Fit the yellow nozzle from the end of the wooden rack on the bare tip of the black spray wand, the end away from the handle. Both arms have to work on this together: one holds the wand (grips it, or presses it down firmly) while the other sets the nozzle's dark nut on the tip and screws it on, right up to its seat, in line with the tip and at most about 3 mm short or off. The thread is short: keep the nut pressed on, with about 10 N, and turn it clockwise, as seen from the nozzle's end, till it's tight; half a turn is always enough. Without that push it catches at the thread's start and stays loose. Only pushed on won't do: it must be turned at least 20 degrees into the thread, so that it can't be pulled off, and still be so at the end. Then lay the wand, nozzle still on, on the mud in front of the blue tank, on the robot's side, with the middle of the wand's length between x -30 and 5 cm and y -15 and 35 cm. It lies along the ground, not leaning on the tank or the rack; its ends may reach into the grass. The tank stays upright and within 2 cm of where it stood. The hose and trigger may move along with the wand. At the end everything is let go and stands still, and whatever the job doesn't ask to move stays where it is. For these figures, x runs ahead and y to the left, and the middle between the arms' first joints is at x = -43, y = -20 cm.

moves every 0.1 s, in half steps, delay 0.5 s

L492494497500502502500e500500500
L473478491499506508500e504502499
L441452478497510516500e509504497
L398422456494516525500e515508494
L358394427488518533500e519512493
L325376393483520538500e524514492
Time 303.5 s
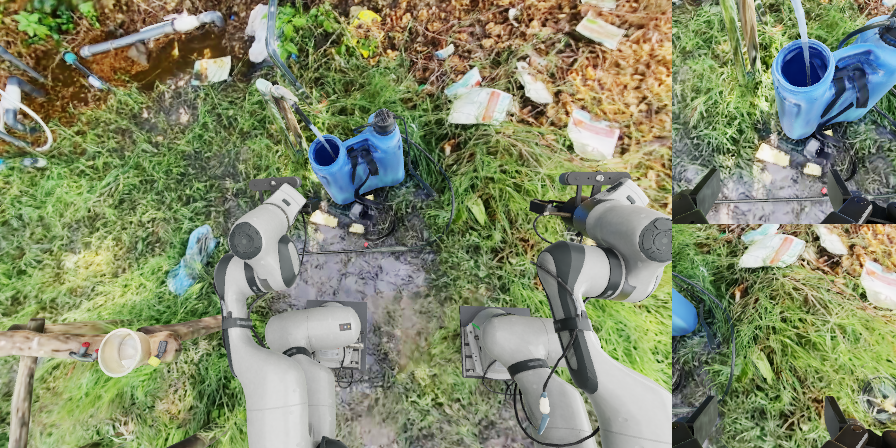C575 R610729310501589546600501495089e592677161 L440726317503587549600497500089e458678166

L300368352479518541500e526514492
L354402382483514530500e519510495
L349406353477510529500e519510495
L339410312469508527500e521508497
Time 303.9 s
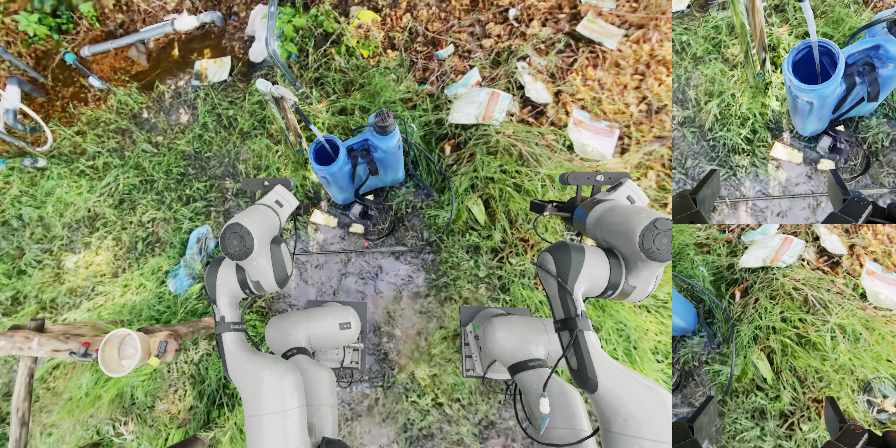C575 R610729310501589546600501495089e592677161 L429719313497588547600507494089e460679166

L376432347474506520500e514502500
L370428310473502516500e518506499
L375434270469500513500e520508499
L407450318474500510500e514504500
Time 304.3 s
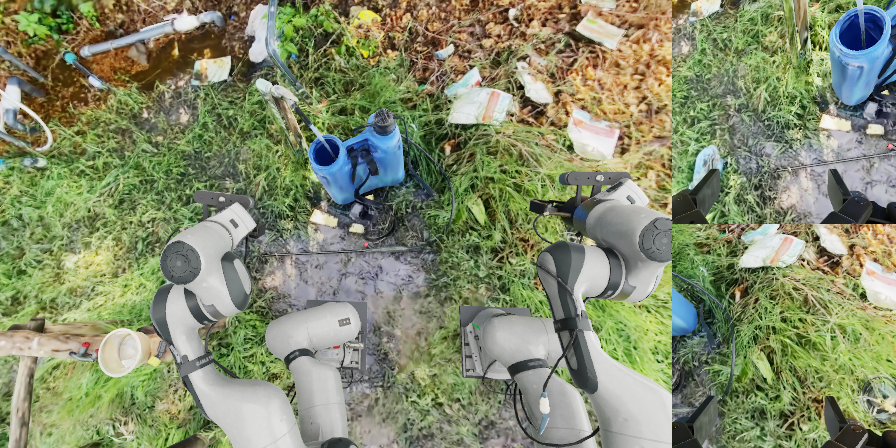C575 R610729310501589546600501495089e592677161 L403703294483590541596524487089e464681164

L419454296475498504500e516506499
L434464282474496500500e516506501
L444470269472494497500e516504501
L460474292477496494500e514504500
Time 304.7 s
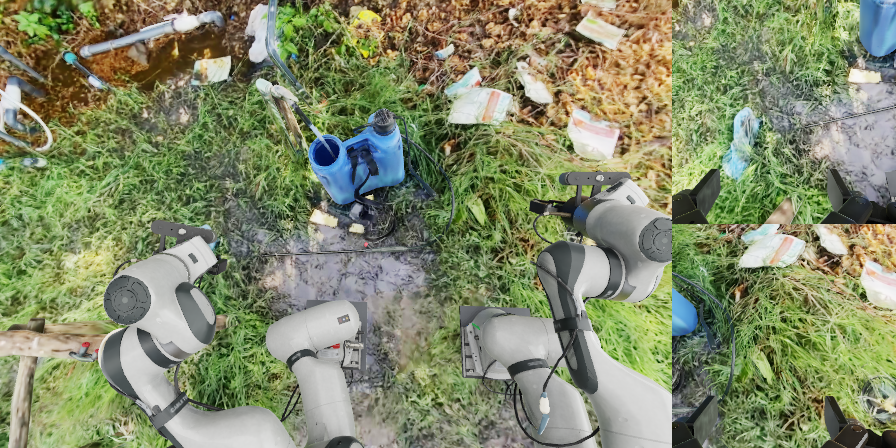C575 R610729310501589546600501495089e592677161 L380692262473593527593532482089e468683163

L479480350483498495500e508500501
L492486415489500496500e500496502
L497492459492502497500
L497496481492502497500
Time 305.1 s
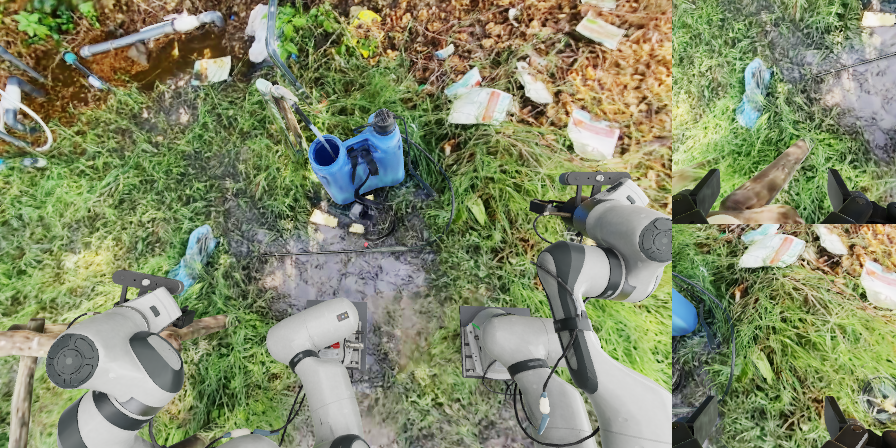C575 R610729310501589546600501495089e592677161 L371688234471594516593531481089e471685163

L496496485492502497500
L496496485494502499500
L494496485494502499500
L496494489
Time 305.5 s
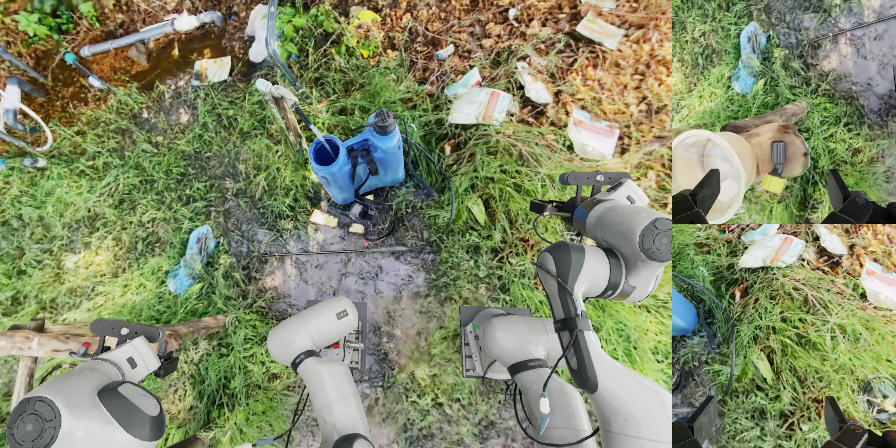C575 R610729310501589546600501495089e592677161 L369686218472595511594529482089e473687162

L495494493
L496496497
hold
hold
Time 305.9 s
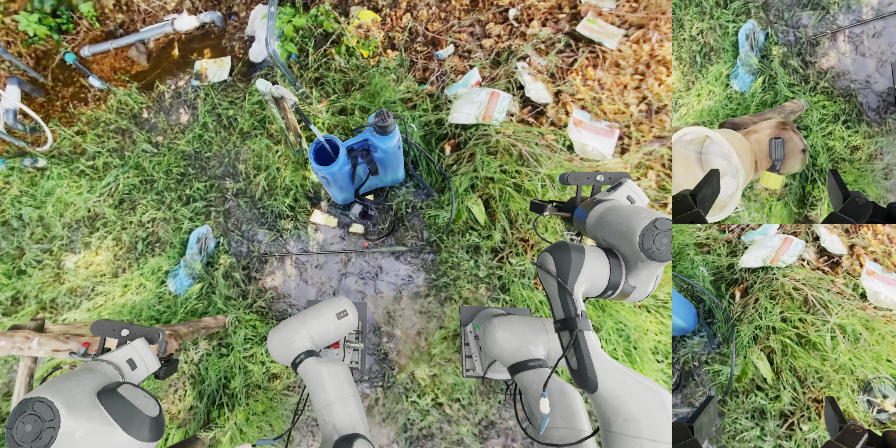C575 R610729310501589546600501495089e592677161 L369686217473596510594529481089e472686162

hold
hold
hold
hold
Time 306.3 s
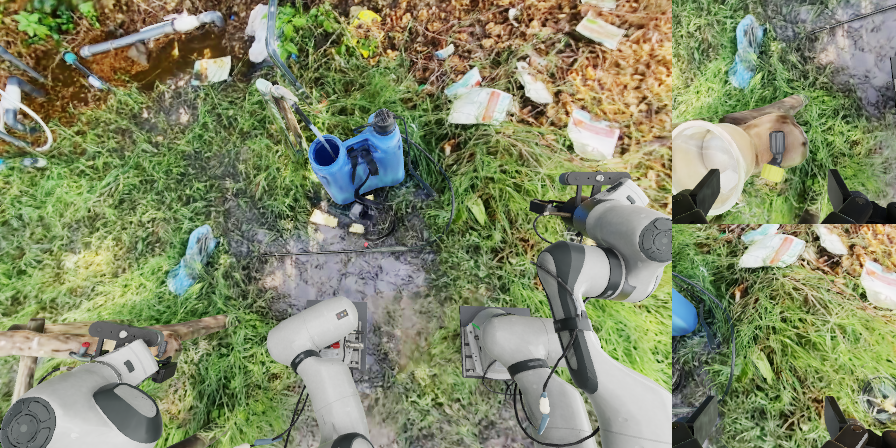C575 R610729310501589546600501495089e592677161 L368685216473596508594528480089e472686163

R498500502e502496502
R492502511498496500500e506488511
R482504521496490497500e514474523
R469506537495484495500e524456541
R456506557495476495500e532440562
R445508576493470493500e536422585
R430514590491466492500e536410610
R412524601490460490500e534402634
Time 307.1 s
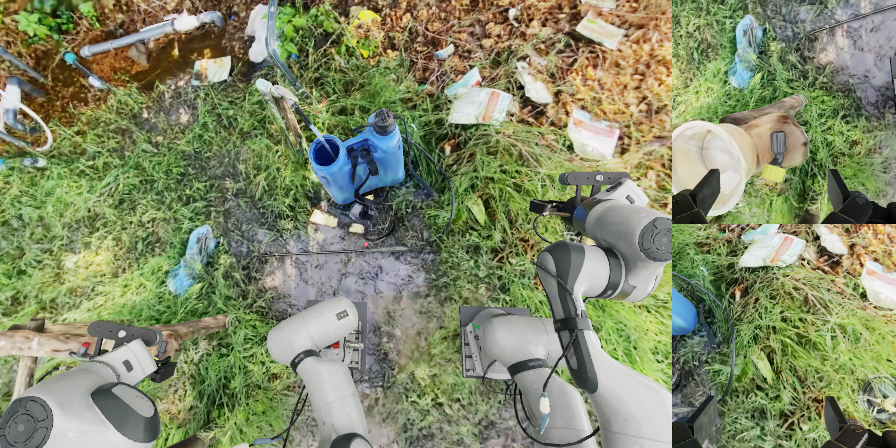C575 R609730310501589545600501496089e593675163 L368685216473596508594528480089e472685163

R392536609488456490500e526400657
R373550616486450489500e515402677
R354564617484448487500e499410697
R335580614484444487500e481422710
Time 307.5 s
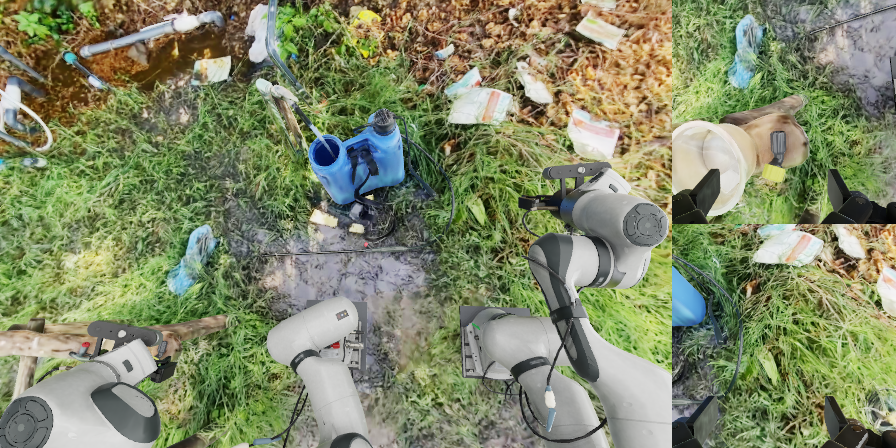C575 R600732318498591542599497511089e598667172 L368685216473596508594528480089e472685163

R315598609486442487500e461440719
R299618596486438487500e440458723
R286636579486436487500e418480721
R277654557486436487500e399502714
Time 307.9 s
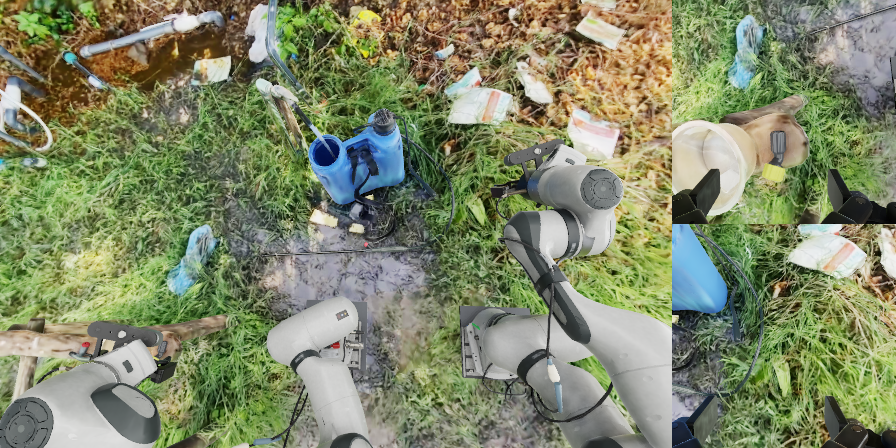C575 R584739330495593536595493532089e601657190 L368685216473596509594528480089e472686163

R271668536486436487500e378524702
R337622527491456492500e406526644
R338630511491456492500e399542631
R333642490493452495500e389556617
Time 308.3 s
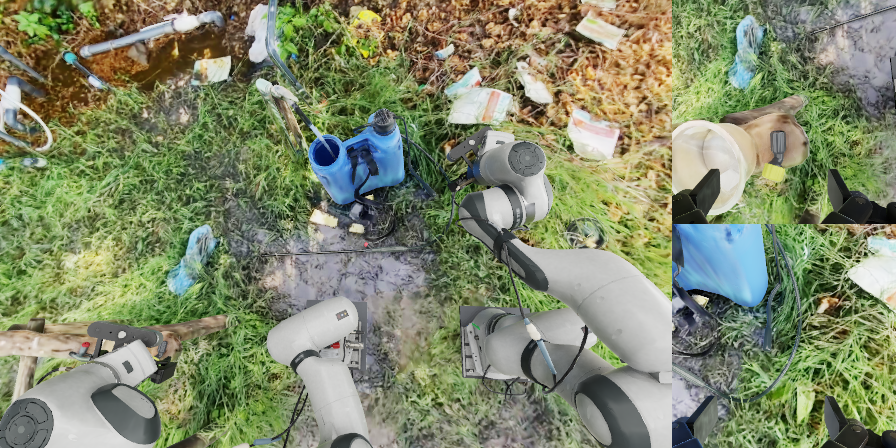C575 R555755340492596527580490560089e595650218 L368685215473596509594528480089e472686163

R313666464491446492500e367574611
R308690439491444492500e353592603
R320700423491444492500e347606590
R340698414491448494500e352614570
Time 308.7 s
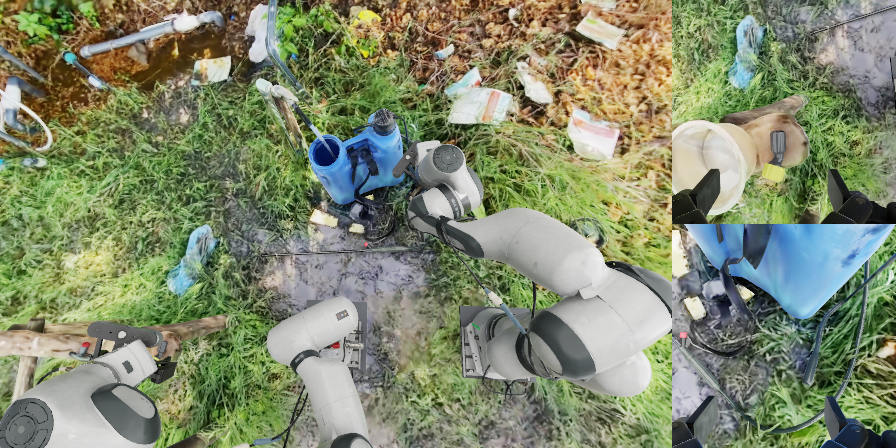C575 R524780340492598517557491582089e578654244 L368685216473596509594528480089e472686163

R363688410493452495500e363616552
R384672409492456497500e379614534
R403654415494462497500e395606521
R422632422496466499500e413596512
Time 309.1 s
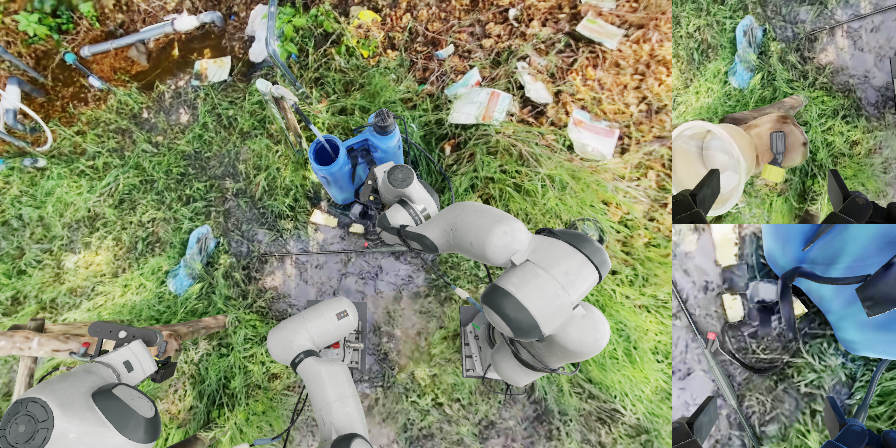C575 R497807327493599509531494595089e560664256 L368686216473596509594528480089e472686163

R438608437496472499500e430580504
R453580453498480500500e449564501
R466550476500486502500e467544501
R474524496501492504500e484524501
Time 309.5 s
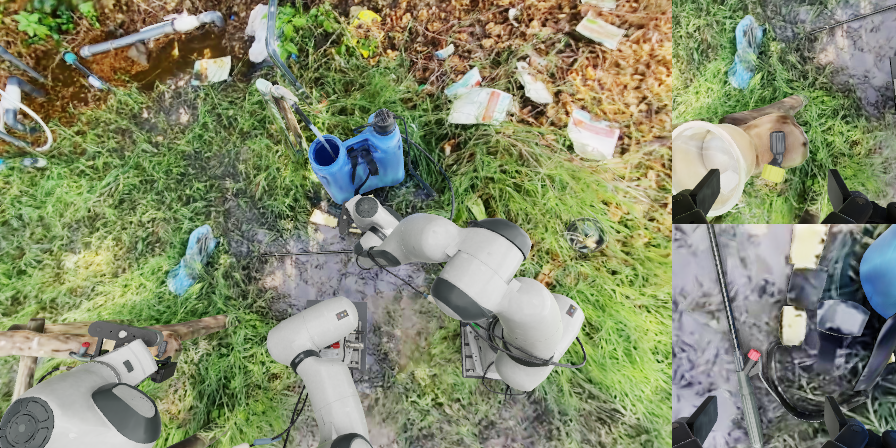C575 R482834309496600502509498600089e543679262 L368686216473596509594528480089e472686163

R481506507501496504500
R484496511
R486494510
R488494508
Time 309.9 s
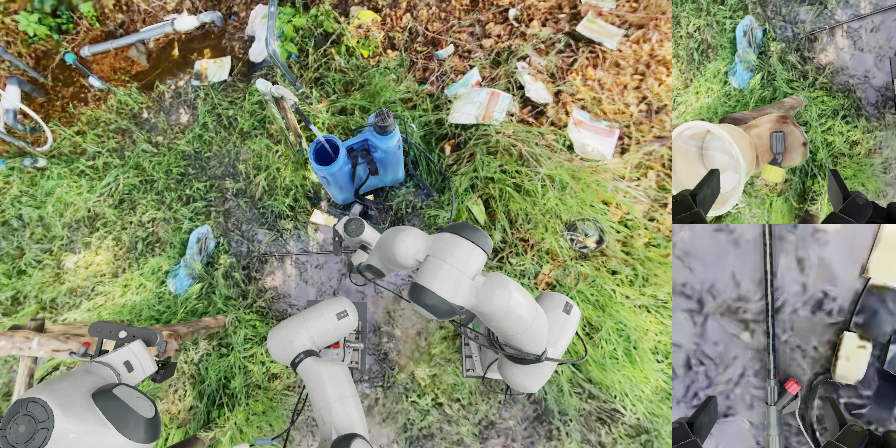C575 R477847300498600500499500600089e535688262 L368686216473596509594528480089e472686163

R491496507
R493496507
R495498505
R497500504
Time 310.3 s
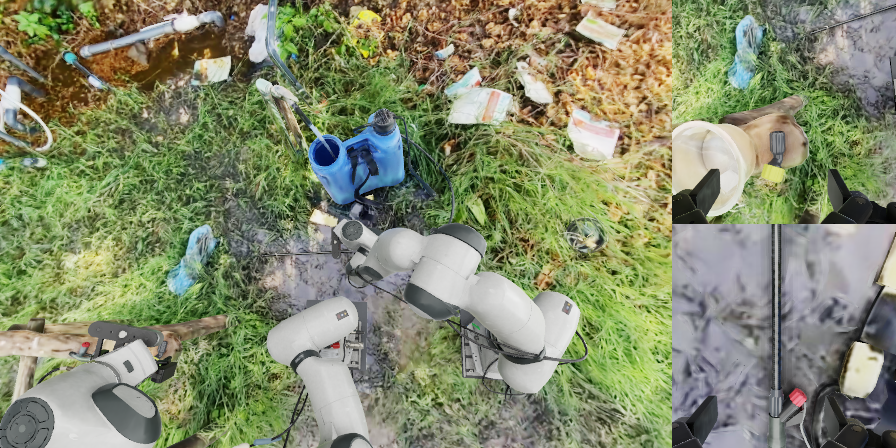C575 R476848300497600500497500600089e533690262 L368686216473596509594528480089e472686163

hold
hold
hold
R496518499500500500460 L500504502500500500460
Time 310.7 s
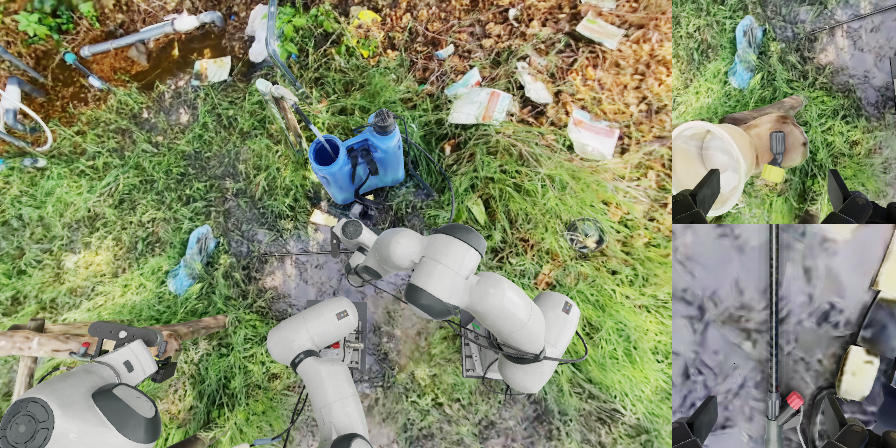C575 R475847301496600500497499600089e533690262 L368686216473596509594528480089e472686163

R490534496500500500460 L497508504500500500460
R485548495500500500460 L497510506500500500460
R481558495500500500460 L495512505500500500460
R477560494500502500460 L495514507500498500460
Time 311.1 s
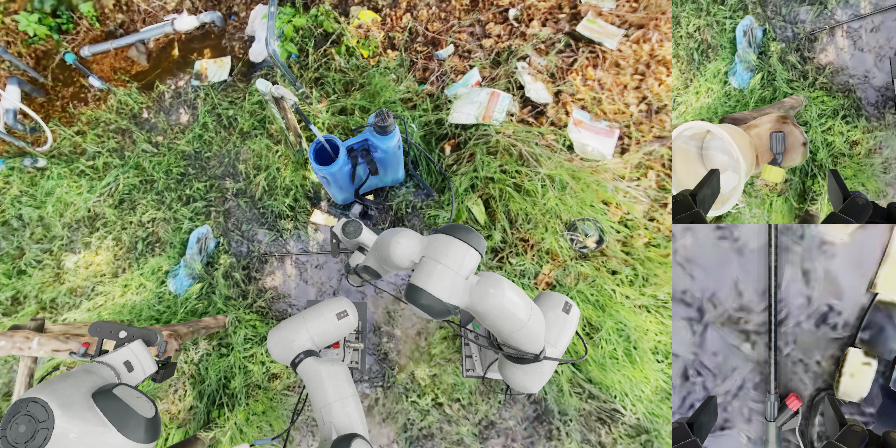C575 R474847301496600501497499600089e533690262 L368686216473596509594528480089e472686163

R475560494500502500469 L493514507502498500470
R477552494500502500480 L491514507502498500479
R482546497500502500489 L489514506502498502488
R486534498 L483530505
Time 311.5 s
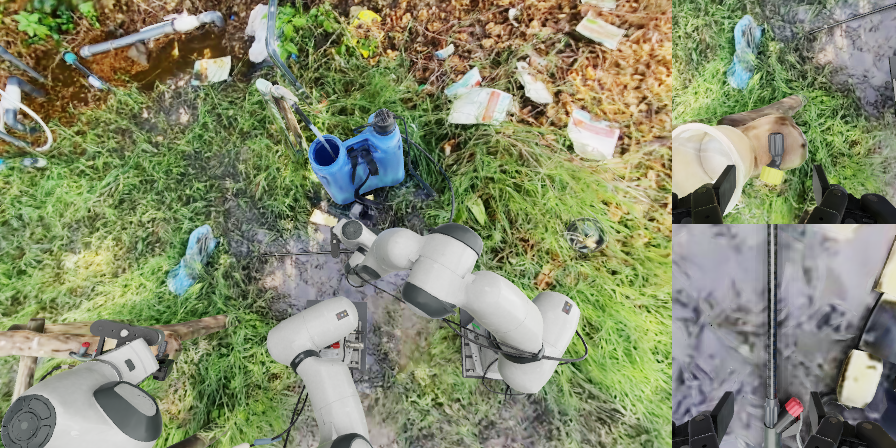C575 R474853300496600500497500600052e531695263 L369687216474596508594527479054e472686162

R490526498 L479546507
R490516498 L481542505
R490510496 L483544503
R492506497 L484540501
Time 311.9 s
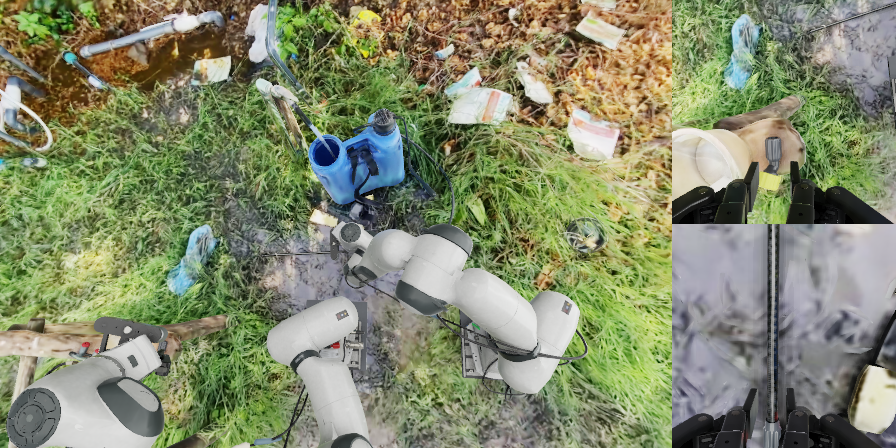C575 R472860300496600500496500600026e529700264 L369688217474596508594527479027e472686162

R493504495 L486534502
R495504495 L486532502
R495504495 L486530502
R495506495 L486526500
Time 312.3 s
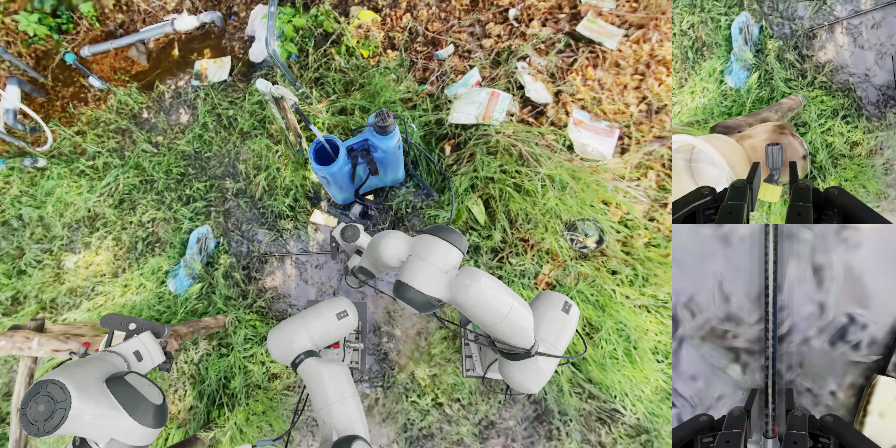C575 R472864300496600500496500600026e528704265 L367693218474596507594527479027e472688161

R495506495 L486524500
R495506495 L488522498
R495506495 L488520498
R495506495 L488518498
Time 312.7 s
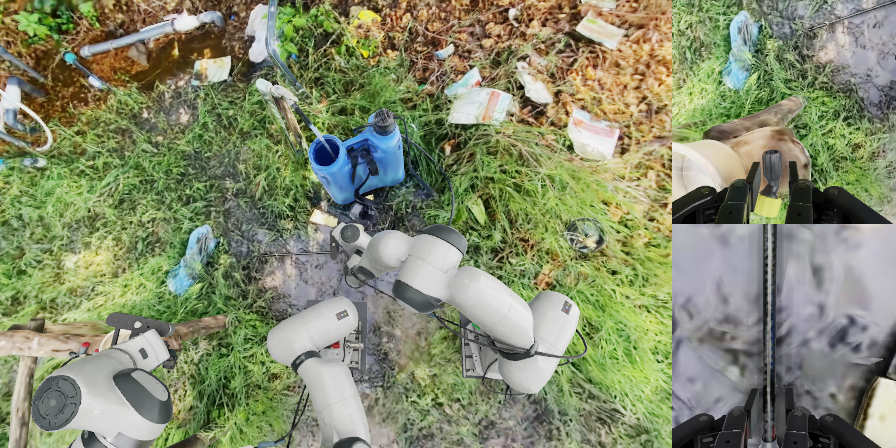C575 R471864300496600500496500600026e527705265 L366698218474596507594527479027e472690160

R495506495 L488516498
R495506495 L490514496
R495504495 L490512496
R495504495 L490508496
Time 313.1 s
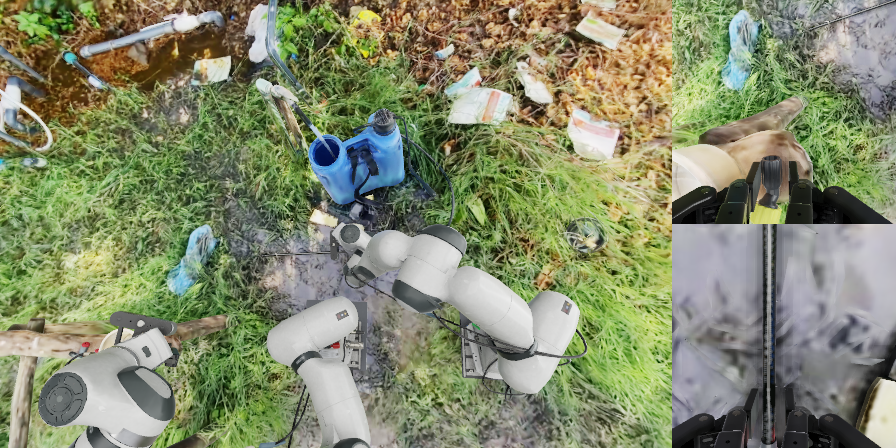C575 R471865300496600500496500600026e527705265 L365701219474596507594527479027e472691159

R495504495 L490508496
R495504495 L490508496
R495504495 L490508496
R495504495 L493508495
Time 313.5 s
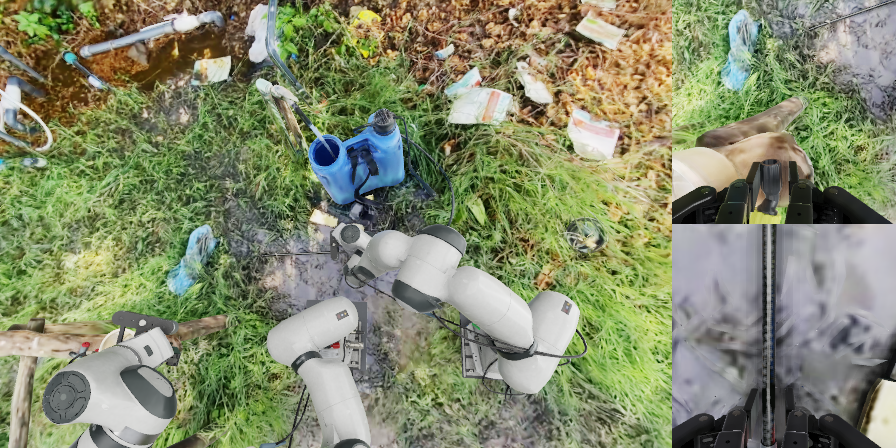C575 R471865300496600500496500600026e527705265 L365702219474596507594527479027e472692159

R497504495 L496508497
R498504498 L496508497
R500504498 L498508498
R502504498 L498508498
R502504498 L500508498
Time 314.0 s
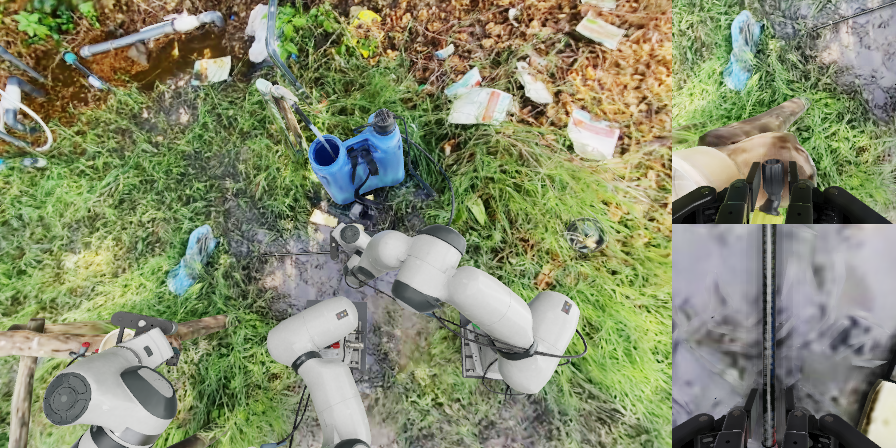C575 R471865300496600500497500600026e527706265 L364702219473596508594528480027e472692159

R502504498 L500508500
R502502498500500500474 L500508500500502498473
R502500498500500500474 L500508500500502498473
R502500498500500500477 L500508500500502498476
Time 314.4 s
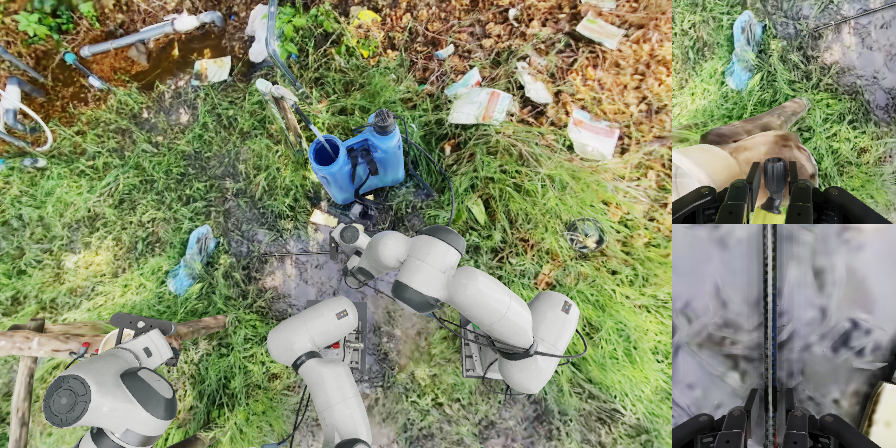C575 R471865300496600500498500600026e527706265 L364702219472596509594529480027e473692159

R502500498500500500487 L500506500498502498483
R502498498500500500489 L500506500498502498483
R502498498500500500489 L500506500498502498483
R502488498500500500489 L504494499
R502478498 L507482497
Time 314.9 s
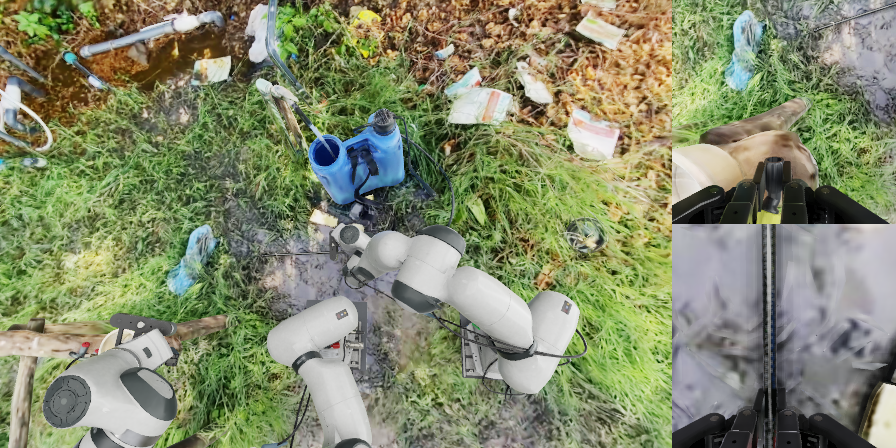C575 R470865300496600500498500600011e527706265 L364702219472596509594529481018e473692159

R504434499 L519440493
R506392499 L530396491
R520352501506502499490 L533372512489506494490
R540324503511502496490 L529360542480512488490
R547354496509502493490 L521394546480514486490
R560366492510502491490 L507424564474516483490
R568380491510502491490 L500448571473518481490
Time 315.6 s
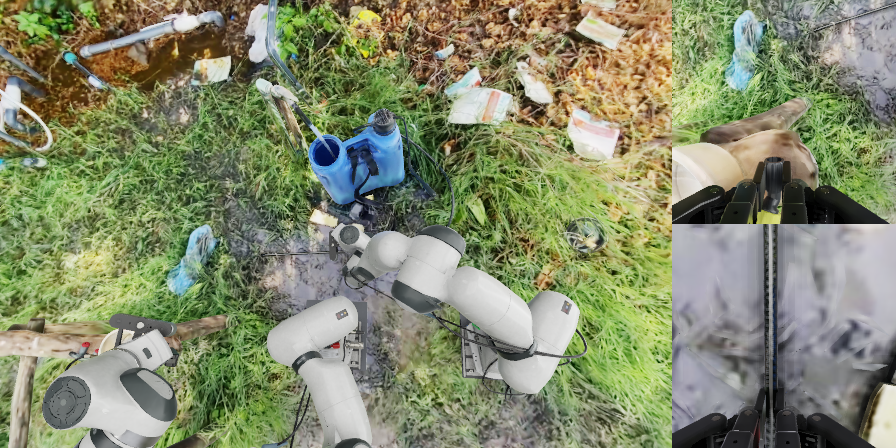C575 R469862301494600501498499600011e528701263 L365697217472596508594530482017e472689161

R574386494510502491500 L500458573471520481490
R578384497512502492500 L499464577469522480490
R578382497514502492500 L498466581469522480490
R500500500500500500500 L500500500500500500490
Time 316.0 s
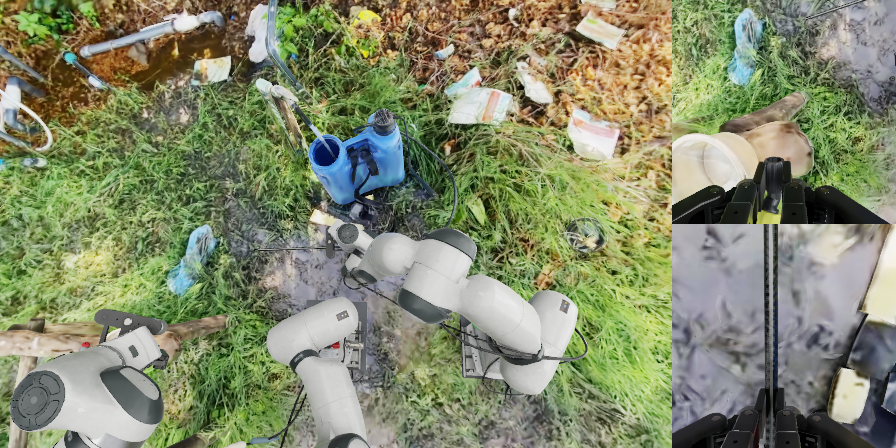C575 R469846302493600507499493600004e531691258 L366687221473596502594526477017e468682165

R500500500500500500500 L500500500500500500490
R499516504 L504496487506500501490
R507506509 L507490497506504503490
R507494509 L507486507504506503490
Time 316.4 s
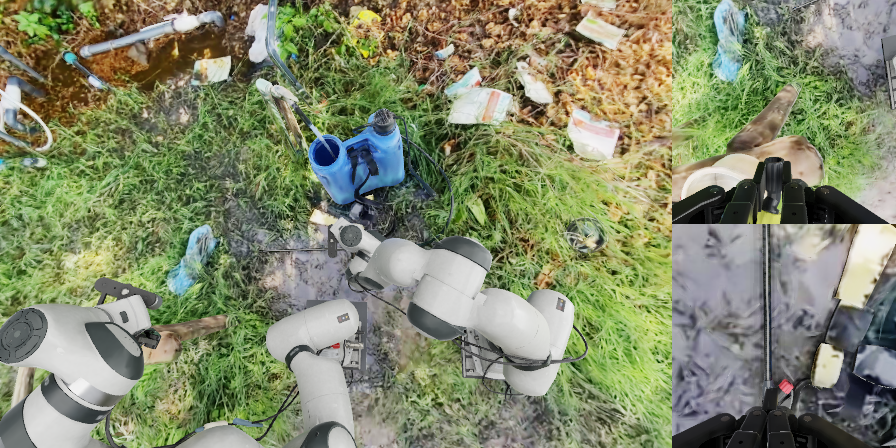C575 R475833304495599514500486599000e534682253 L364686230479597489593516467017e462673171

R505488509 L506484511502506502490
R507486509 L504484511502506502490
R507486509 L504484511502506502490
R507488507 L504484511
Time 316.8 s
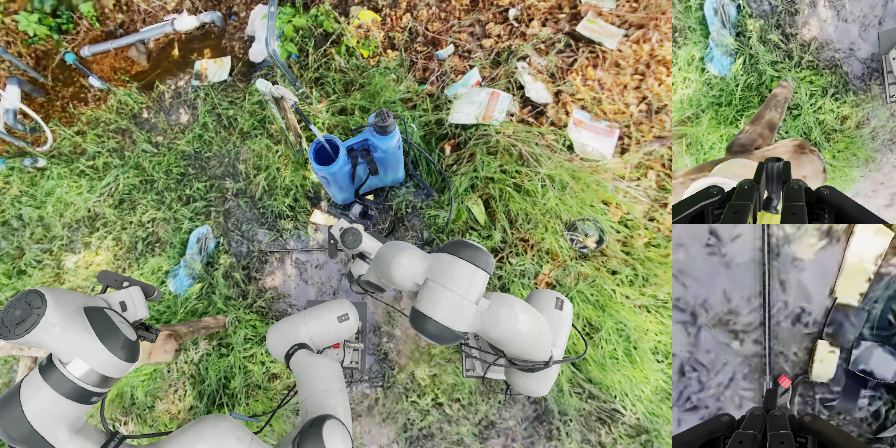C575 R474835303495599514500486599000e534681251 L363688229481597488594515470017e462670174

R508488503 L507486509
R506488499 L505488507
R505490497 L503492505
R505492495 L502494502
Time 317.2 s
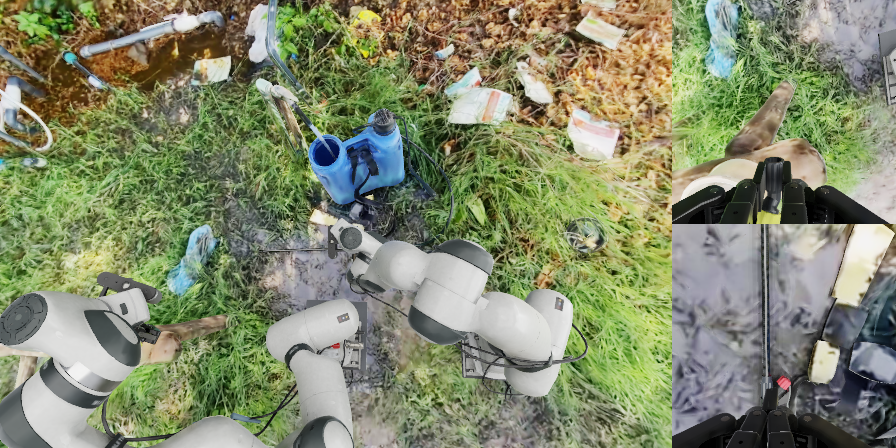C575 R474835304495599514501486599000e534681251 L363688229480597489594516469017e462671173

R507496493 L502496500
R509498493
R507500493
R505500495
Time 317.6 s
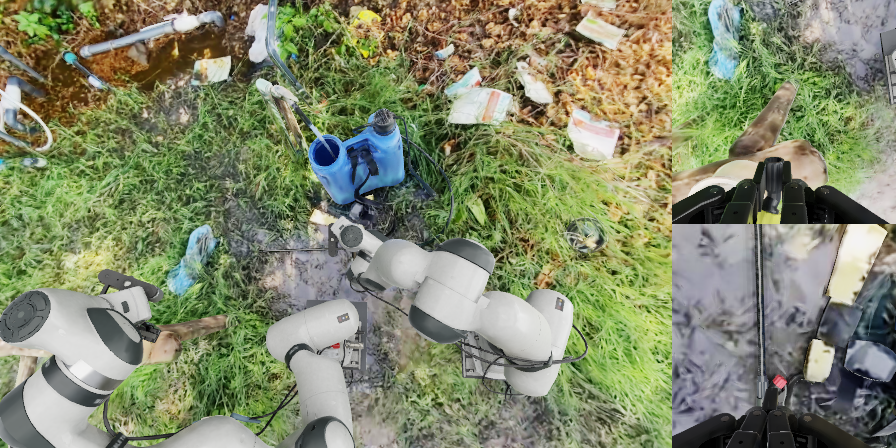C575 R474833305494599514501486599000e534681252 L364687230478597489593517467017e462671173

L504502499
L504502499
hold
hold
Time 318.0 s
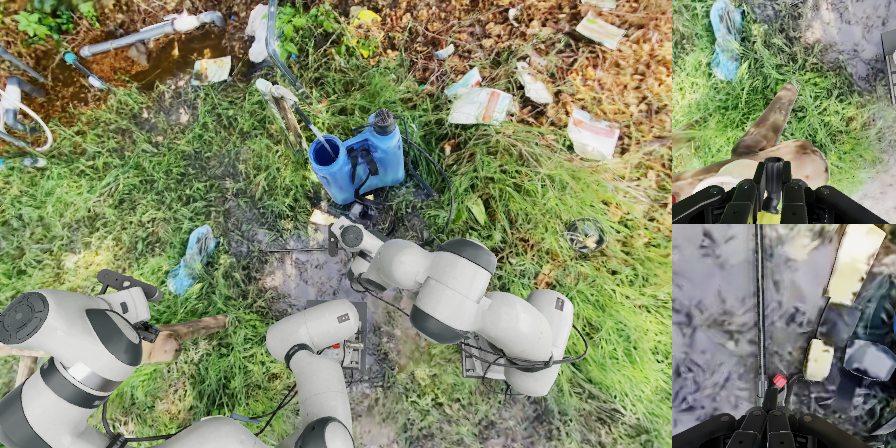C575 R475833304495599514501486599000e535680252 L363686230478597490593518467017e462671173

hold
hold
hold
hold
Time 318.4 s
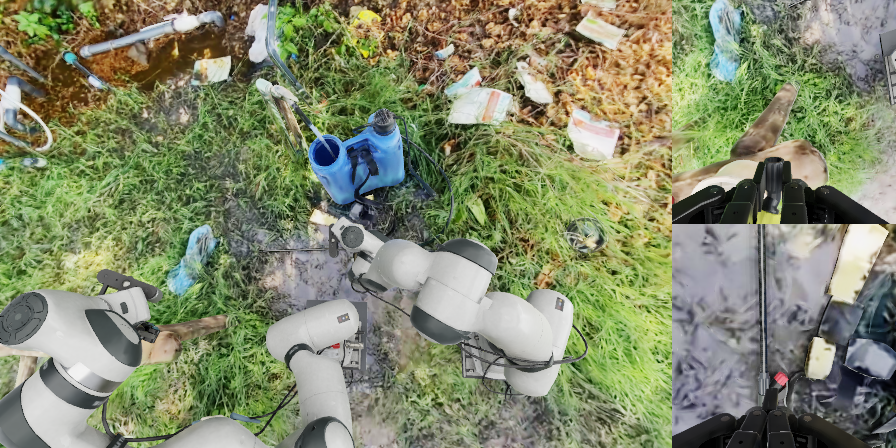C575 R475833304495599514500486599000e535680251 L364686230479597490593517467017e462671173

hold
R490530498494500499526
R481558495488498498526
R476566498488498500523
R469586503486498500514
R465602504484498499500
R465596502486498500500
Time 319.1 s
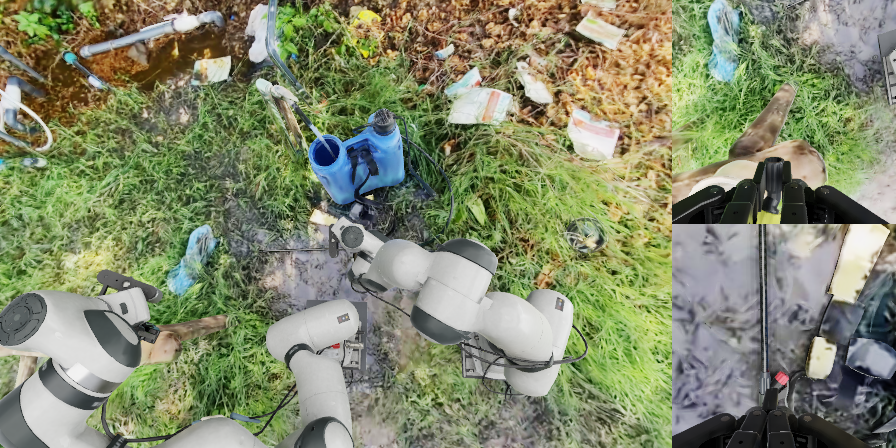C575 R475833303495599513500487599003e535680253 L364686230479597490593516467017e462671173

R469600505490500500500
R473596504492500501500
R477590502
R479578503
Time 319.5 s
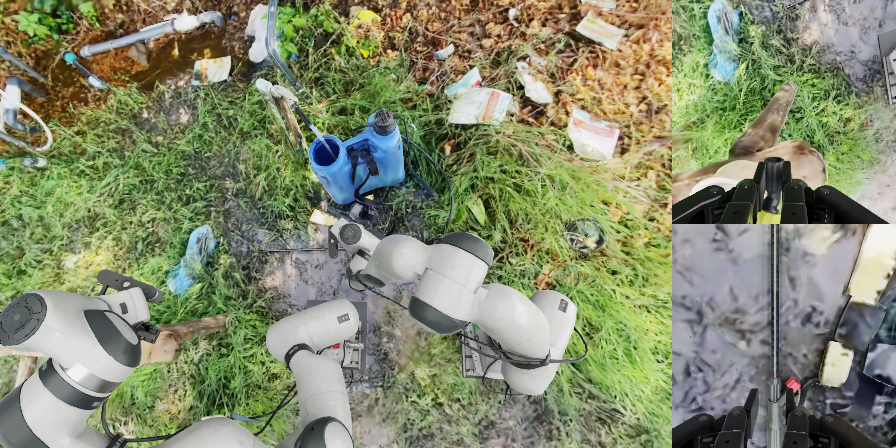C575 R473842301497600505498495600026e533686258 L364686230479597490593516467017e462671173

R481568503
R483560505
R485548506
R487542506
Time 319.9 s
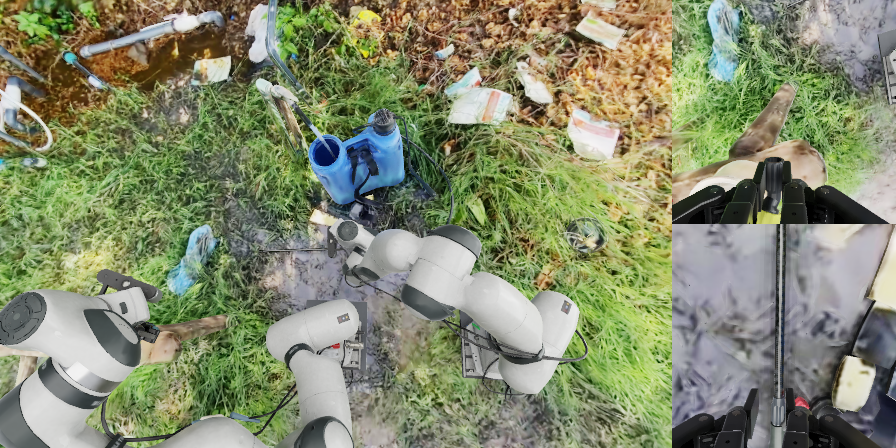C575 R471851301497600501498498600026e531694262 L364686230479597489593516467017e461671173

R487540504
R487536504
R487534504
R489534504
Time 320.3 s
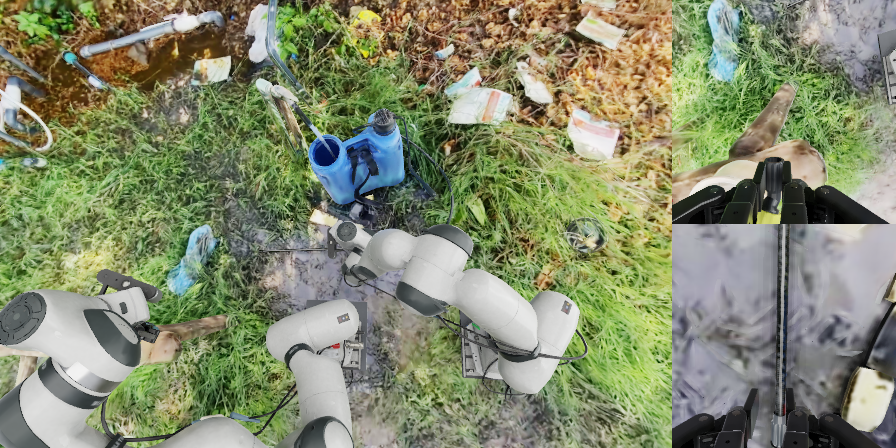C575 R471858301498600500497499600026e529699264 L364686230479597489593516467017e461671173

R489534504
R489534504
R489532504
R489532504
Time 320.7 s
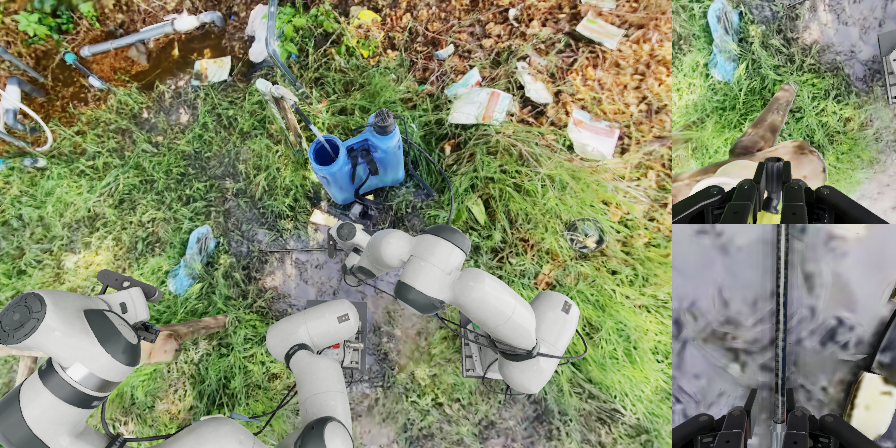C575 R471860301498600500497500600026e528701264 L364686230479597489593516467017e461671173

R489530504
R489530504
R489530504
R489530502
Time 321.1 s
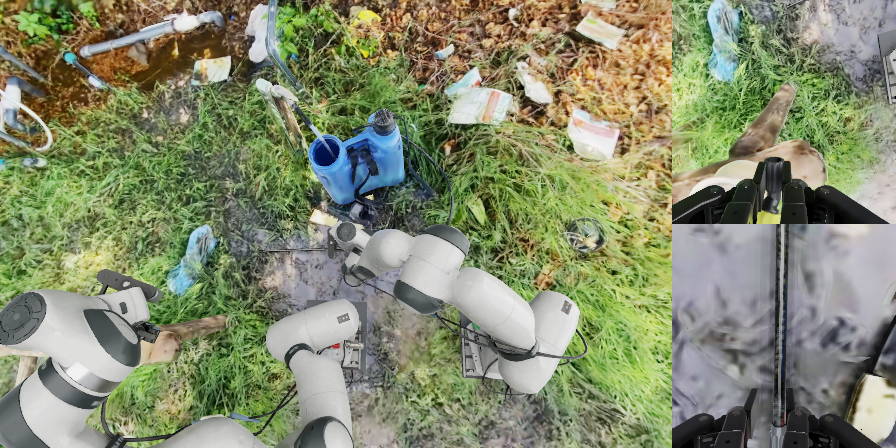C575 R471861301498600500497500600026e528702265 L364686230479597489593516467017e461671173

R489530502
R489530504
R489530504
R489528504
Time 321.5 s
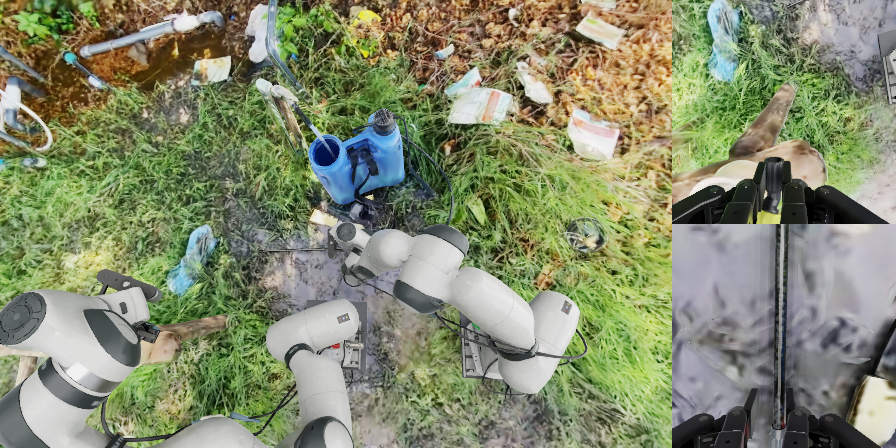C575 R471861301499600500497500600026e528703265 L364686230479597489593516467017e461671173

R489526504
R489526504
R489526504
R491524505
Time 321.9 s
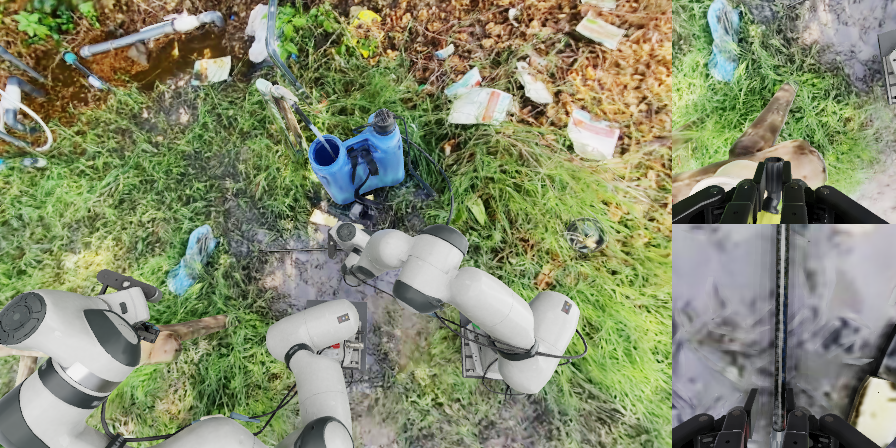C575 R471862301499600500497500600026e528704265 L364686230479597489593516467017e461671173

R493518503
R496510501
R496504501
R498504500
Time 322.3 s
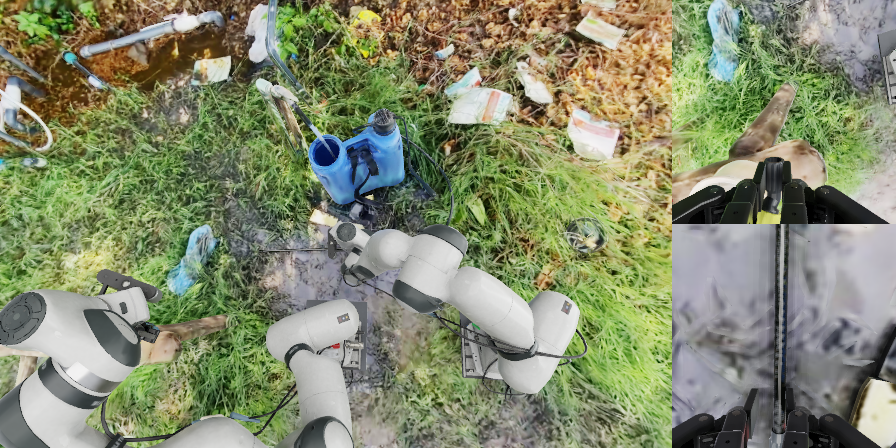C575 R470864301498600500498500600026e527705265 L364686230479597489593516467017e461671173

R500504500
R500504500
R500504500
R497504504
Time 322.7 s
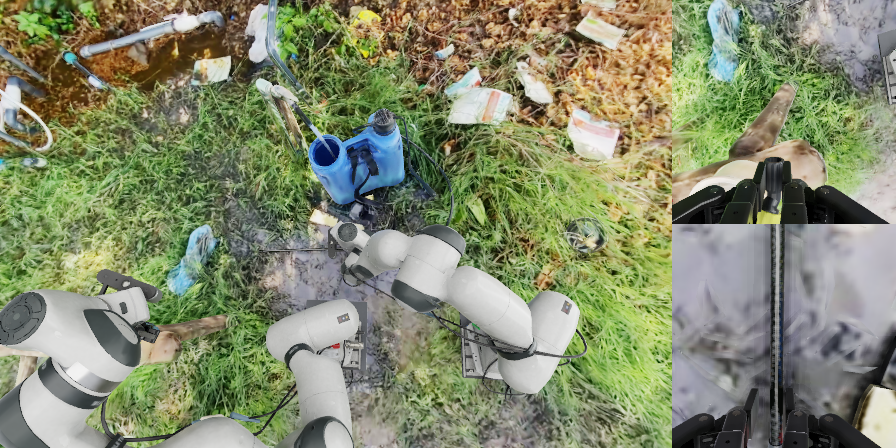C575 R469865302496600500498500600026e527706265 L364686230479597489593516467017e461671173

R493504507
R495506507
R497508506
R500510502
R502510500
R502512500
R502514500
R502514500
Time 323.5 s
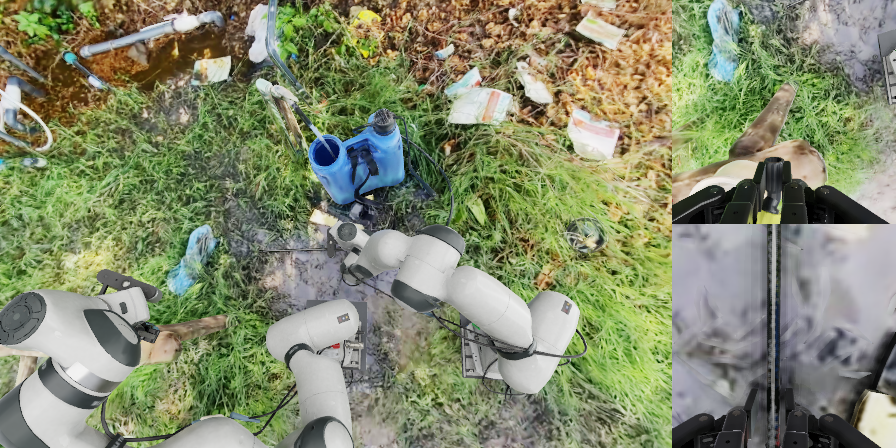C575 R468865303496600500498499600026e527707265 L364686230479597489593516467017e461671173

R502514500
R502514500
R502514500
R502514500
R502514500
R502514500
R502514500
R504508499498500498474
R507500495498500498474
R509500495498500498477
R509500493498500498487
R509500493498500498489
R509500493498500498489
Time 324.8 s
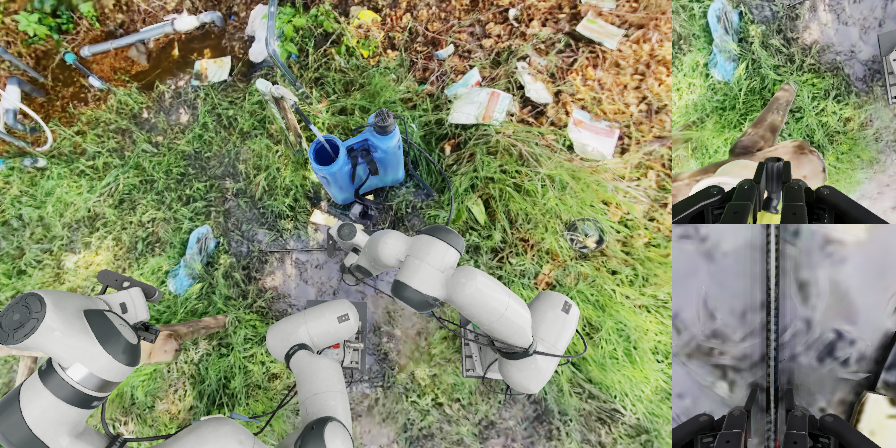C575 R468865303495600501498499600018e527707265 L364686230479597489593516467017e462671173

R509500493498500498489
R509500493
R509500493
R509500493
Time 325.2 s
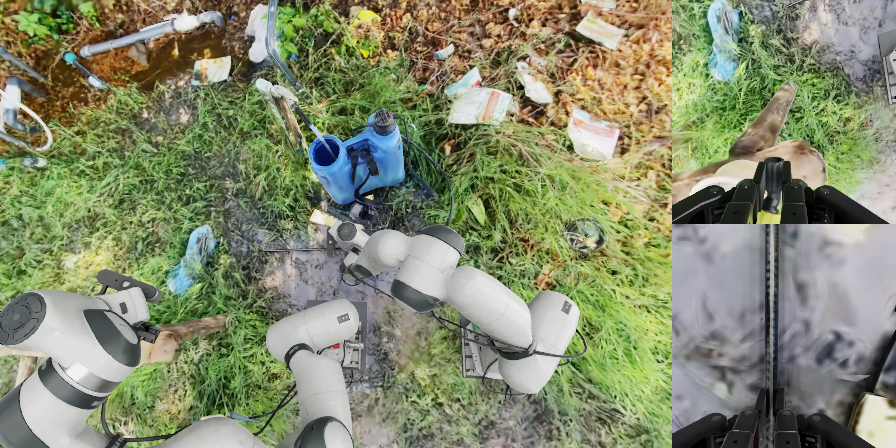C575 R468865303495600501498499600011e527707266 L364686230479597490593516467017e461670174

R509500493
R509500493
R509494493 L498500512496502497490
R509486493 L496498522490504496490
R509474493 L493496529487506494490
R509460493 L492492537485508493490
R511430494 L492488537483510493490
R511400494 L492486535483510493490
R514390492 L493484527487510494490
R530376489501500494490 L494484525487510492490
R547370486503500492490 L494482523487510492490
R555380485506502491490 L494484521489510494490
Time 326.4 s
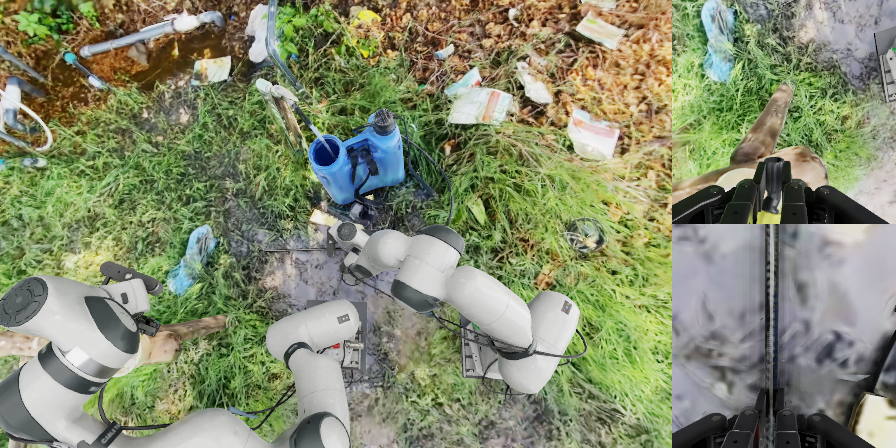C575 R467864303495600501498499600011e527705265 L363687235482597484593512464017e459667177

R565378485508502491490 L494484523489510494490
R571376486510504490490 L494486525487510492490
R569386487510506491490 L494486521489508492490
R571384488512506492490 L492486525489508492490
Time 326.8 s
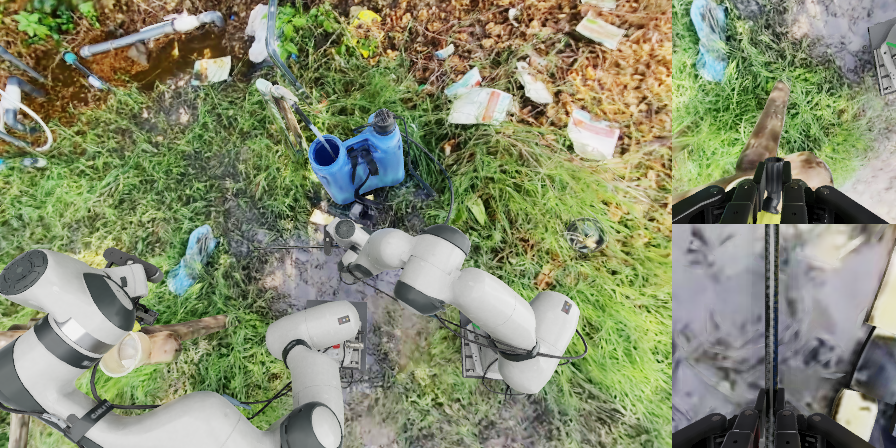C575 R465854305493600503498497600011e529698263 L363687239484597480592508461017e456664182

R573380488514506492490 L492486525489510492490
R571390490514506492490 L492486523489510492490
R571386488513506494490 L492488523489510492490
R573384488513506494490 L492488525487510492490
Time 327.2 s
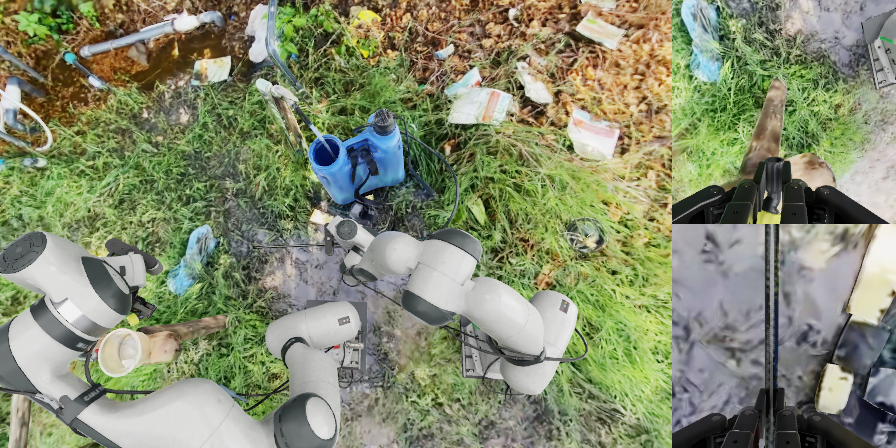C575 R470841305494600507498492600011e532688258 L362686242485596476591504458017e454661186

R571394488513506494490 L492488523489508492490
R573390486513506496490 L490486525489508492490
R576388484513506496490 L490486525489508492490
R570398482511506496490 L492486521489508492490
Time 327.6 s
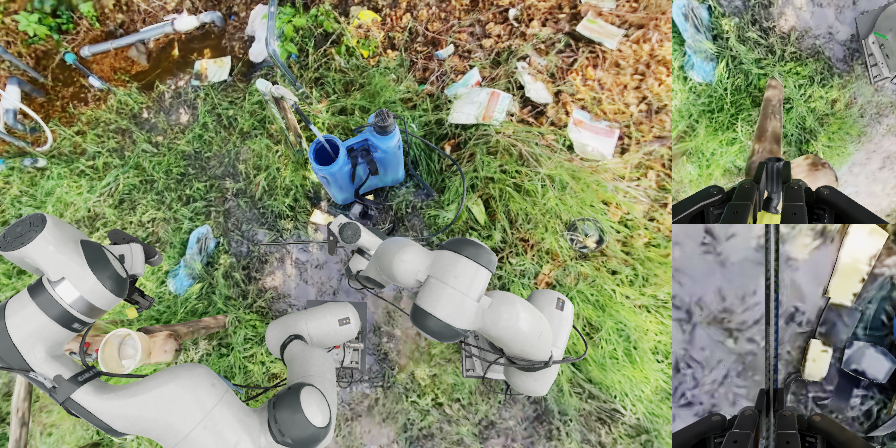C575 R475830306496599514499486599011e536678250 L362685246487595472590499456017e452658191

R572394480511508496490 L492486523489508492490
R573398478509508495490 L492486523489510492490
R573404478509508495490 L492486523491510492490
R563426478505508497490 L493488515493508495490
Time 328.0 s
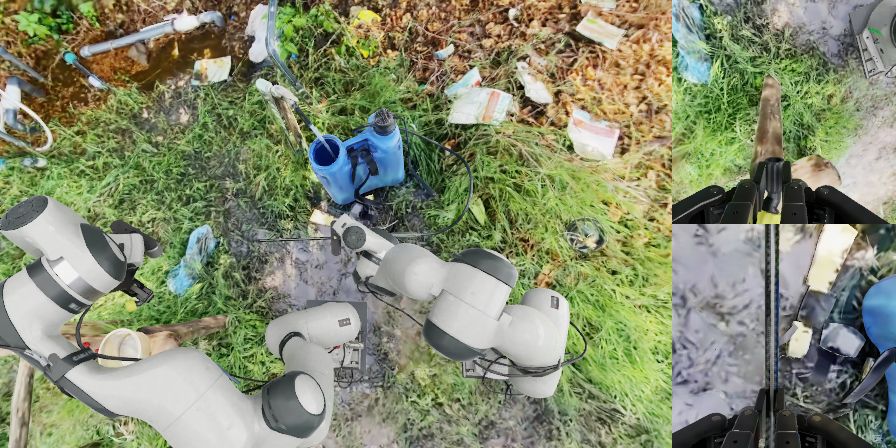C575 R481818308498597522499478597011e542670243 L361685249488594467588495453017e450656195

R559436478502508498490 L494490509495506495490
R554444479502508498490 L495490503497504495490
R554446481503508496490 L498490502
R550450480503508496490 L498490500
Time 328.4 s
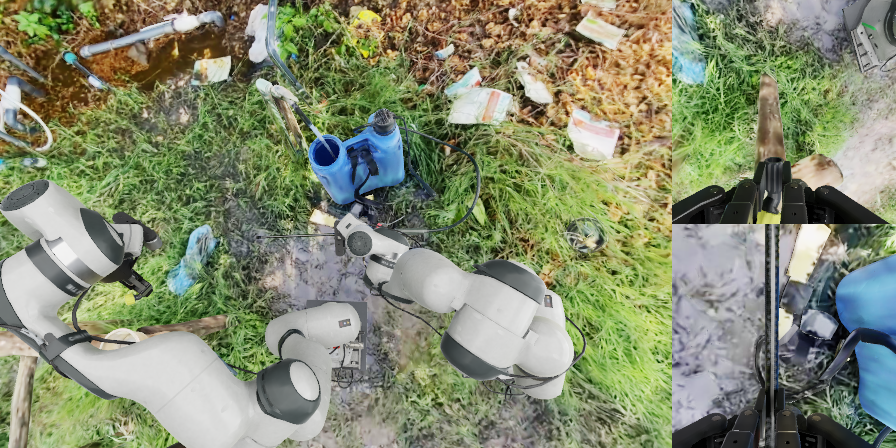C575 R487805308498595531499469595011e550662238 L361684253490592463587490451017e448654201

R546454481501506496490 L498490500
R544458481500506498490 L498492502
R543460483500506498490 L498496502
R543462483500508498490
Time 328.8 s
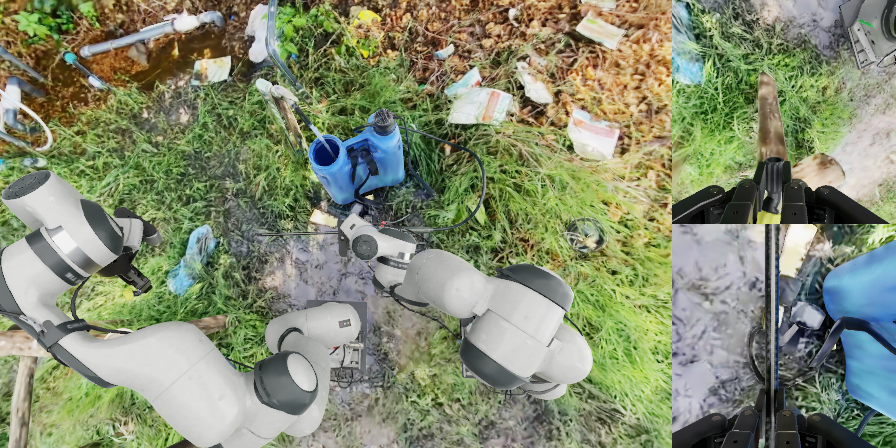C575 R489800308499594533500467594011e556659236 L360684253490592462586489451017e447653203

R543462485501508496490
R541466485501506496490
R537472484500506498490
R535478484500506498490
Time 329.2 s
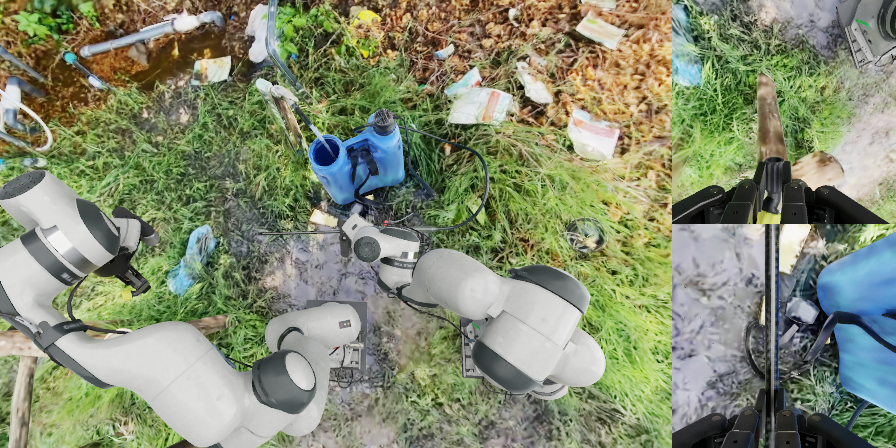C575 R491796308499594535500465594011e560656236 L360683253491592462585487450017e446653203

R535480486498506498490
R533482485498506498490
R533482487498506498490
R526480488
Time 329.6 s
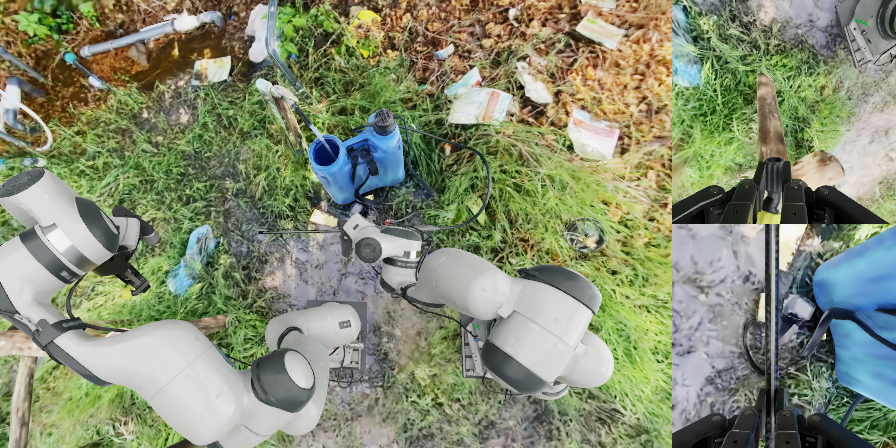C575 R492794308499593536500464593011e563655235 L360683254491592461585487449017e446653204

R514480490
R505484493
R499490496
R498496500
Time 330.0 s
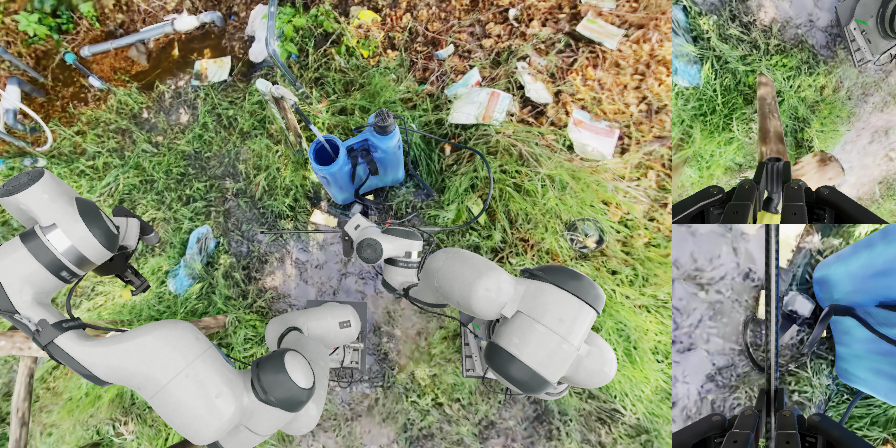C575 R495793307502593536501464593011e566654235 L360683254491592461585487450017e446653204

R498502502
R497504504
R497504504
R497504506
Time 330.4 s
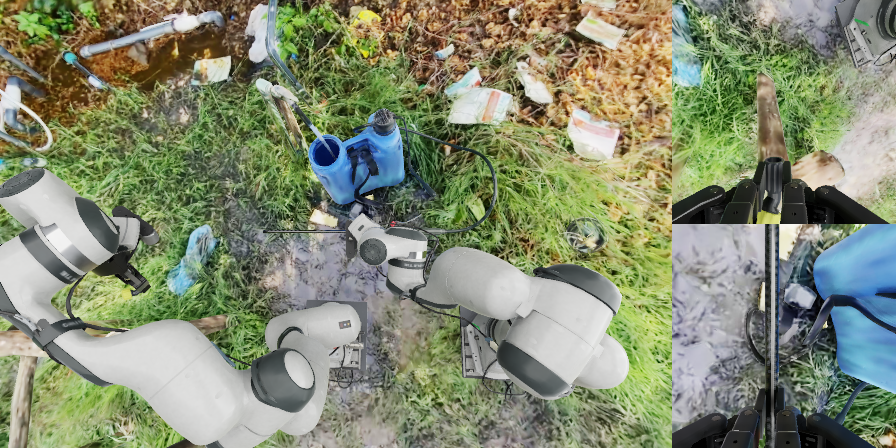C575 R497791306501594535503465594011e569653235 L360683254491592461585487450017e446653204

R497504506
R497504506
R497504506
R497504506
R495502505
R495500505
R493500505
R495500503
hold
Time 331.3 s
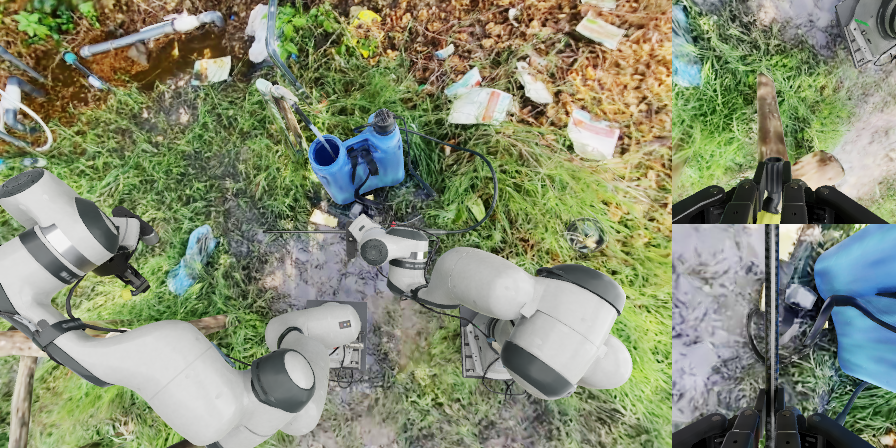C575 R497791305501594535503465594011e570653235 L360683254491592462585487449017e446653204

hold
hold
hold
L500500502e502500502
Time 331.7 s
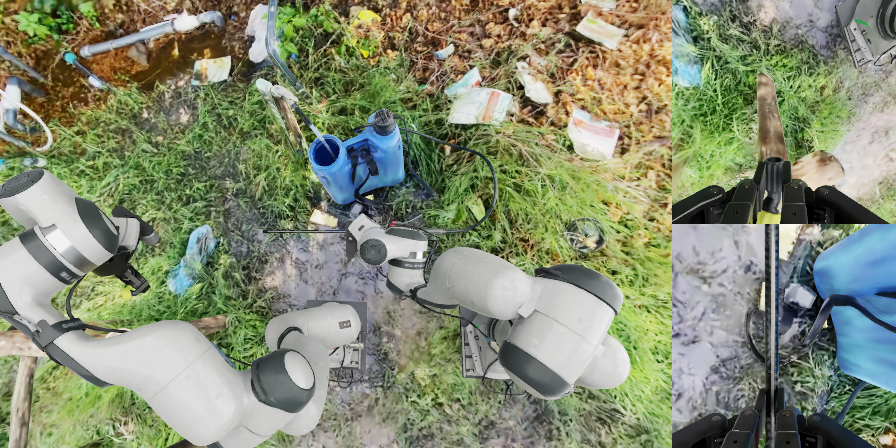C575 R497791306502594535503465594011e569653235 L360683254491592462585487449017e446653204

L500502514494502499490e499496516
L499506530488506498490e495490540
L499510555481510495490e492482570
L501518579471516491490e486478603
L499526601466518488490e481478635
L500536622460520485490e476482664
L501550636455522480490e472494688
L503570647452522474490e467508707
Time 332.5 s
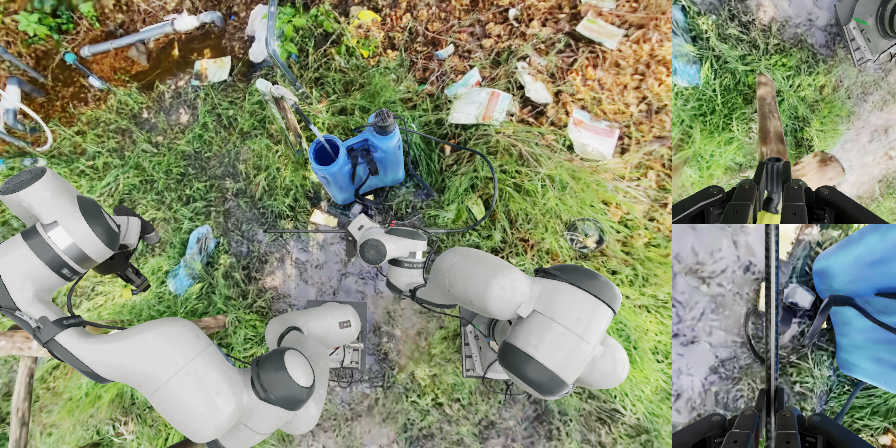C575 R497791306502594535503465594011e569653235 L360684257491590458584484448017e445652209

L506592653448522469490e462528721
L506618653448522463490e457552728
L509642648446520458490e455576728
L515662638445520456490e458600724
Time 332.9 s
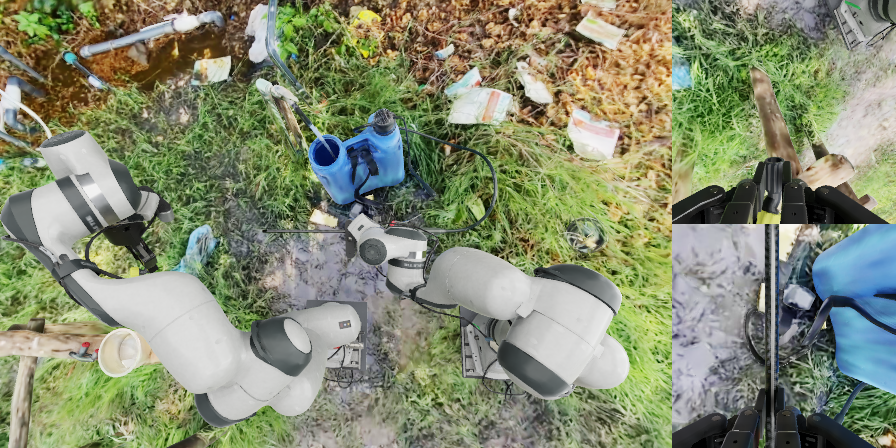C575 R497791306501594535503465594011e569653235 L361691273489580442576469442017e443650227

L521676627445518454490e459622714
L526690612445516452490e462642700
L531702594448514450490e463660682
L536708575450510451490e465670660
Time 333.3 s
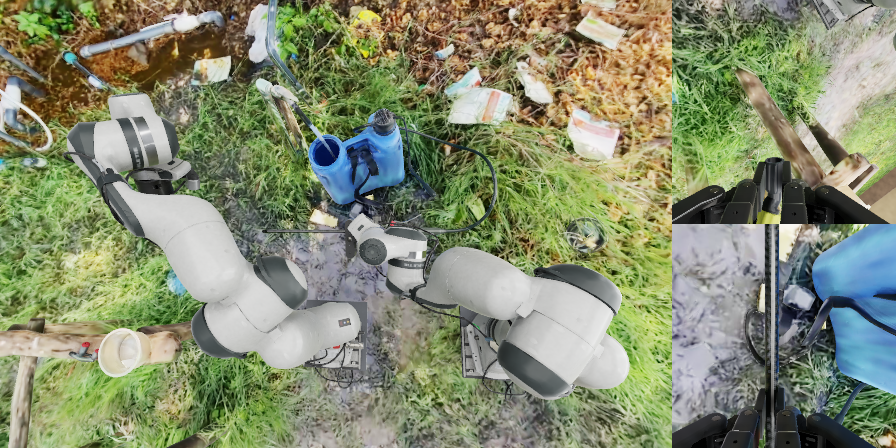C575 R497791306501594535503465594011e569653235 L363709293490563423560442445017e439656255

L541708556453506452490e469676637
L543702536457504452490e471678613
L543692520461500453490e475672589
L542674505467498456490e476660569
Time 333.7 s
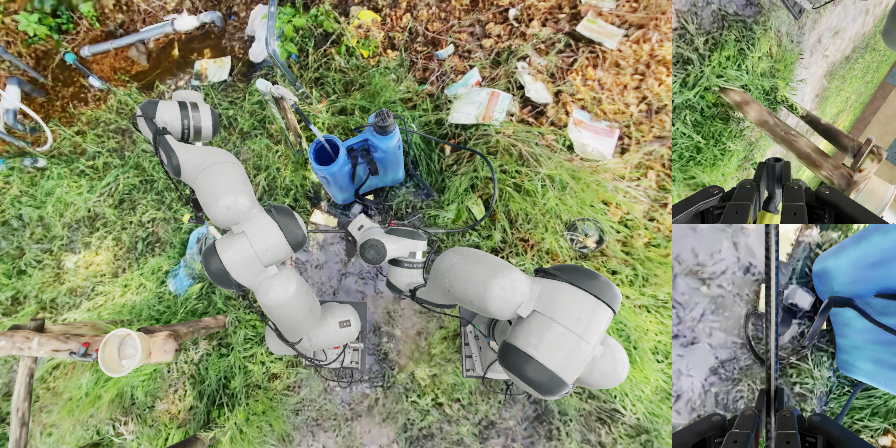C575 R497791306501594535503465594011e569653235 L367739308492540409539417460017e435673281

L541652497472494461490e479644551
L536626492477492468490e482624535
L532596493484492473490e484598522
L523566498491492480490e484568511
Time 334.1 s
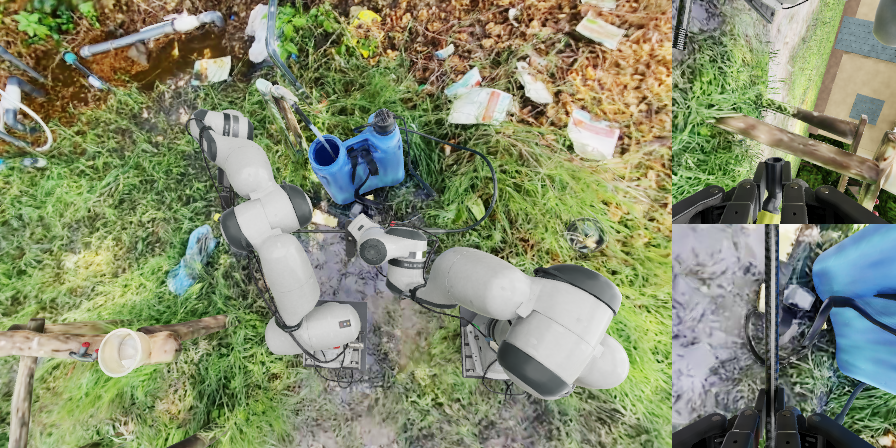C575 R497791306501594535503465594011e569653235 L373766311492520402520404479017e433693297

L515536505498490487490e485540506
L511516508504490490490
L509508510505490493490
L511506508505490495490
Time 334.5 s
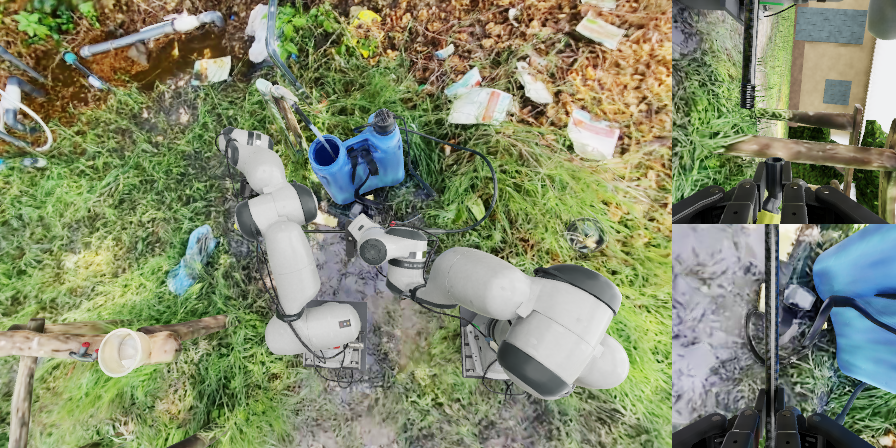C575 R497791306501594535503465594011e569653235 L378788308493504400503400496017e432711305

L511508504505492495490
L512510502505492495490
L510510502503494496490
L506506501
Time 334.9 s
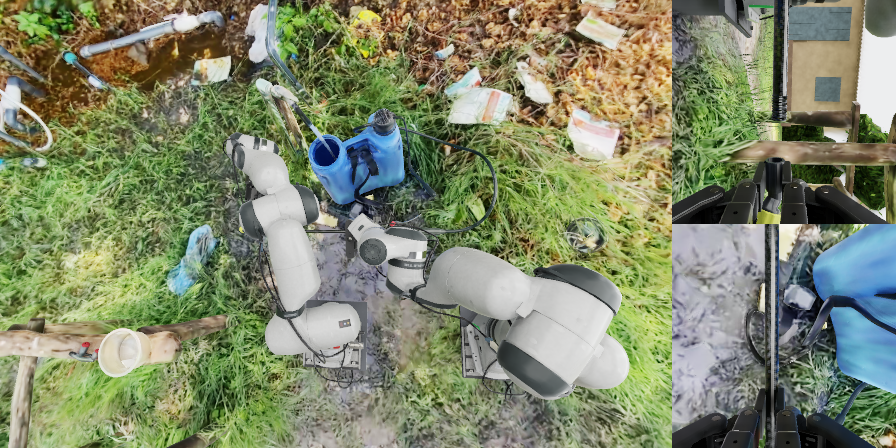C575 R497791306501594535503465594011e569653235 L378790309493502400501400498017e431716306

L504504501
hold
hold
hold
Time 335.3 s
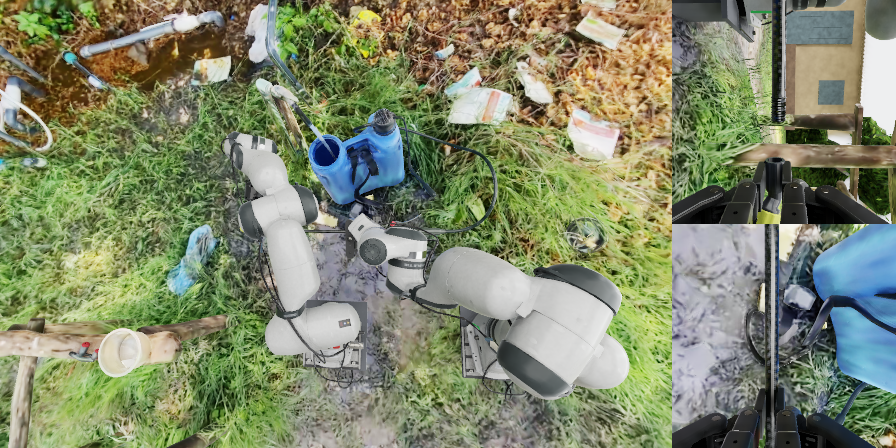C575 R497791306501594535503465594011e569653235 L379791309496504400499400496017e430716305

hold
hold
hold
L510496500
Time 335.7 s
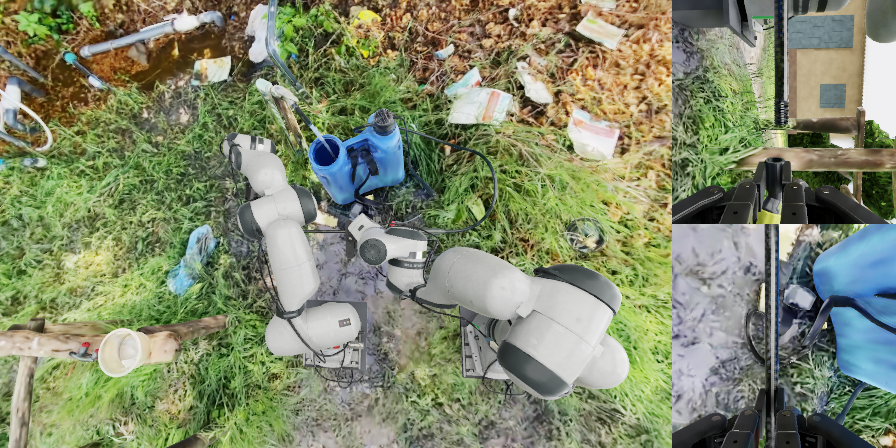C575 R497791306501594535503465594011e569653235 L380792309497504400499400496017e430716305

L520492499
L531490499
L537486498
L535486496
L532486493
L528488489
L525488486
L525488486
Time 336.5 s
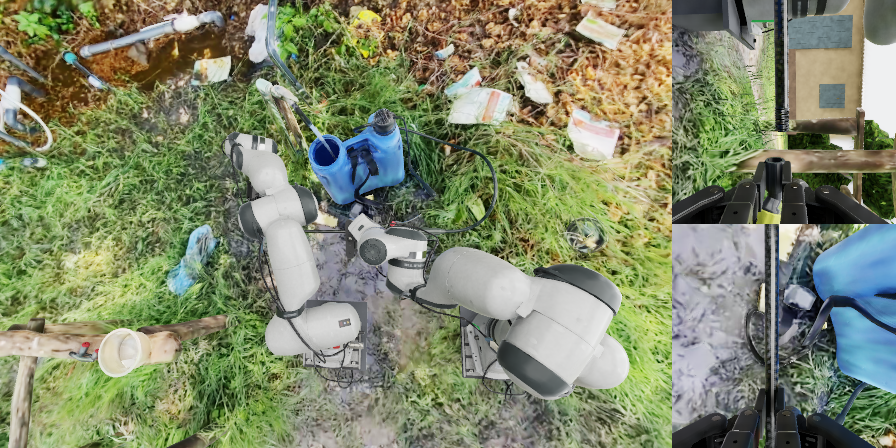C575 R497791306501594535503465594011e569653235 L382792310497504400498400496017e431717306

L525488486
L527488486
L529488487
L535488486
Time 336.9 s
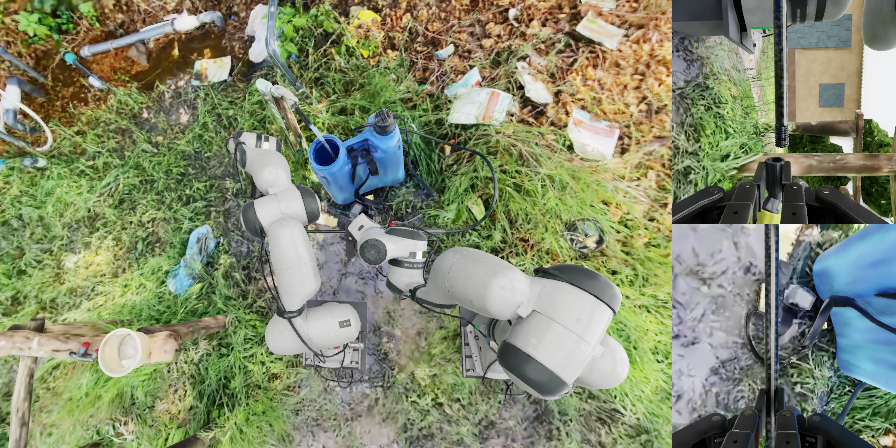C575 R497791306501594535503465594011e569653235 L386791311497504400498400496017e432716306

R496496499 L543490485
R486496498 L547490486
R480496497 L547490488
R478496498 L541488487
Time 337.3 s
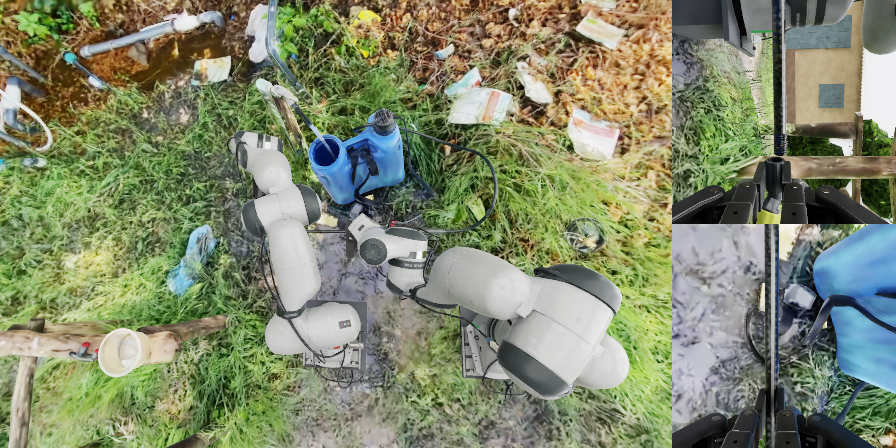C575 R497792306502594535503465594011e569653236 L388791310497503400498400497017e433715306

R482498501 L531488487
R477496504 L531490485
R471496505 L537492484
R467496504 L543492485
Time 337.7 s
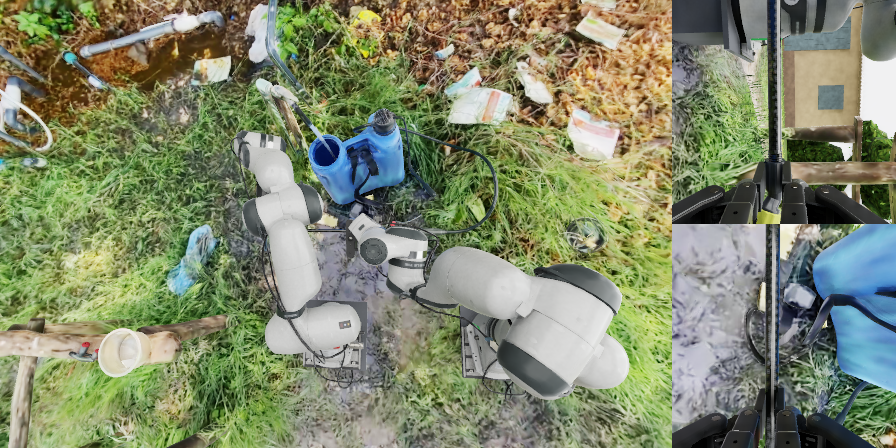C575 R497791306501594535504465594011e569653236 L393791310497503400498400497018e435713306

R462496506 L547494486
R458494507 L549494486
R458492509504496501490 L547492486
R458488509506496501490 L547492486
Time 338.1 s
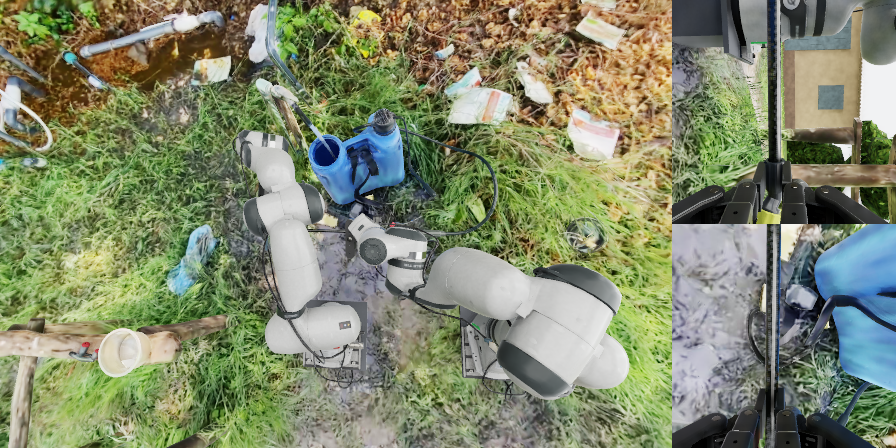C575 R497792305501594534504466594011e568653235 L393791310497503400498400497018e435713306

R456488509506496501490 L547492488
R456486509506496501490 L547494488
R456486509506496501490 L547494488
R456486511506496501490 L547494488
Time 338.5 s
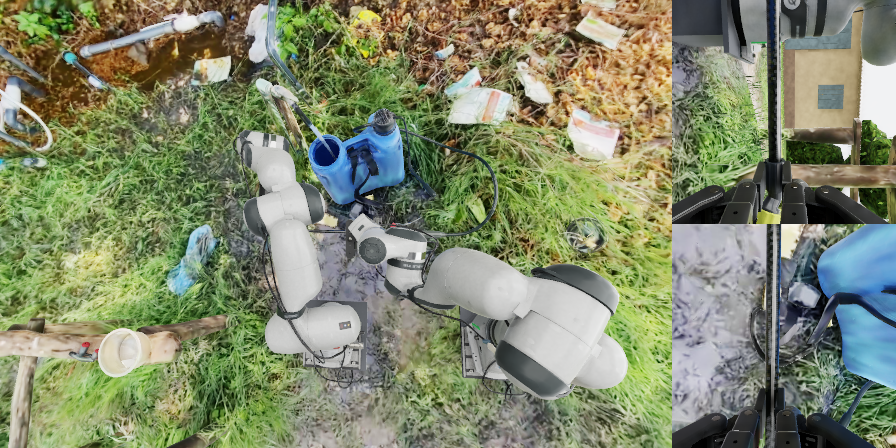C575 R497793305502594533504467594011e568654235 L394791310496503400499400497018e436712306

R456486511506496501490 L547494488
R456486511506496501490 L547494488
R456486509506496501490 L547494488508498499490
R456486509506496503490 L546494490514498498490
R456486509506496503490 L546494490518498499490
R456486509506496503490 L547492488522498500490
R458488509506496503490 L547492488524498500490
R458488509506496503490 L547494486524498500490
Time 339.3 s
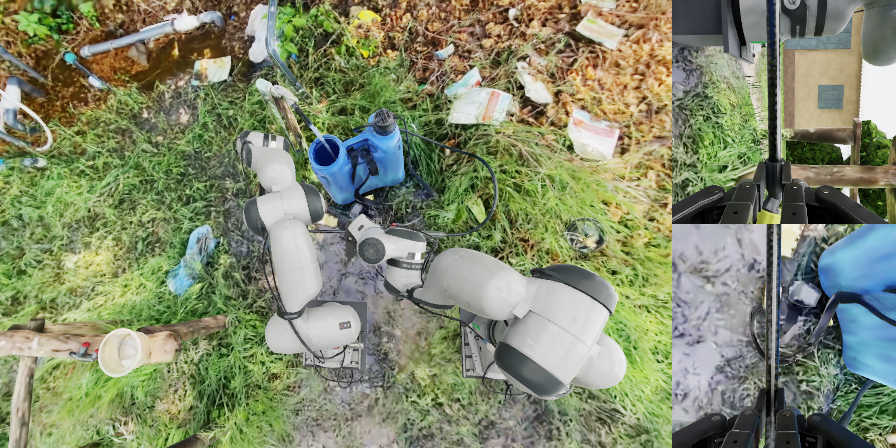C575 R497793305503594533504467594011e568654235 L394791310496504400499400496018e436711306

R458488509506496503490 L547494484525496498490
R458488507506496503490 L548494482525496498490
R458490507506496501490 L546496479533496497490
R459490505506496501490 L546498479543496497490
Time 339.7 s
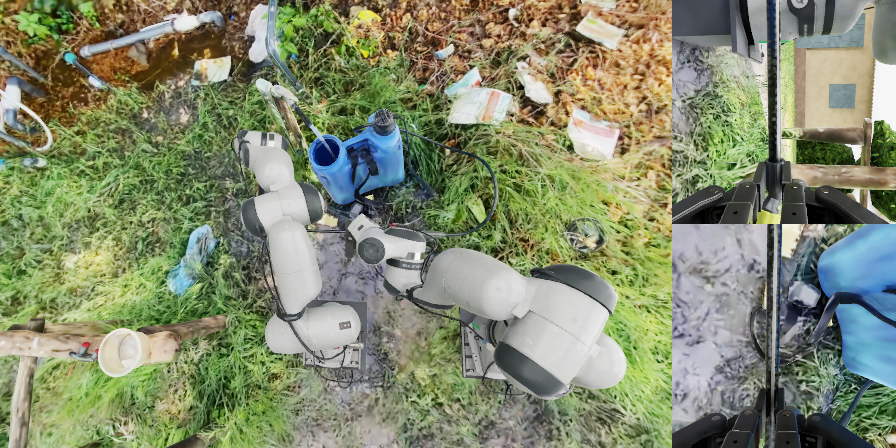C575 R497793305503594533504467594011e567654235 L394791311496513401499401487018e436705304

R461490505504496501490 L546496477551496499490
R461490505504496503490 L547492476555494497490
R462490506504496503490 L547492472557494498490
R464490508504496501490 L550494470558494496490
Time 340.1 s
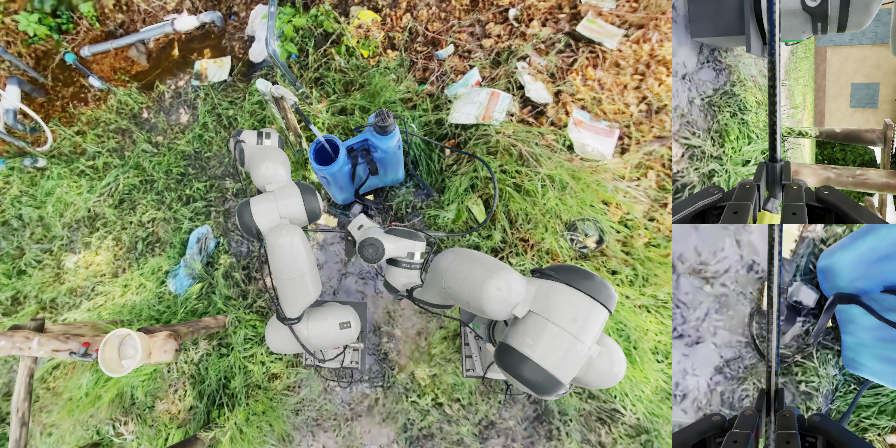C575 R497792305503594533504467594011e567654235 L394791311495523403498403477018e436697301

R466492506504496501490 L550496468558494496490
R468492507504496501490 L552498468558494496490
R468492507504496501490 L552500468558494496490
R470492507504496501490 L554500469558494496490
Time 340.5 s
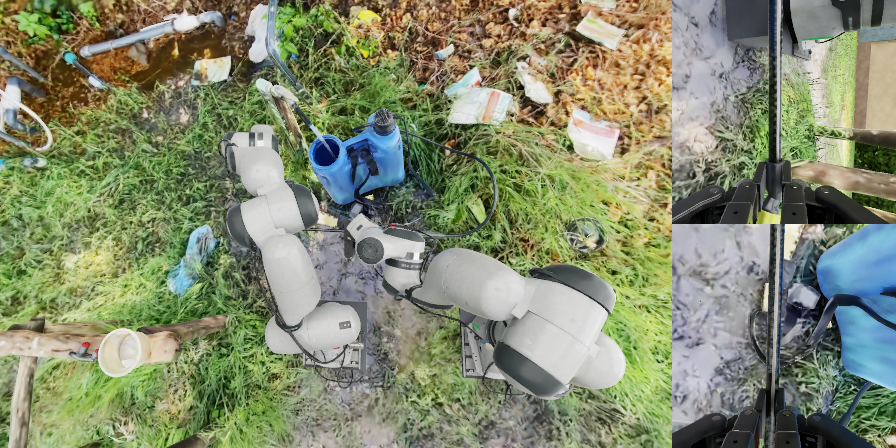C575 R496792305502594533504467594011e567654235 L393791313495546411497411454018e437683292

R470494507504496501490 L554500469558494496490
R470494507504496501490 L554500469558494496490
R470494507504496501490 L554500469558496494490
R470492507504496501490 L554502471558496494490
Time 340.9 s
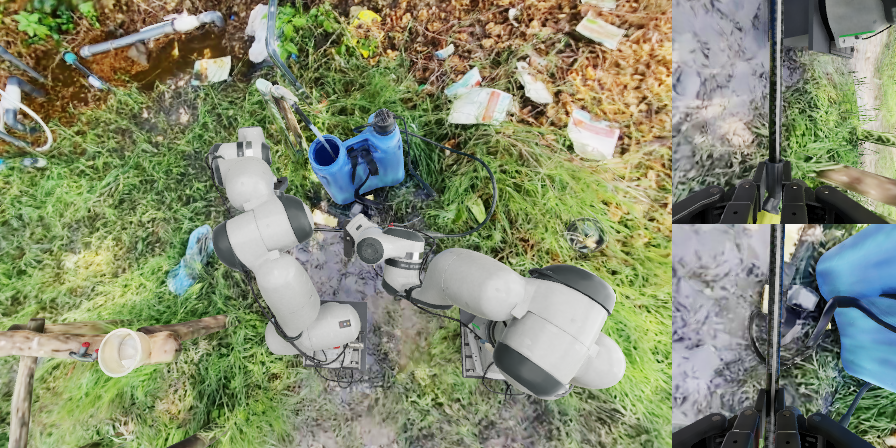C575 R495792305502594533504467594011e567654235 L393790313496568427496427432018e438669279

R470492507504496501490 L554504471558498494490
R471492505 L555504473558498492490
R473492505 L557506473558498492490
R475492506 L557504475556500491490
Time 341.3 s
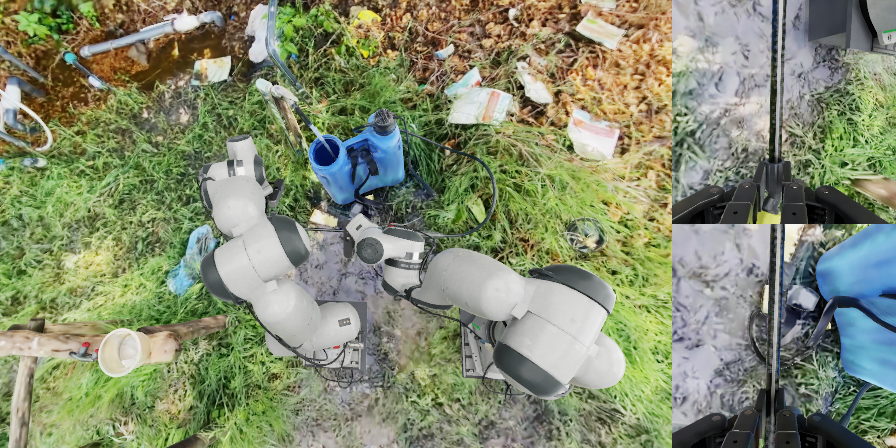C575 R495792305502594533504466594011e567654235 L393790313497587451497451413018e439657261

R475492504 L559504476556500491490
R475492504 L559504478558500492490
R475492504 L558504479558500492490
R475492504 L560504482558500492490
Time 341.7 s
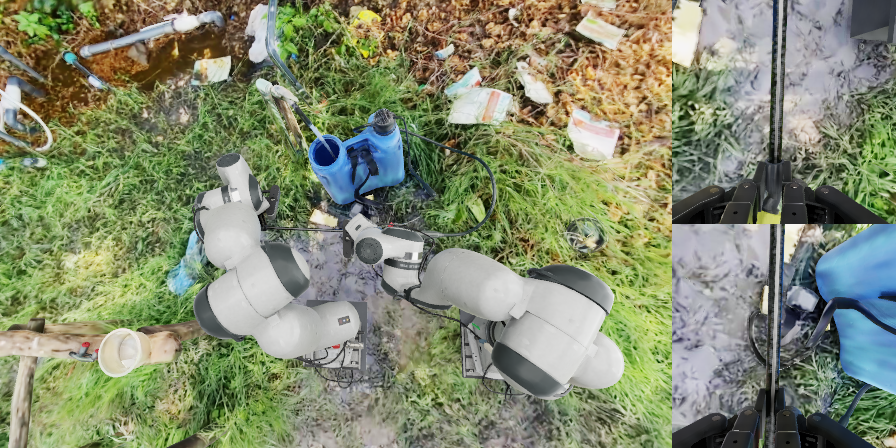C575 R495792306502594534504466594011e566654235 L392790312497596473497473404018e441652248

R475494502 L560504484544500493490
R477494502 L561504486527502495490
R490494500 L550502490515504496490
R500494500 L539504497509504495490
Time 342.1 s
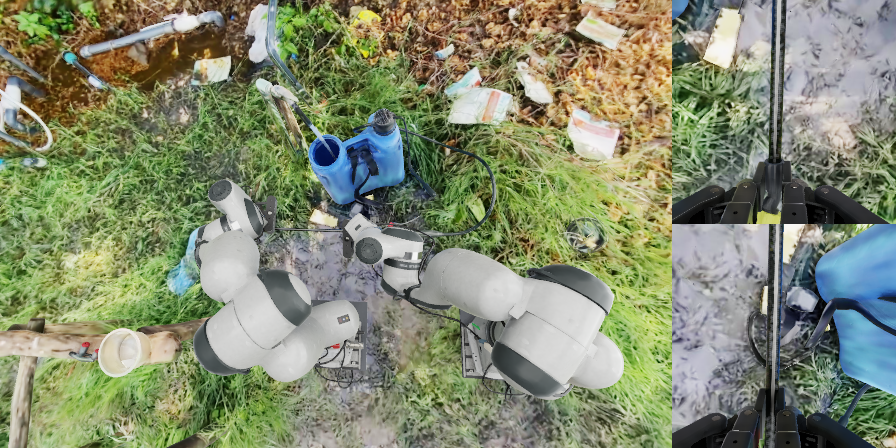C575 R495792306502594534504466594012e566654235 L392790312499600500497500400018e444650235

R506494501 L531508497507504495490
R508494501 L531508497505504495490
R514494500 L525508496505504497490
R518494499 L519508497505504497490
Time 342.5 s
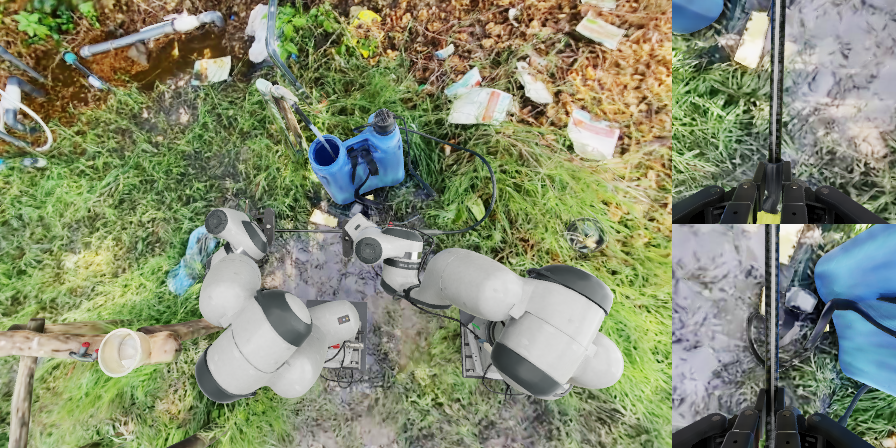C575 R495792306502594534504466594011e566654235 L392789310499599516499516401018e445649227

R525494498 L513508496505504497490
R531496497 L507508497504504499490
R537498496 L500506498
R537500496 L500506498
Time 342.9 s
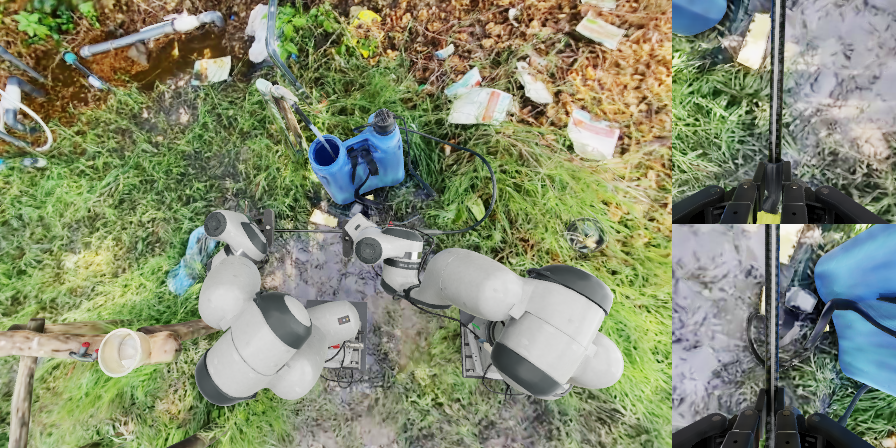C575 R495792306502594534503466594011e566654235 L392789310500599517499517401018e444649226

R537500496 L500506498
R537502496 L500506498
R537504496 L500506498
R537504498 L500506498
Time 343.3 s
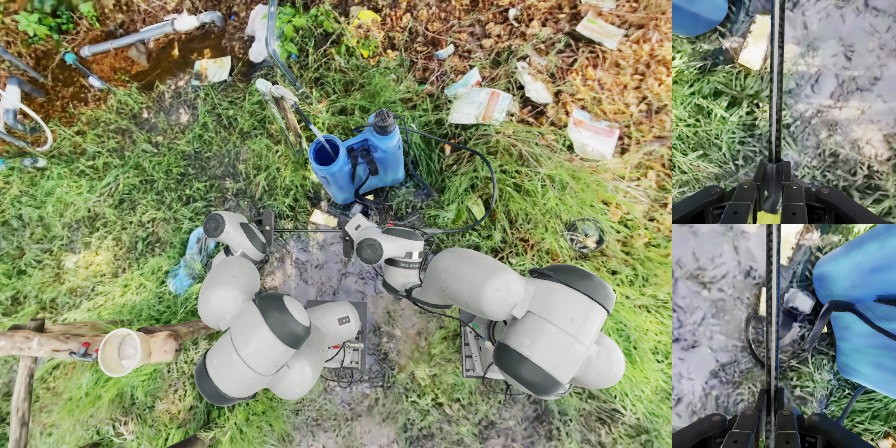C575 R495791306501594535502465594011e567654235 L392789310501599517499517401018e444649226

R537504498 L500504498
R535504498
R533504497 L496502499
R531504499 L496500501
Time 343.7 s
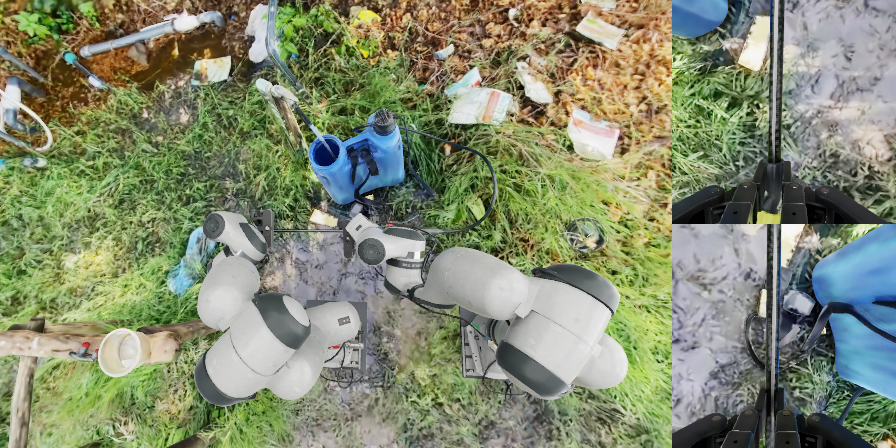C575 R495791306500594535502465594011e568653235 L392789310502598517498517402018e444649226

R531506499 L494500501
R531506499 L494498501
R531506499 L496500501
R533506499 L496498501
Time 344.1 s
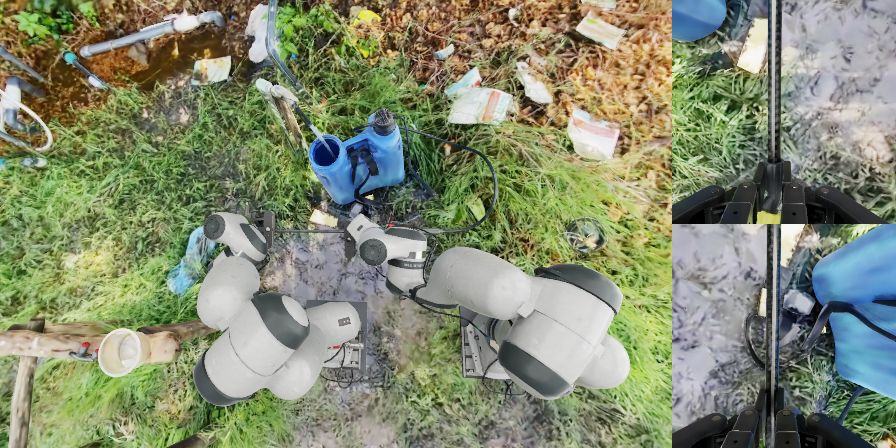C575 R495790306499594535502465594011e569653236 L393790310502598518497518402018e444649226

R526506500 L500498500
R522506500 L506498501
R516506501 L510498500500500500540
R512506500 L516498501500500500540
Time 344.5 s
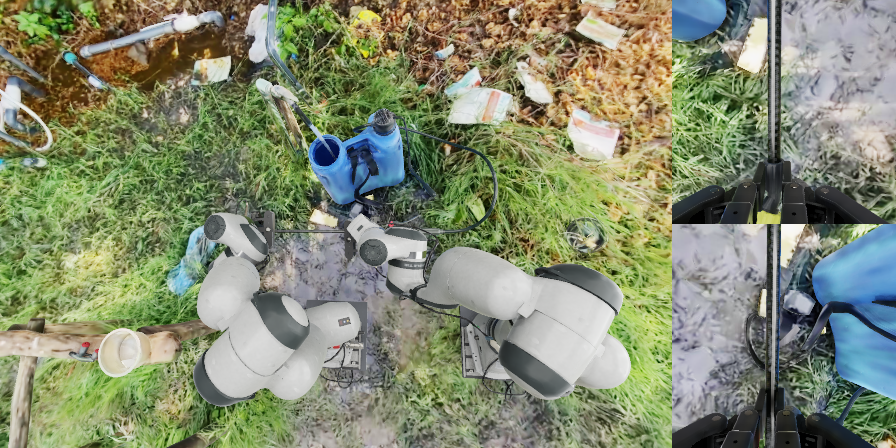C575 R495790306499594535502465594011e569653236 L392790310502598518497518402018e444649226

R512506500 L516498501500500500540
R510504502 L519500497498500500538
R510504502 L516474491498500498530
R510504502 L513448484498500498521
R496530499492502497490 L507434483496500497512
R482558499486502498490 L501426482494500499500
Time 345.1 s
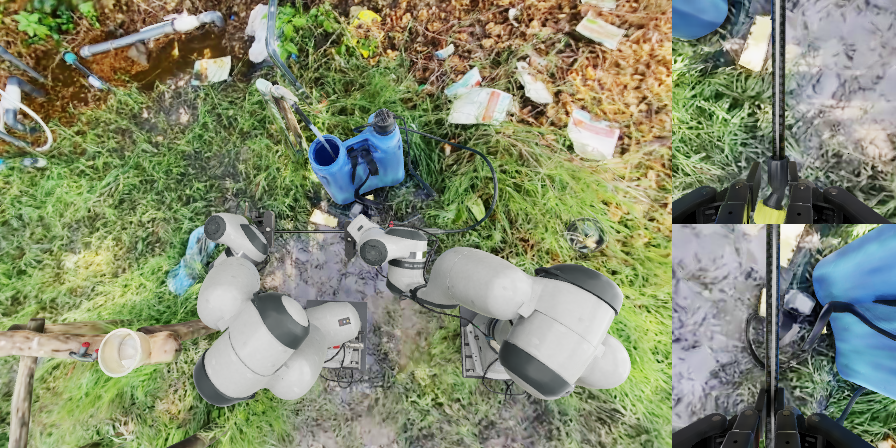C575 R495791306499594535502465594011e569653236 L392790310501598519497519402036e444649226

R468582499482500499490 L499428482490498498500
R466572506488498498490 L505448483490496498500
R461578514488498498490 L496458487486496500500
R455584513486496500490 L485464491480496501500
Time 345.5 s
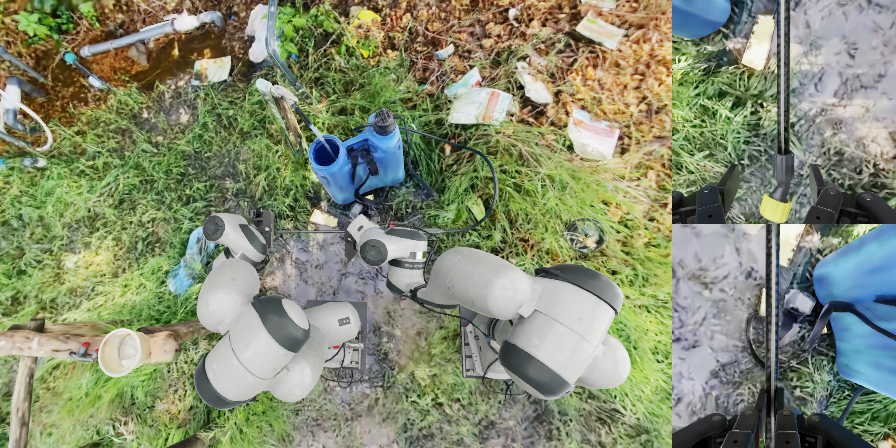C575 R496791306499594534502466594011e567654236 L391786310501598520496520402066e445649223

R447590511482496501490 L474464496476494500500
R457574513488498500490 L479472494478494500500
R457578513486498500490 L470478497475494502500
R454584510484498501490 L466484498473494502500
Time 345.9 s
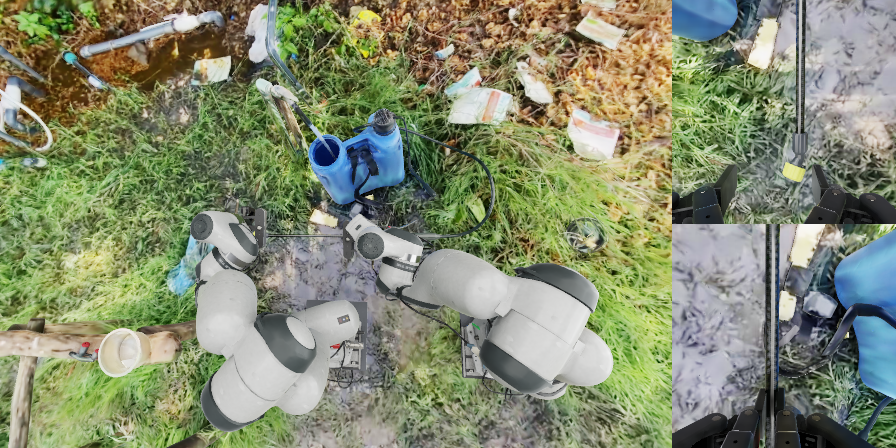C575 R493800303500597525502475597011e560657237 L389778310502598520496520402066e447650217

R446592507479498503490 L459482501469494503500
R458576509486498502490 L468488499473494502500
R458582507484498499490 L465488500471494503500
R457588501482498499490 L461486502471494503500
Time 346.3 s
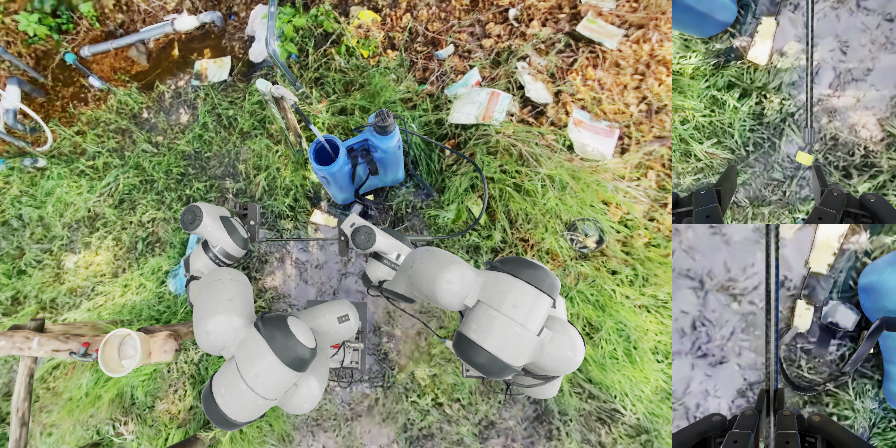C575 R487810303499599517501483598011e550663241 L385773311502599515497515401066e447650218

R450596496478498500490 L455482502469492503500
R462580498480498499490 L465486500473492504500
R464584498480498499490 L464486500471492503500
R462590498478498498490 L462484500469494503500
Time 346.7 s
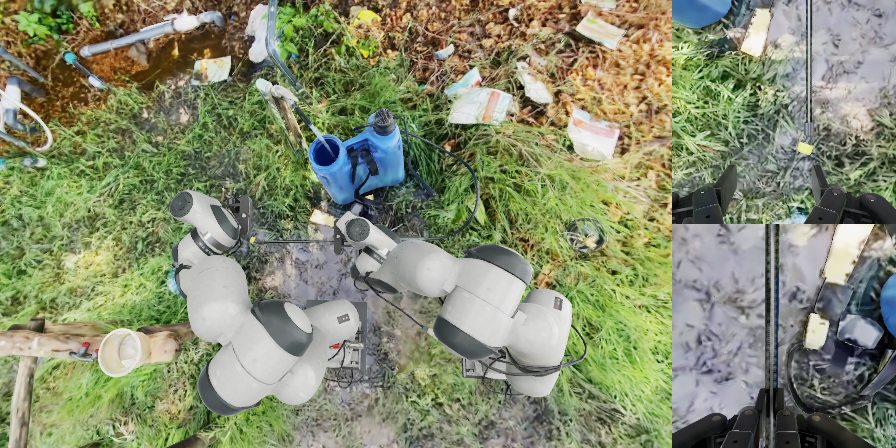C575 R482820303498600509500491600011e544670248 L379771313502600508497508400066e445649225

R457598493476498500490 L455480502467494503500
R465582494480498499490 L465484500473494504500
R472590495484498499490 L478490496479494503500
R477598492486500498490 L493494491483494503500
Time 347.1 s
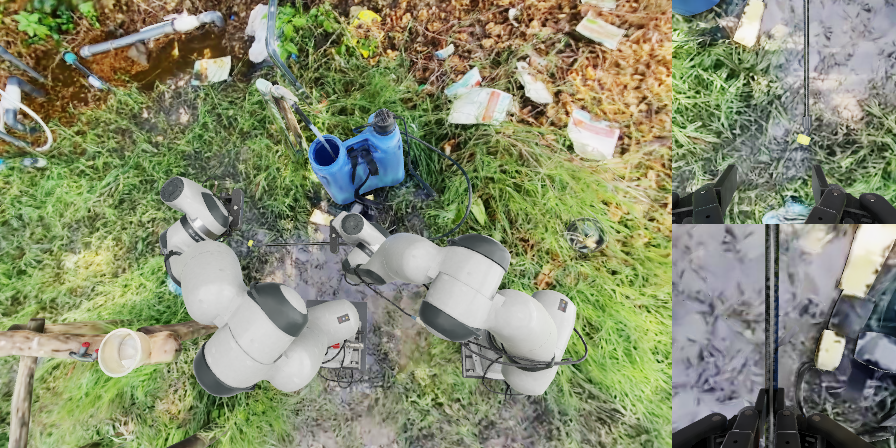C575 R476830303497600502499498600011e538678255 L373769315501600500498500400066e442650232

R479608490486500500490 L500494486486494502500
R484588489488500498490 L505492483486494502500
R489582492490500498490 L507490483487494502500
R493576495494500499490 L506492487489494502500
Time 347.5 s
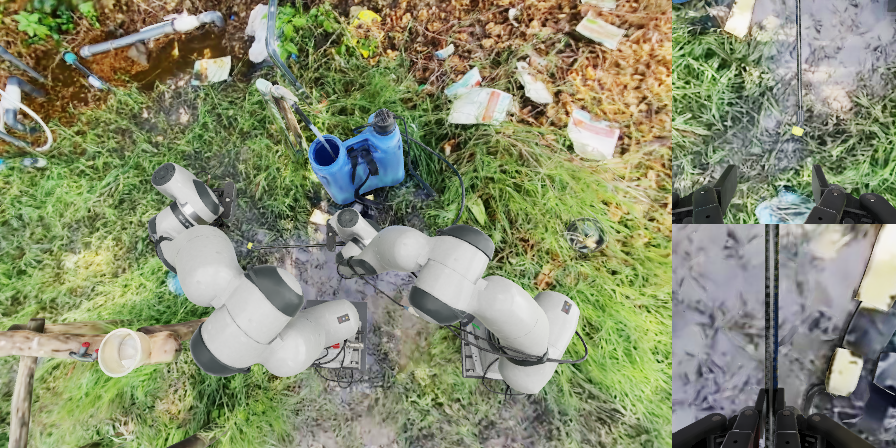C575 R471840303496600494498506600011e535687261 L367767318501600493498493400066e440650239

R495568493 L504494490494496501500
R495562493 L503498494
R495552493 L501500496
R495544495
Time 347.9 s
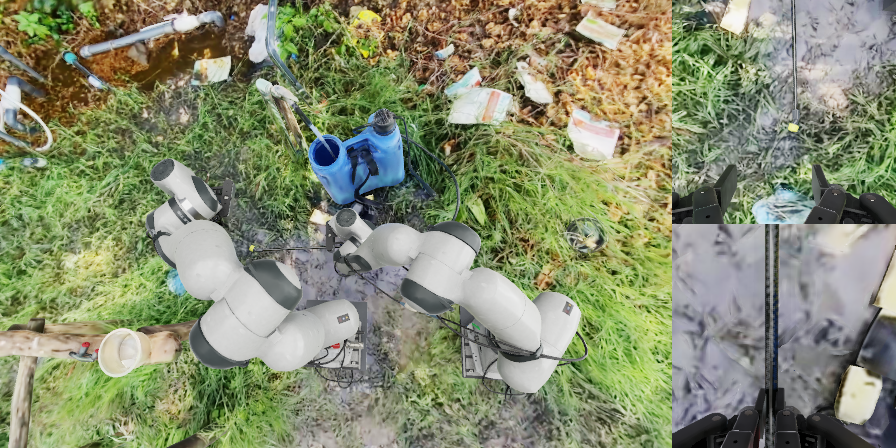C575 R470852303497600491498509600011e531696265 L367767317501599489499489401066e439651241

R497536495
R497532493
R499526494498502502523
R499524494496502501523
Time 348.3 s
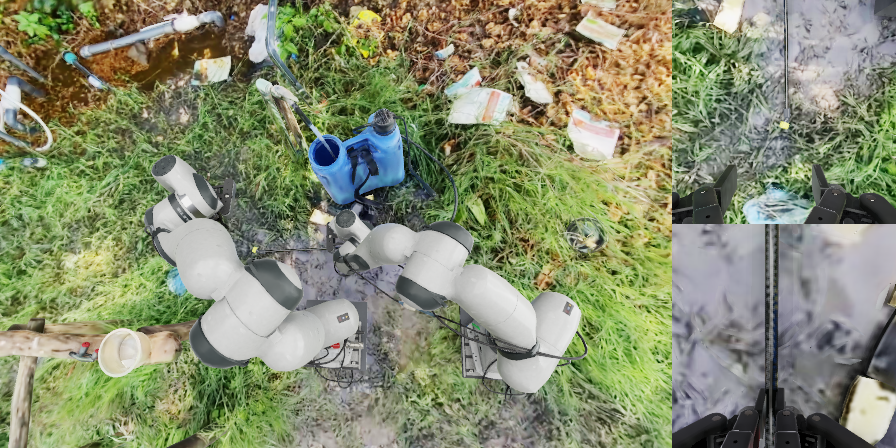C575 R470858302498599490498510599011e530702267 L368766316500599486501486401066e440651241

R499522492496502501523
R502524490496502501514
R504526489
R506524489
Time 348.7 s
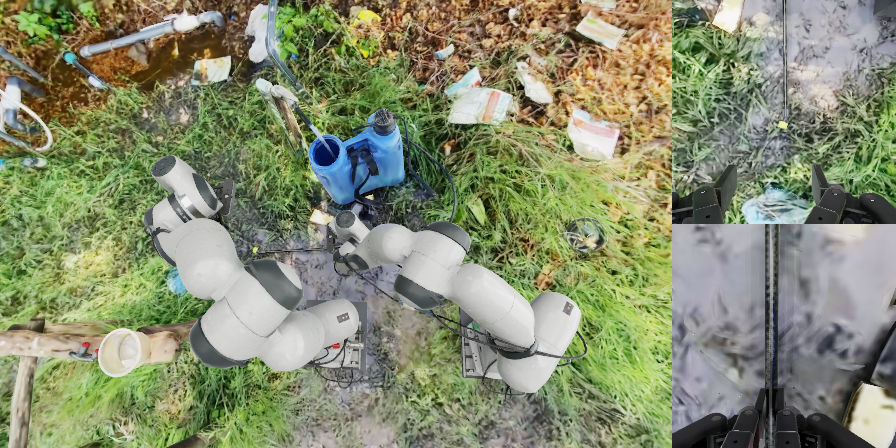C575 R469860303498599490497510599011e529704267 L367766316500599486501486401066e440651241

R503520494
R500510498
R498504502
R498498502
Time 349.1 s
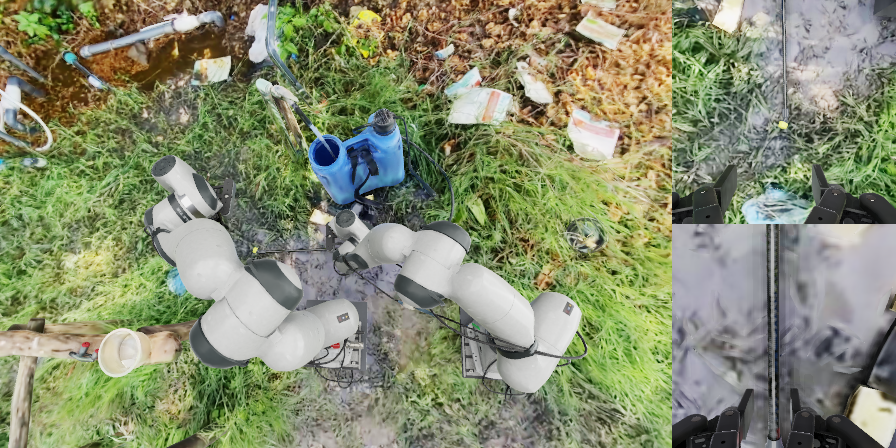C575 R469861303497599489498511599034e529705268 L367766316500599486501486401066e440651241

R498496502
hold
hold
hold
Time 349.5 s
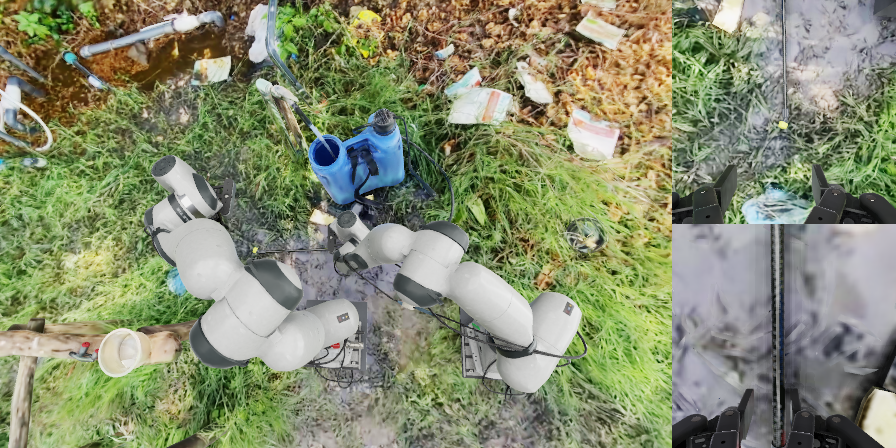C575 R469863302497599488498512599034e529706268 L367766316500599486501486401066e440651241

R502488500
R504478501
R503452505
R505430507
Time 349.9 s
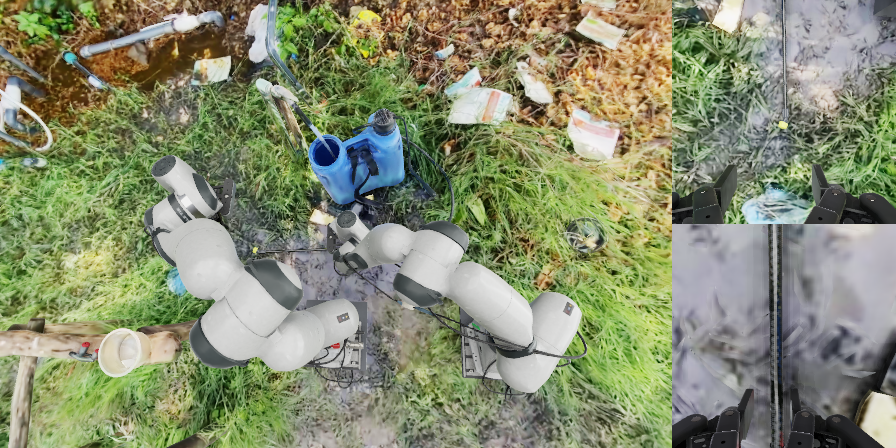C575 R469863302496599488498512599034e529706268 L367766316500599486501486401066e440651241

R510420504
R519430497
R526438490497498495500
R528446489497498493500
R529452487495498493500
R528456489495498493500
R528458491497498493500
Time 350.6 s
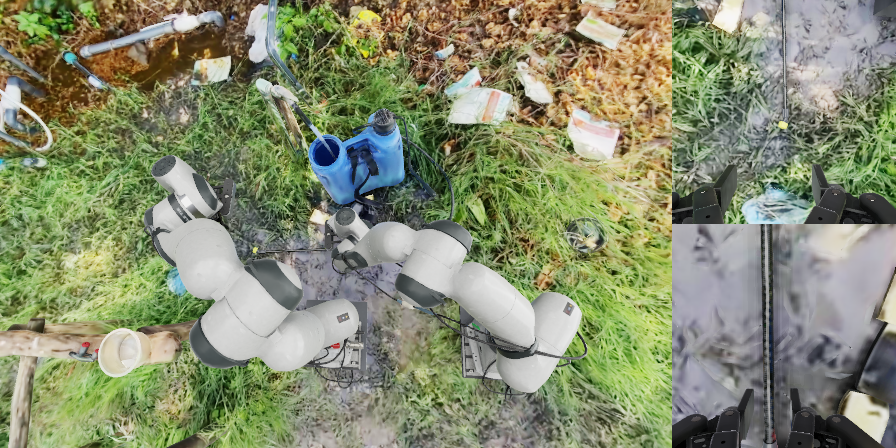C575 R466856305494599490499510599034e530702268 L368766316500599486501486401066e440651241

R526462490497498493500
R526464488497498493500
R526464488497498493500
R526466490497498491500
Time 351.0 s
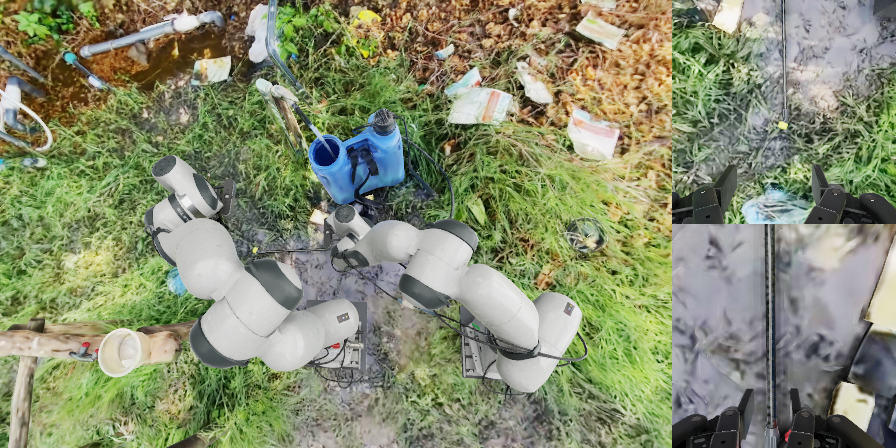C575 R466850305494599490498510599034e532698267 L368766316500599486501486401066e440651241

R528472491497498491500
R528476491497498491500
R528482491497498491500
R528484491497500491500
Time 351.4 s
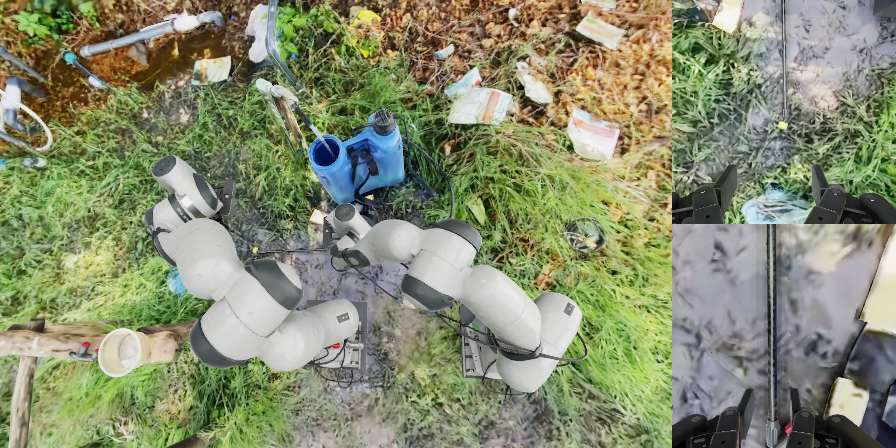C575 R466847305493599490498510599034e533695266 L368766316500599486501486401066e440651241

R526484492497500493500
R526484492497500493500
R521486493499498494500
R515488496
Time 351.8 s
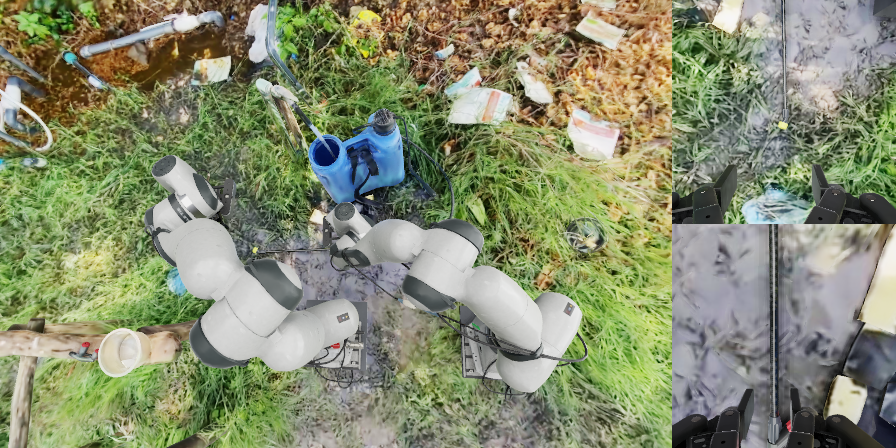C575 R466846305493599489498511599034e533694266 L368766316500599486501486401066e440651241

R509494497
hold
hold
R498504500
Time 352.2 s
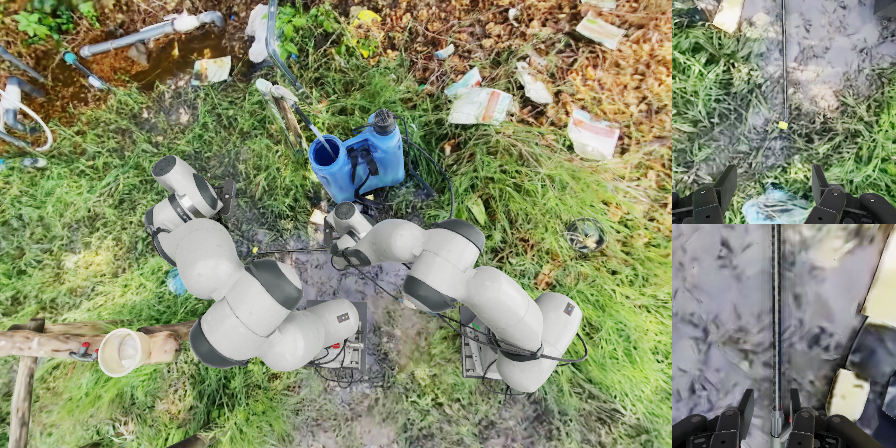C575 R469844305495599488498512599034e534693266 L368766316500599486501486401066e440651241

R496504501
R495502503
R497502504
R497502504
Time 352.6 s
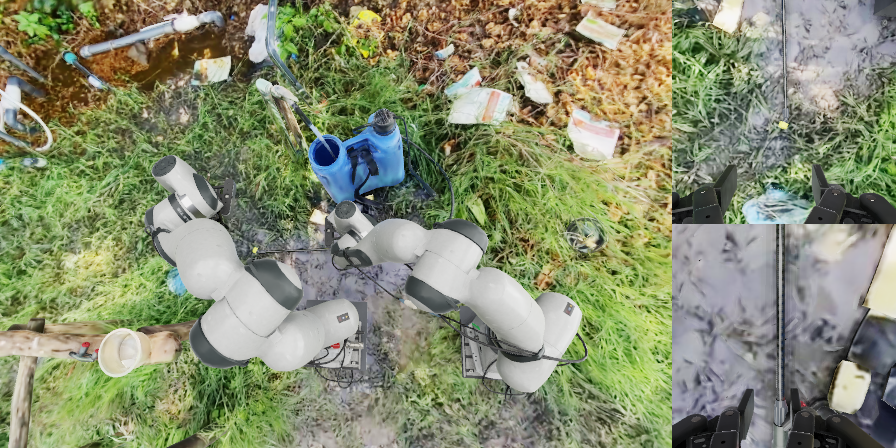C575 R470843304497599488497512599034e534691265 L368766316500599486501486401066e440651241

R495502503
R496502501
R496502501
R496502501
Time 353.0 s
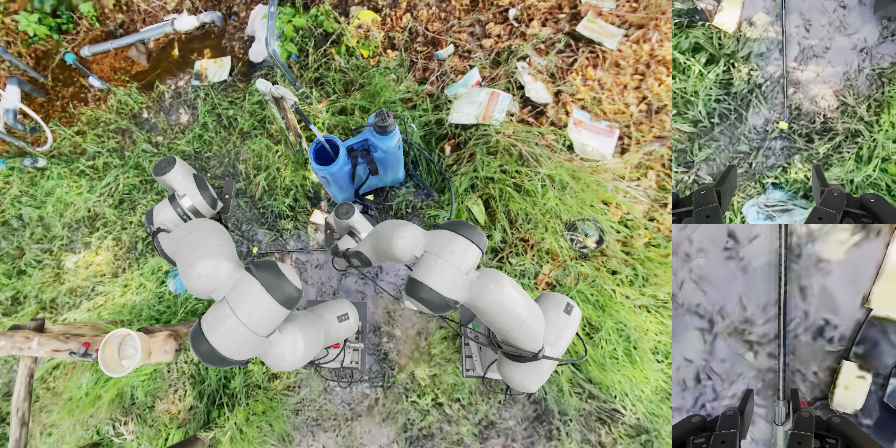C575 R470843304497599488497512599034e534691265 L368766316500599486501486401066e440651241

R496502501
R496502501
R496502501
R496504501
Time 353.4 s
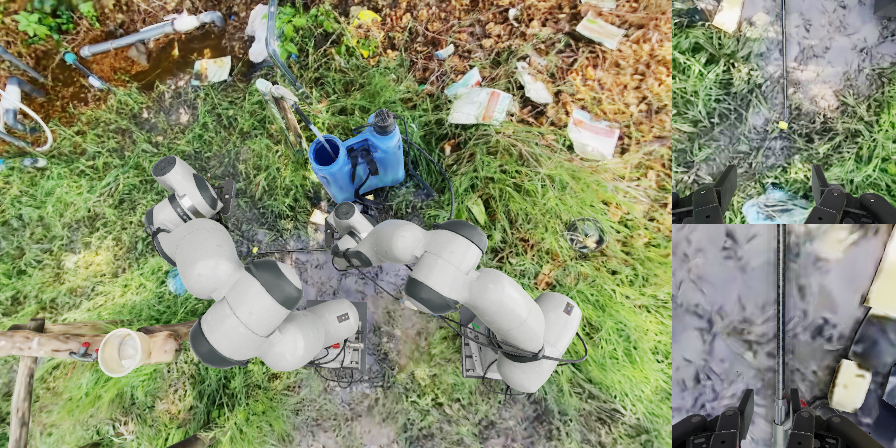C575 R470843304497599488497512599034e534691265 L368766316500599486501486401066e440651241

R498504502
R498504502
R498504502
R498504502
R500504500
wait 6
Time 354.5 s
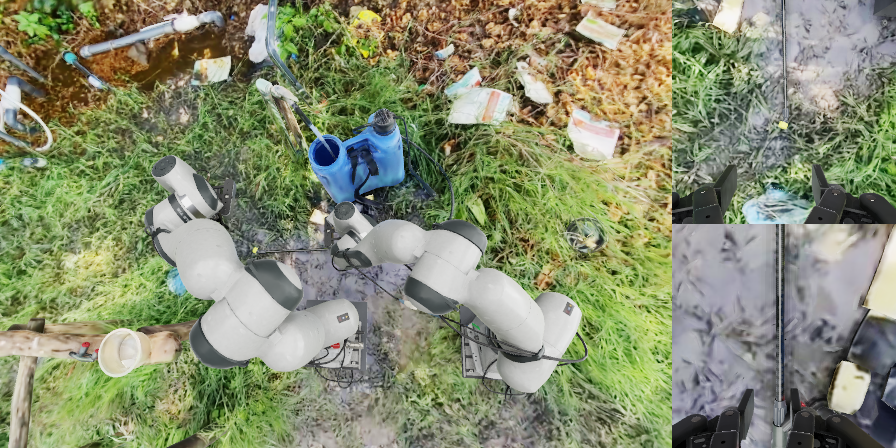C575 R470844304497599488498512599034e534691265 L368766316500599486501486401066e440651241

hold
hold
hold
hold
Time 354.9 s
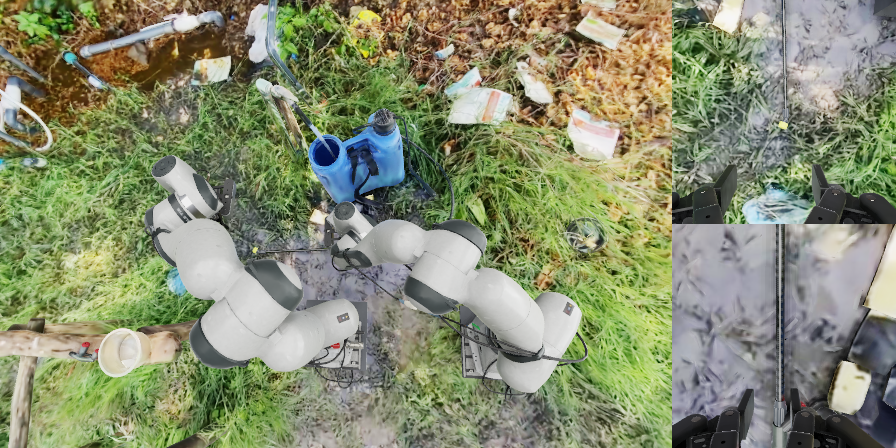C575 R470844304497599488498512599034e534692265 L368766316500599486501486401066e440651241

done
